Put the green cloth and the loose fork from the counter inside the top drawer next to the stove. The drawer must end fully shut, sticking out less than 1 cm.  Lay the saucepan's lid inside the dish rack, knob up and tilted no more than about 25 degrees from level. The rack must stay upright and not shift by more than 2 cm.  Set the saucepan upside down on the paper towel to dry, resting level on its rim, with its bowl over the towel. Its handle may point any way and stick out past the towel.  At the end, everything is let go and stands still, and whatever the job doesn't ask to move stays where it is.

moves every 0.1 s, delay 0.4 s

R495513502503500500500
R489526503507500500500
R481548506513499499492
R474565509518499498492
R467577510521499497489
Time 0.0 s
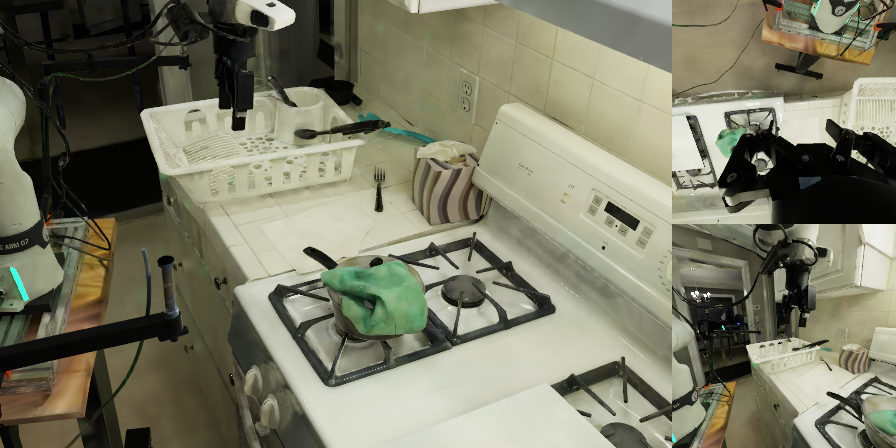C533 R455632527487599494464501593084e344554531

R461581512522499497495
R459582514523499496490
R459581515524499495495
R462580516524500495491
R465581517523500494495
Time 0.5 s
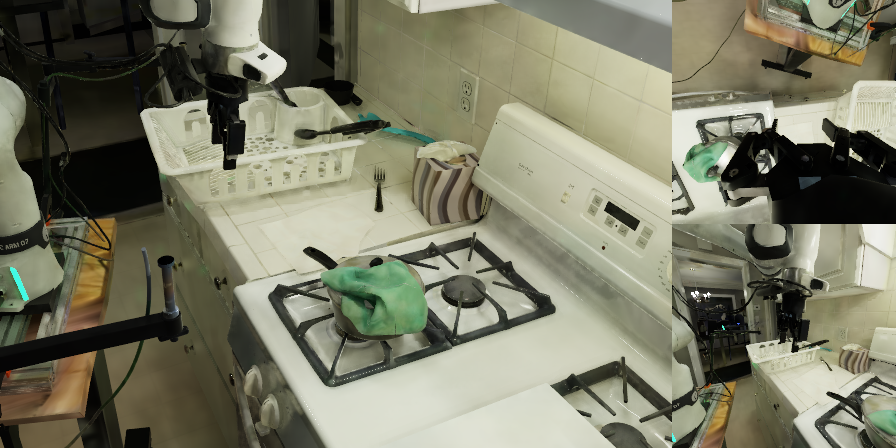C533 R446658530485598514464481591070e344554529

R472581520520501493492
R479582521517502492500
R487579524512504490500
R493576524509505489500
R498573525505506487500
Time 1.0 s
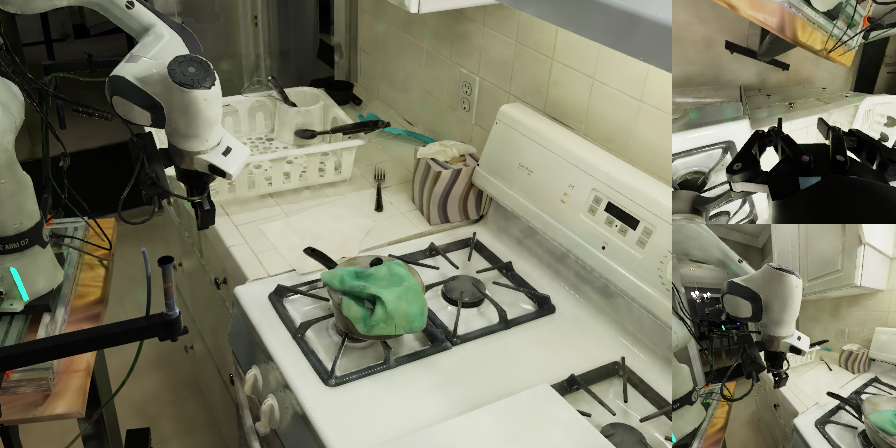C533 R433685535488591541462458582060e349554527

R502572525503506486500
R506571525501507486500
R508572526500507486500
R512567524498505488500
R514562524499503491500
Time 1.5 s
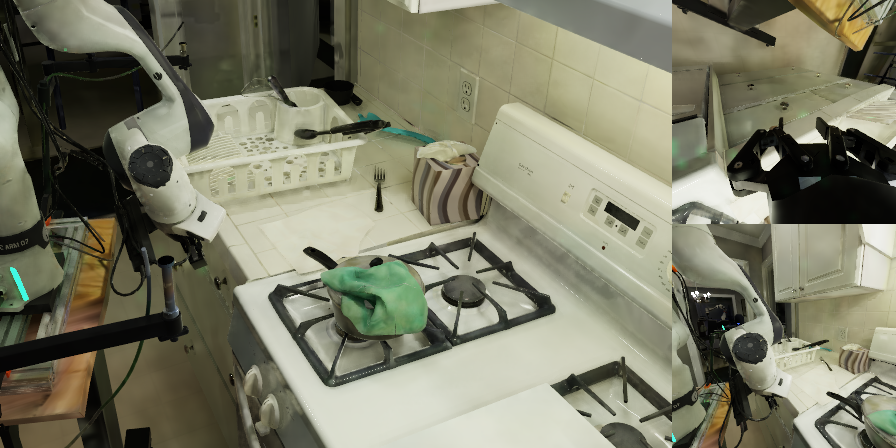C533 R430710548505582557462449577057e370558532

R516554523499501494500
R518548522499500496500
R517540519499500497500
R515534517
R512523511
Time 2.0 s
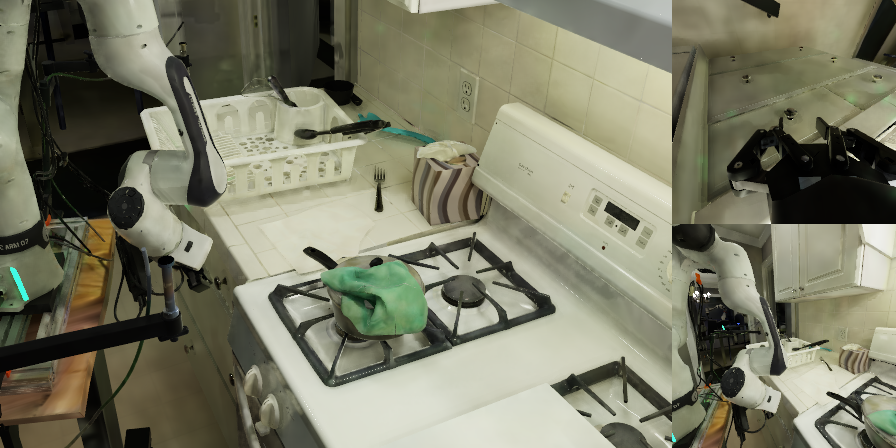C533 R431732559520580557462453579057e393568545

R509513505
R507506501500500498460
R507501500500501497460
R506500500501501497460
R505500500501501497460
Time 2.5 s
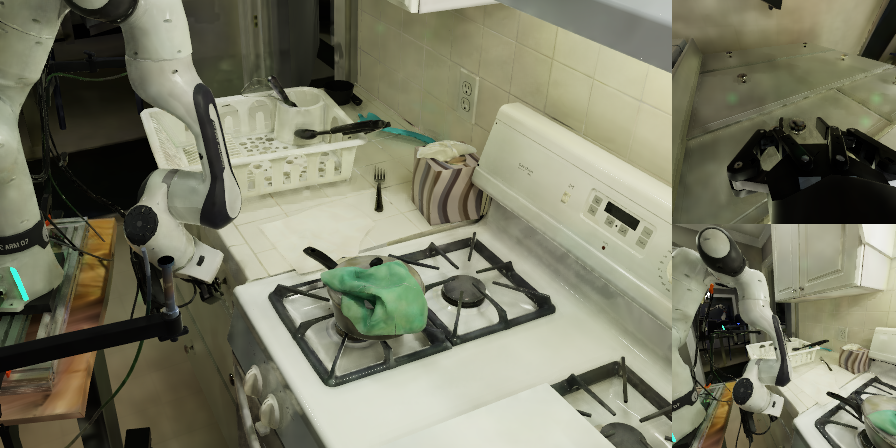C533 R434743565520580556461454580057e404578552

R504500500501501498464
R503500500500500498467
R503500500500500499467
R503500500500500499467
R503500500
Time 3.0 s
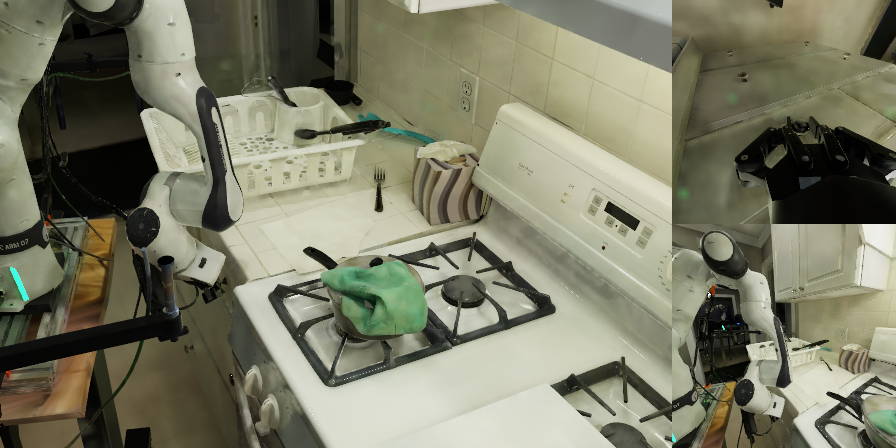C533 R435743564522580556461454580033e405579552

R503500500
R503500500
R503500500
R503500500
R503500500
R503500500
R503500500
R503500500
R503500500
R503500500
R503500500
R490500494499499501490
R477500487498498503490
R460500478497496507490
R443500470495494510490
R429501463494493512490
R422501460493493514490
R429501463493494513490
R438501468493494511490
R454501475493495508519
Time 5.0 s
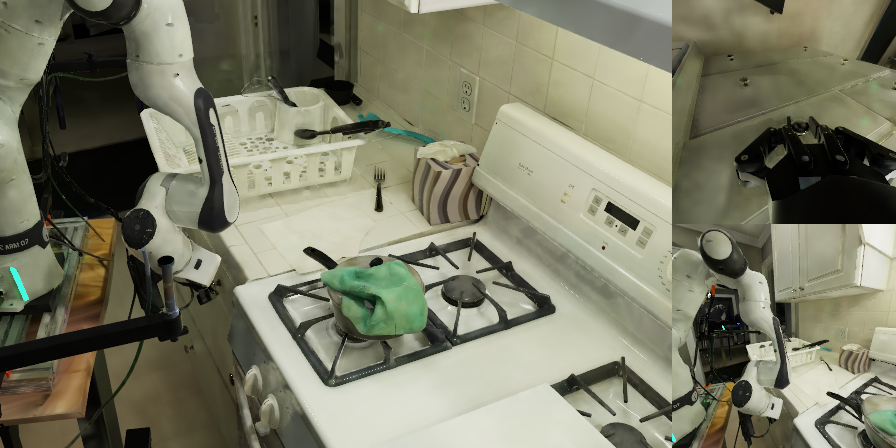C533 R428743561517581556459454579033e404578551

R466501481494496506519
R477486479495496506519
R486470477496496506513
R498448472497497507500
R506428470498498506500
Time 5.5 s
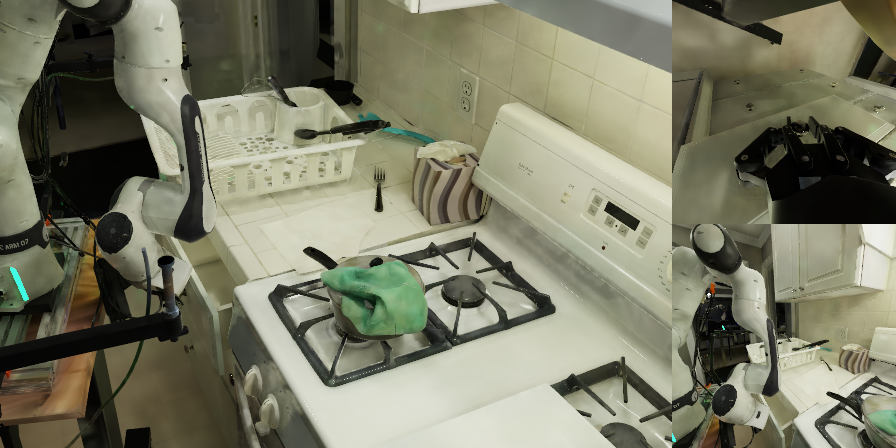C533 R412744553508584553461454579038e402576548

R515416472498499505500
R520411476497500504500
R534426490494500503486
R547442502490500502486e433475474
R555470513487499502478
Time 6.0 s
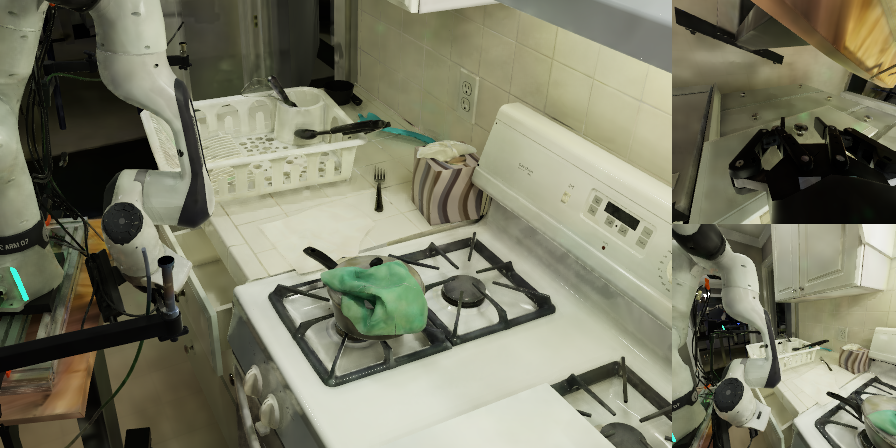C533 R411732542493586550459452578052e392568542

R558494518486498502488
R541523514488498503488
R525545508489498503500
R508554500492500503500
R499555495493500503500
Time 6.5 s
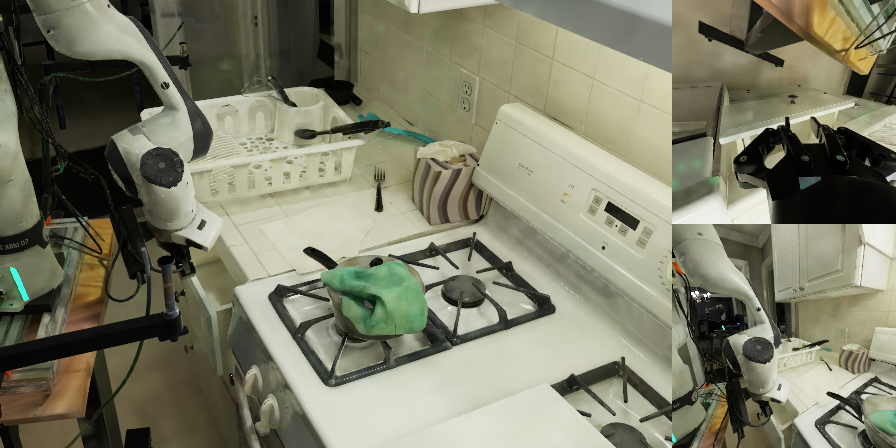C533 R429712544489590543458457580028e375559535

R494540489495499502500
R492524486496499501500
R487511482496499501500
R500500500500500500500
hold
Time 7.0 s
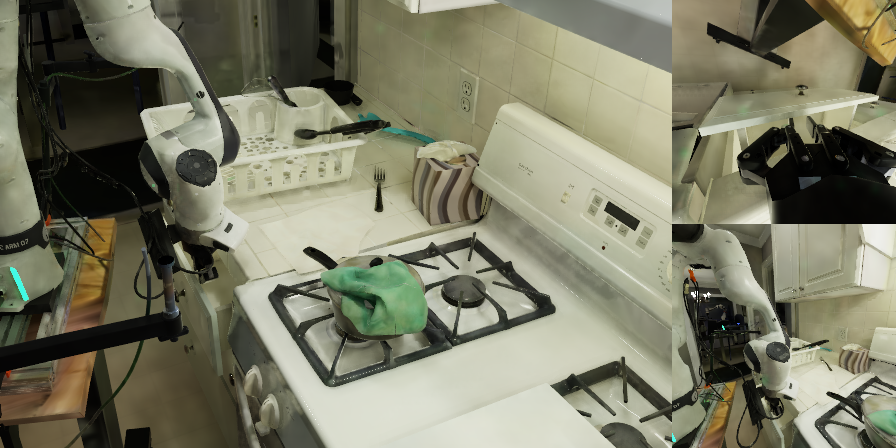C533 R430726547485592537459460582025e386563542

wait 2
R496501498499500500500
R493501495498500500500
R489502491497500501500
R484502488496500501500
R474502481495499502500
R464502474495498504500
R455502467494498505500
R451502463494497506500
R458502468494498505500
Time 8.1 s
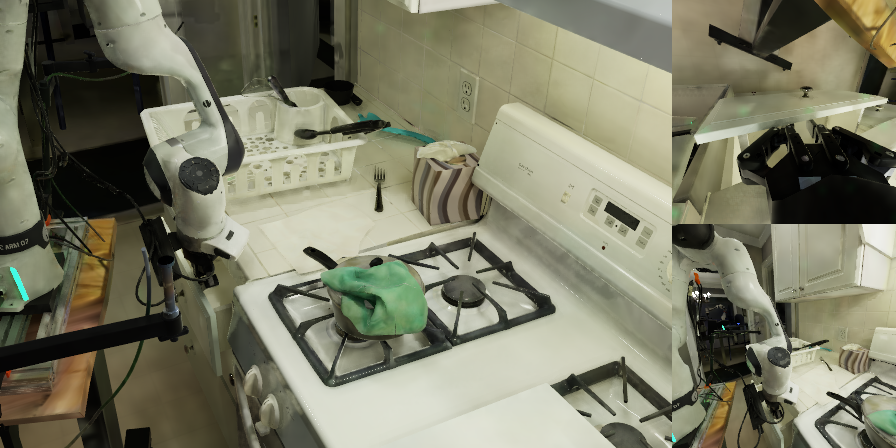C533 R429727546485592537459460582025e389565543

R462502471494498505500
R466502474494498504500
R469502475494498504500
R472501477495498503500
R478500481495499502500
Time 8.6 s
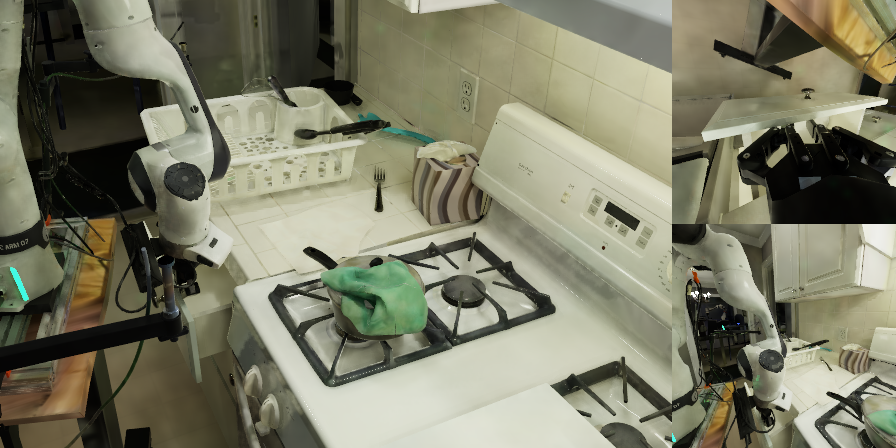C533 R419727540480592535459460582025e387564541

R482499484496499502500
R484499485496499501500
R484498485496499501500
R484498485496499501500
R483498484496499501500
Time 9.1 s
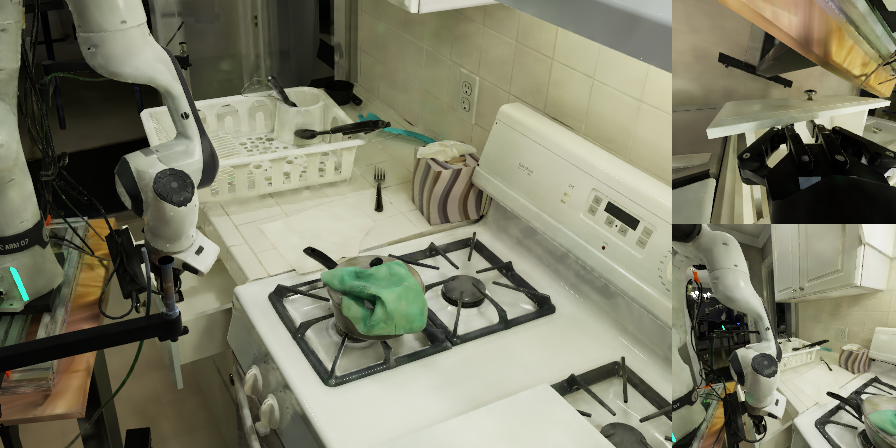C533 R413729535476592532459460582025e387563540

R485498486496499501500
R487497488497500501500
R490497490497500500500
R491497491497500500500
R492497491497500500500
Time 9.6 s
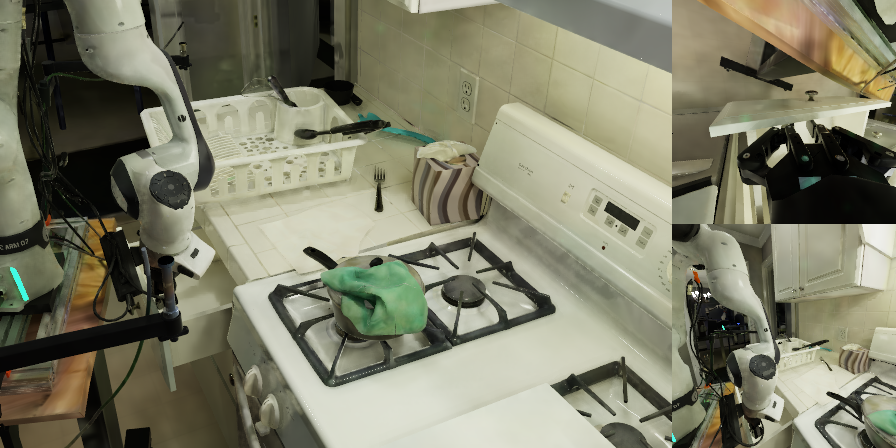C533 R410729533474591531459460582025e387563540

R492497491497500500500
R493497493
R494496494
R496496496
R497497498
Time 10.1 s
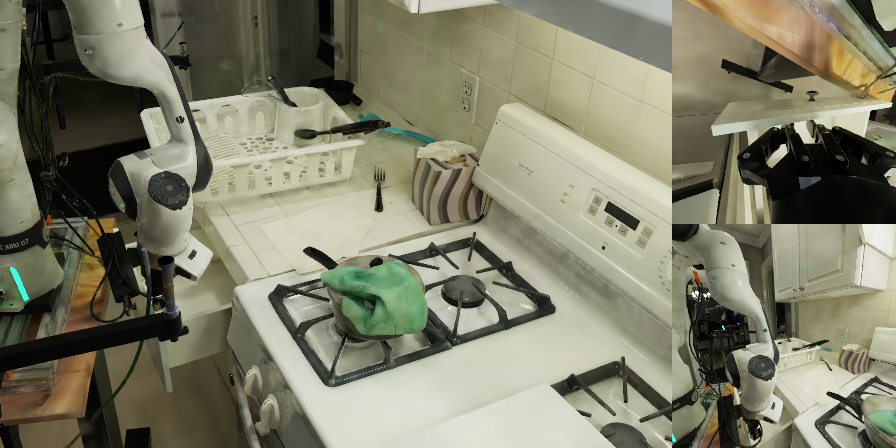C533 R408729531473592530459461582025e386563539

R499497499
R499498500
hold
hold
hold
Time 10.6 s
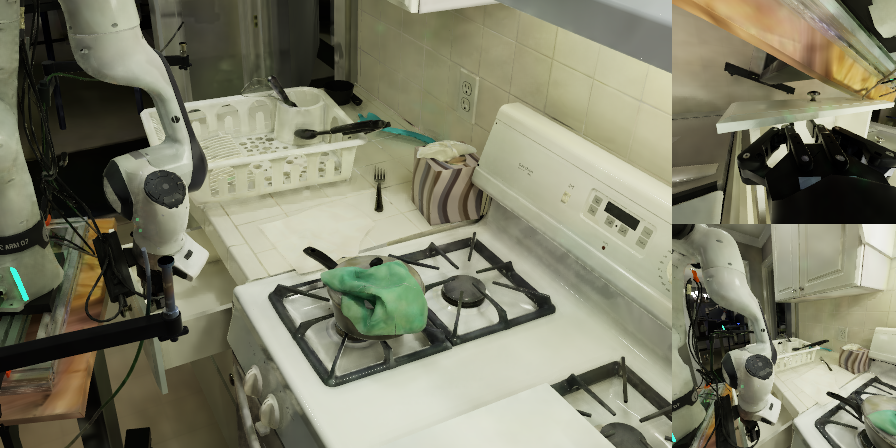C533 R407728530474592529459462583025e385563538

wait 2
R508487500501499502500
R516474499503499504500
R529455500506501506500
R542441503509504507500
R556429511509516507500
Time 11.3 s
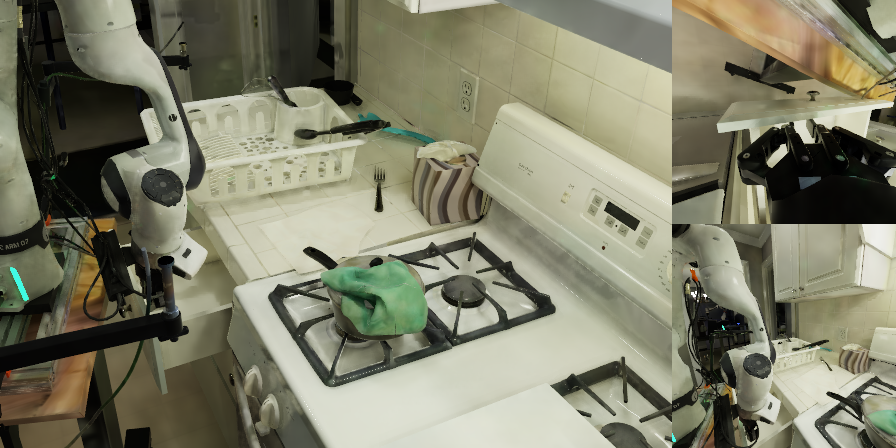C533 R407728530473592528459463583025e382561537

R565424518508526507500
R570423526507537508500
R572424531506544509500
R577433540506550509500
R581442549507552509500
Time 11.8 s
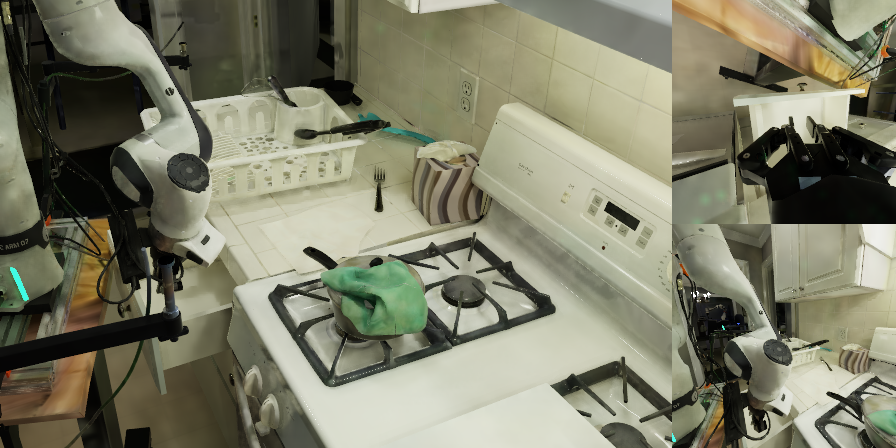C533 R419710530469588537472454584025e372558531

R584459560507551510500
R586474567507549510500
R589489570505548510500
R590500570504546510500
R590507570504545510500
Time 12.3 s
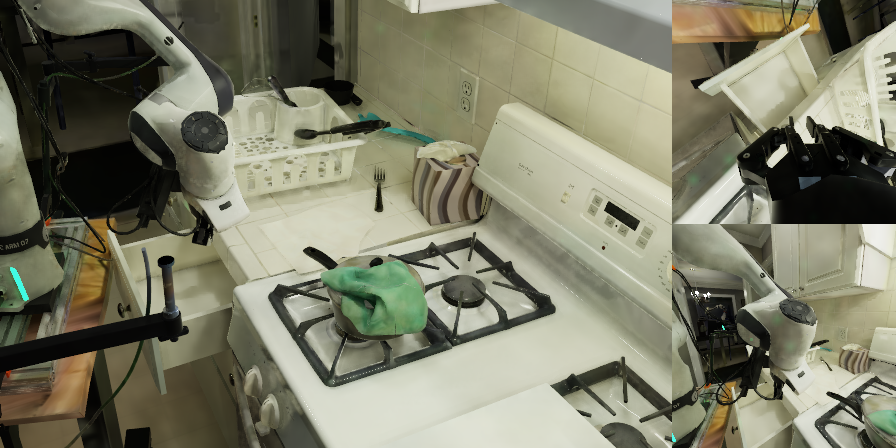C533 R444687541491583555530449581025e364556528

R592511570503545510500
R593512571503545510500
R593513572503545509500
R590517572503538508500
R586522571504532507500
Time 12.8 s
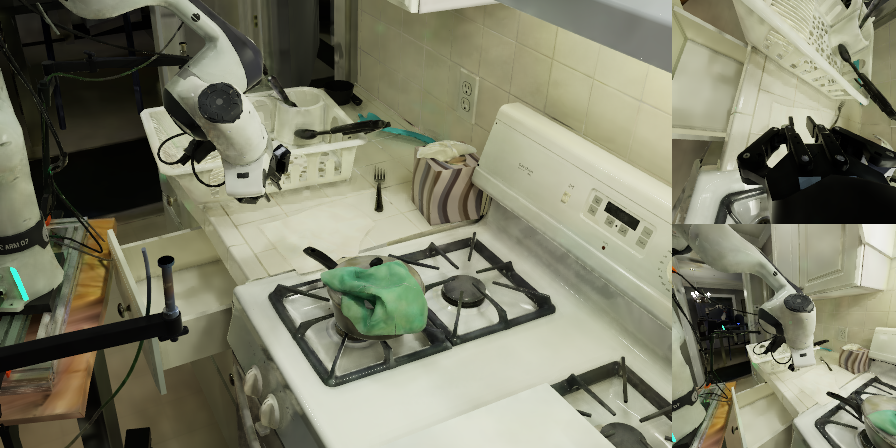C533 R473682564518580558575451544025e370557536

R578528566503523505500
R573533561503516503500
R560533552502509501500
R549531546502504501500
R533524536e530531522
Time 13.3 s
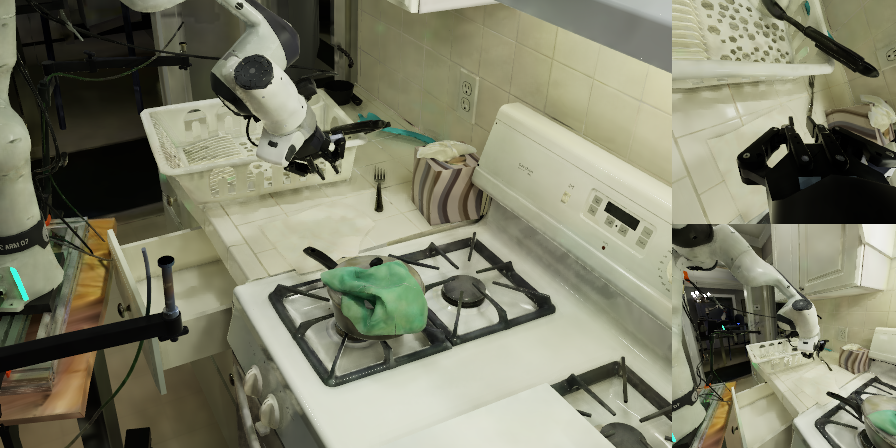C533 R500684584536581546591458503025e384564551

R522517530e521522514
R513512526
R509509522
R507508522
R505509522
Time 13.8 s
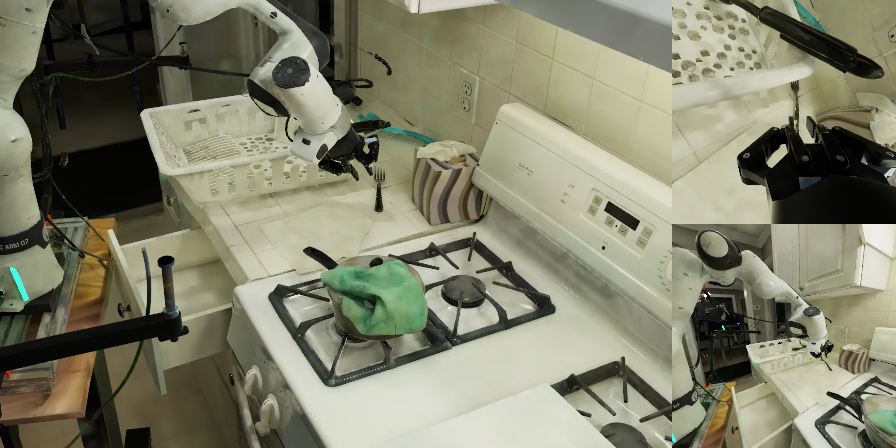C533 R515691593538582543591460495025e395574561

R504510520
R503509514
R503505507
R502501502
R501498500
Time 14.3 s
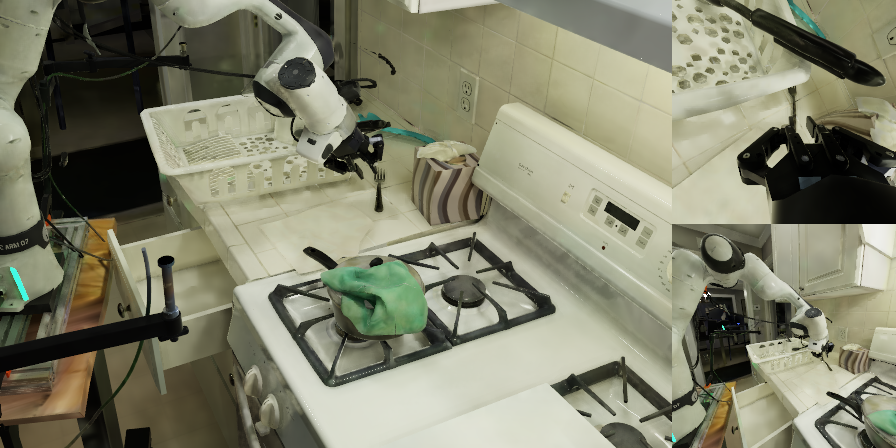C533 R516692597538581544591460496025e397576562

R499496499
R498497498
R497498498
R497498498
R497498499
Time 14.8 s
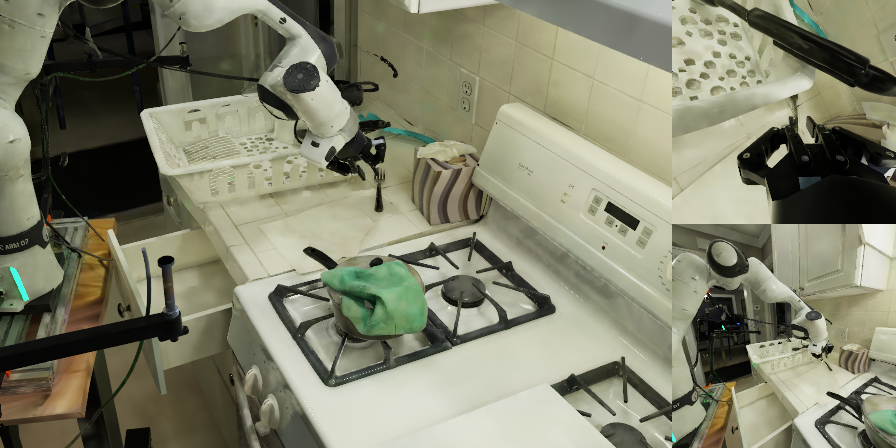C533 R517694599538581545592460495025e399578563

R497498499
R496498500
R496498500
R496498501
R496498500
R496499500
R496500499
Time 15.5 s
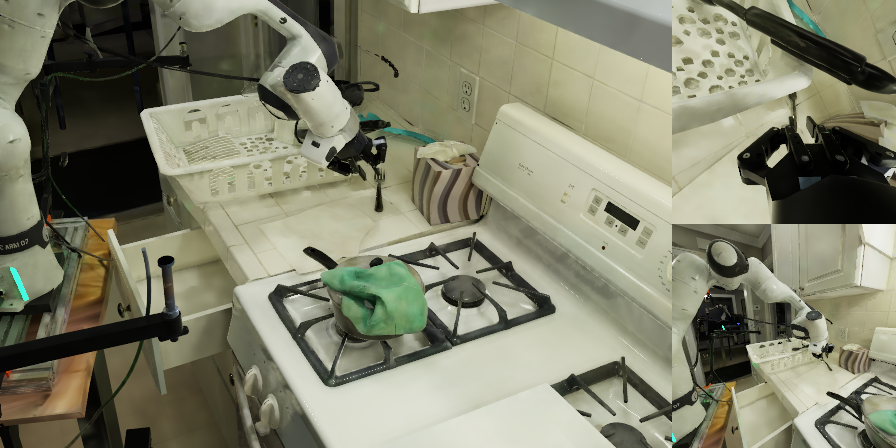C533 R518694598538581545591460495025e399578563

R497500499
R498500500
hold
hold
hold
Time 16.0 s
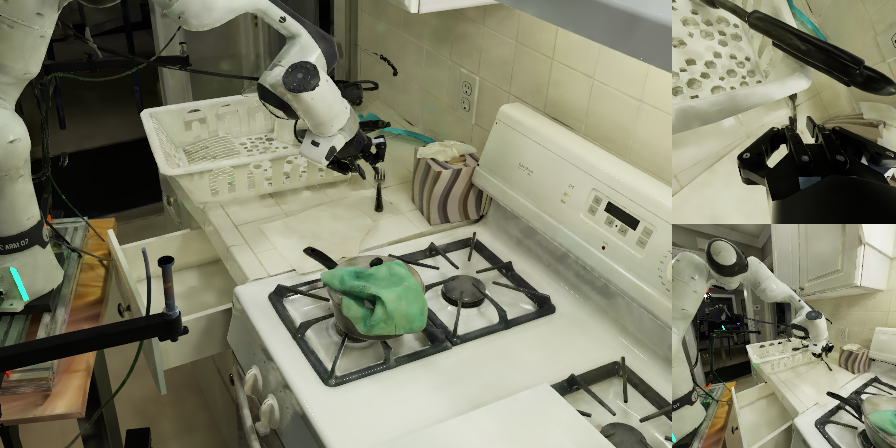C533 R517693598538581545592460495025e398577563

R504508505
R508516509
R513524513
R518532516
R521532516
R523530515
R523525512
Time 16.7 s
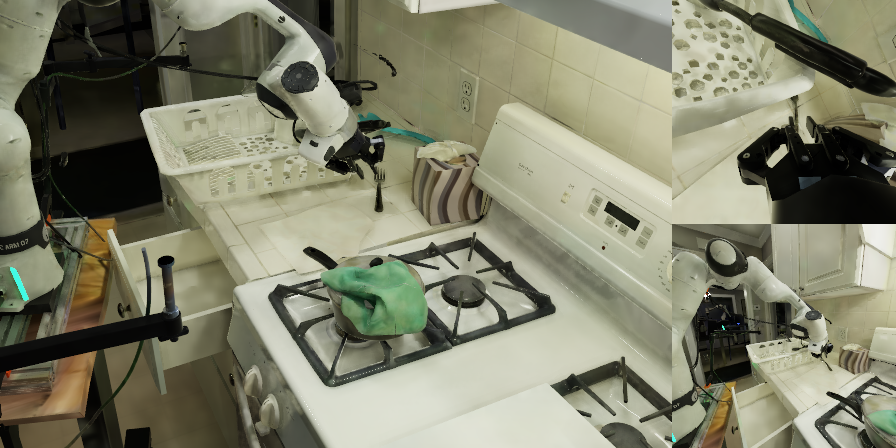C533 R516694600537581546592461495025e399578564

R522520509
R520515507499501498494
R518513505499502498494
R516511504499502498493
R515510504
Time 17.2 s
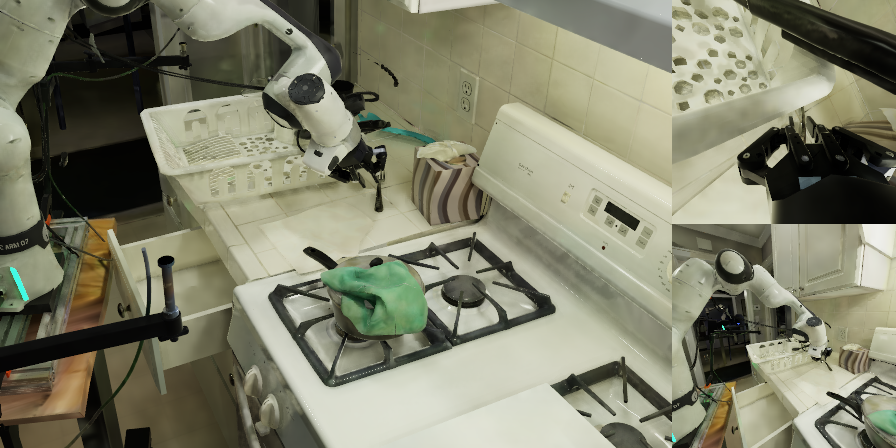C533 R518702604536581546592462496025e402583567

R515509503
R514509503
R514509502
R513509502
R512508501
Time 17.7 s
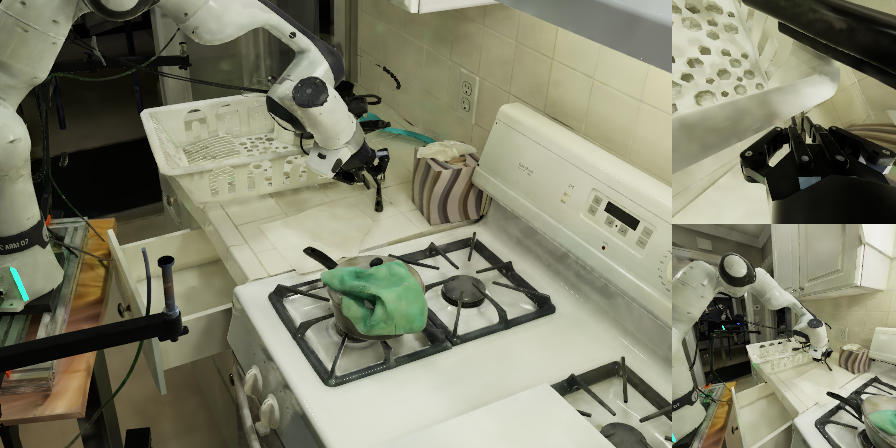C533 R519703605536581546592461496017e404585568

R509507500
R506504499
R504501499
R502501499
hold
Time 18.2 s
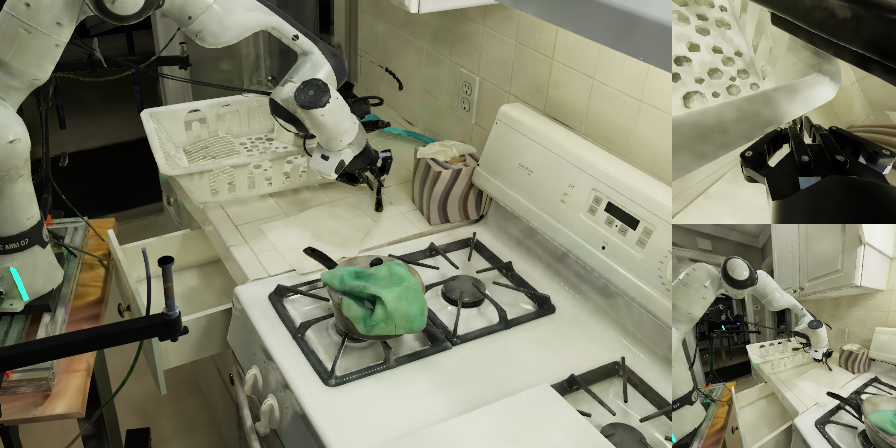C533 R522705606537581545592460496017e405587568

hold
hold
hold
R499501499500500500483
R499501499500500500483
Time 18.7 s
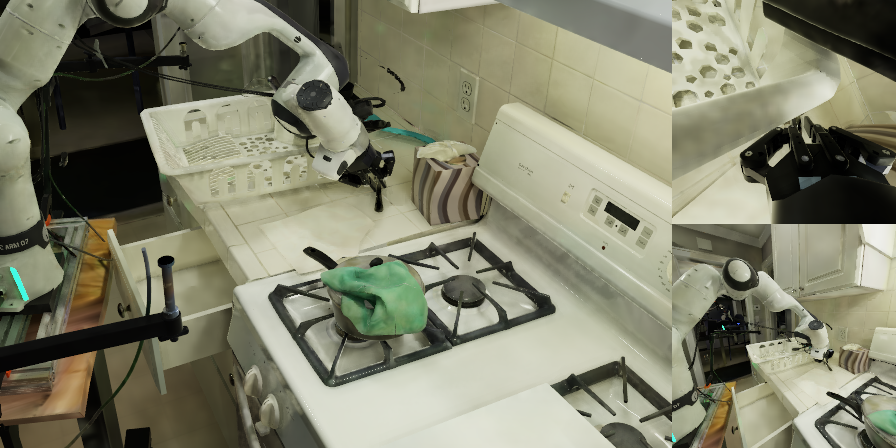C533 R523705606538581545591459496017e406588569

R499501499500500500486
R499500500500500500491
R499500500500500500491
R499500500500500500491
hold
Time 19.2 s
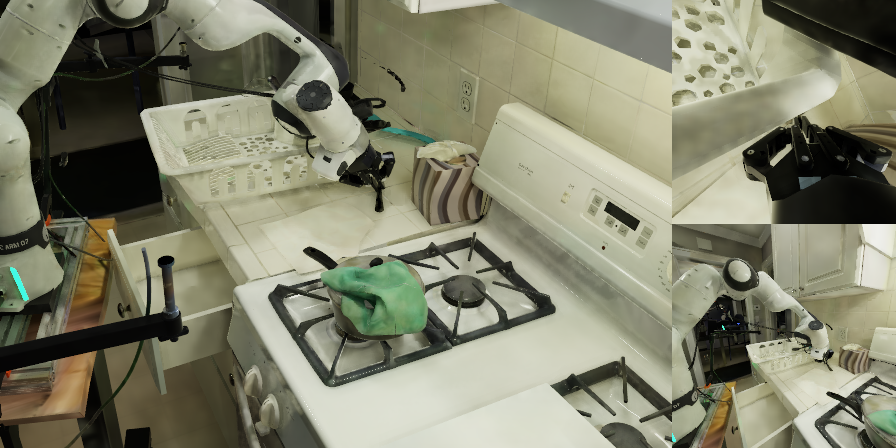C533 R523705605538581545591460495009e406588568

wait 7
R498490496
R497481492
R494474480
R492467470
R486463452
R481461439
R470461431501495503491
R462462429501494504491
R443464434501490506491
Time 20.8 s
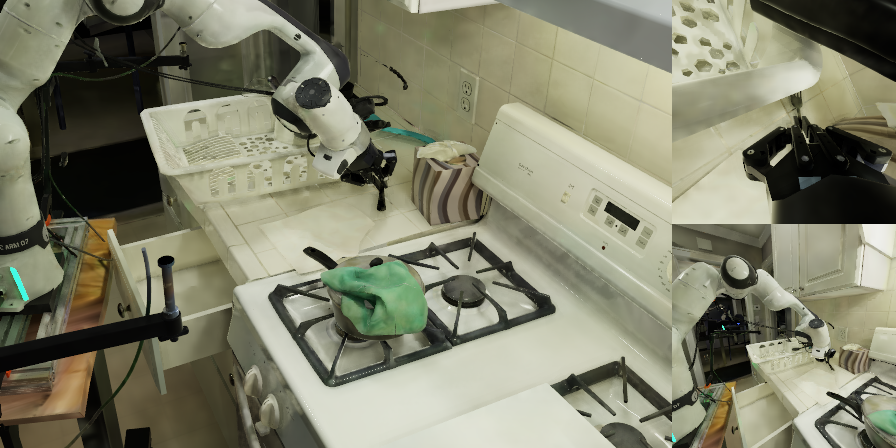C533 R525701599541581543590458493009e404584565

R427466441500488507491
R412468448499485509491
R403470452499484510491
R399470454500484511491
R398471454500484511491
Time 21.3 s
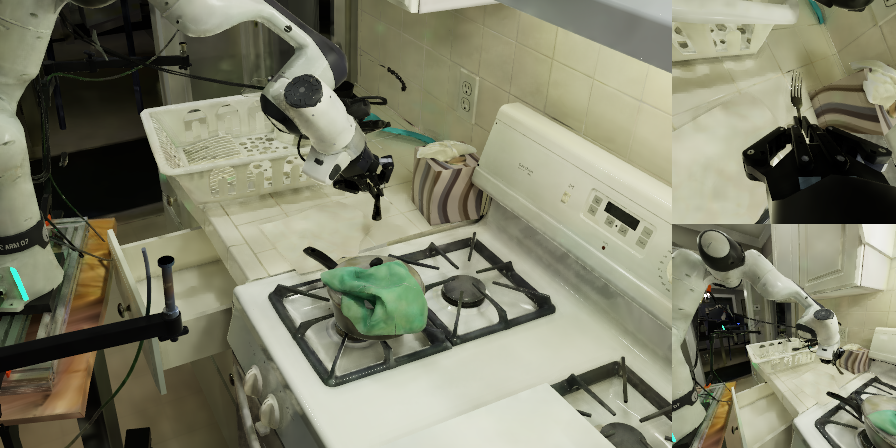C533 R517691571537583542592461496009e397573554

R397473456501484511491
R396476458501485511491
R394484464502486513491
R392491469503486514491
R392501476503486515491
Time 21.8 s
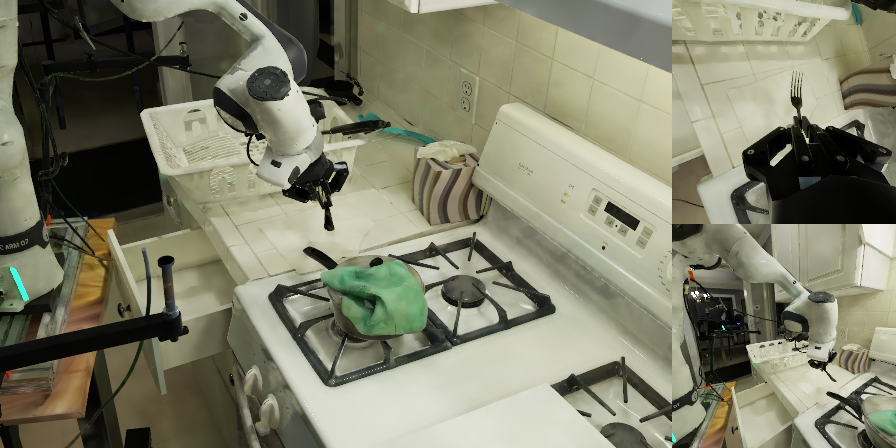C533 R488685551519589542595472515009e380561540

R393509481503486516491
R398521490503486515491
R403531496503487514491
R419545507503489511491
R434555514503491509491e521502510
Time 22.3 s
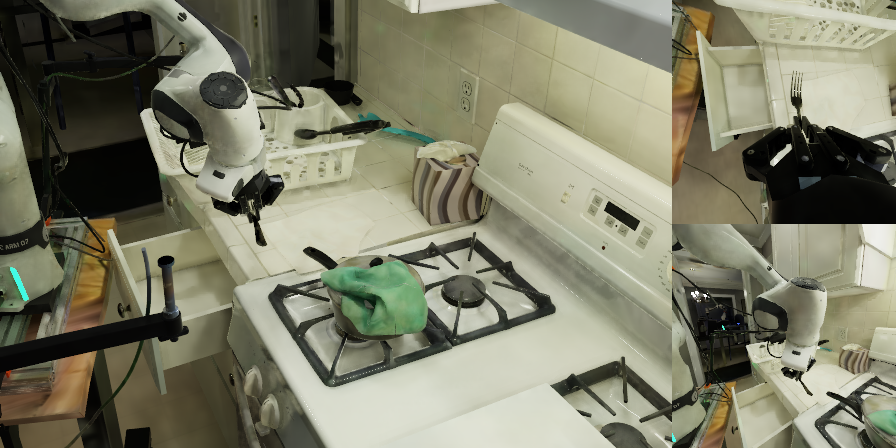C533 R453685537496590544594488532009e363555528

R453564521502494505491
R468572525500496503491
R477578522498497502491
R482581518497497502491
R487579510496497502491
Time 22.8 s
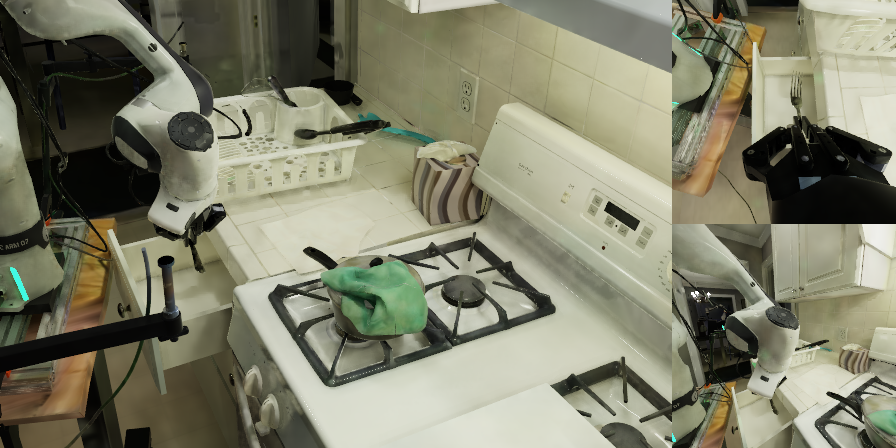C533 R426700540480586546591498542009e363556528

R492576503496497502491
R500572498496497501491
R505570495496498500491
R507559494497499500491
R507549493
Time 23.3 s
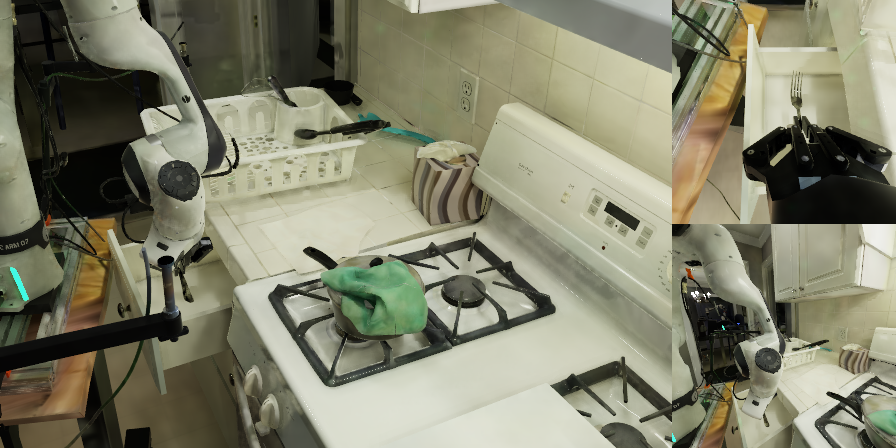C533 R418726549479587546590499543009e386564541

R507531494
R508517495
R509506496500499498519
R508501498501499498519
R507499499501500498519
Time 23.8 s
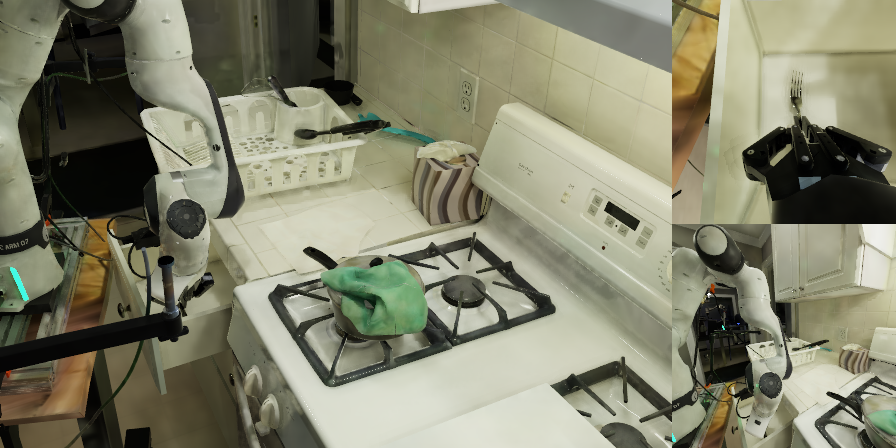C533 R417746549477588542590502544009e405578550

R505499499501500498510
R502499499
hold
hold
hold
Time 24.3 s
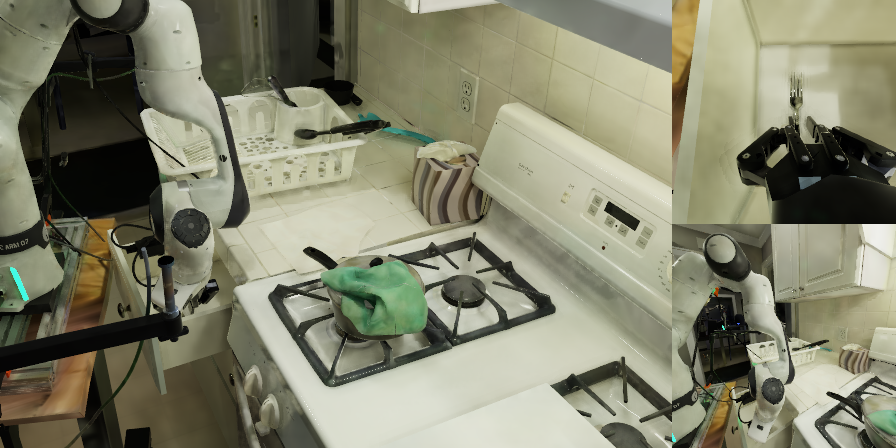C533 R419748548478588542589501545028e408582551

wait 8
R503484494
R506470488
R510445478
R512423473
R513407472502501502500
R512398474504502501500
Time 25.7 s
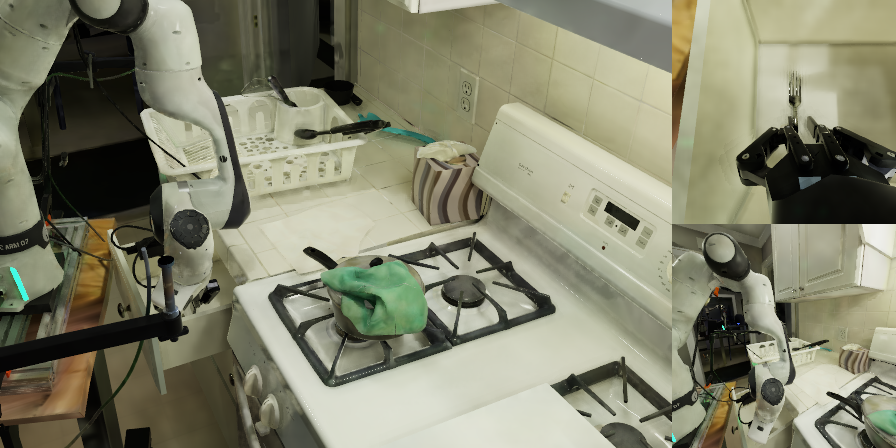C533 R420747546479589542589500545028e405579549

R513396476503499499507
R515397478502496497507
R521400481500490494517
R526403482498486492512
R532405479496483491522
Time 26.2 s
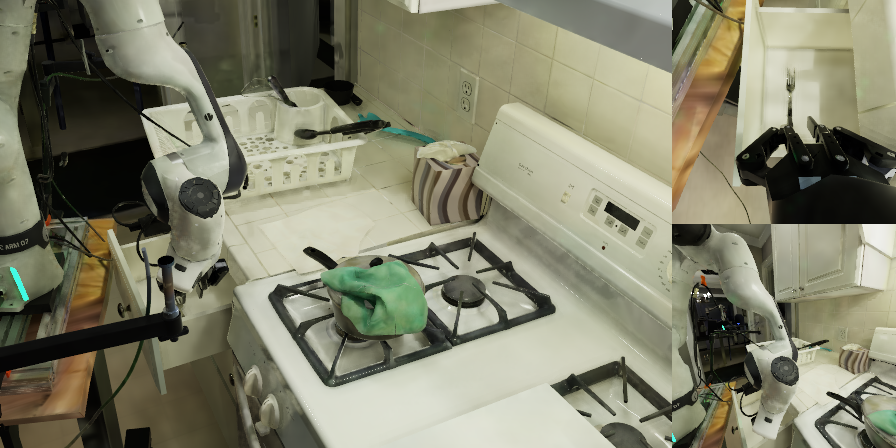C533 R430716530479589540588499548032e383563536

R535407474494482490513
R542414466492481490523
R547421461490481491514
R558440454488482492516
R568457448486482493510
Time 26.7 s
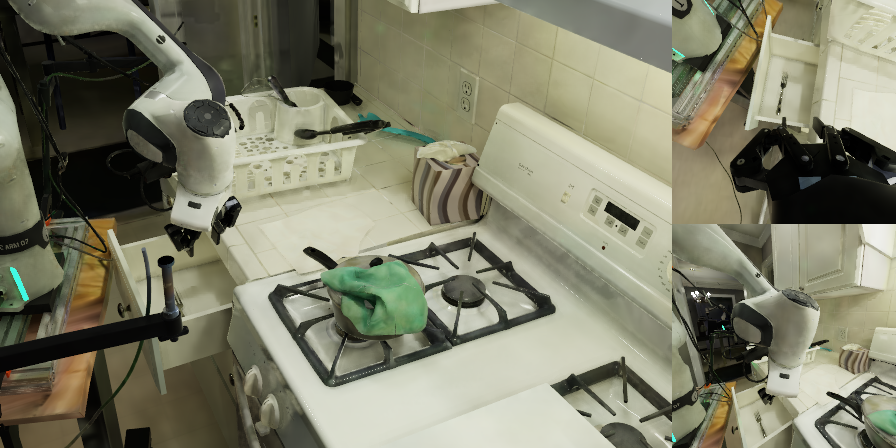C533 R442682524485592535575488565058e358555524

R576480444485484496500
R582499440483486498500
R588512440483488500500
R593518441482489500500
R591519444483490500500
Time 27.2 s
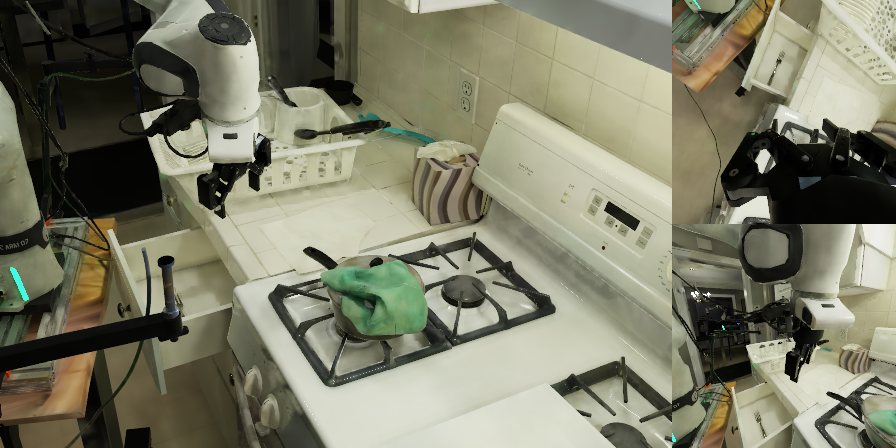C533 R462660511496597525559482579075e358556524

R586519446484491499500
R570516457487493499500e572541510
R555513466490494500500e554535503
R536509479493496501500
R523505488495497501500
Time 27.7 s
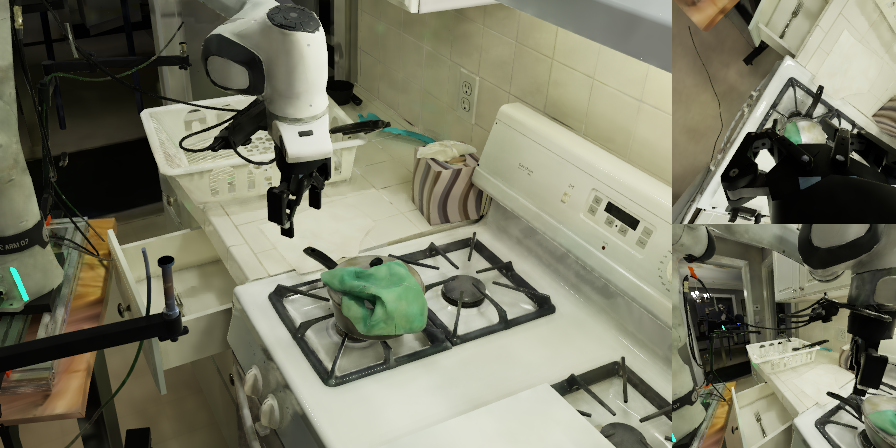C533 R491662493500600509548492587075e383562532

R514503494497498501500
R509502498
R507502499
R506503499
R505504499
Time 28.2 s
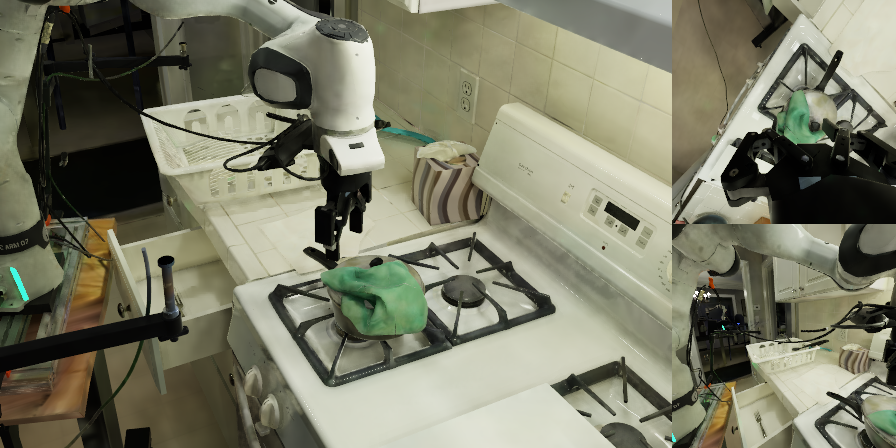C533 R503664485501600501544499590075e397570534

R502504499
R500502499
hold
R499498500
R498498500
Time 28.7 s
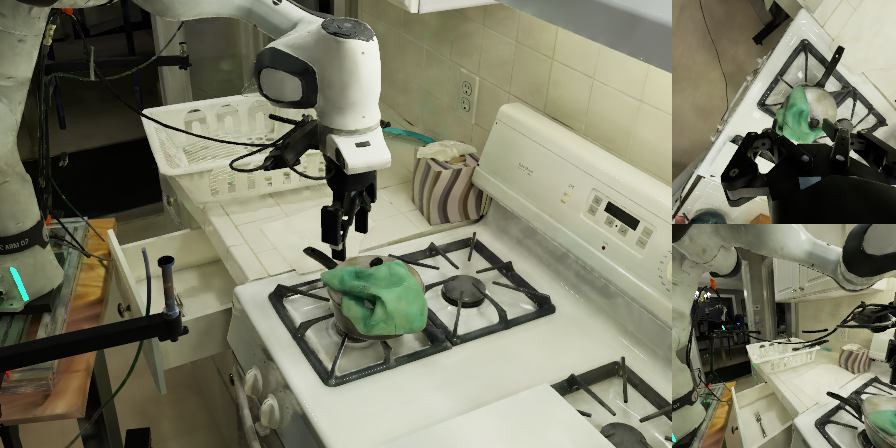C533 R505665484500600500543500590075e398571534

R498498500
R498499501
hold
hold
hold
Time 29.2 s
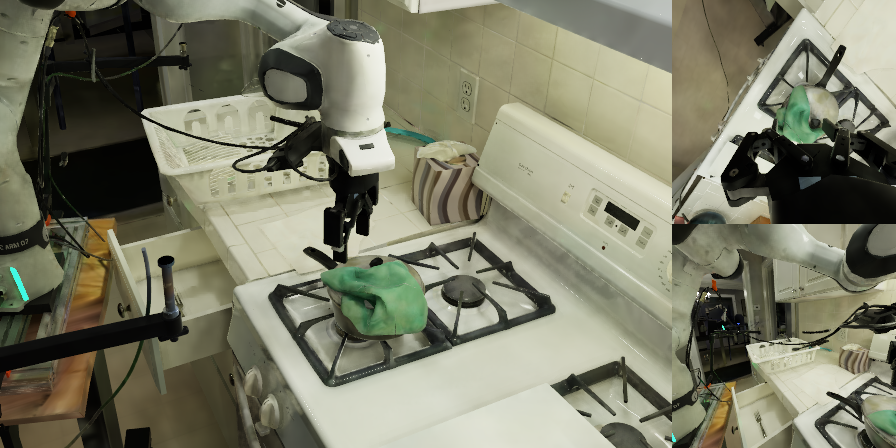C533 R505665484500600500543500590075e399572534

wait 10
R498501501
R499501500
hold
hold
hold
R501509501
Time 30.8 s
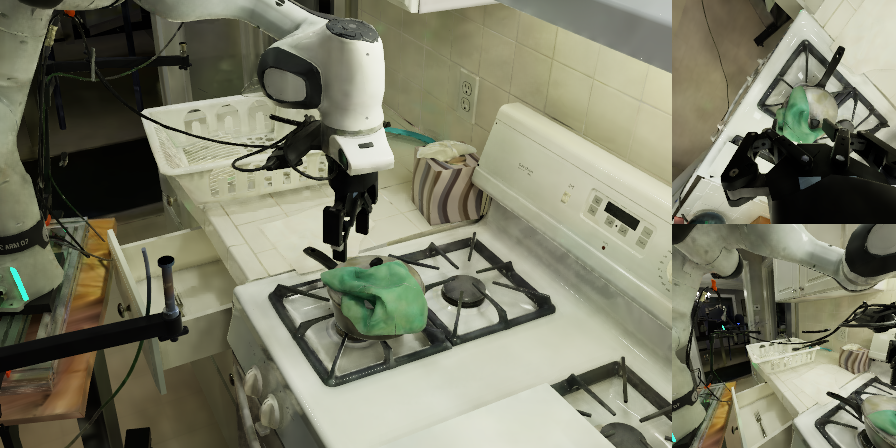C533 R505665485500600500543500590075e399571534

R503519502
R504528503
R507534502
R509534500
R510532498
R511525497
R511520496
R511515496
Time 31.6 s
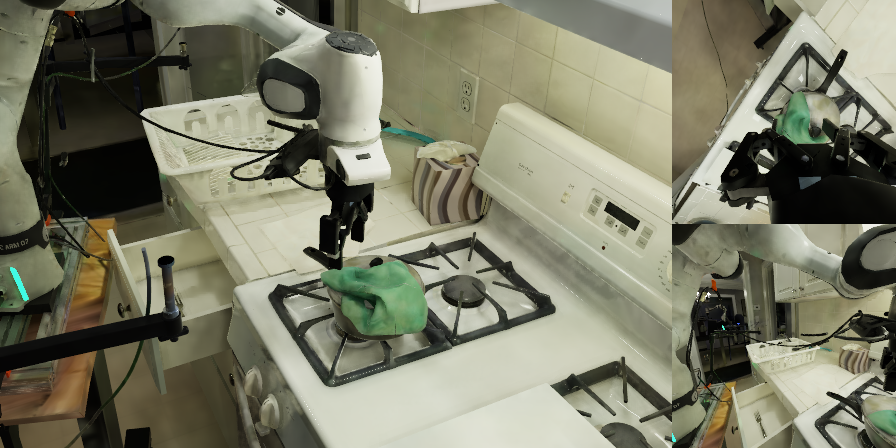C533 R503672486498600500543501590075e400572535

R511512496
R510511496500501497486
R510510496500501497486
R510509496500501497460
R510508496500501498460
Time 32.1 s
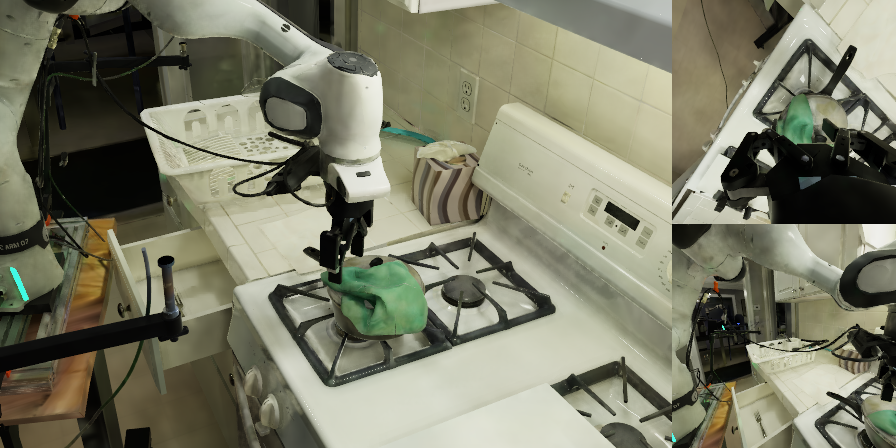C533 R503677487497600500543501590075e402573535

R511508497500500498460
R509507496500500498460
R508505496500500499460
R506504497500500499460
R505503498500500500460
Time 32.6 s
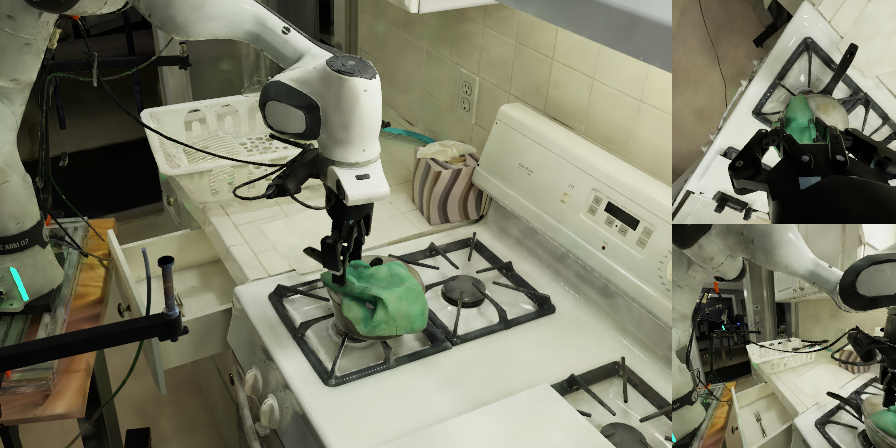C533 R504678487499600500543501590044e402574535

R504502499500500500460
R503501500
hold
hold
hold
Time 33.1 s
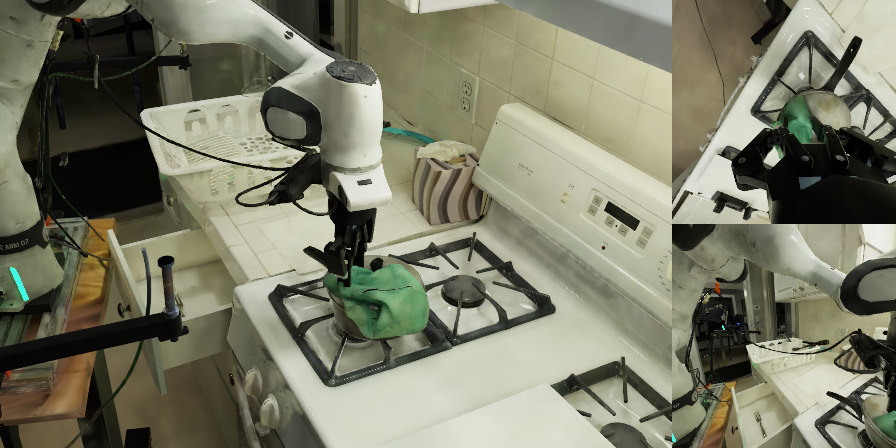C533 R505680485500600500544500590042e403575535

R498499501
R498499501
R498499501
R498499502
R498499502
R498499502
R498499501
R498499501
R498499501
R498499501
R498499501
R498499501
R498499501
R498499501
R498499501
R498499501
R499499501
R499499501
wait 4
R500484500
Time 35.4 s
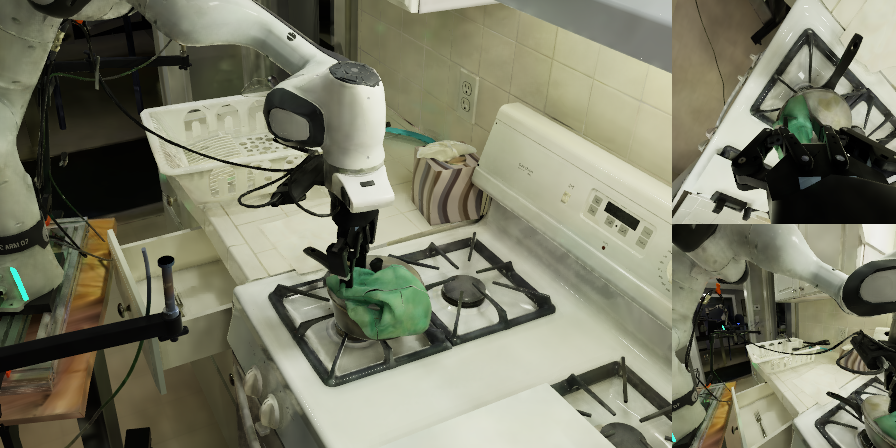C533 R506680486500600500544500590042e403575535

R500469500
R497448501502507502490
R493431500504513505490
R487427500507526509490
R483429500510536513490
R480437502513543516490
R480444502514546517490
R467457511514543518490
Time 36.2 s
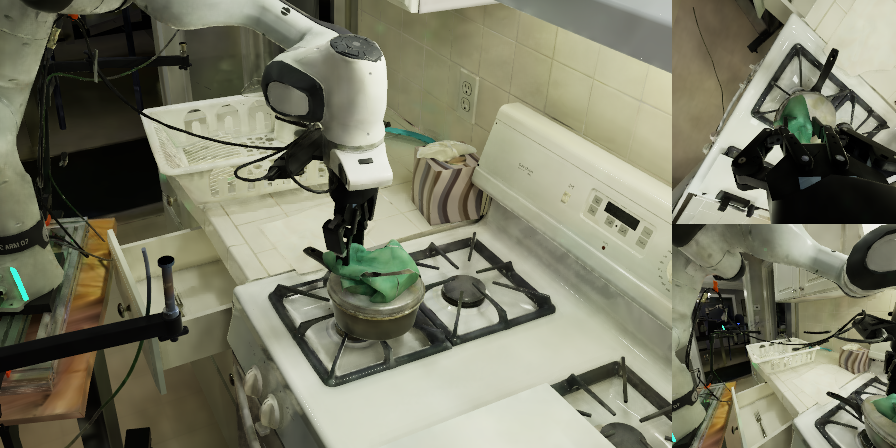C533 R503664488496600508552495585042e400573533

R455468520513540518490
R441489533510528515490
R430504543508518512490
R420517552507510509490
R413525554506506507490
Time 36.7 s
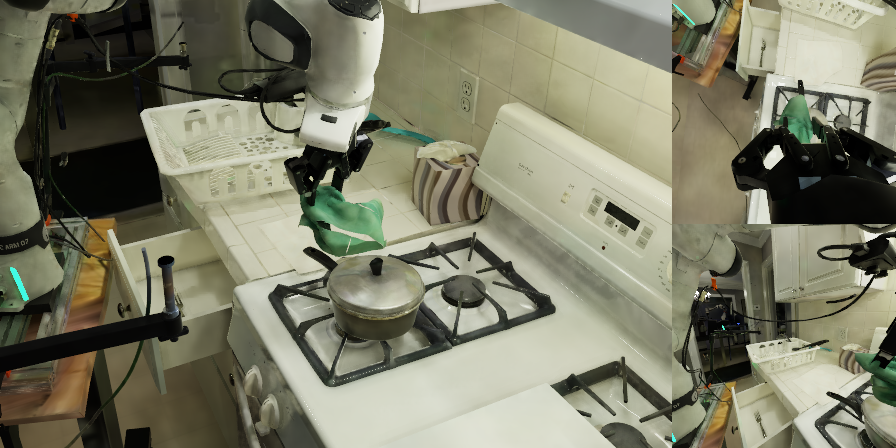C533 R491642493485593534587496548042e395569529

R411529553504504505490
R410530553504503504490
R413535552503502503490
R417540552502502501490
R427550549
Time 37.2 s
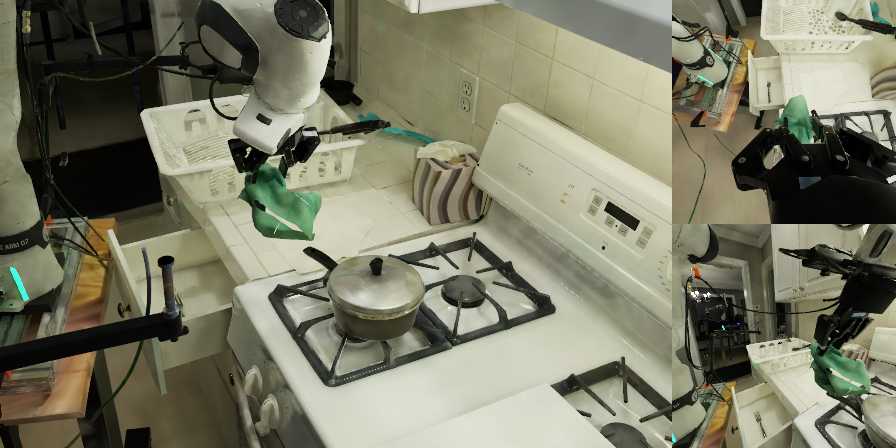C533 R466645509477586546592504538042e377560528

R435558546499503499490e435500487
R446567540497504498490e454501493
R454574534495504498490
R462579530494505498490
R468581528494505498490
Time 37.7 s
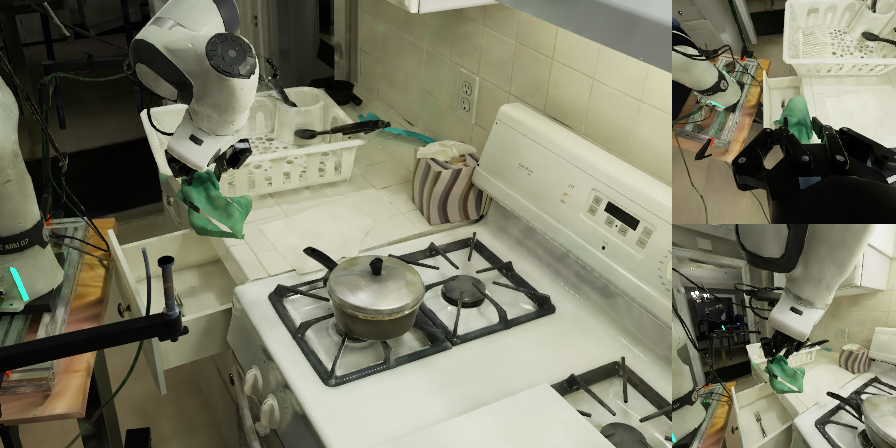C533 R435661531472581552591506540042e352555522

R475578526495504497490
R481576524495503497490
R487575520495502498490
R491575516494502499490
R493576512493501499490
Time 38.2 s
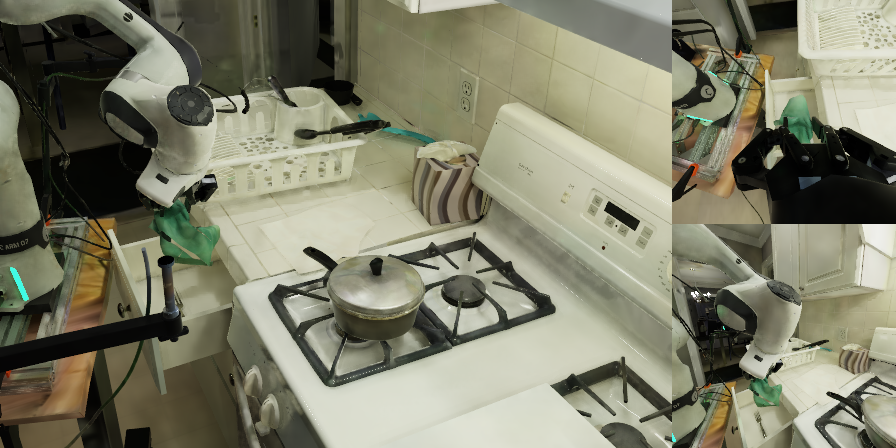C533 R421686543474583550592506539042e348555523

R495578509492501499490
R497578507492501496490
R500577505493502493490
R505573504494503489490
R511568503495504486490
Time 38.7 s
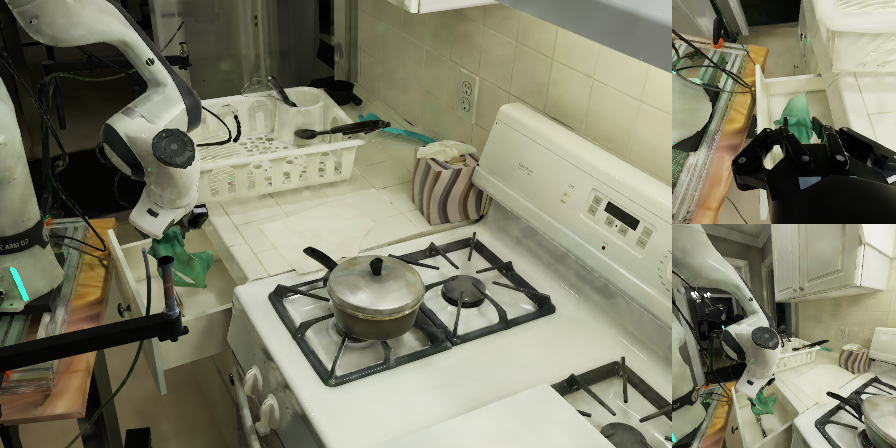C533 R415709555478583551593503536042e365556531

R513559500495504486490
R513550497496504488490
R511535491495503492519
R510523487496502496519
R508514487497501498519
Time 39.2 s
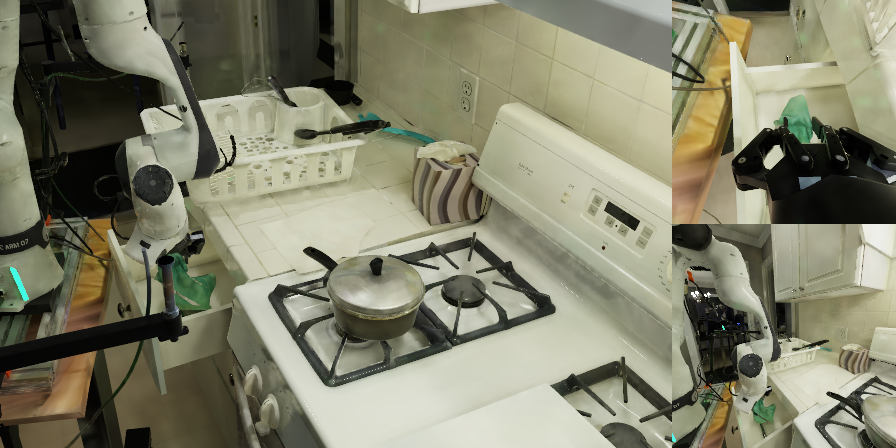C533 R414732565495585553595487530042e388565548

R508509488497501499513
R506507489
R504507490
R503507490
R502506492
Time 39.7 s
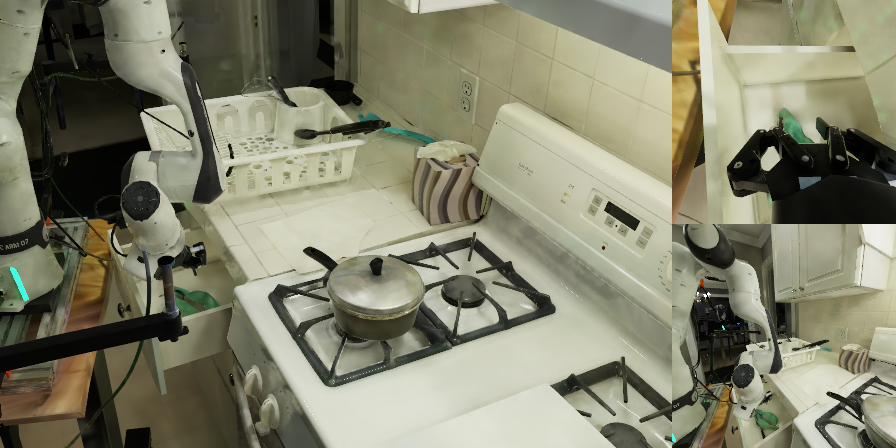C533 R416737564500586551594483529061e396571553

R501504494
R500502496
R500500498
hold
hold
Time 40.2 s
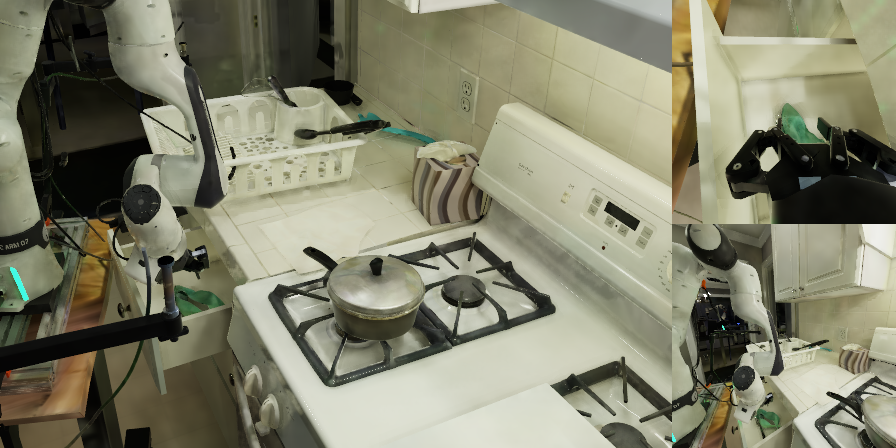C533 R417739562500586551594483529061e397572553

hold
hold
R500498501
R500498501
R500498501
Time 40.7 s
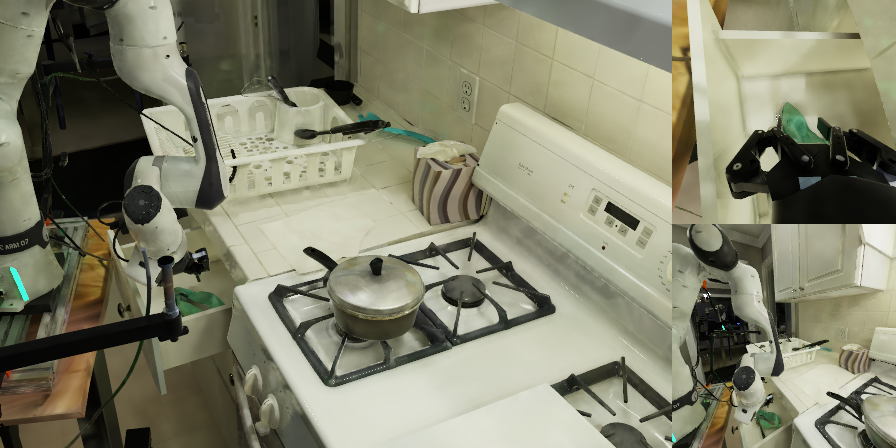C533 R417740562500587549594484529061e397573553

R500498501
hold
hold
hold
hold
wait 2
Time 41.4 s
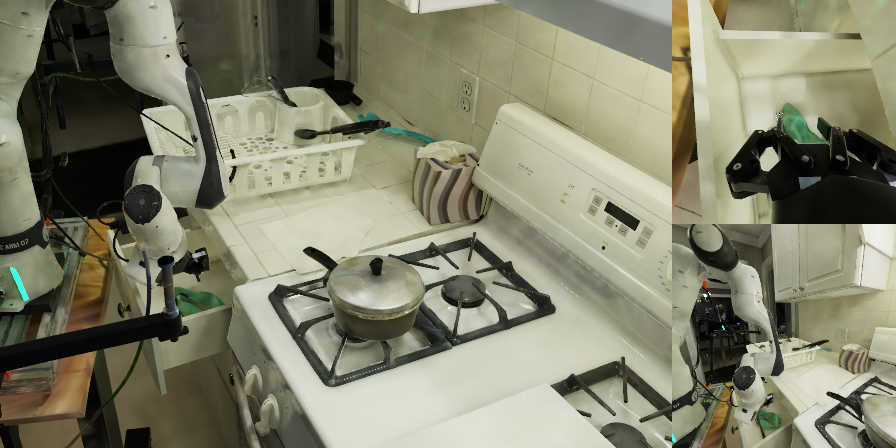C533 R417740562500587549594484529061e397572553

hold
hold
hold
hold
R498500500
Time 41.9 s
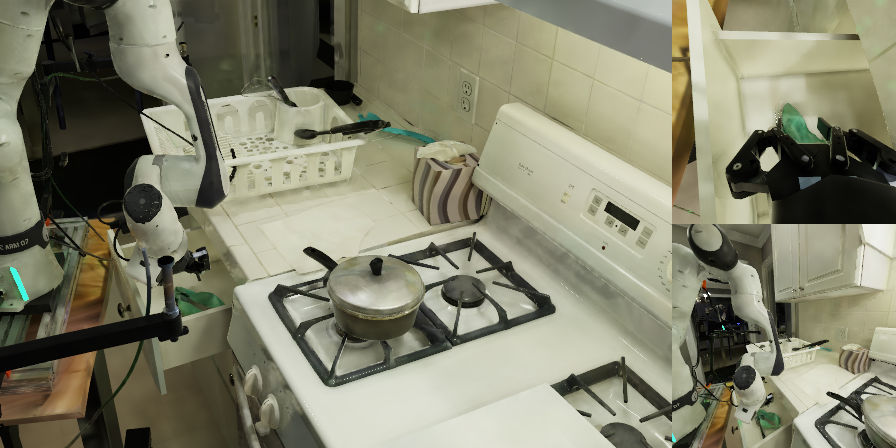C533 R418739562500587549594483529061e397572553

R498500500
R498500501
hold
hold
hold
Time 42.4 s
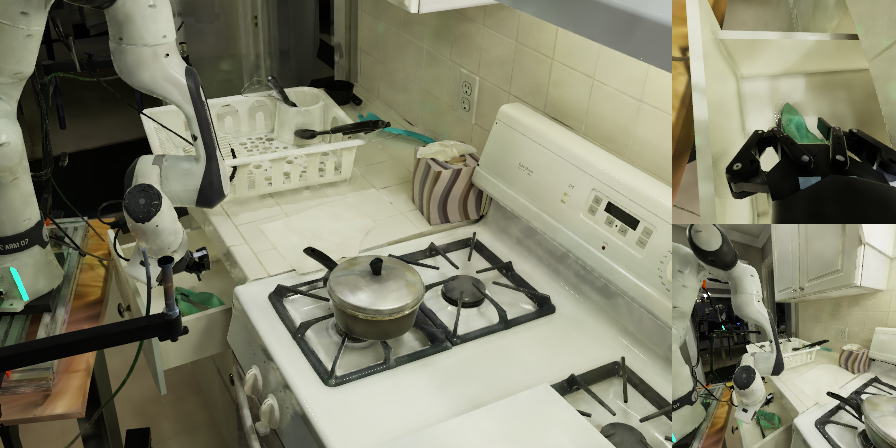C533 R418739562500587549594483529061e397572553

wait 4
R500486494501498502500
R500472486501496503500
R500449474502492505500
R501429466502490506500
R497418456504483502500
R492413449506477498500e397458424
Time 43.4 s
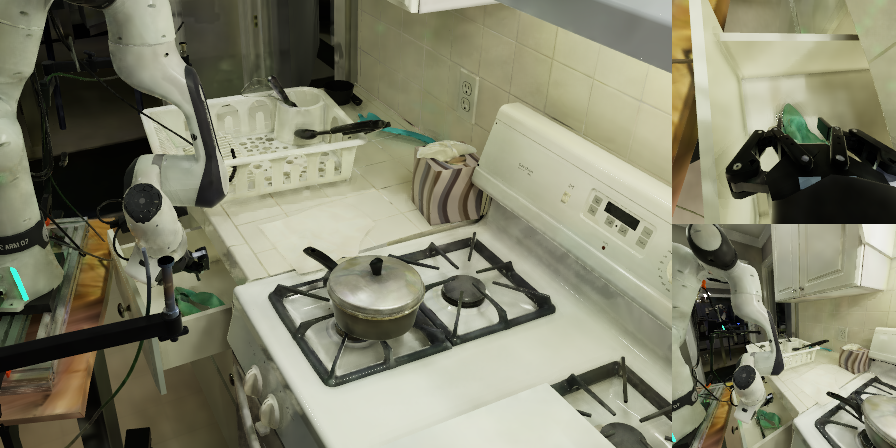C533 R417736560496587549594486532061e392568549

R482431445510467490488e412471434
R474450440513458483488e430482447
R469469439514454477483
R467485444514452475492
R467494446513450475484
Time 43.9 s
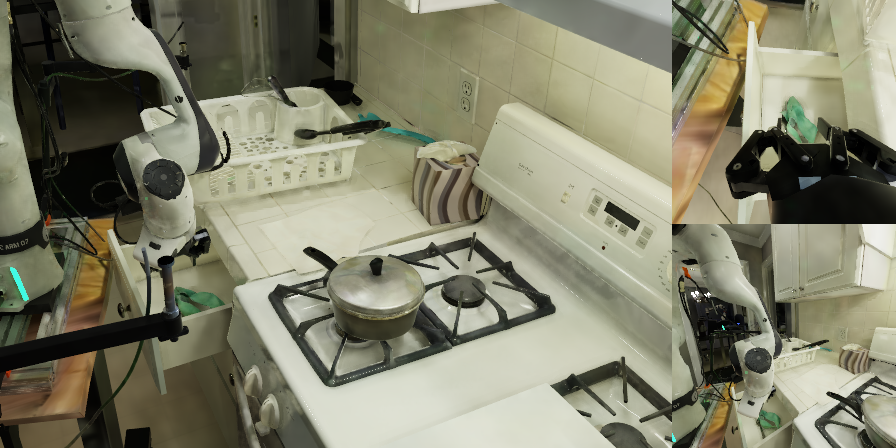C533 R417716546483586548585488551059e376559536

R468498444512449475492
R470498441512448475485
R472497437512448475492
R475506441510453476486
R476515445508457477491
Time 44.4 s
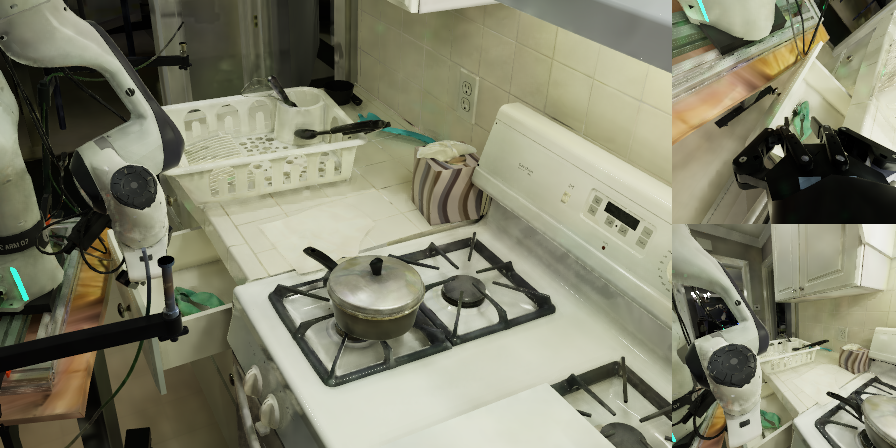C533 R406709525481583552528454584032e360556522

R479533463504470483493
R484547477500481488500
R489557489497490491500e589526515
R489563495495494495500e591533512
R494552503495496497500
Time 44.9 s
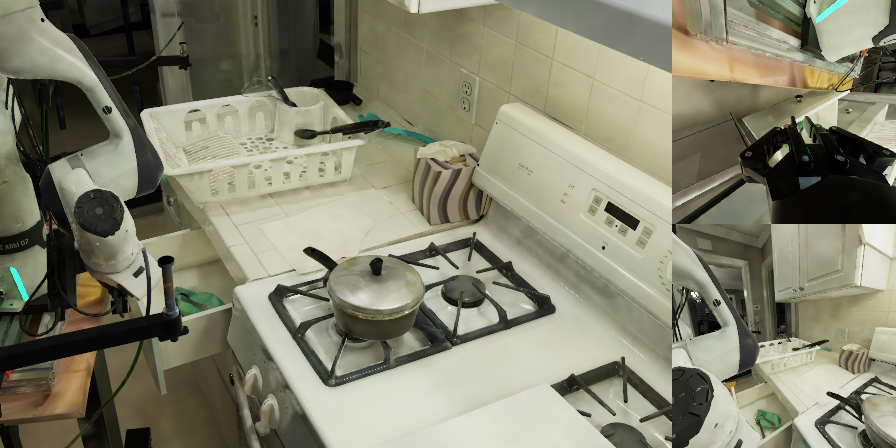C533 R400710512483583553472444578018e364557521

R502539509496498497500
R510525509497498496500
R515515508498499495500
R518510506499500494500
R519508505499500494500
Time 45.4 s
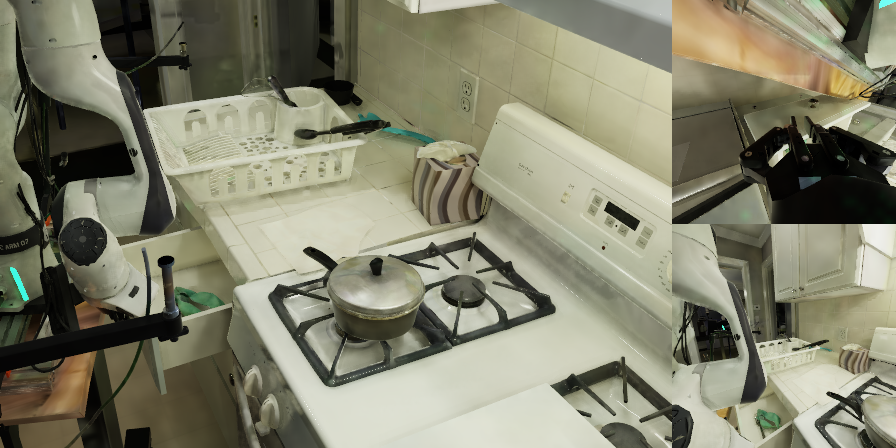C533 R400727517490586551464450578018e383562526

R529510513501502491500
R539512522502503489500
R548514529504504486500
R555516533504505485500
R559518535505505484500
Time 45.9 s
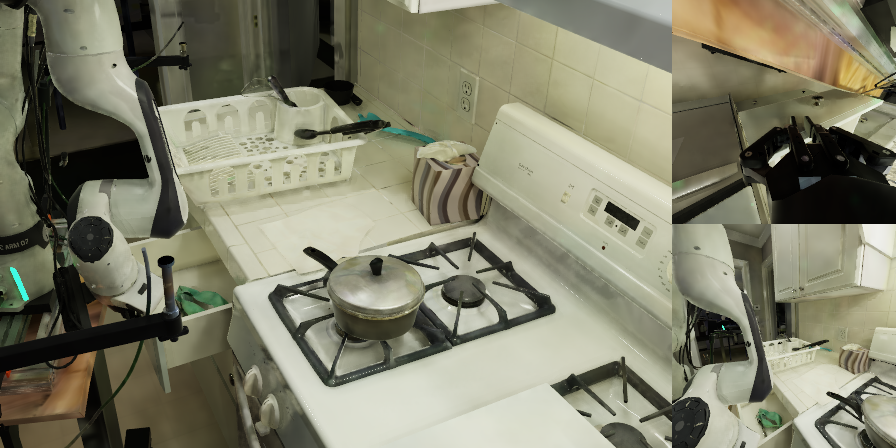C533 R405729522496586550463452580018e388564528

R561519536505505483500
R562521537505505483500
R563522538505505482500
R558521535504503484500
R553520531503502486500
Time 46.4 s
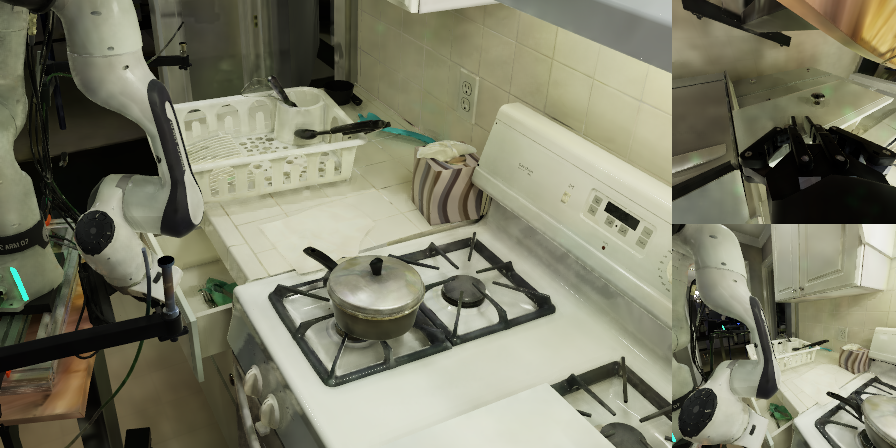C533 R420732535516584552463456582018e393567532

R544518524502500490500
R537516519502499493500
R532515515502498495500
R530514514501498496500
R524513510501499496500
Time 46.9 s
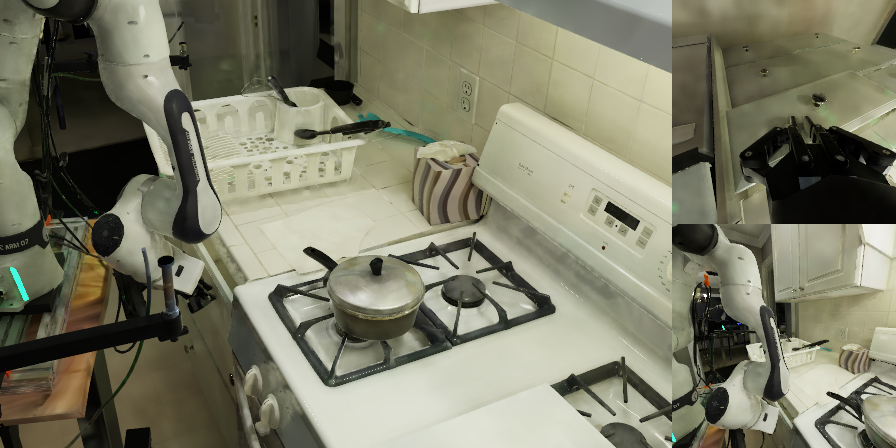C533 R437735548534577554462459583018e400572536

R519512507501499497500
R514511505501499497500
R511511503
R511510503
R511510503
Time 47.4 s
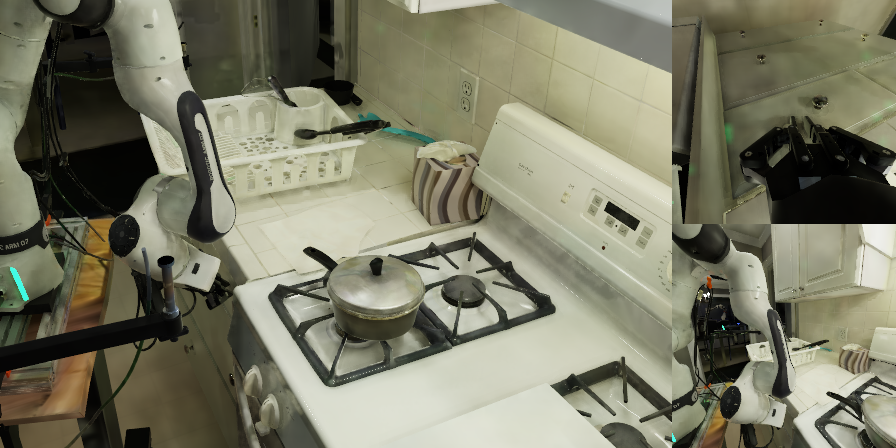C533 R443736551536576554461459583018e403574537

R510509502
R508507501
R508504501
R508500501
R508497501
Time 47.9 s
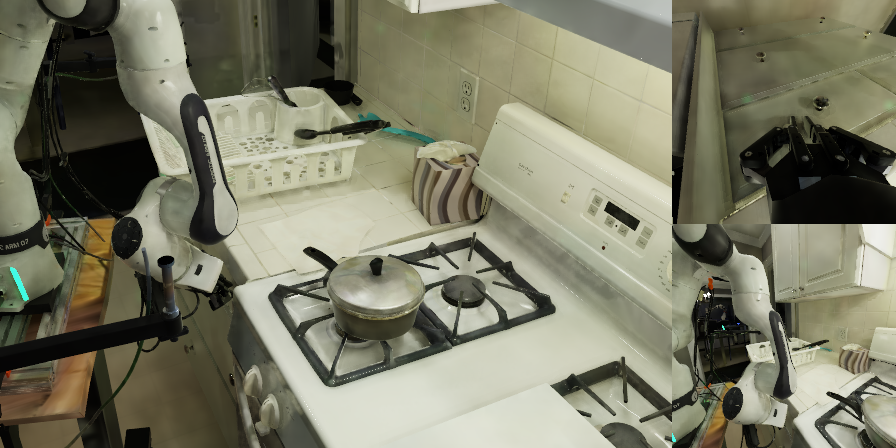C533 R444738552536576555460459582018e404576538

R508495501
R508494502
R508494502
R500484493501499503500
R493473485501496508500
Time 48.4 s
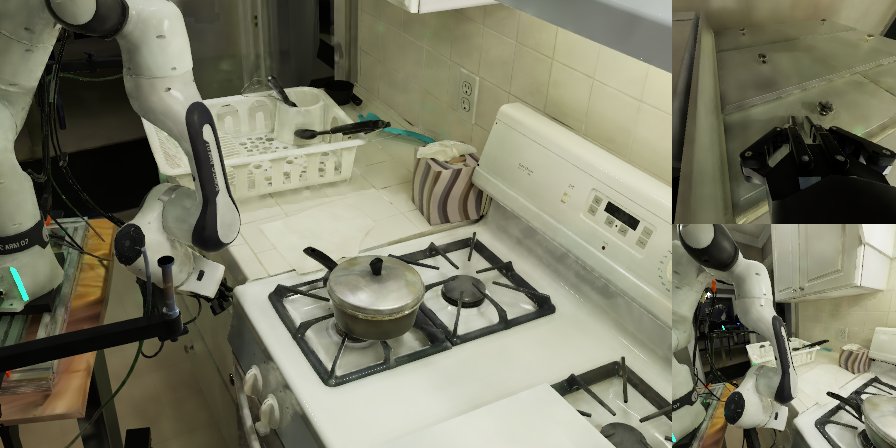C533 R444741552535576555459459582018e406578538

R480454471500493515500
R467436457498492521500
R464419448494494524506
R462407447491496524506
R472399454487500522515e375442478
R482395460483503520510e371452480
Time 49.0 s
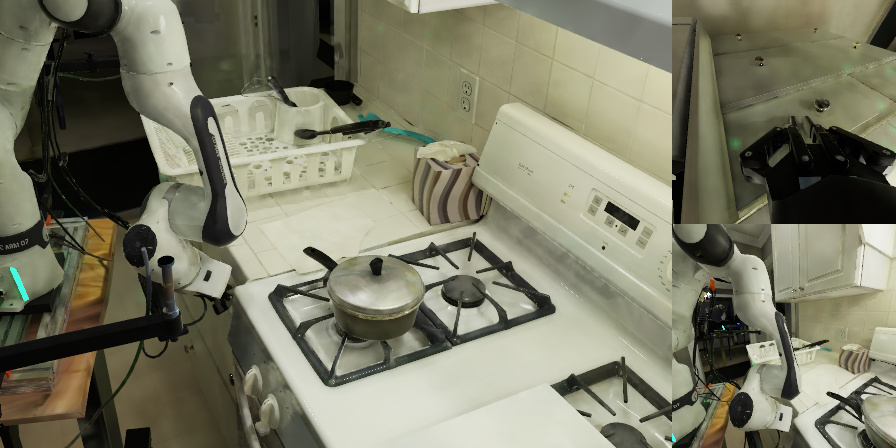C533 R443735547523577559458453577018e400573535

R495393465481507517517e380464485
R503393467480509516509e395476490
R519403466480514513513
R534416461480518511505
R549440458480523509506
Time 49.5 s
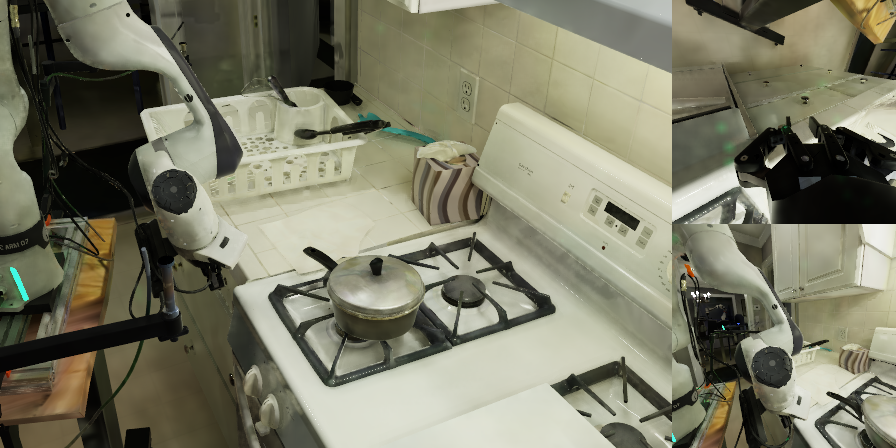C533 R442701530497588548468454583039e373559529

R560461457480526508500
R569477456481528507500
R575486455481528507500
R579490453481529506500
R582491452480529506500
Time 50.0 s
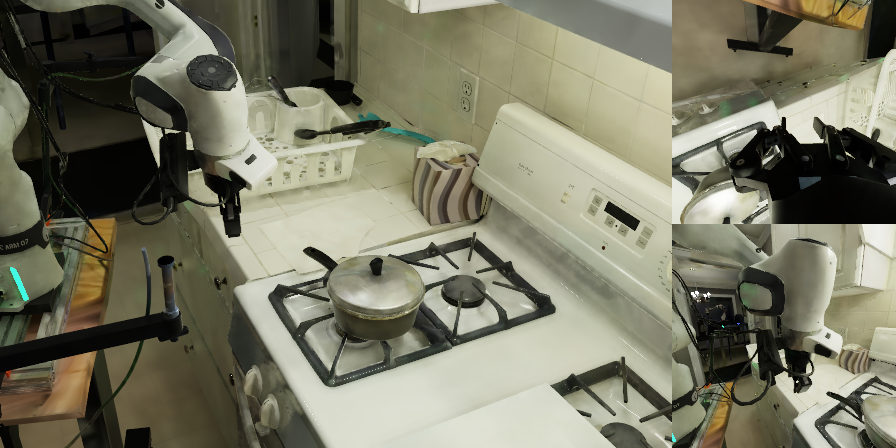C533 R461671518499596529493471595050e362555528

R582492452481527505500
R581494453483525505500
R574502456486519505500
R568508457489513504500
R552512461491508504500
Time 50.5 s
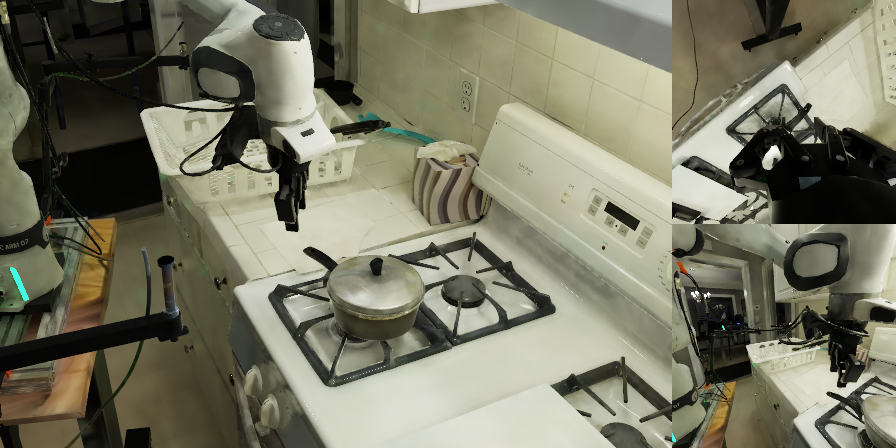C533 R488665506503599513523487596050e378560529

R540512467494506503500
R524507476495505503500
R512501484497504502500
R504497489497504501500
R499495492498504501500
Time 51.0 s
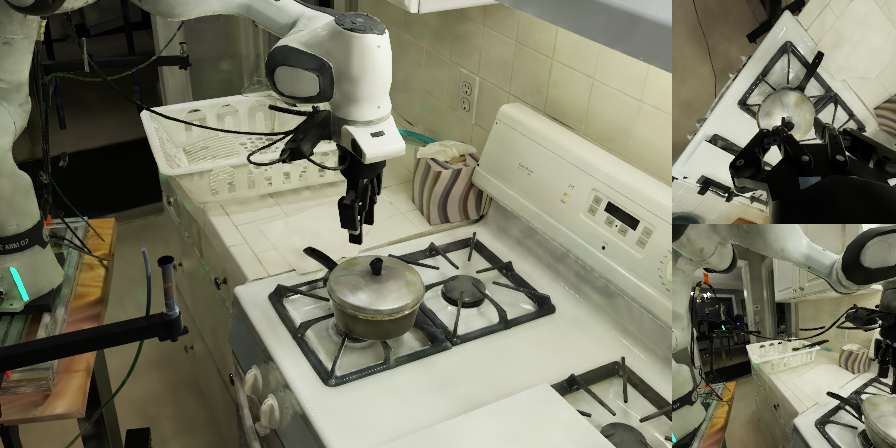C533 R512667495501600503537497593050e398571529

R497494493498504501500
R496495493498504501500
R496497493498503501500
R496499494
R496499496
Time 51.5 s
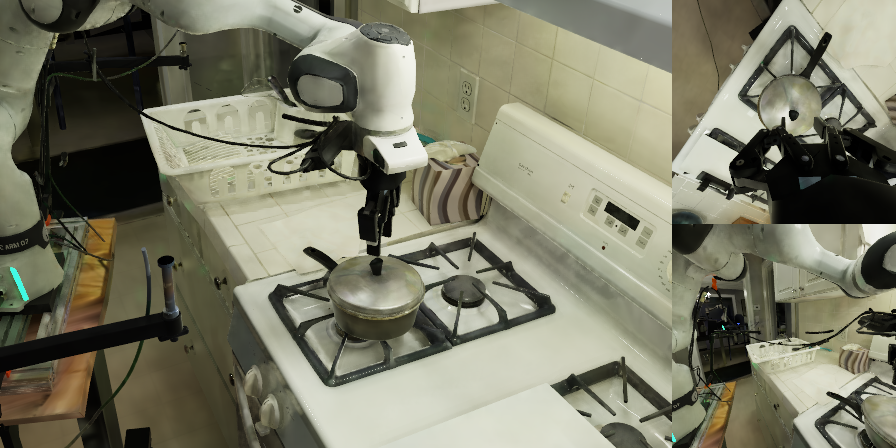C533 R516668493500600502538498593050e404577528

R497500498
R498500499
R498500500
hold
R499500501
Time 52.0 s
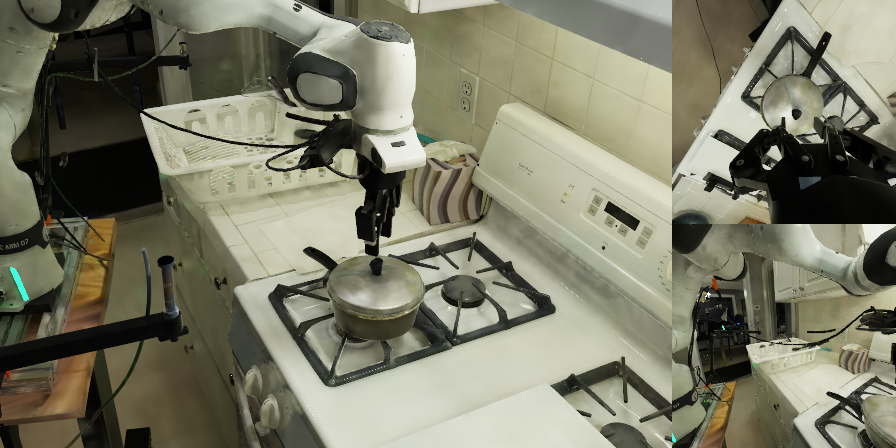C533 R516667491500600501541499591050e404577528

hold
hold
hold
hold
hold
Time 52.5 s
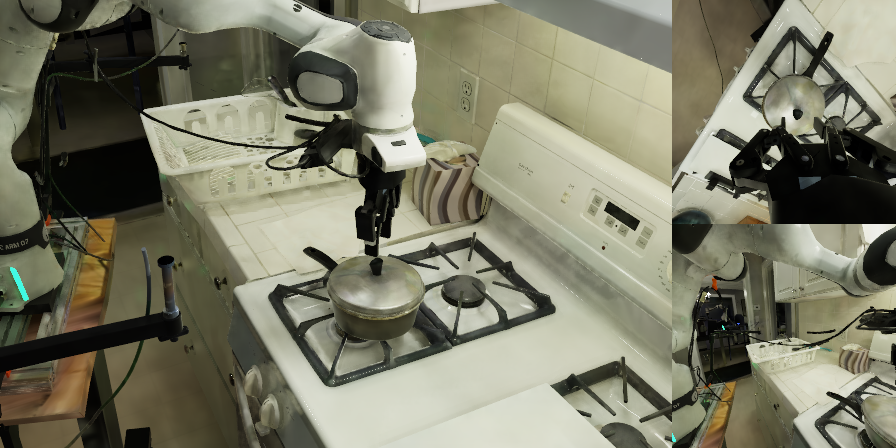C533 R516667491499600500540501592050e404577528

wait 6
R499507502
R499514502
R500521502
R502525502
R505525501
R507523500500500497500
R509519500500500497500
R509514500500500497500
R510511500500500496492
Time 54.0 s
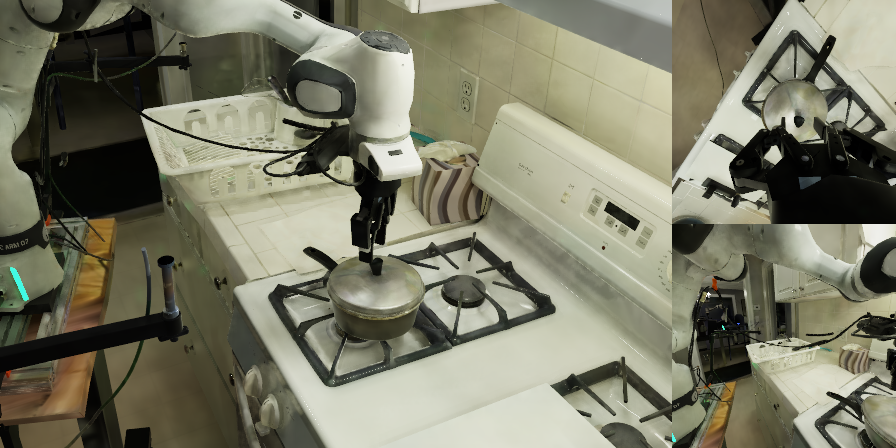C533 R513673492497600500540501592050e405577529

R510509500500500496492
R510507500500500497486
R509506501501500497492
R509505500501500497460
R509503500501500497466
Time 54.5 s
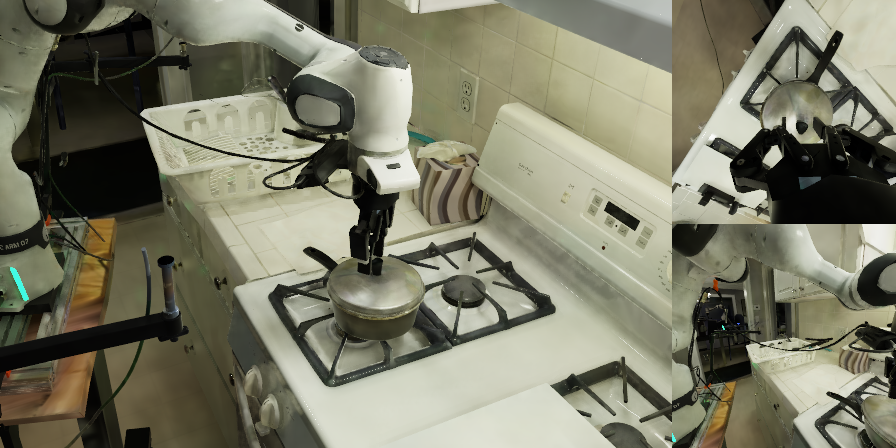C533 R513677492497600499540502592041e406578529

R509503500501500497469
R508504500501500497478
R508504500501500497478
R508504500501500497478
R507504501
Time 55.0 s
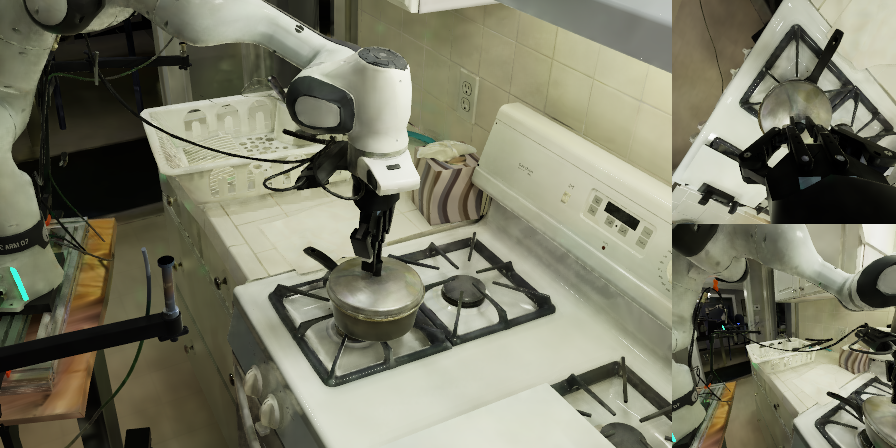C533 R513677492497600499540502592021e406578529

R505504501
R503503501
R502503500
R501503500
R501503500
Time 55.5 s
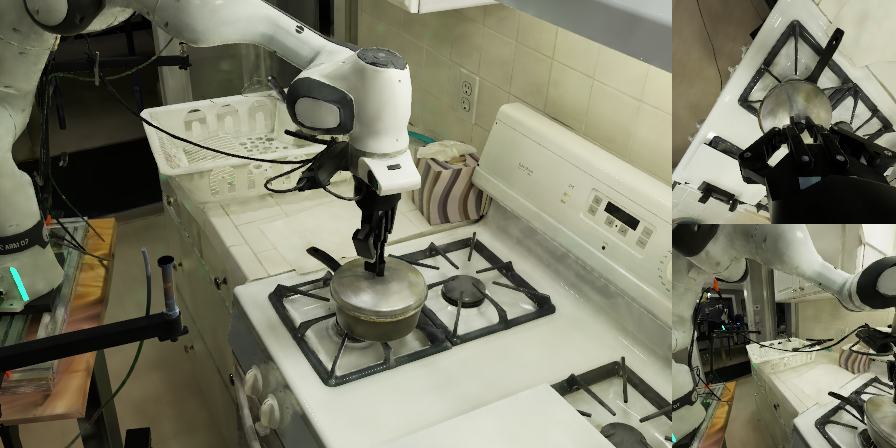C533 R515677492500600500541501591021e406578529

R500487501
R500471502
R492459519500502501490
R484448537500505501490
R470452563500510502490
R457461581500513502490
R445472590499515503490
R439480590498516503490
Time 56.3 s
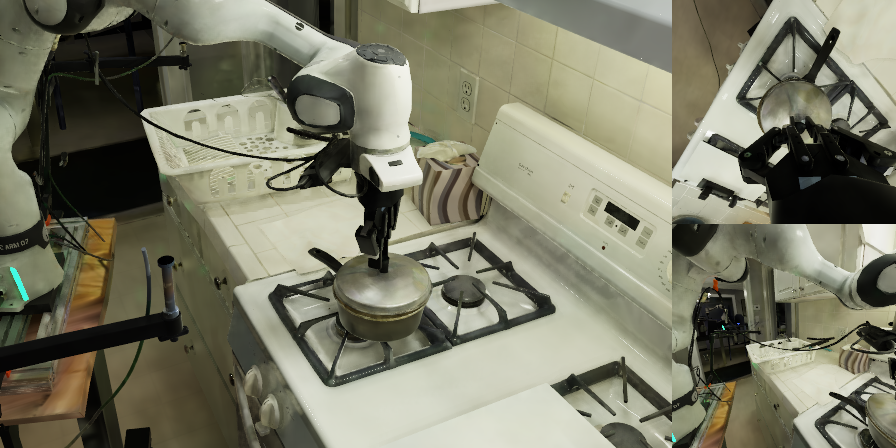C533 R516671497502600501543498590021e402575531

R439482587498516502490
R440483584498516501490
R442483582498517500490
R444483580497517500490
R445483579497517500490
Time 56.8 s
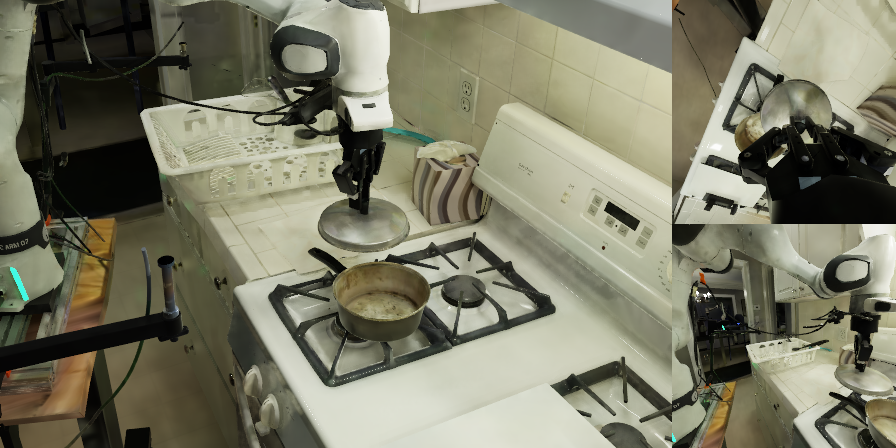C533 R506665529500600502556499583021e391566538

R447483579497517499490
R449484578497517499490
R451485577497517499490
R452486575497518499490
R454488575497519499490
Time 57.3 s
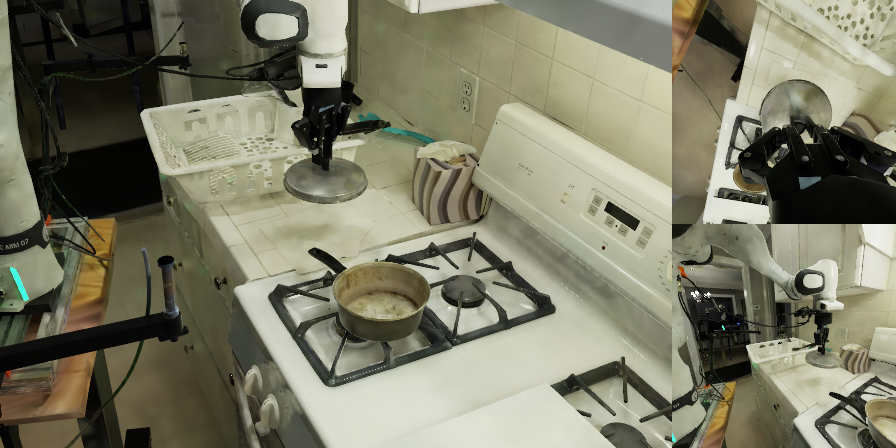C533 R487663568498600502572500569021e377559542

R456489574497519498490
R458490574496519498490
R461498569496518498490
R465507565496518498490
R478527545497514498490
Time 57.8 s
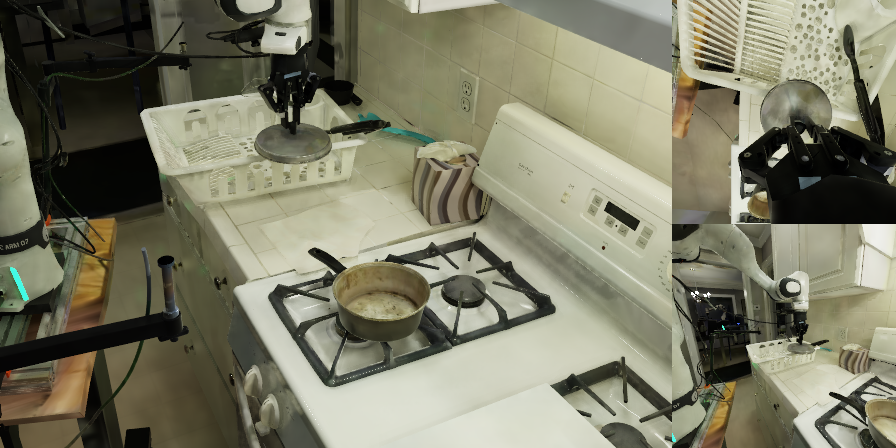C533 R472661599498600503584500555021e371558546

R490546527497510498490
R499560508496506499490
R503565499496504499490
R503554496496503499490
R503541496497502498490
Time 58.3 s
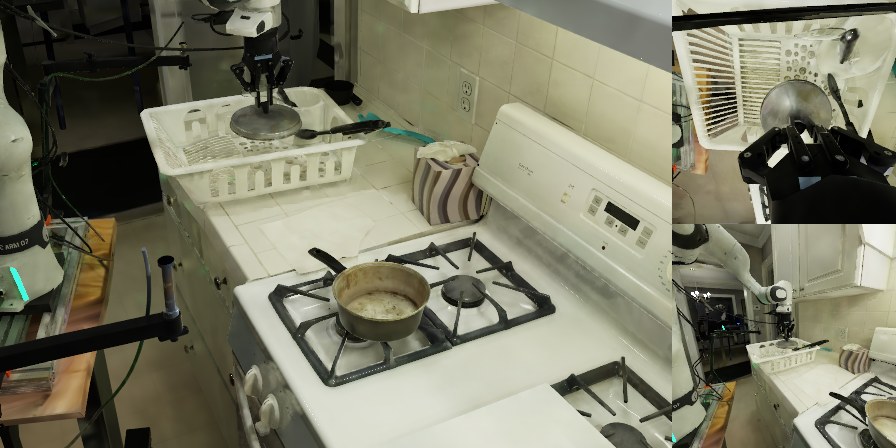C533 R458667625499600503592500540021e372559552

R503524496497502498490
R503512496497501498490
R501505494497501498528
R500504493497501499528
R500504493497501499528
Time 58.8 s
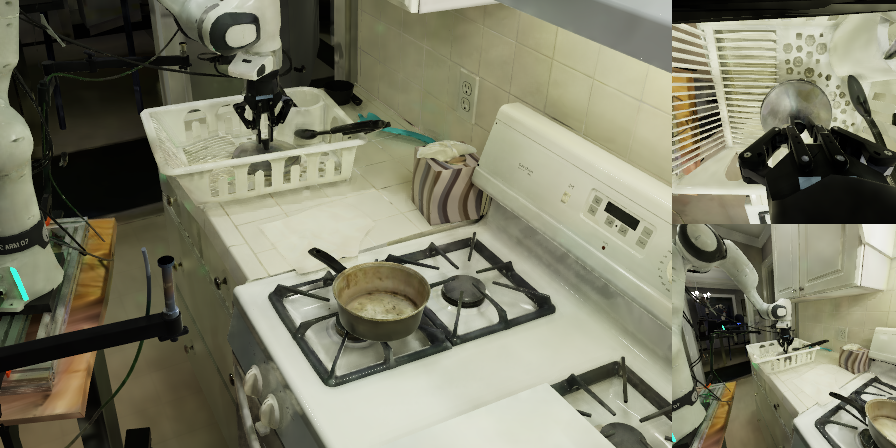C533 R458689627498600503593501538022e379564559

R500502494497501499520
R501498494497501498511
R501496494497501498500
R501496495497501499500
R500496496
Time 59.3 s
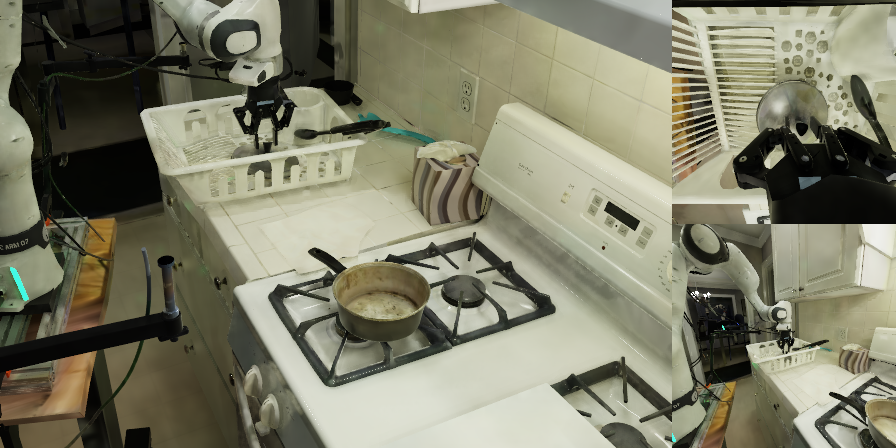C533 R458691626498600502593501537047e380564560

R499496497
R499496498
R498496498
R498496498
R498497498
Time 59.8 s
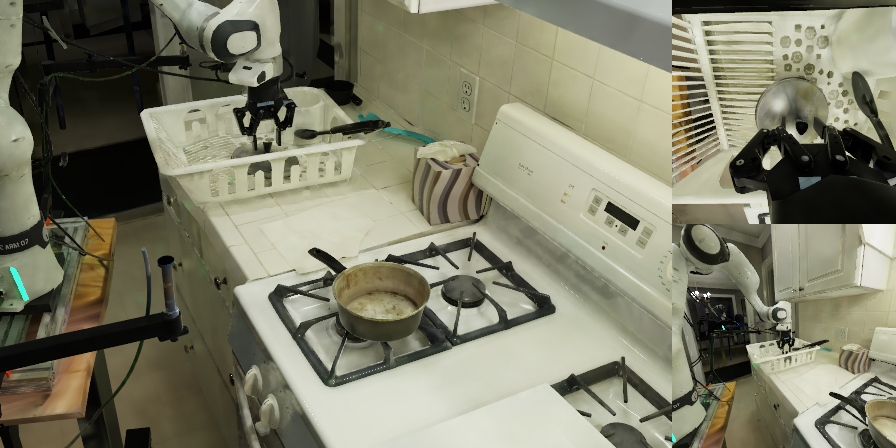C533 R459691625500600500593500537050e380564560

R498498499
R499500499
hold
hold
hold
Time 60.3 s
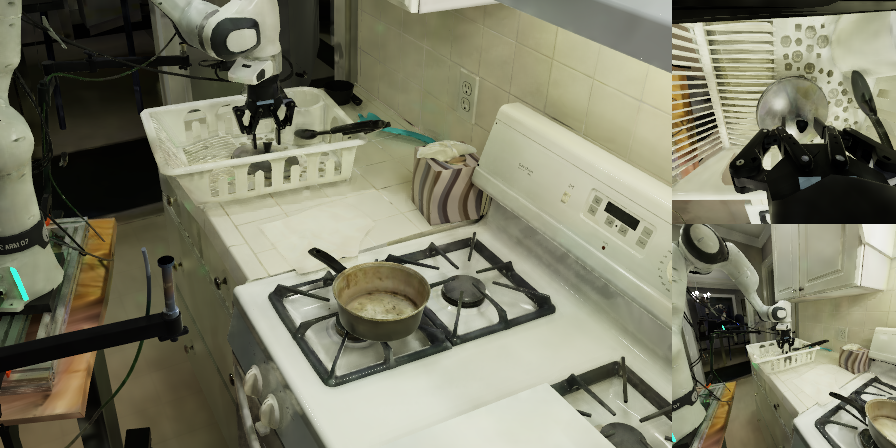C533 R459690625500600500593501536050e380564560

hold
R502486497
R503472494
R506448486500500499500
R508429480500499498500
R514430459495497495500
R518438440491495492500
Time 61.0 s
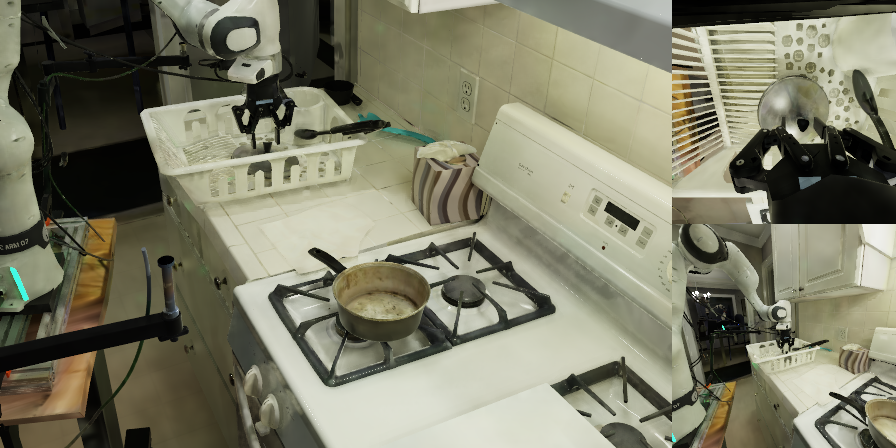C533 R458689624499600499593501536050e378563558

R523464423487494489500
R524486414484494487500
R522503409482493486500
R520509410482493486500
R521510414483493484500
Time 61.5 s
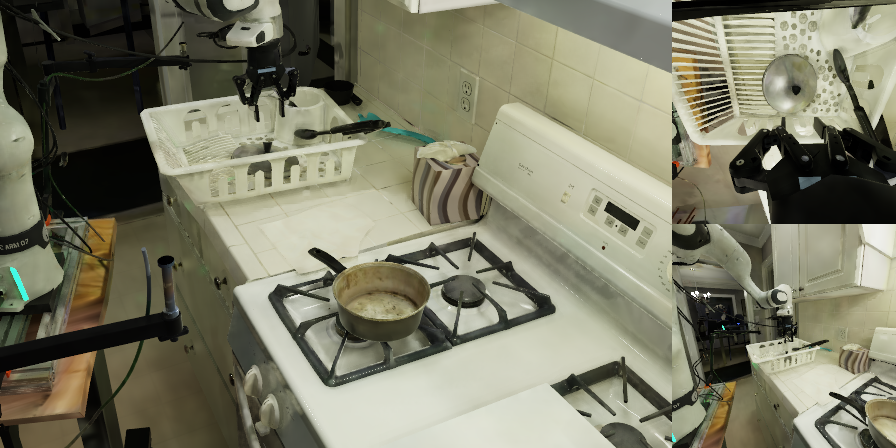C533 R465665609507599490593497537050e370558550

R521508416484493484500
R522508417485492484500
R521508418485492484500
R520512422485492485500
R519517426486492485500
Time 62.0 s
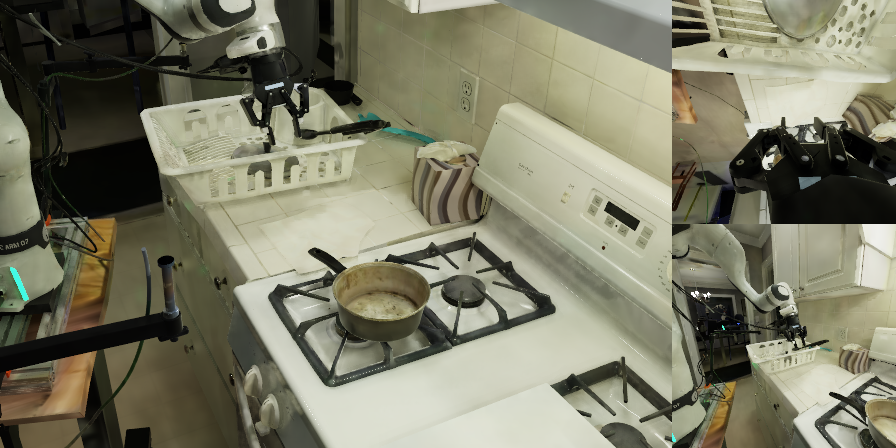C533 R476666572526590464589492545050e365556542

R517525434487492487500
R517532440488492488500
R516539447488493490500
R517544452489494491500
R515541465492495493500
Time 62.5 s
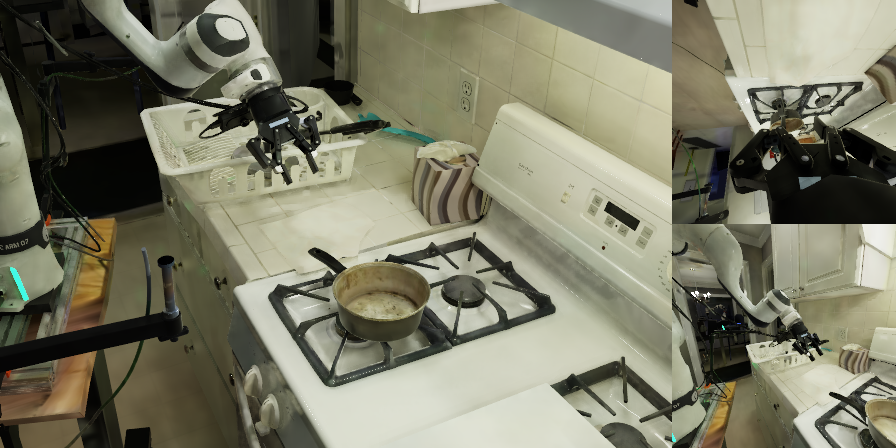C533 R485667539547570446583486554050e366556538

R513535474494496496500
R509525488497497498500
R508515496
R507509501
R506506502
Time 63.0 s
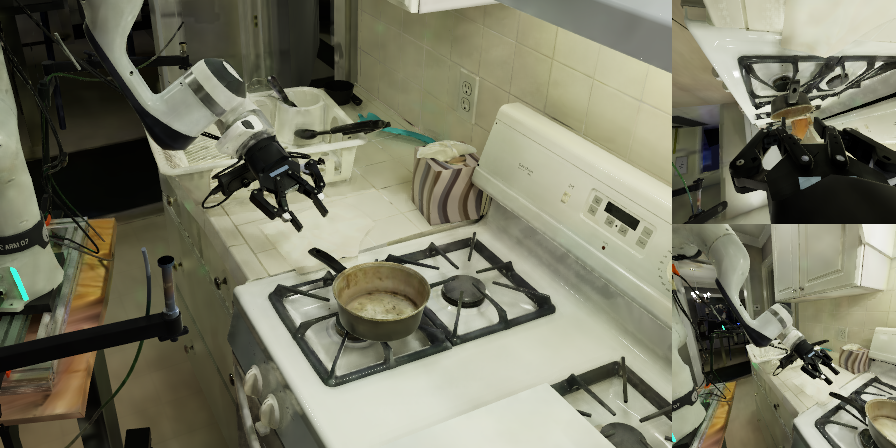C533 R490678519559553440577484562050e373558538

R505506502
R504507502
R503507501
R502505501
R501503501
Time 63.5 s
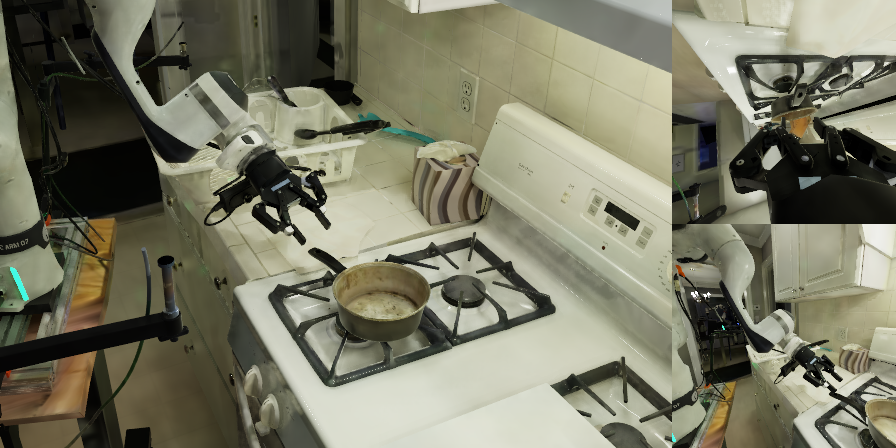C533 R491680517561551439576484563050e377559539

R500501502
hold
hold
hold
hold
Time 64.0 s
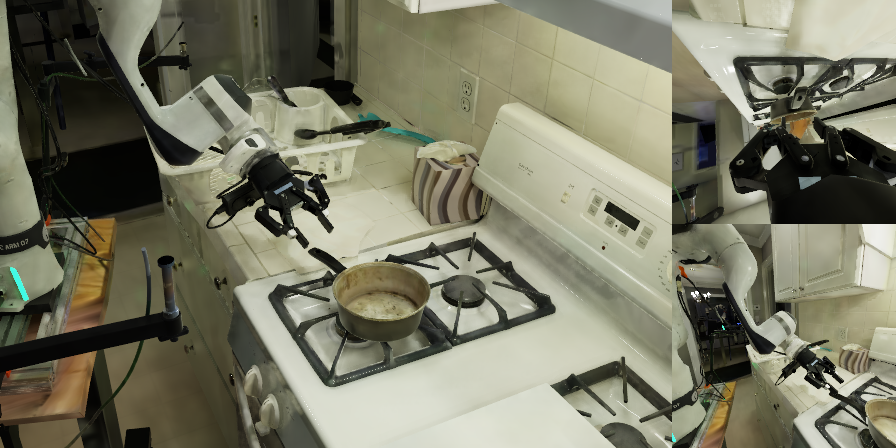C533 R492682517561551439576485563050e379560540

hold
hold
R501507499
R503515499
R506523498
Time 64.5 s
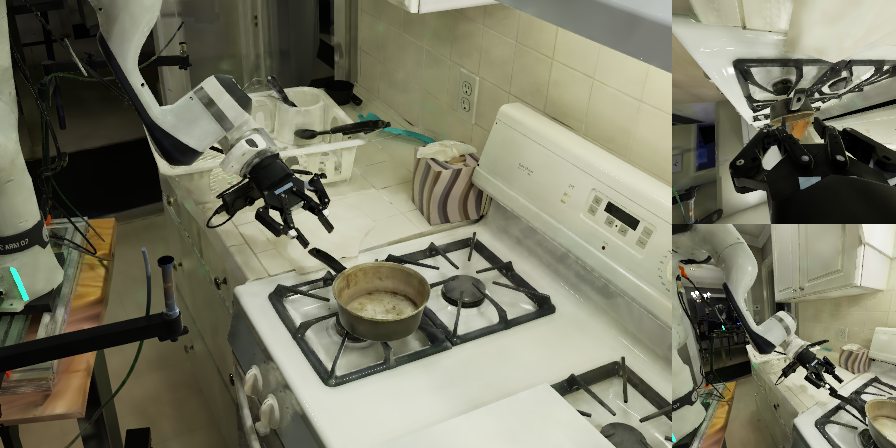C533 R492682518561552440576484563049e380560540

R508530498
R509530498
R510527498
R509521499
R508516500
R507512500500500500494
R505509500500500500494
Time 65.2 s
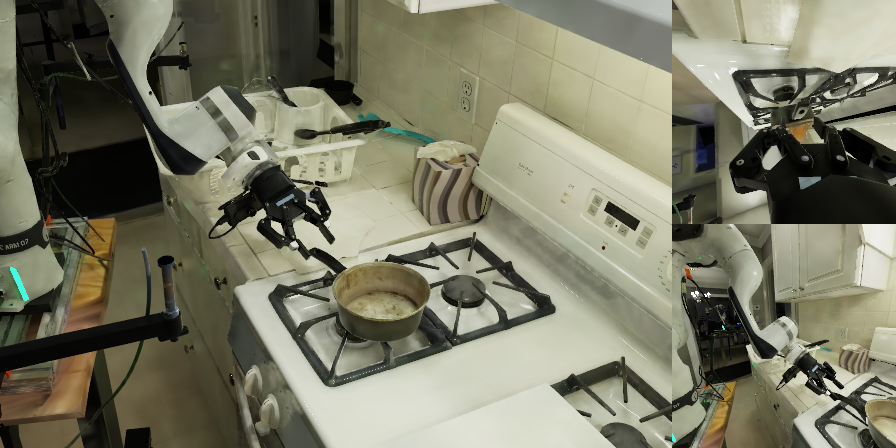C533 R493690517561552440576484563050e385563542

R504507500500500500490
R503505500500500500494
R503504500500500500495e505502495
R503504500e504502495
R502503499
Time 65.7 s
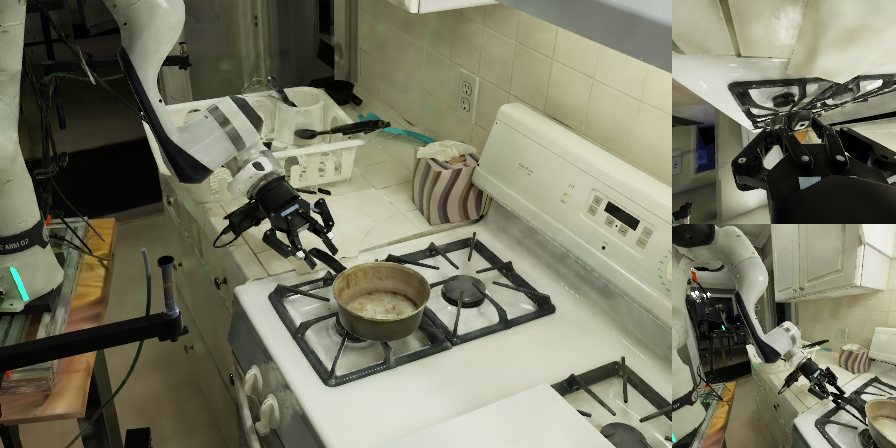C533 R495693517561552440576484563042e389565543

R502502498
R501501499
hold
hold
hold
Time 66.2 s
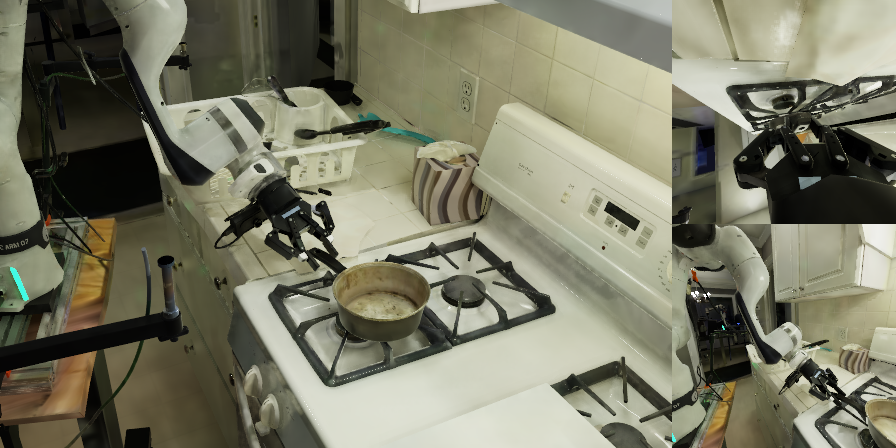C533 R495694517560553441576484563037e390565542

R500498499
hold
hold
R499499500500500500462
R499499500500500500462
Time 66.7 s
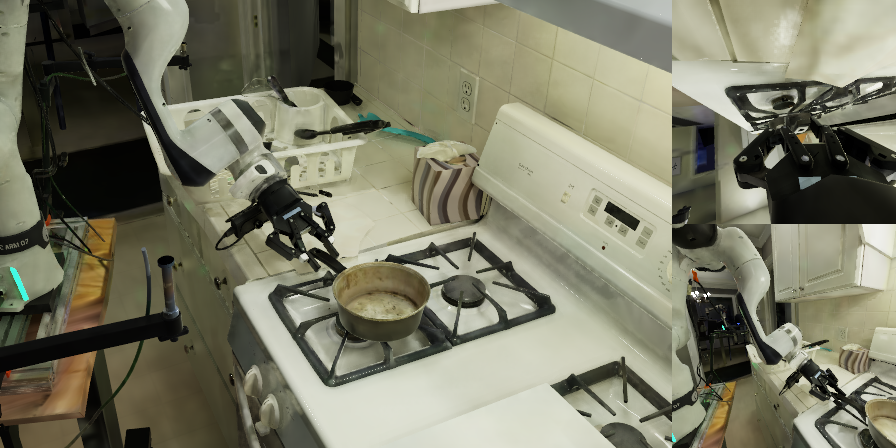C533 R496695517561553440576484563037e390566542

R499499500500500500466
R499499500500500500475
R499499500500500500476
R499499500500500500476
R499499500500500500476
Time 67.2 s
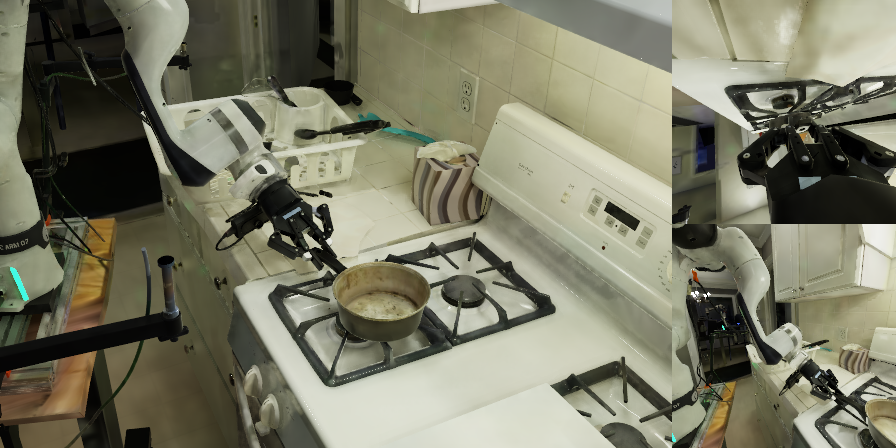C533 R496694517561552440576484563024e390565541

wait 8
R501486497506500505490
R503472495512500510490
R506457490518500516490
R507457489518500514490
R507456488518499514490
R507462491516498511490
R510464492516498512490
R511466491515498511490
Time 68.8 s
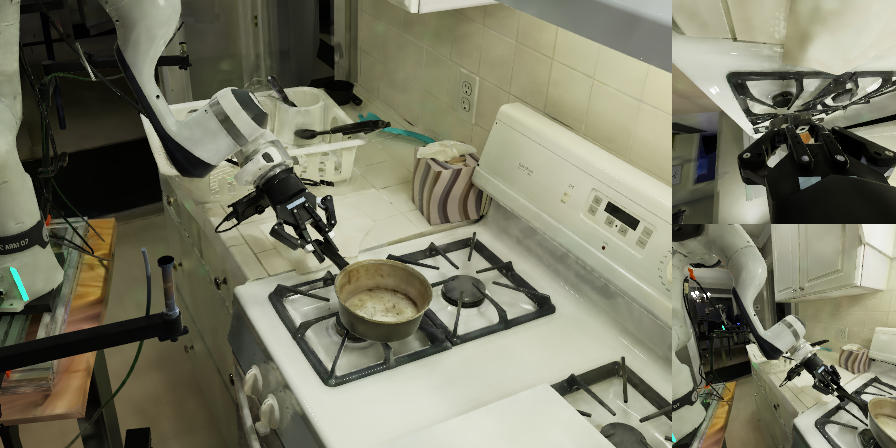C533 R497686515553566446579486560024e385562538

R514463487516498511490
R514466488516497510490
R515461481517498512490
R513467484514497510490
R516458478518498514490
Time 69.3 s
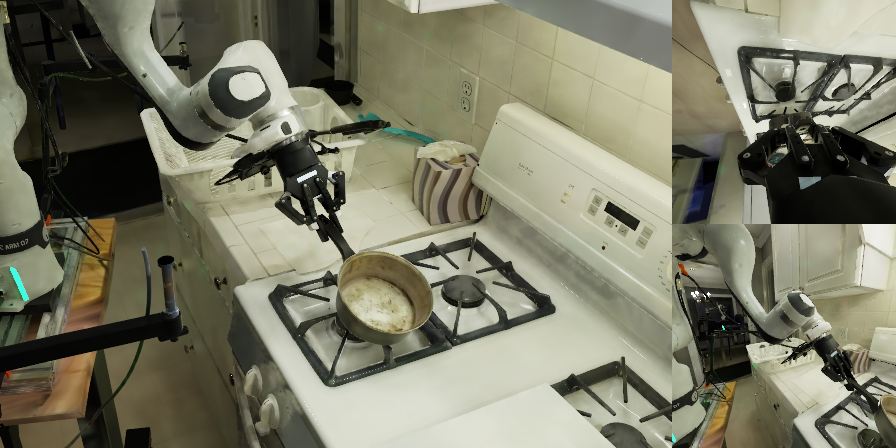C533 R499673509539584462582487556024e376559533

R518454469522498517490
R522447460526498520490
R526449465530503518490
R531455474531509516490
R528470504530519512490
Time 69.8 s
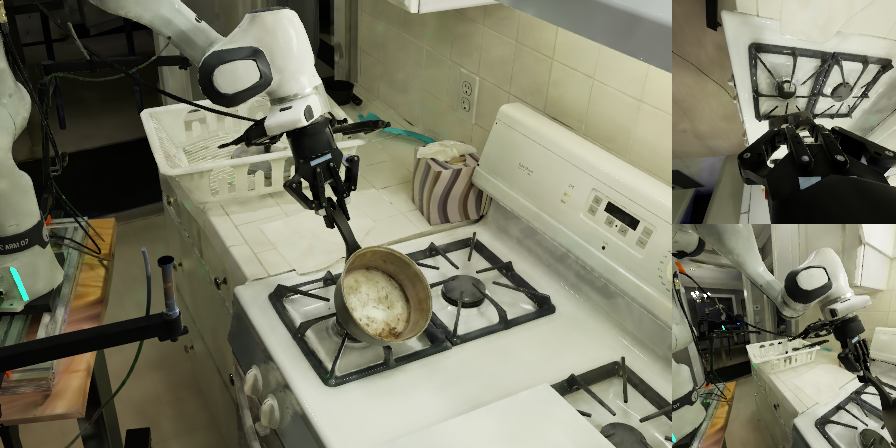C533 R499659500521596484584491553024e377559530

R524481529527527508490
R518487548525533506490
R511486558525538506490
R505483561525540506490
R500481561525541505490
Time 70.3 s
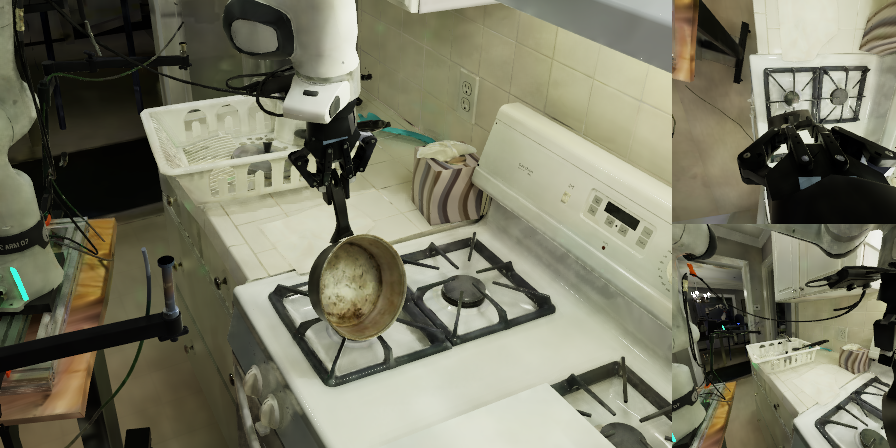C533 R501645496504598518595491531024e384563526

R495483565525541502490
R494486569524541498490
R495491572523542494490
R493495574523542492490
R491497574523542491490
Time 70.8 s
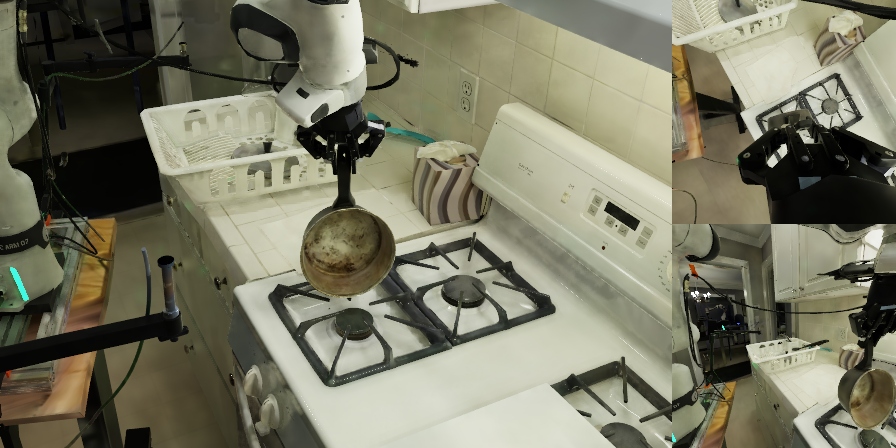C533 R503641517511589544598497482024e381561527

R489498571522542491490
R485500564521541491490
R482501558521539491490
R474507542518533492490
R468511528515526491490
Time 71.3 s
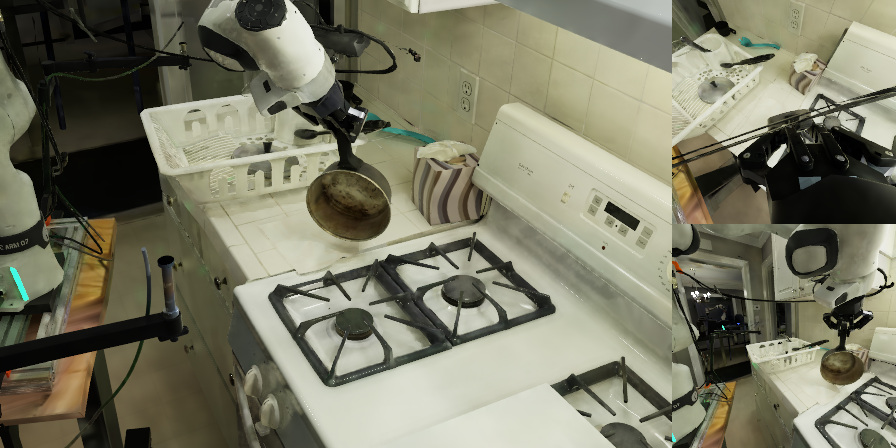C533 R504641543540574554581499442023e368556532

R469512513511519492490
R473509504508514493490
R484502497505510495490
R493495495503507496490
R499490496502505497490
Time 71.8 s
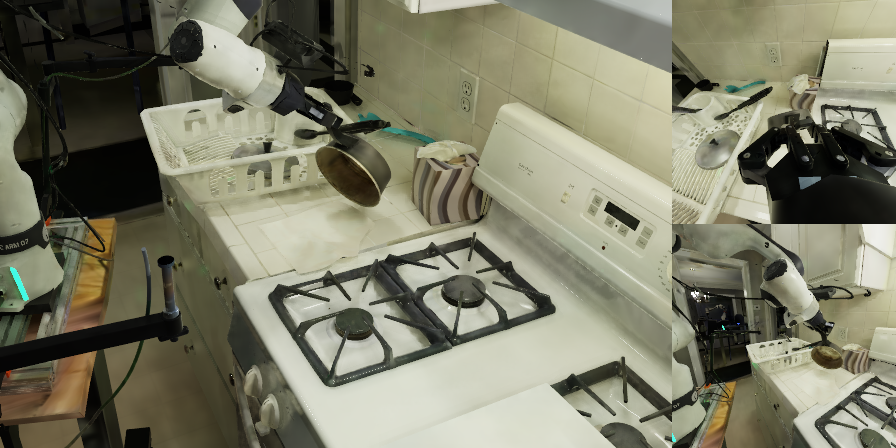C533 R496647563566557549555508417023e356554536

R501488497502504497490
R502489497501503498490
R502489497501503498490
R501491498501503498490
R501493499
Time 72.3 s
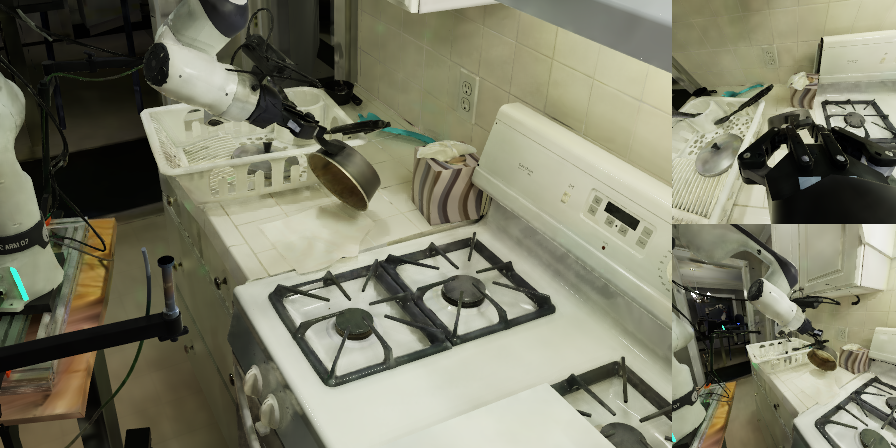C533 R492649563570554547551509414023e353554536

R501497499
hold
R501501498
R501502499
hold
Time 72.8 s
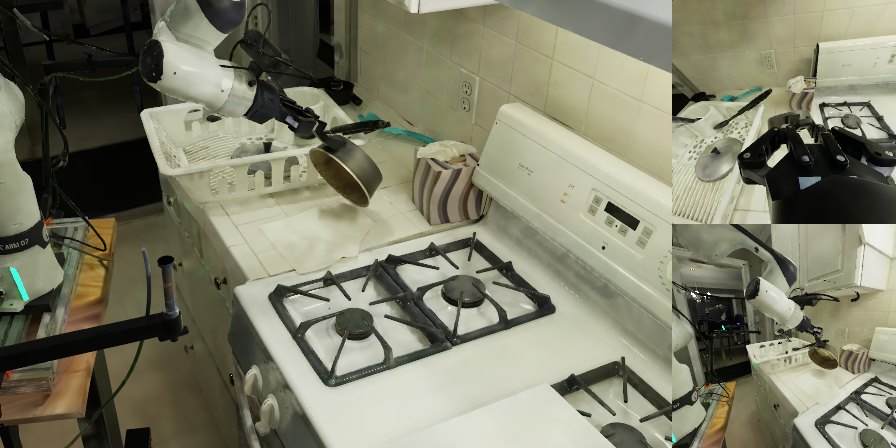C533 R492647563572552546548509413023e352554535

hold
hold
hold
hold
hold
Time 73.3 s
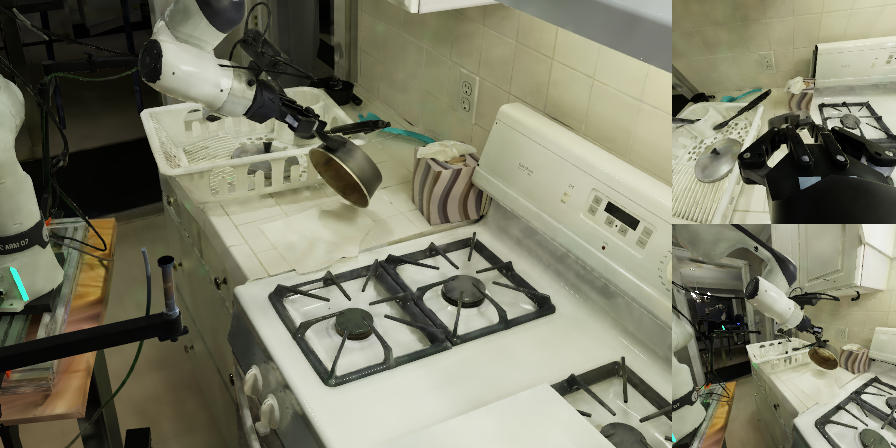C533 R492646562573552546548509413023e351554535

hold
hold
hold
hold
hold
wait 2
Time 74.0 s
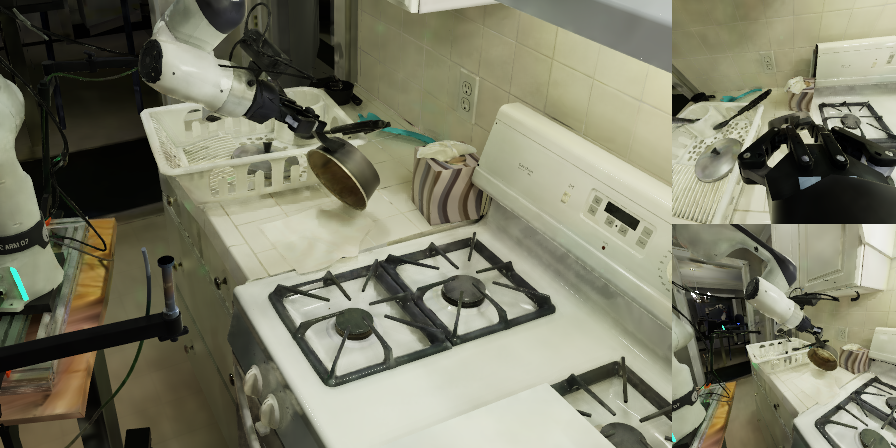C533 R492647562572552545548509413023e352554535

hold
R499507499
R497515498
R497520498
R497523498
R497520498
R496516497
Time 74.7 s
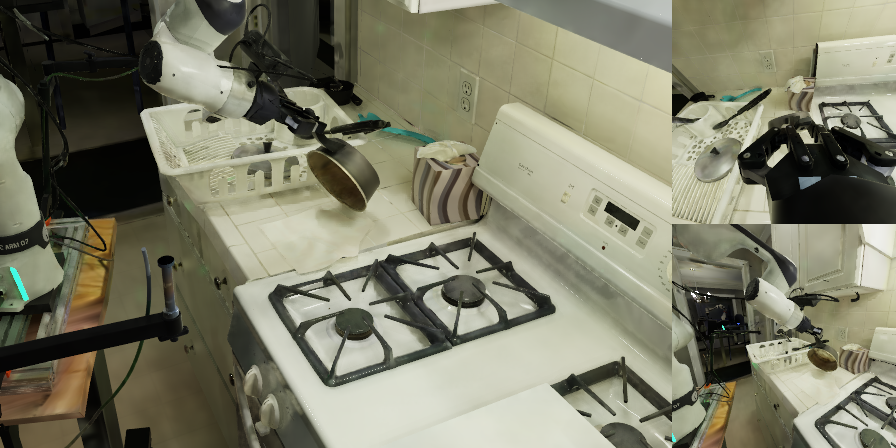C533 R492648562573552545548509413023e353554535

R490513493502498501490
R484515488502498502490
R475520482502498504490
R467525477501497505490
R459532473501496506490
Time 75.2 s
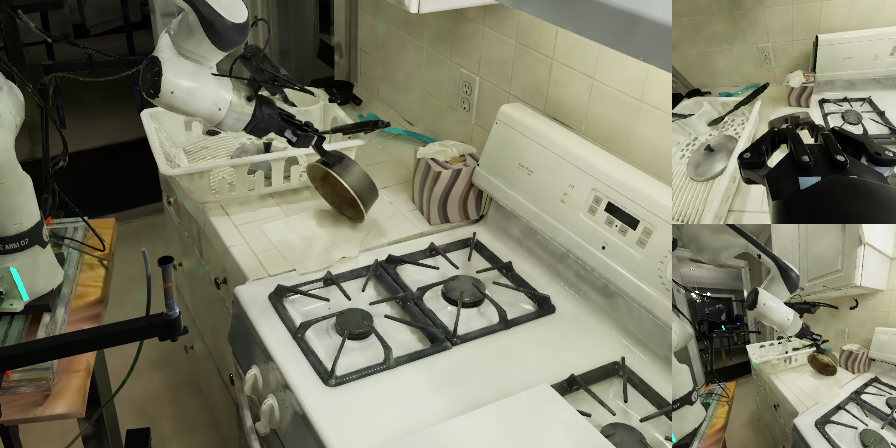C533 R491654561573552545548509412023e355554535

R454537473502496508490
R452543474503496509490
R451547474503496510490
R453550475504496510490
R456552477504496510490
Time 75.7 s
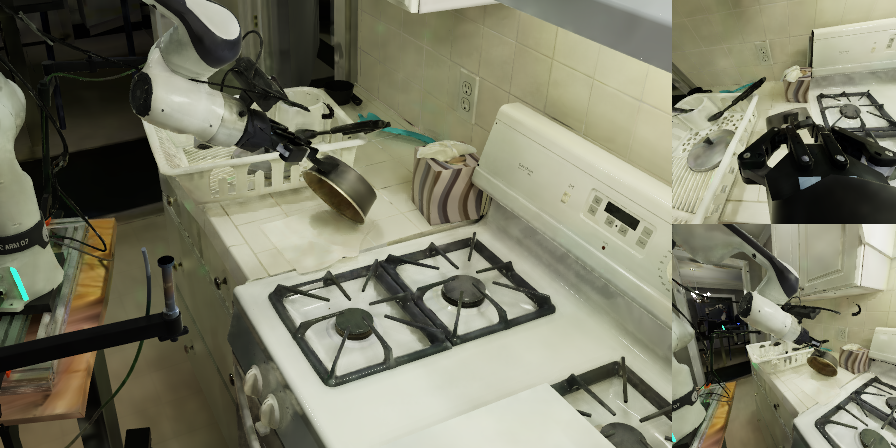C533 R486659554572551547548512413023e354554534

R460554479505495510490
R464557481505494510490
R468559483505493511490
R471560485505493511490
R475556489504493510490
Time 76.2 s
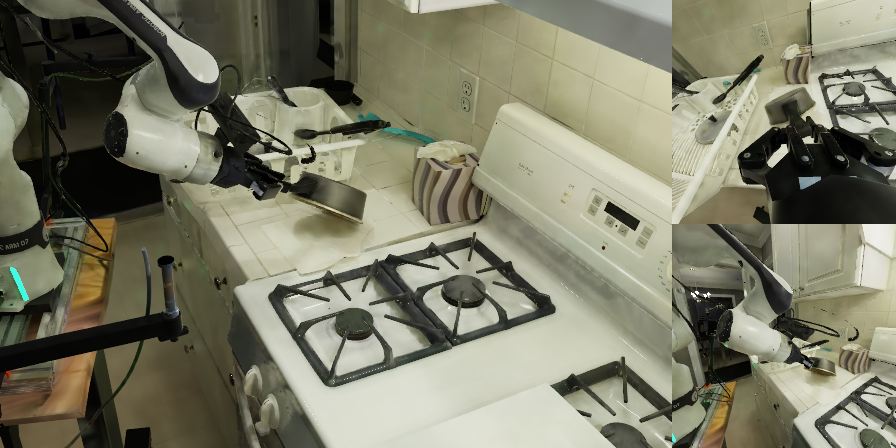C533 R473672545566554552549521416023e355554531

R480551492504493509490
R485545494504492508490
R488541495503492508490
R489538495503493507490
R489537496503493507490
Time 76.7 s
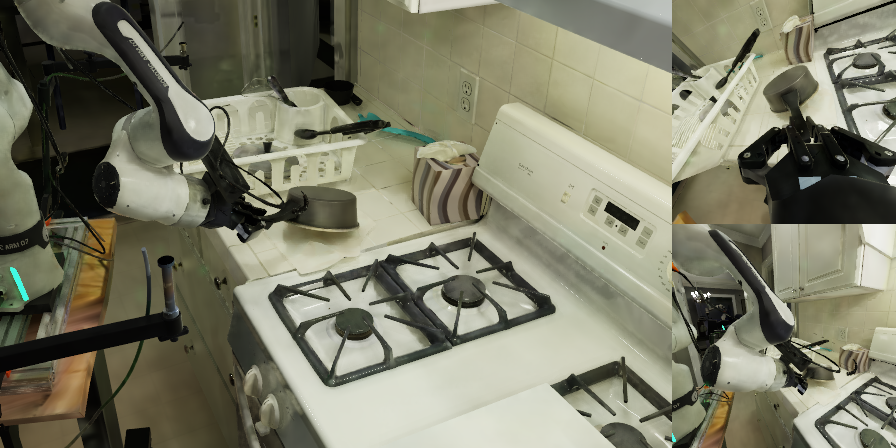C533 R465688540559555559551531420022e366556529

R490529497502494506515
R491523498501495505515
R491517499500496505515
R492511500500496504515
R491508501501497503506
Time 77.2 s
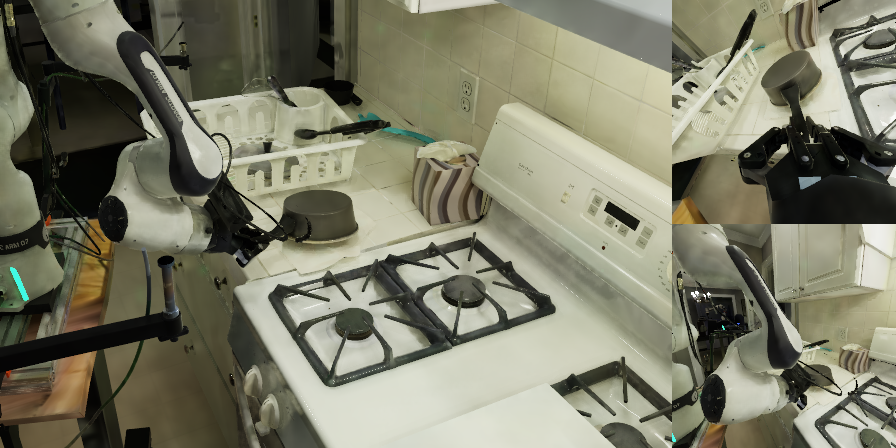C533 R464698538554554565554537424022e377559527

R491507502501497503500
R491506502501498503500
R494504502501498503500
R496502502
R499499502
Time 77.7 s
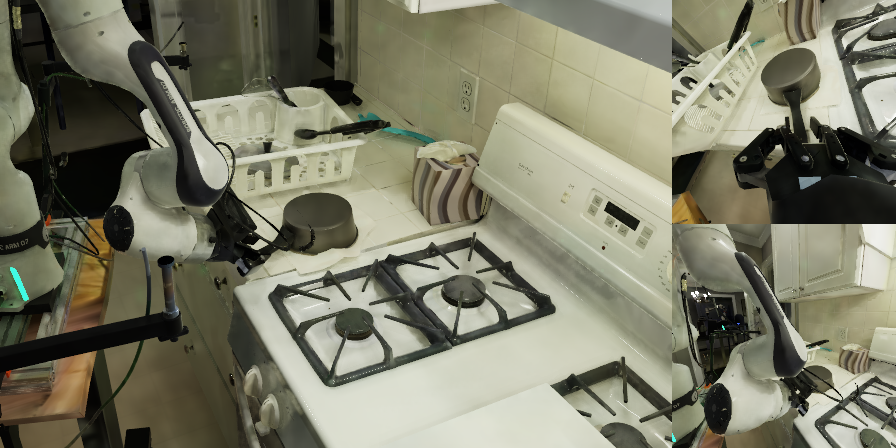C533 R463701538551556565555537425038e381561527

R501499502
R501498501
R501499500
R501499500
hold
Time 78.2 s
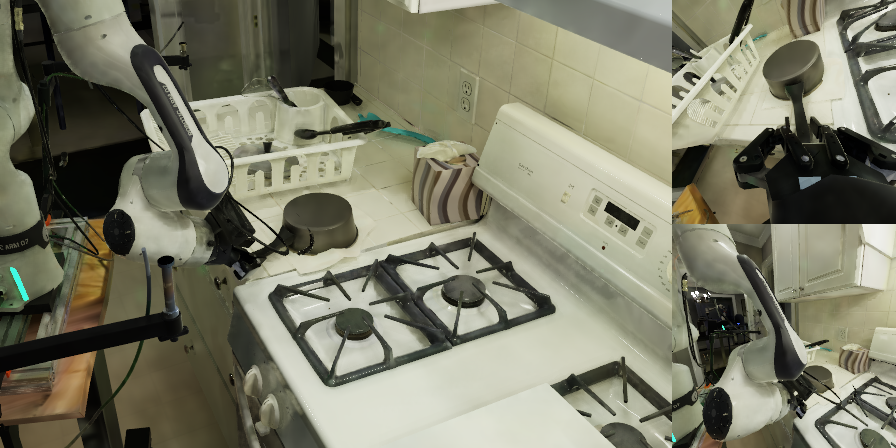C533 R461702538549556567555539426038e382561527

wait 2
R501489494
R502478488
R504465483
R505455480
R505443484
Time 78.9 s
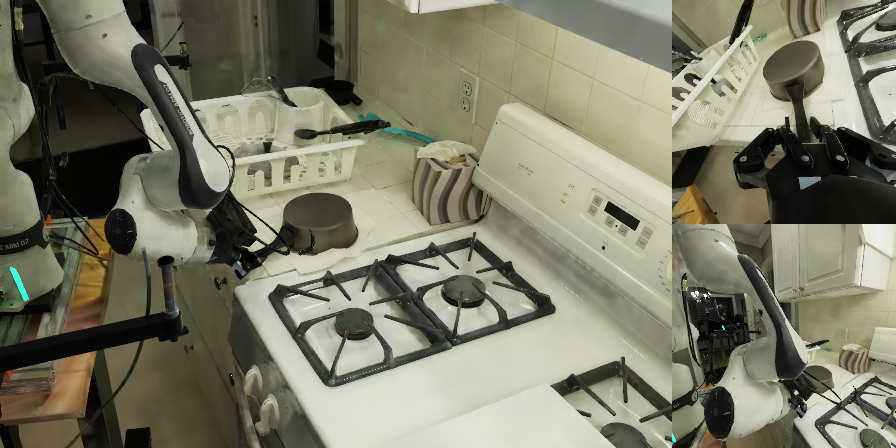C533 R462702538548557567555540427038e380561526

R504436490
R503432498
R502431503
R500444505
R497457505
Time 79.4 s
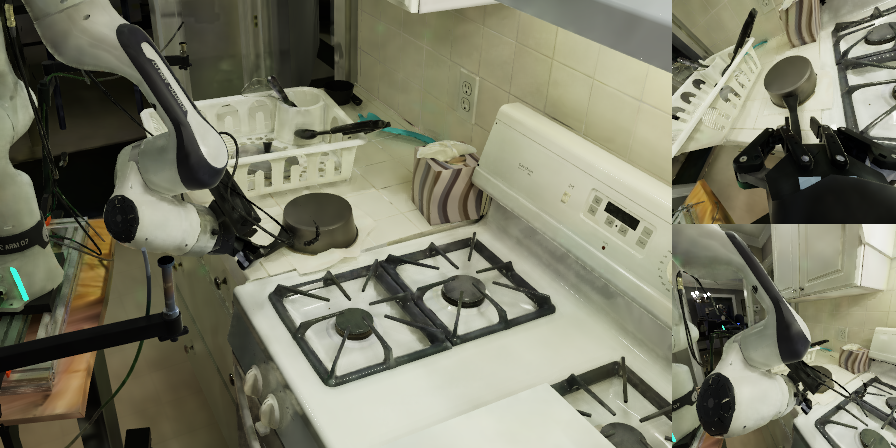C533 R464689532547557567555540427038e371558526

R495476505
R493490505
R493499505
R493502504
R494502504
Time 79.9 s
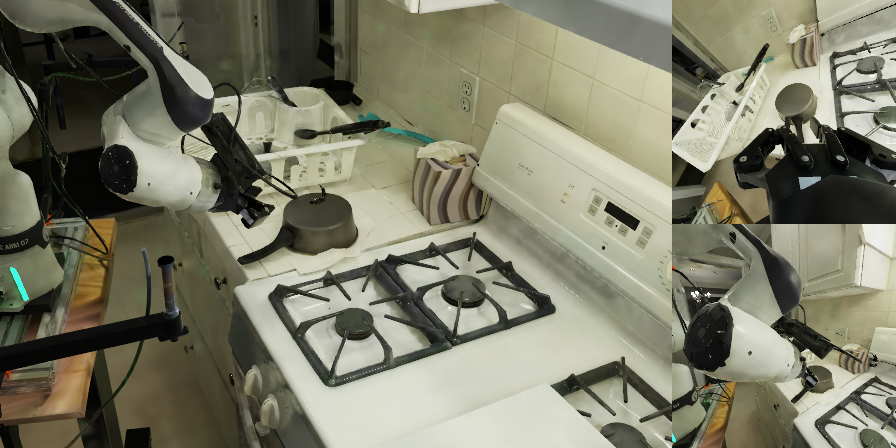C533 R467668532548555568556540427038e356554528

R495502503
R495500504
R497499503
R498498502
R500498500
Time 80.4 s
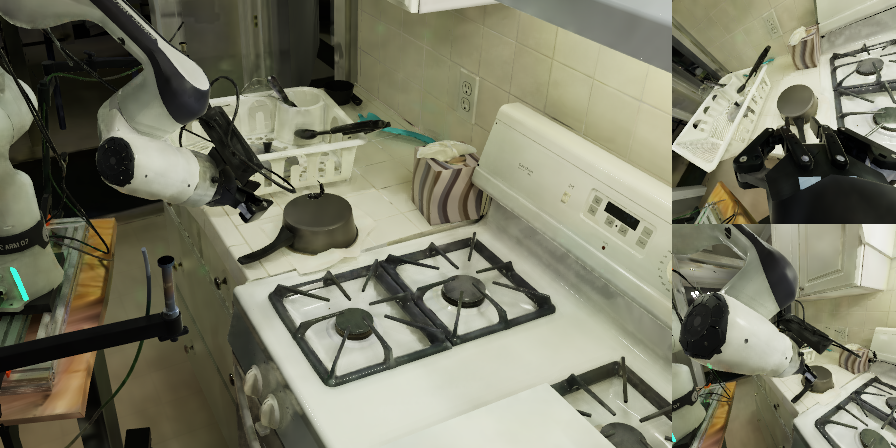C533 R466668532548556567555540427038e353554528

hold
hold
hold
hold
hold
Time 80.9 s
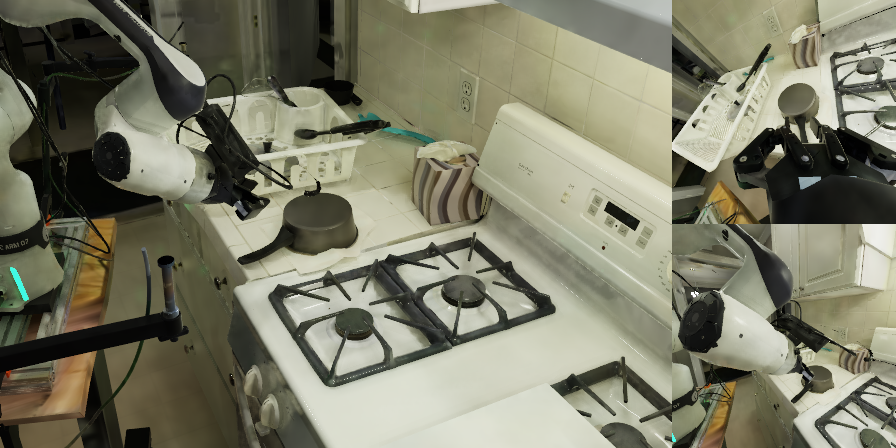C533 R465668533549557566555539426038e351554528

hold
hold
hold
hold
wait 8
R502499500
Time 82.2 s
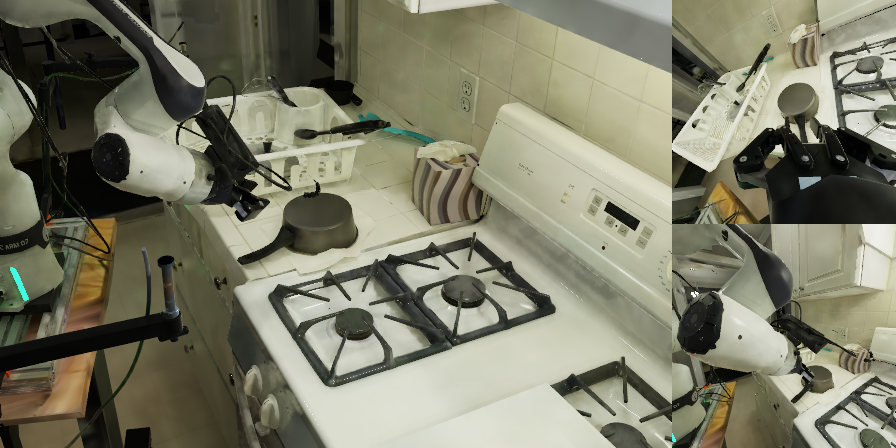C533 R465668533549557566555539426038e351554528

done
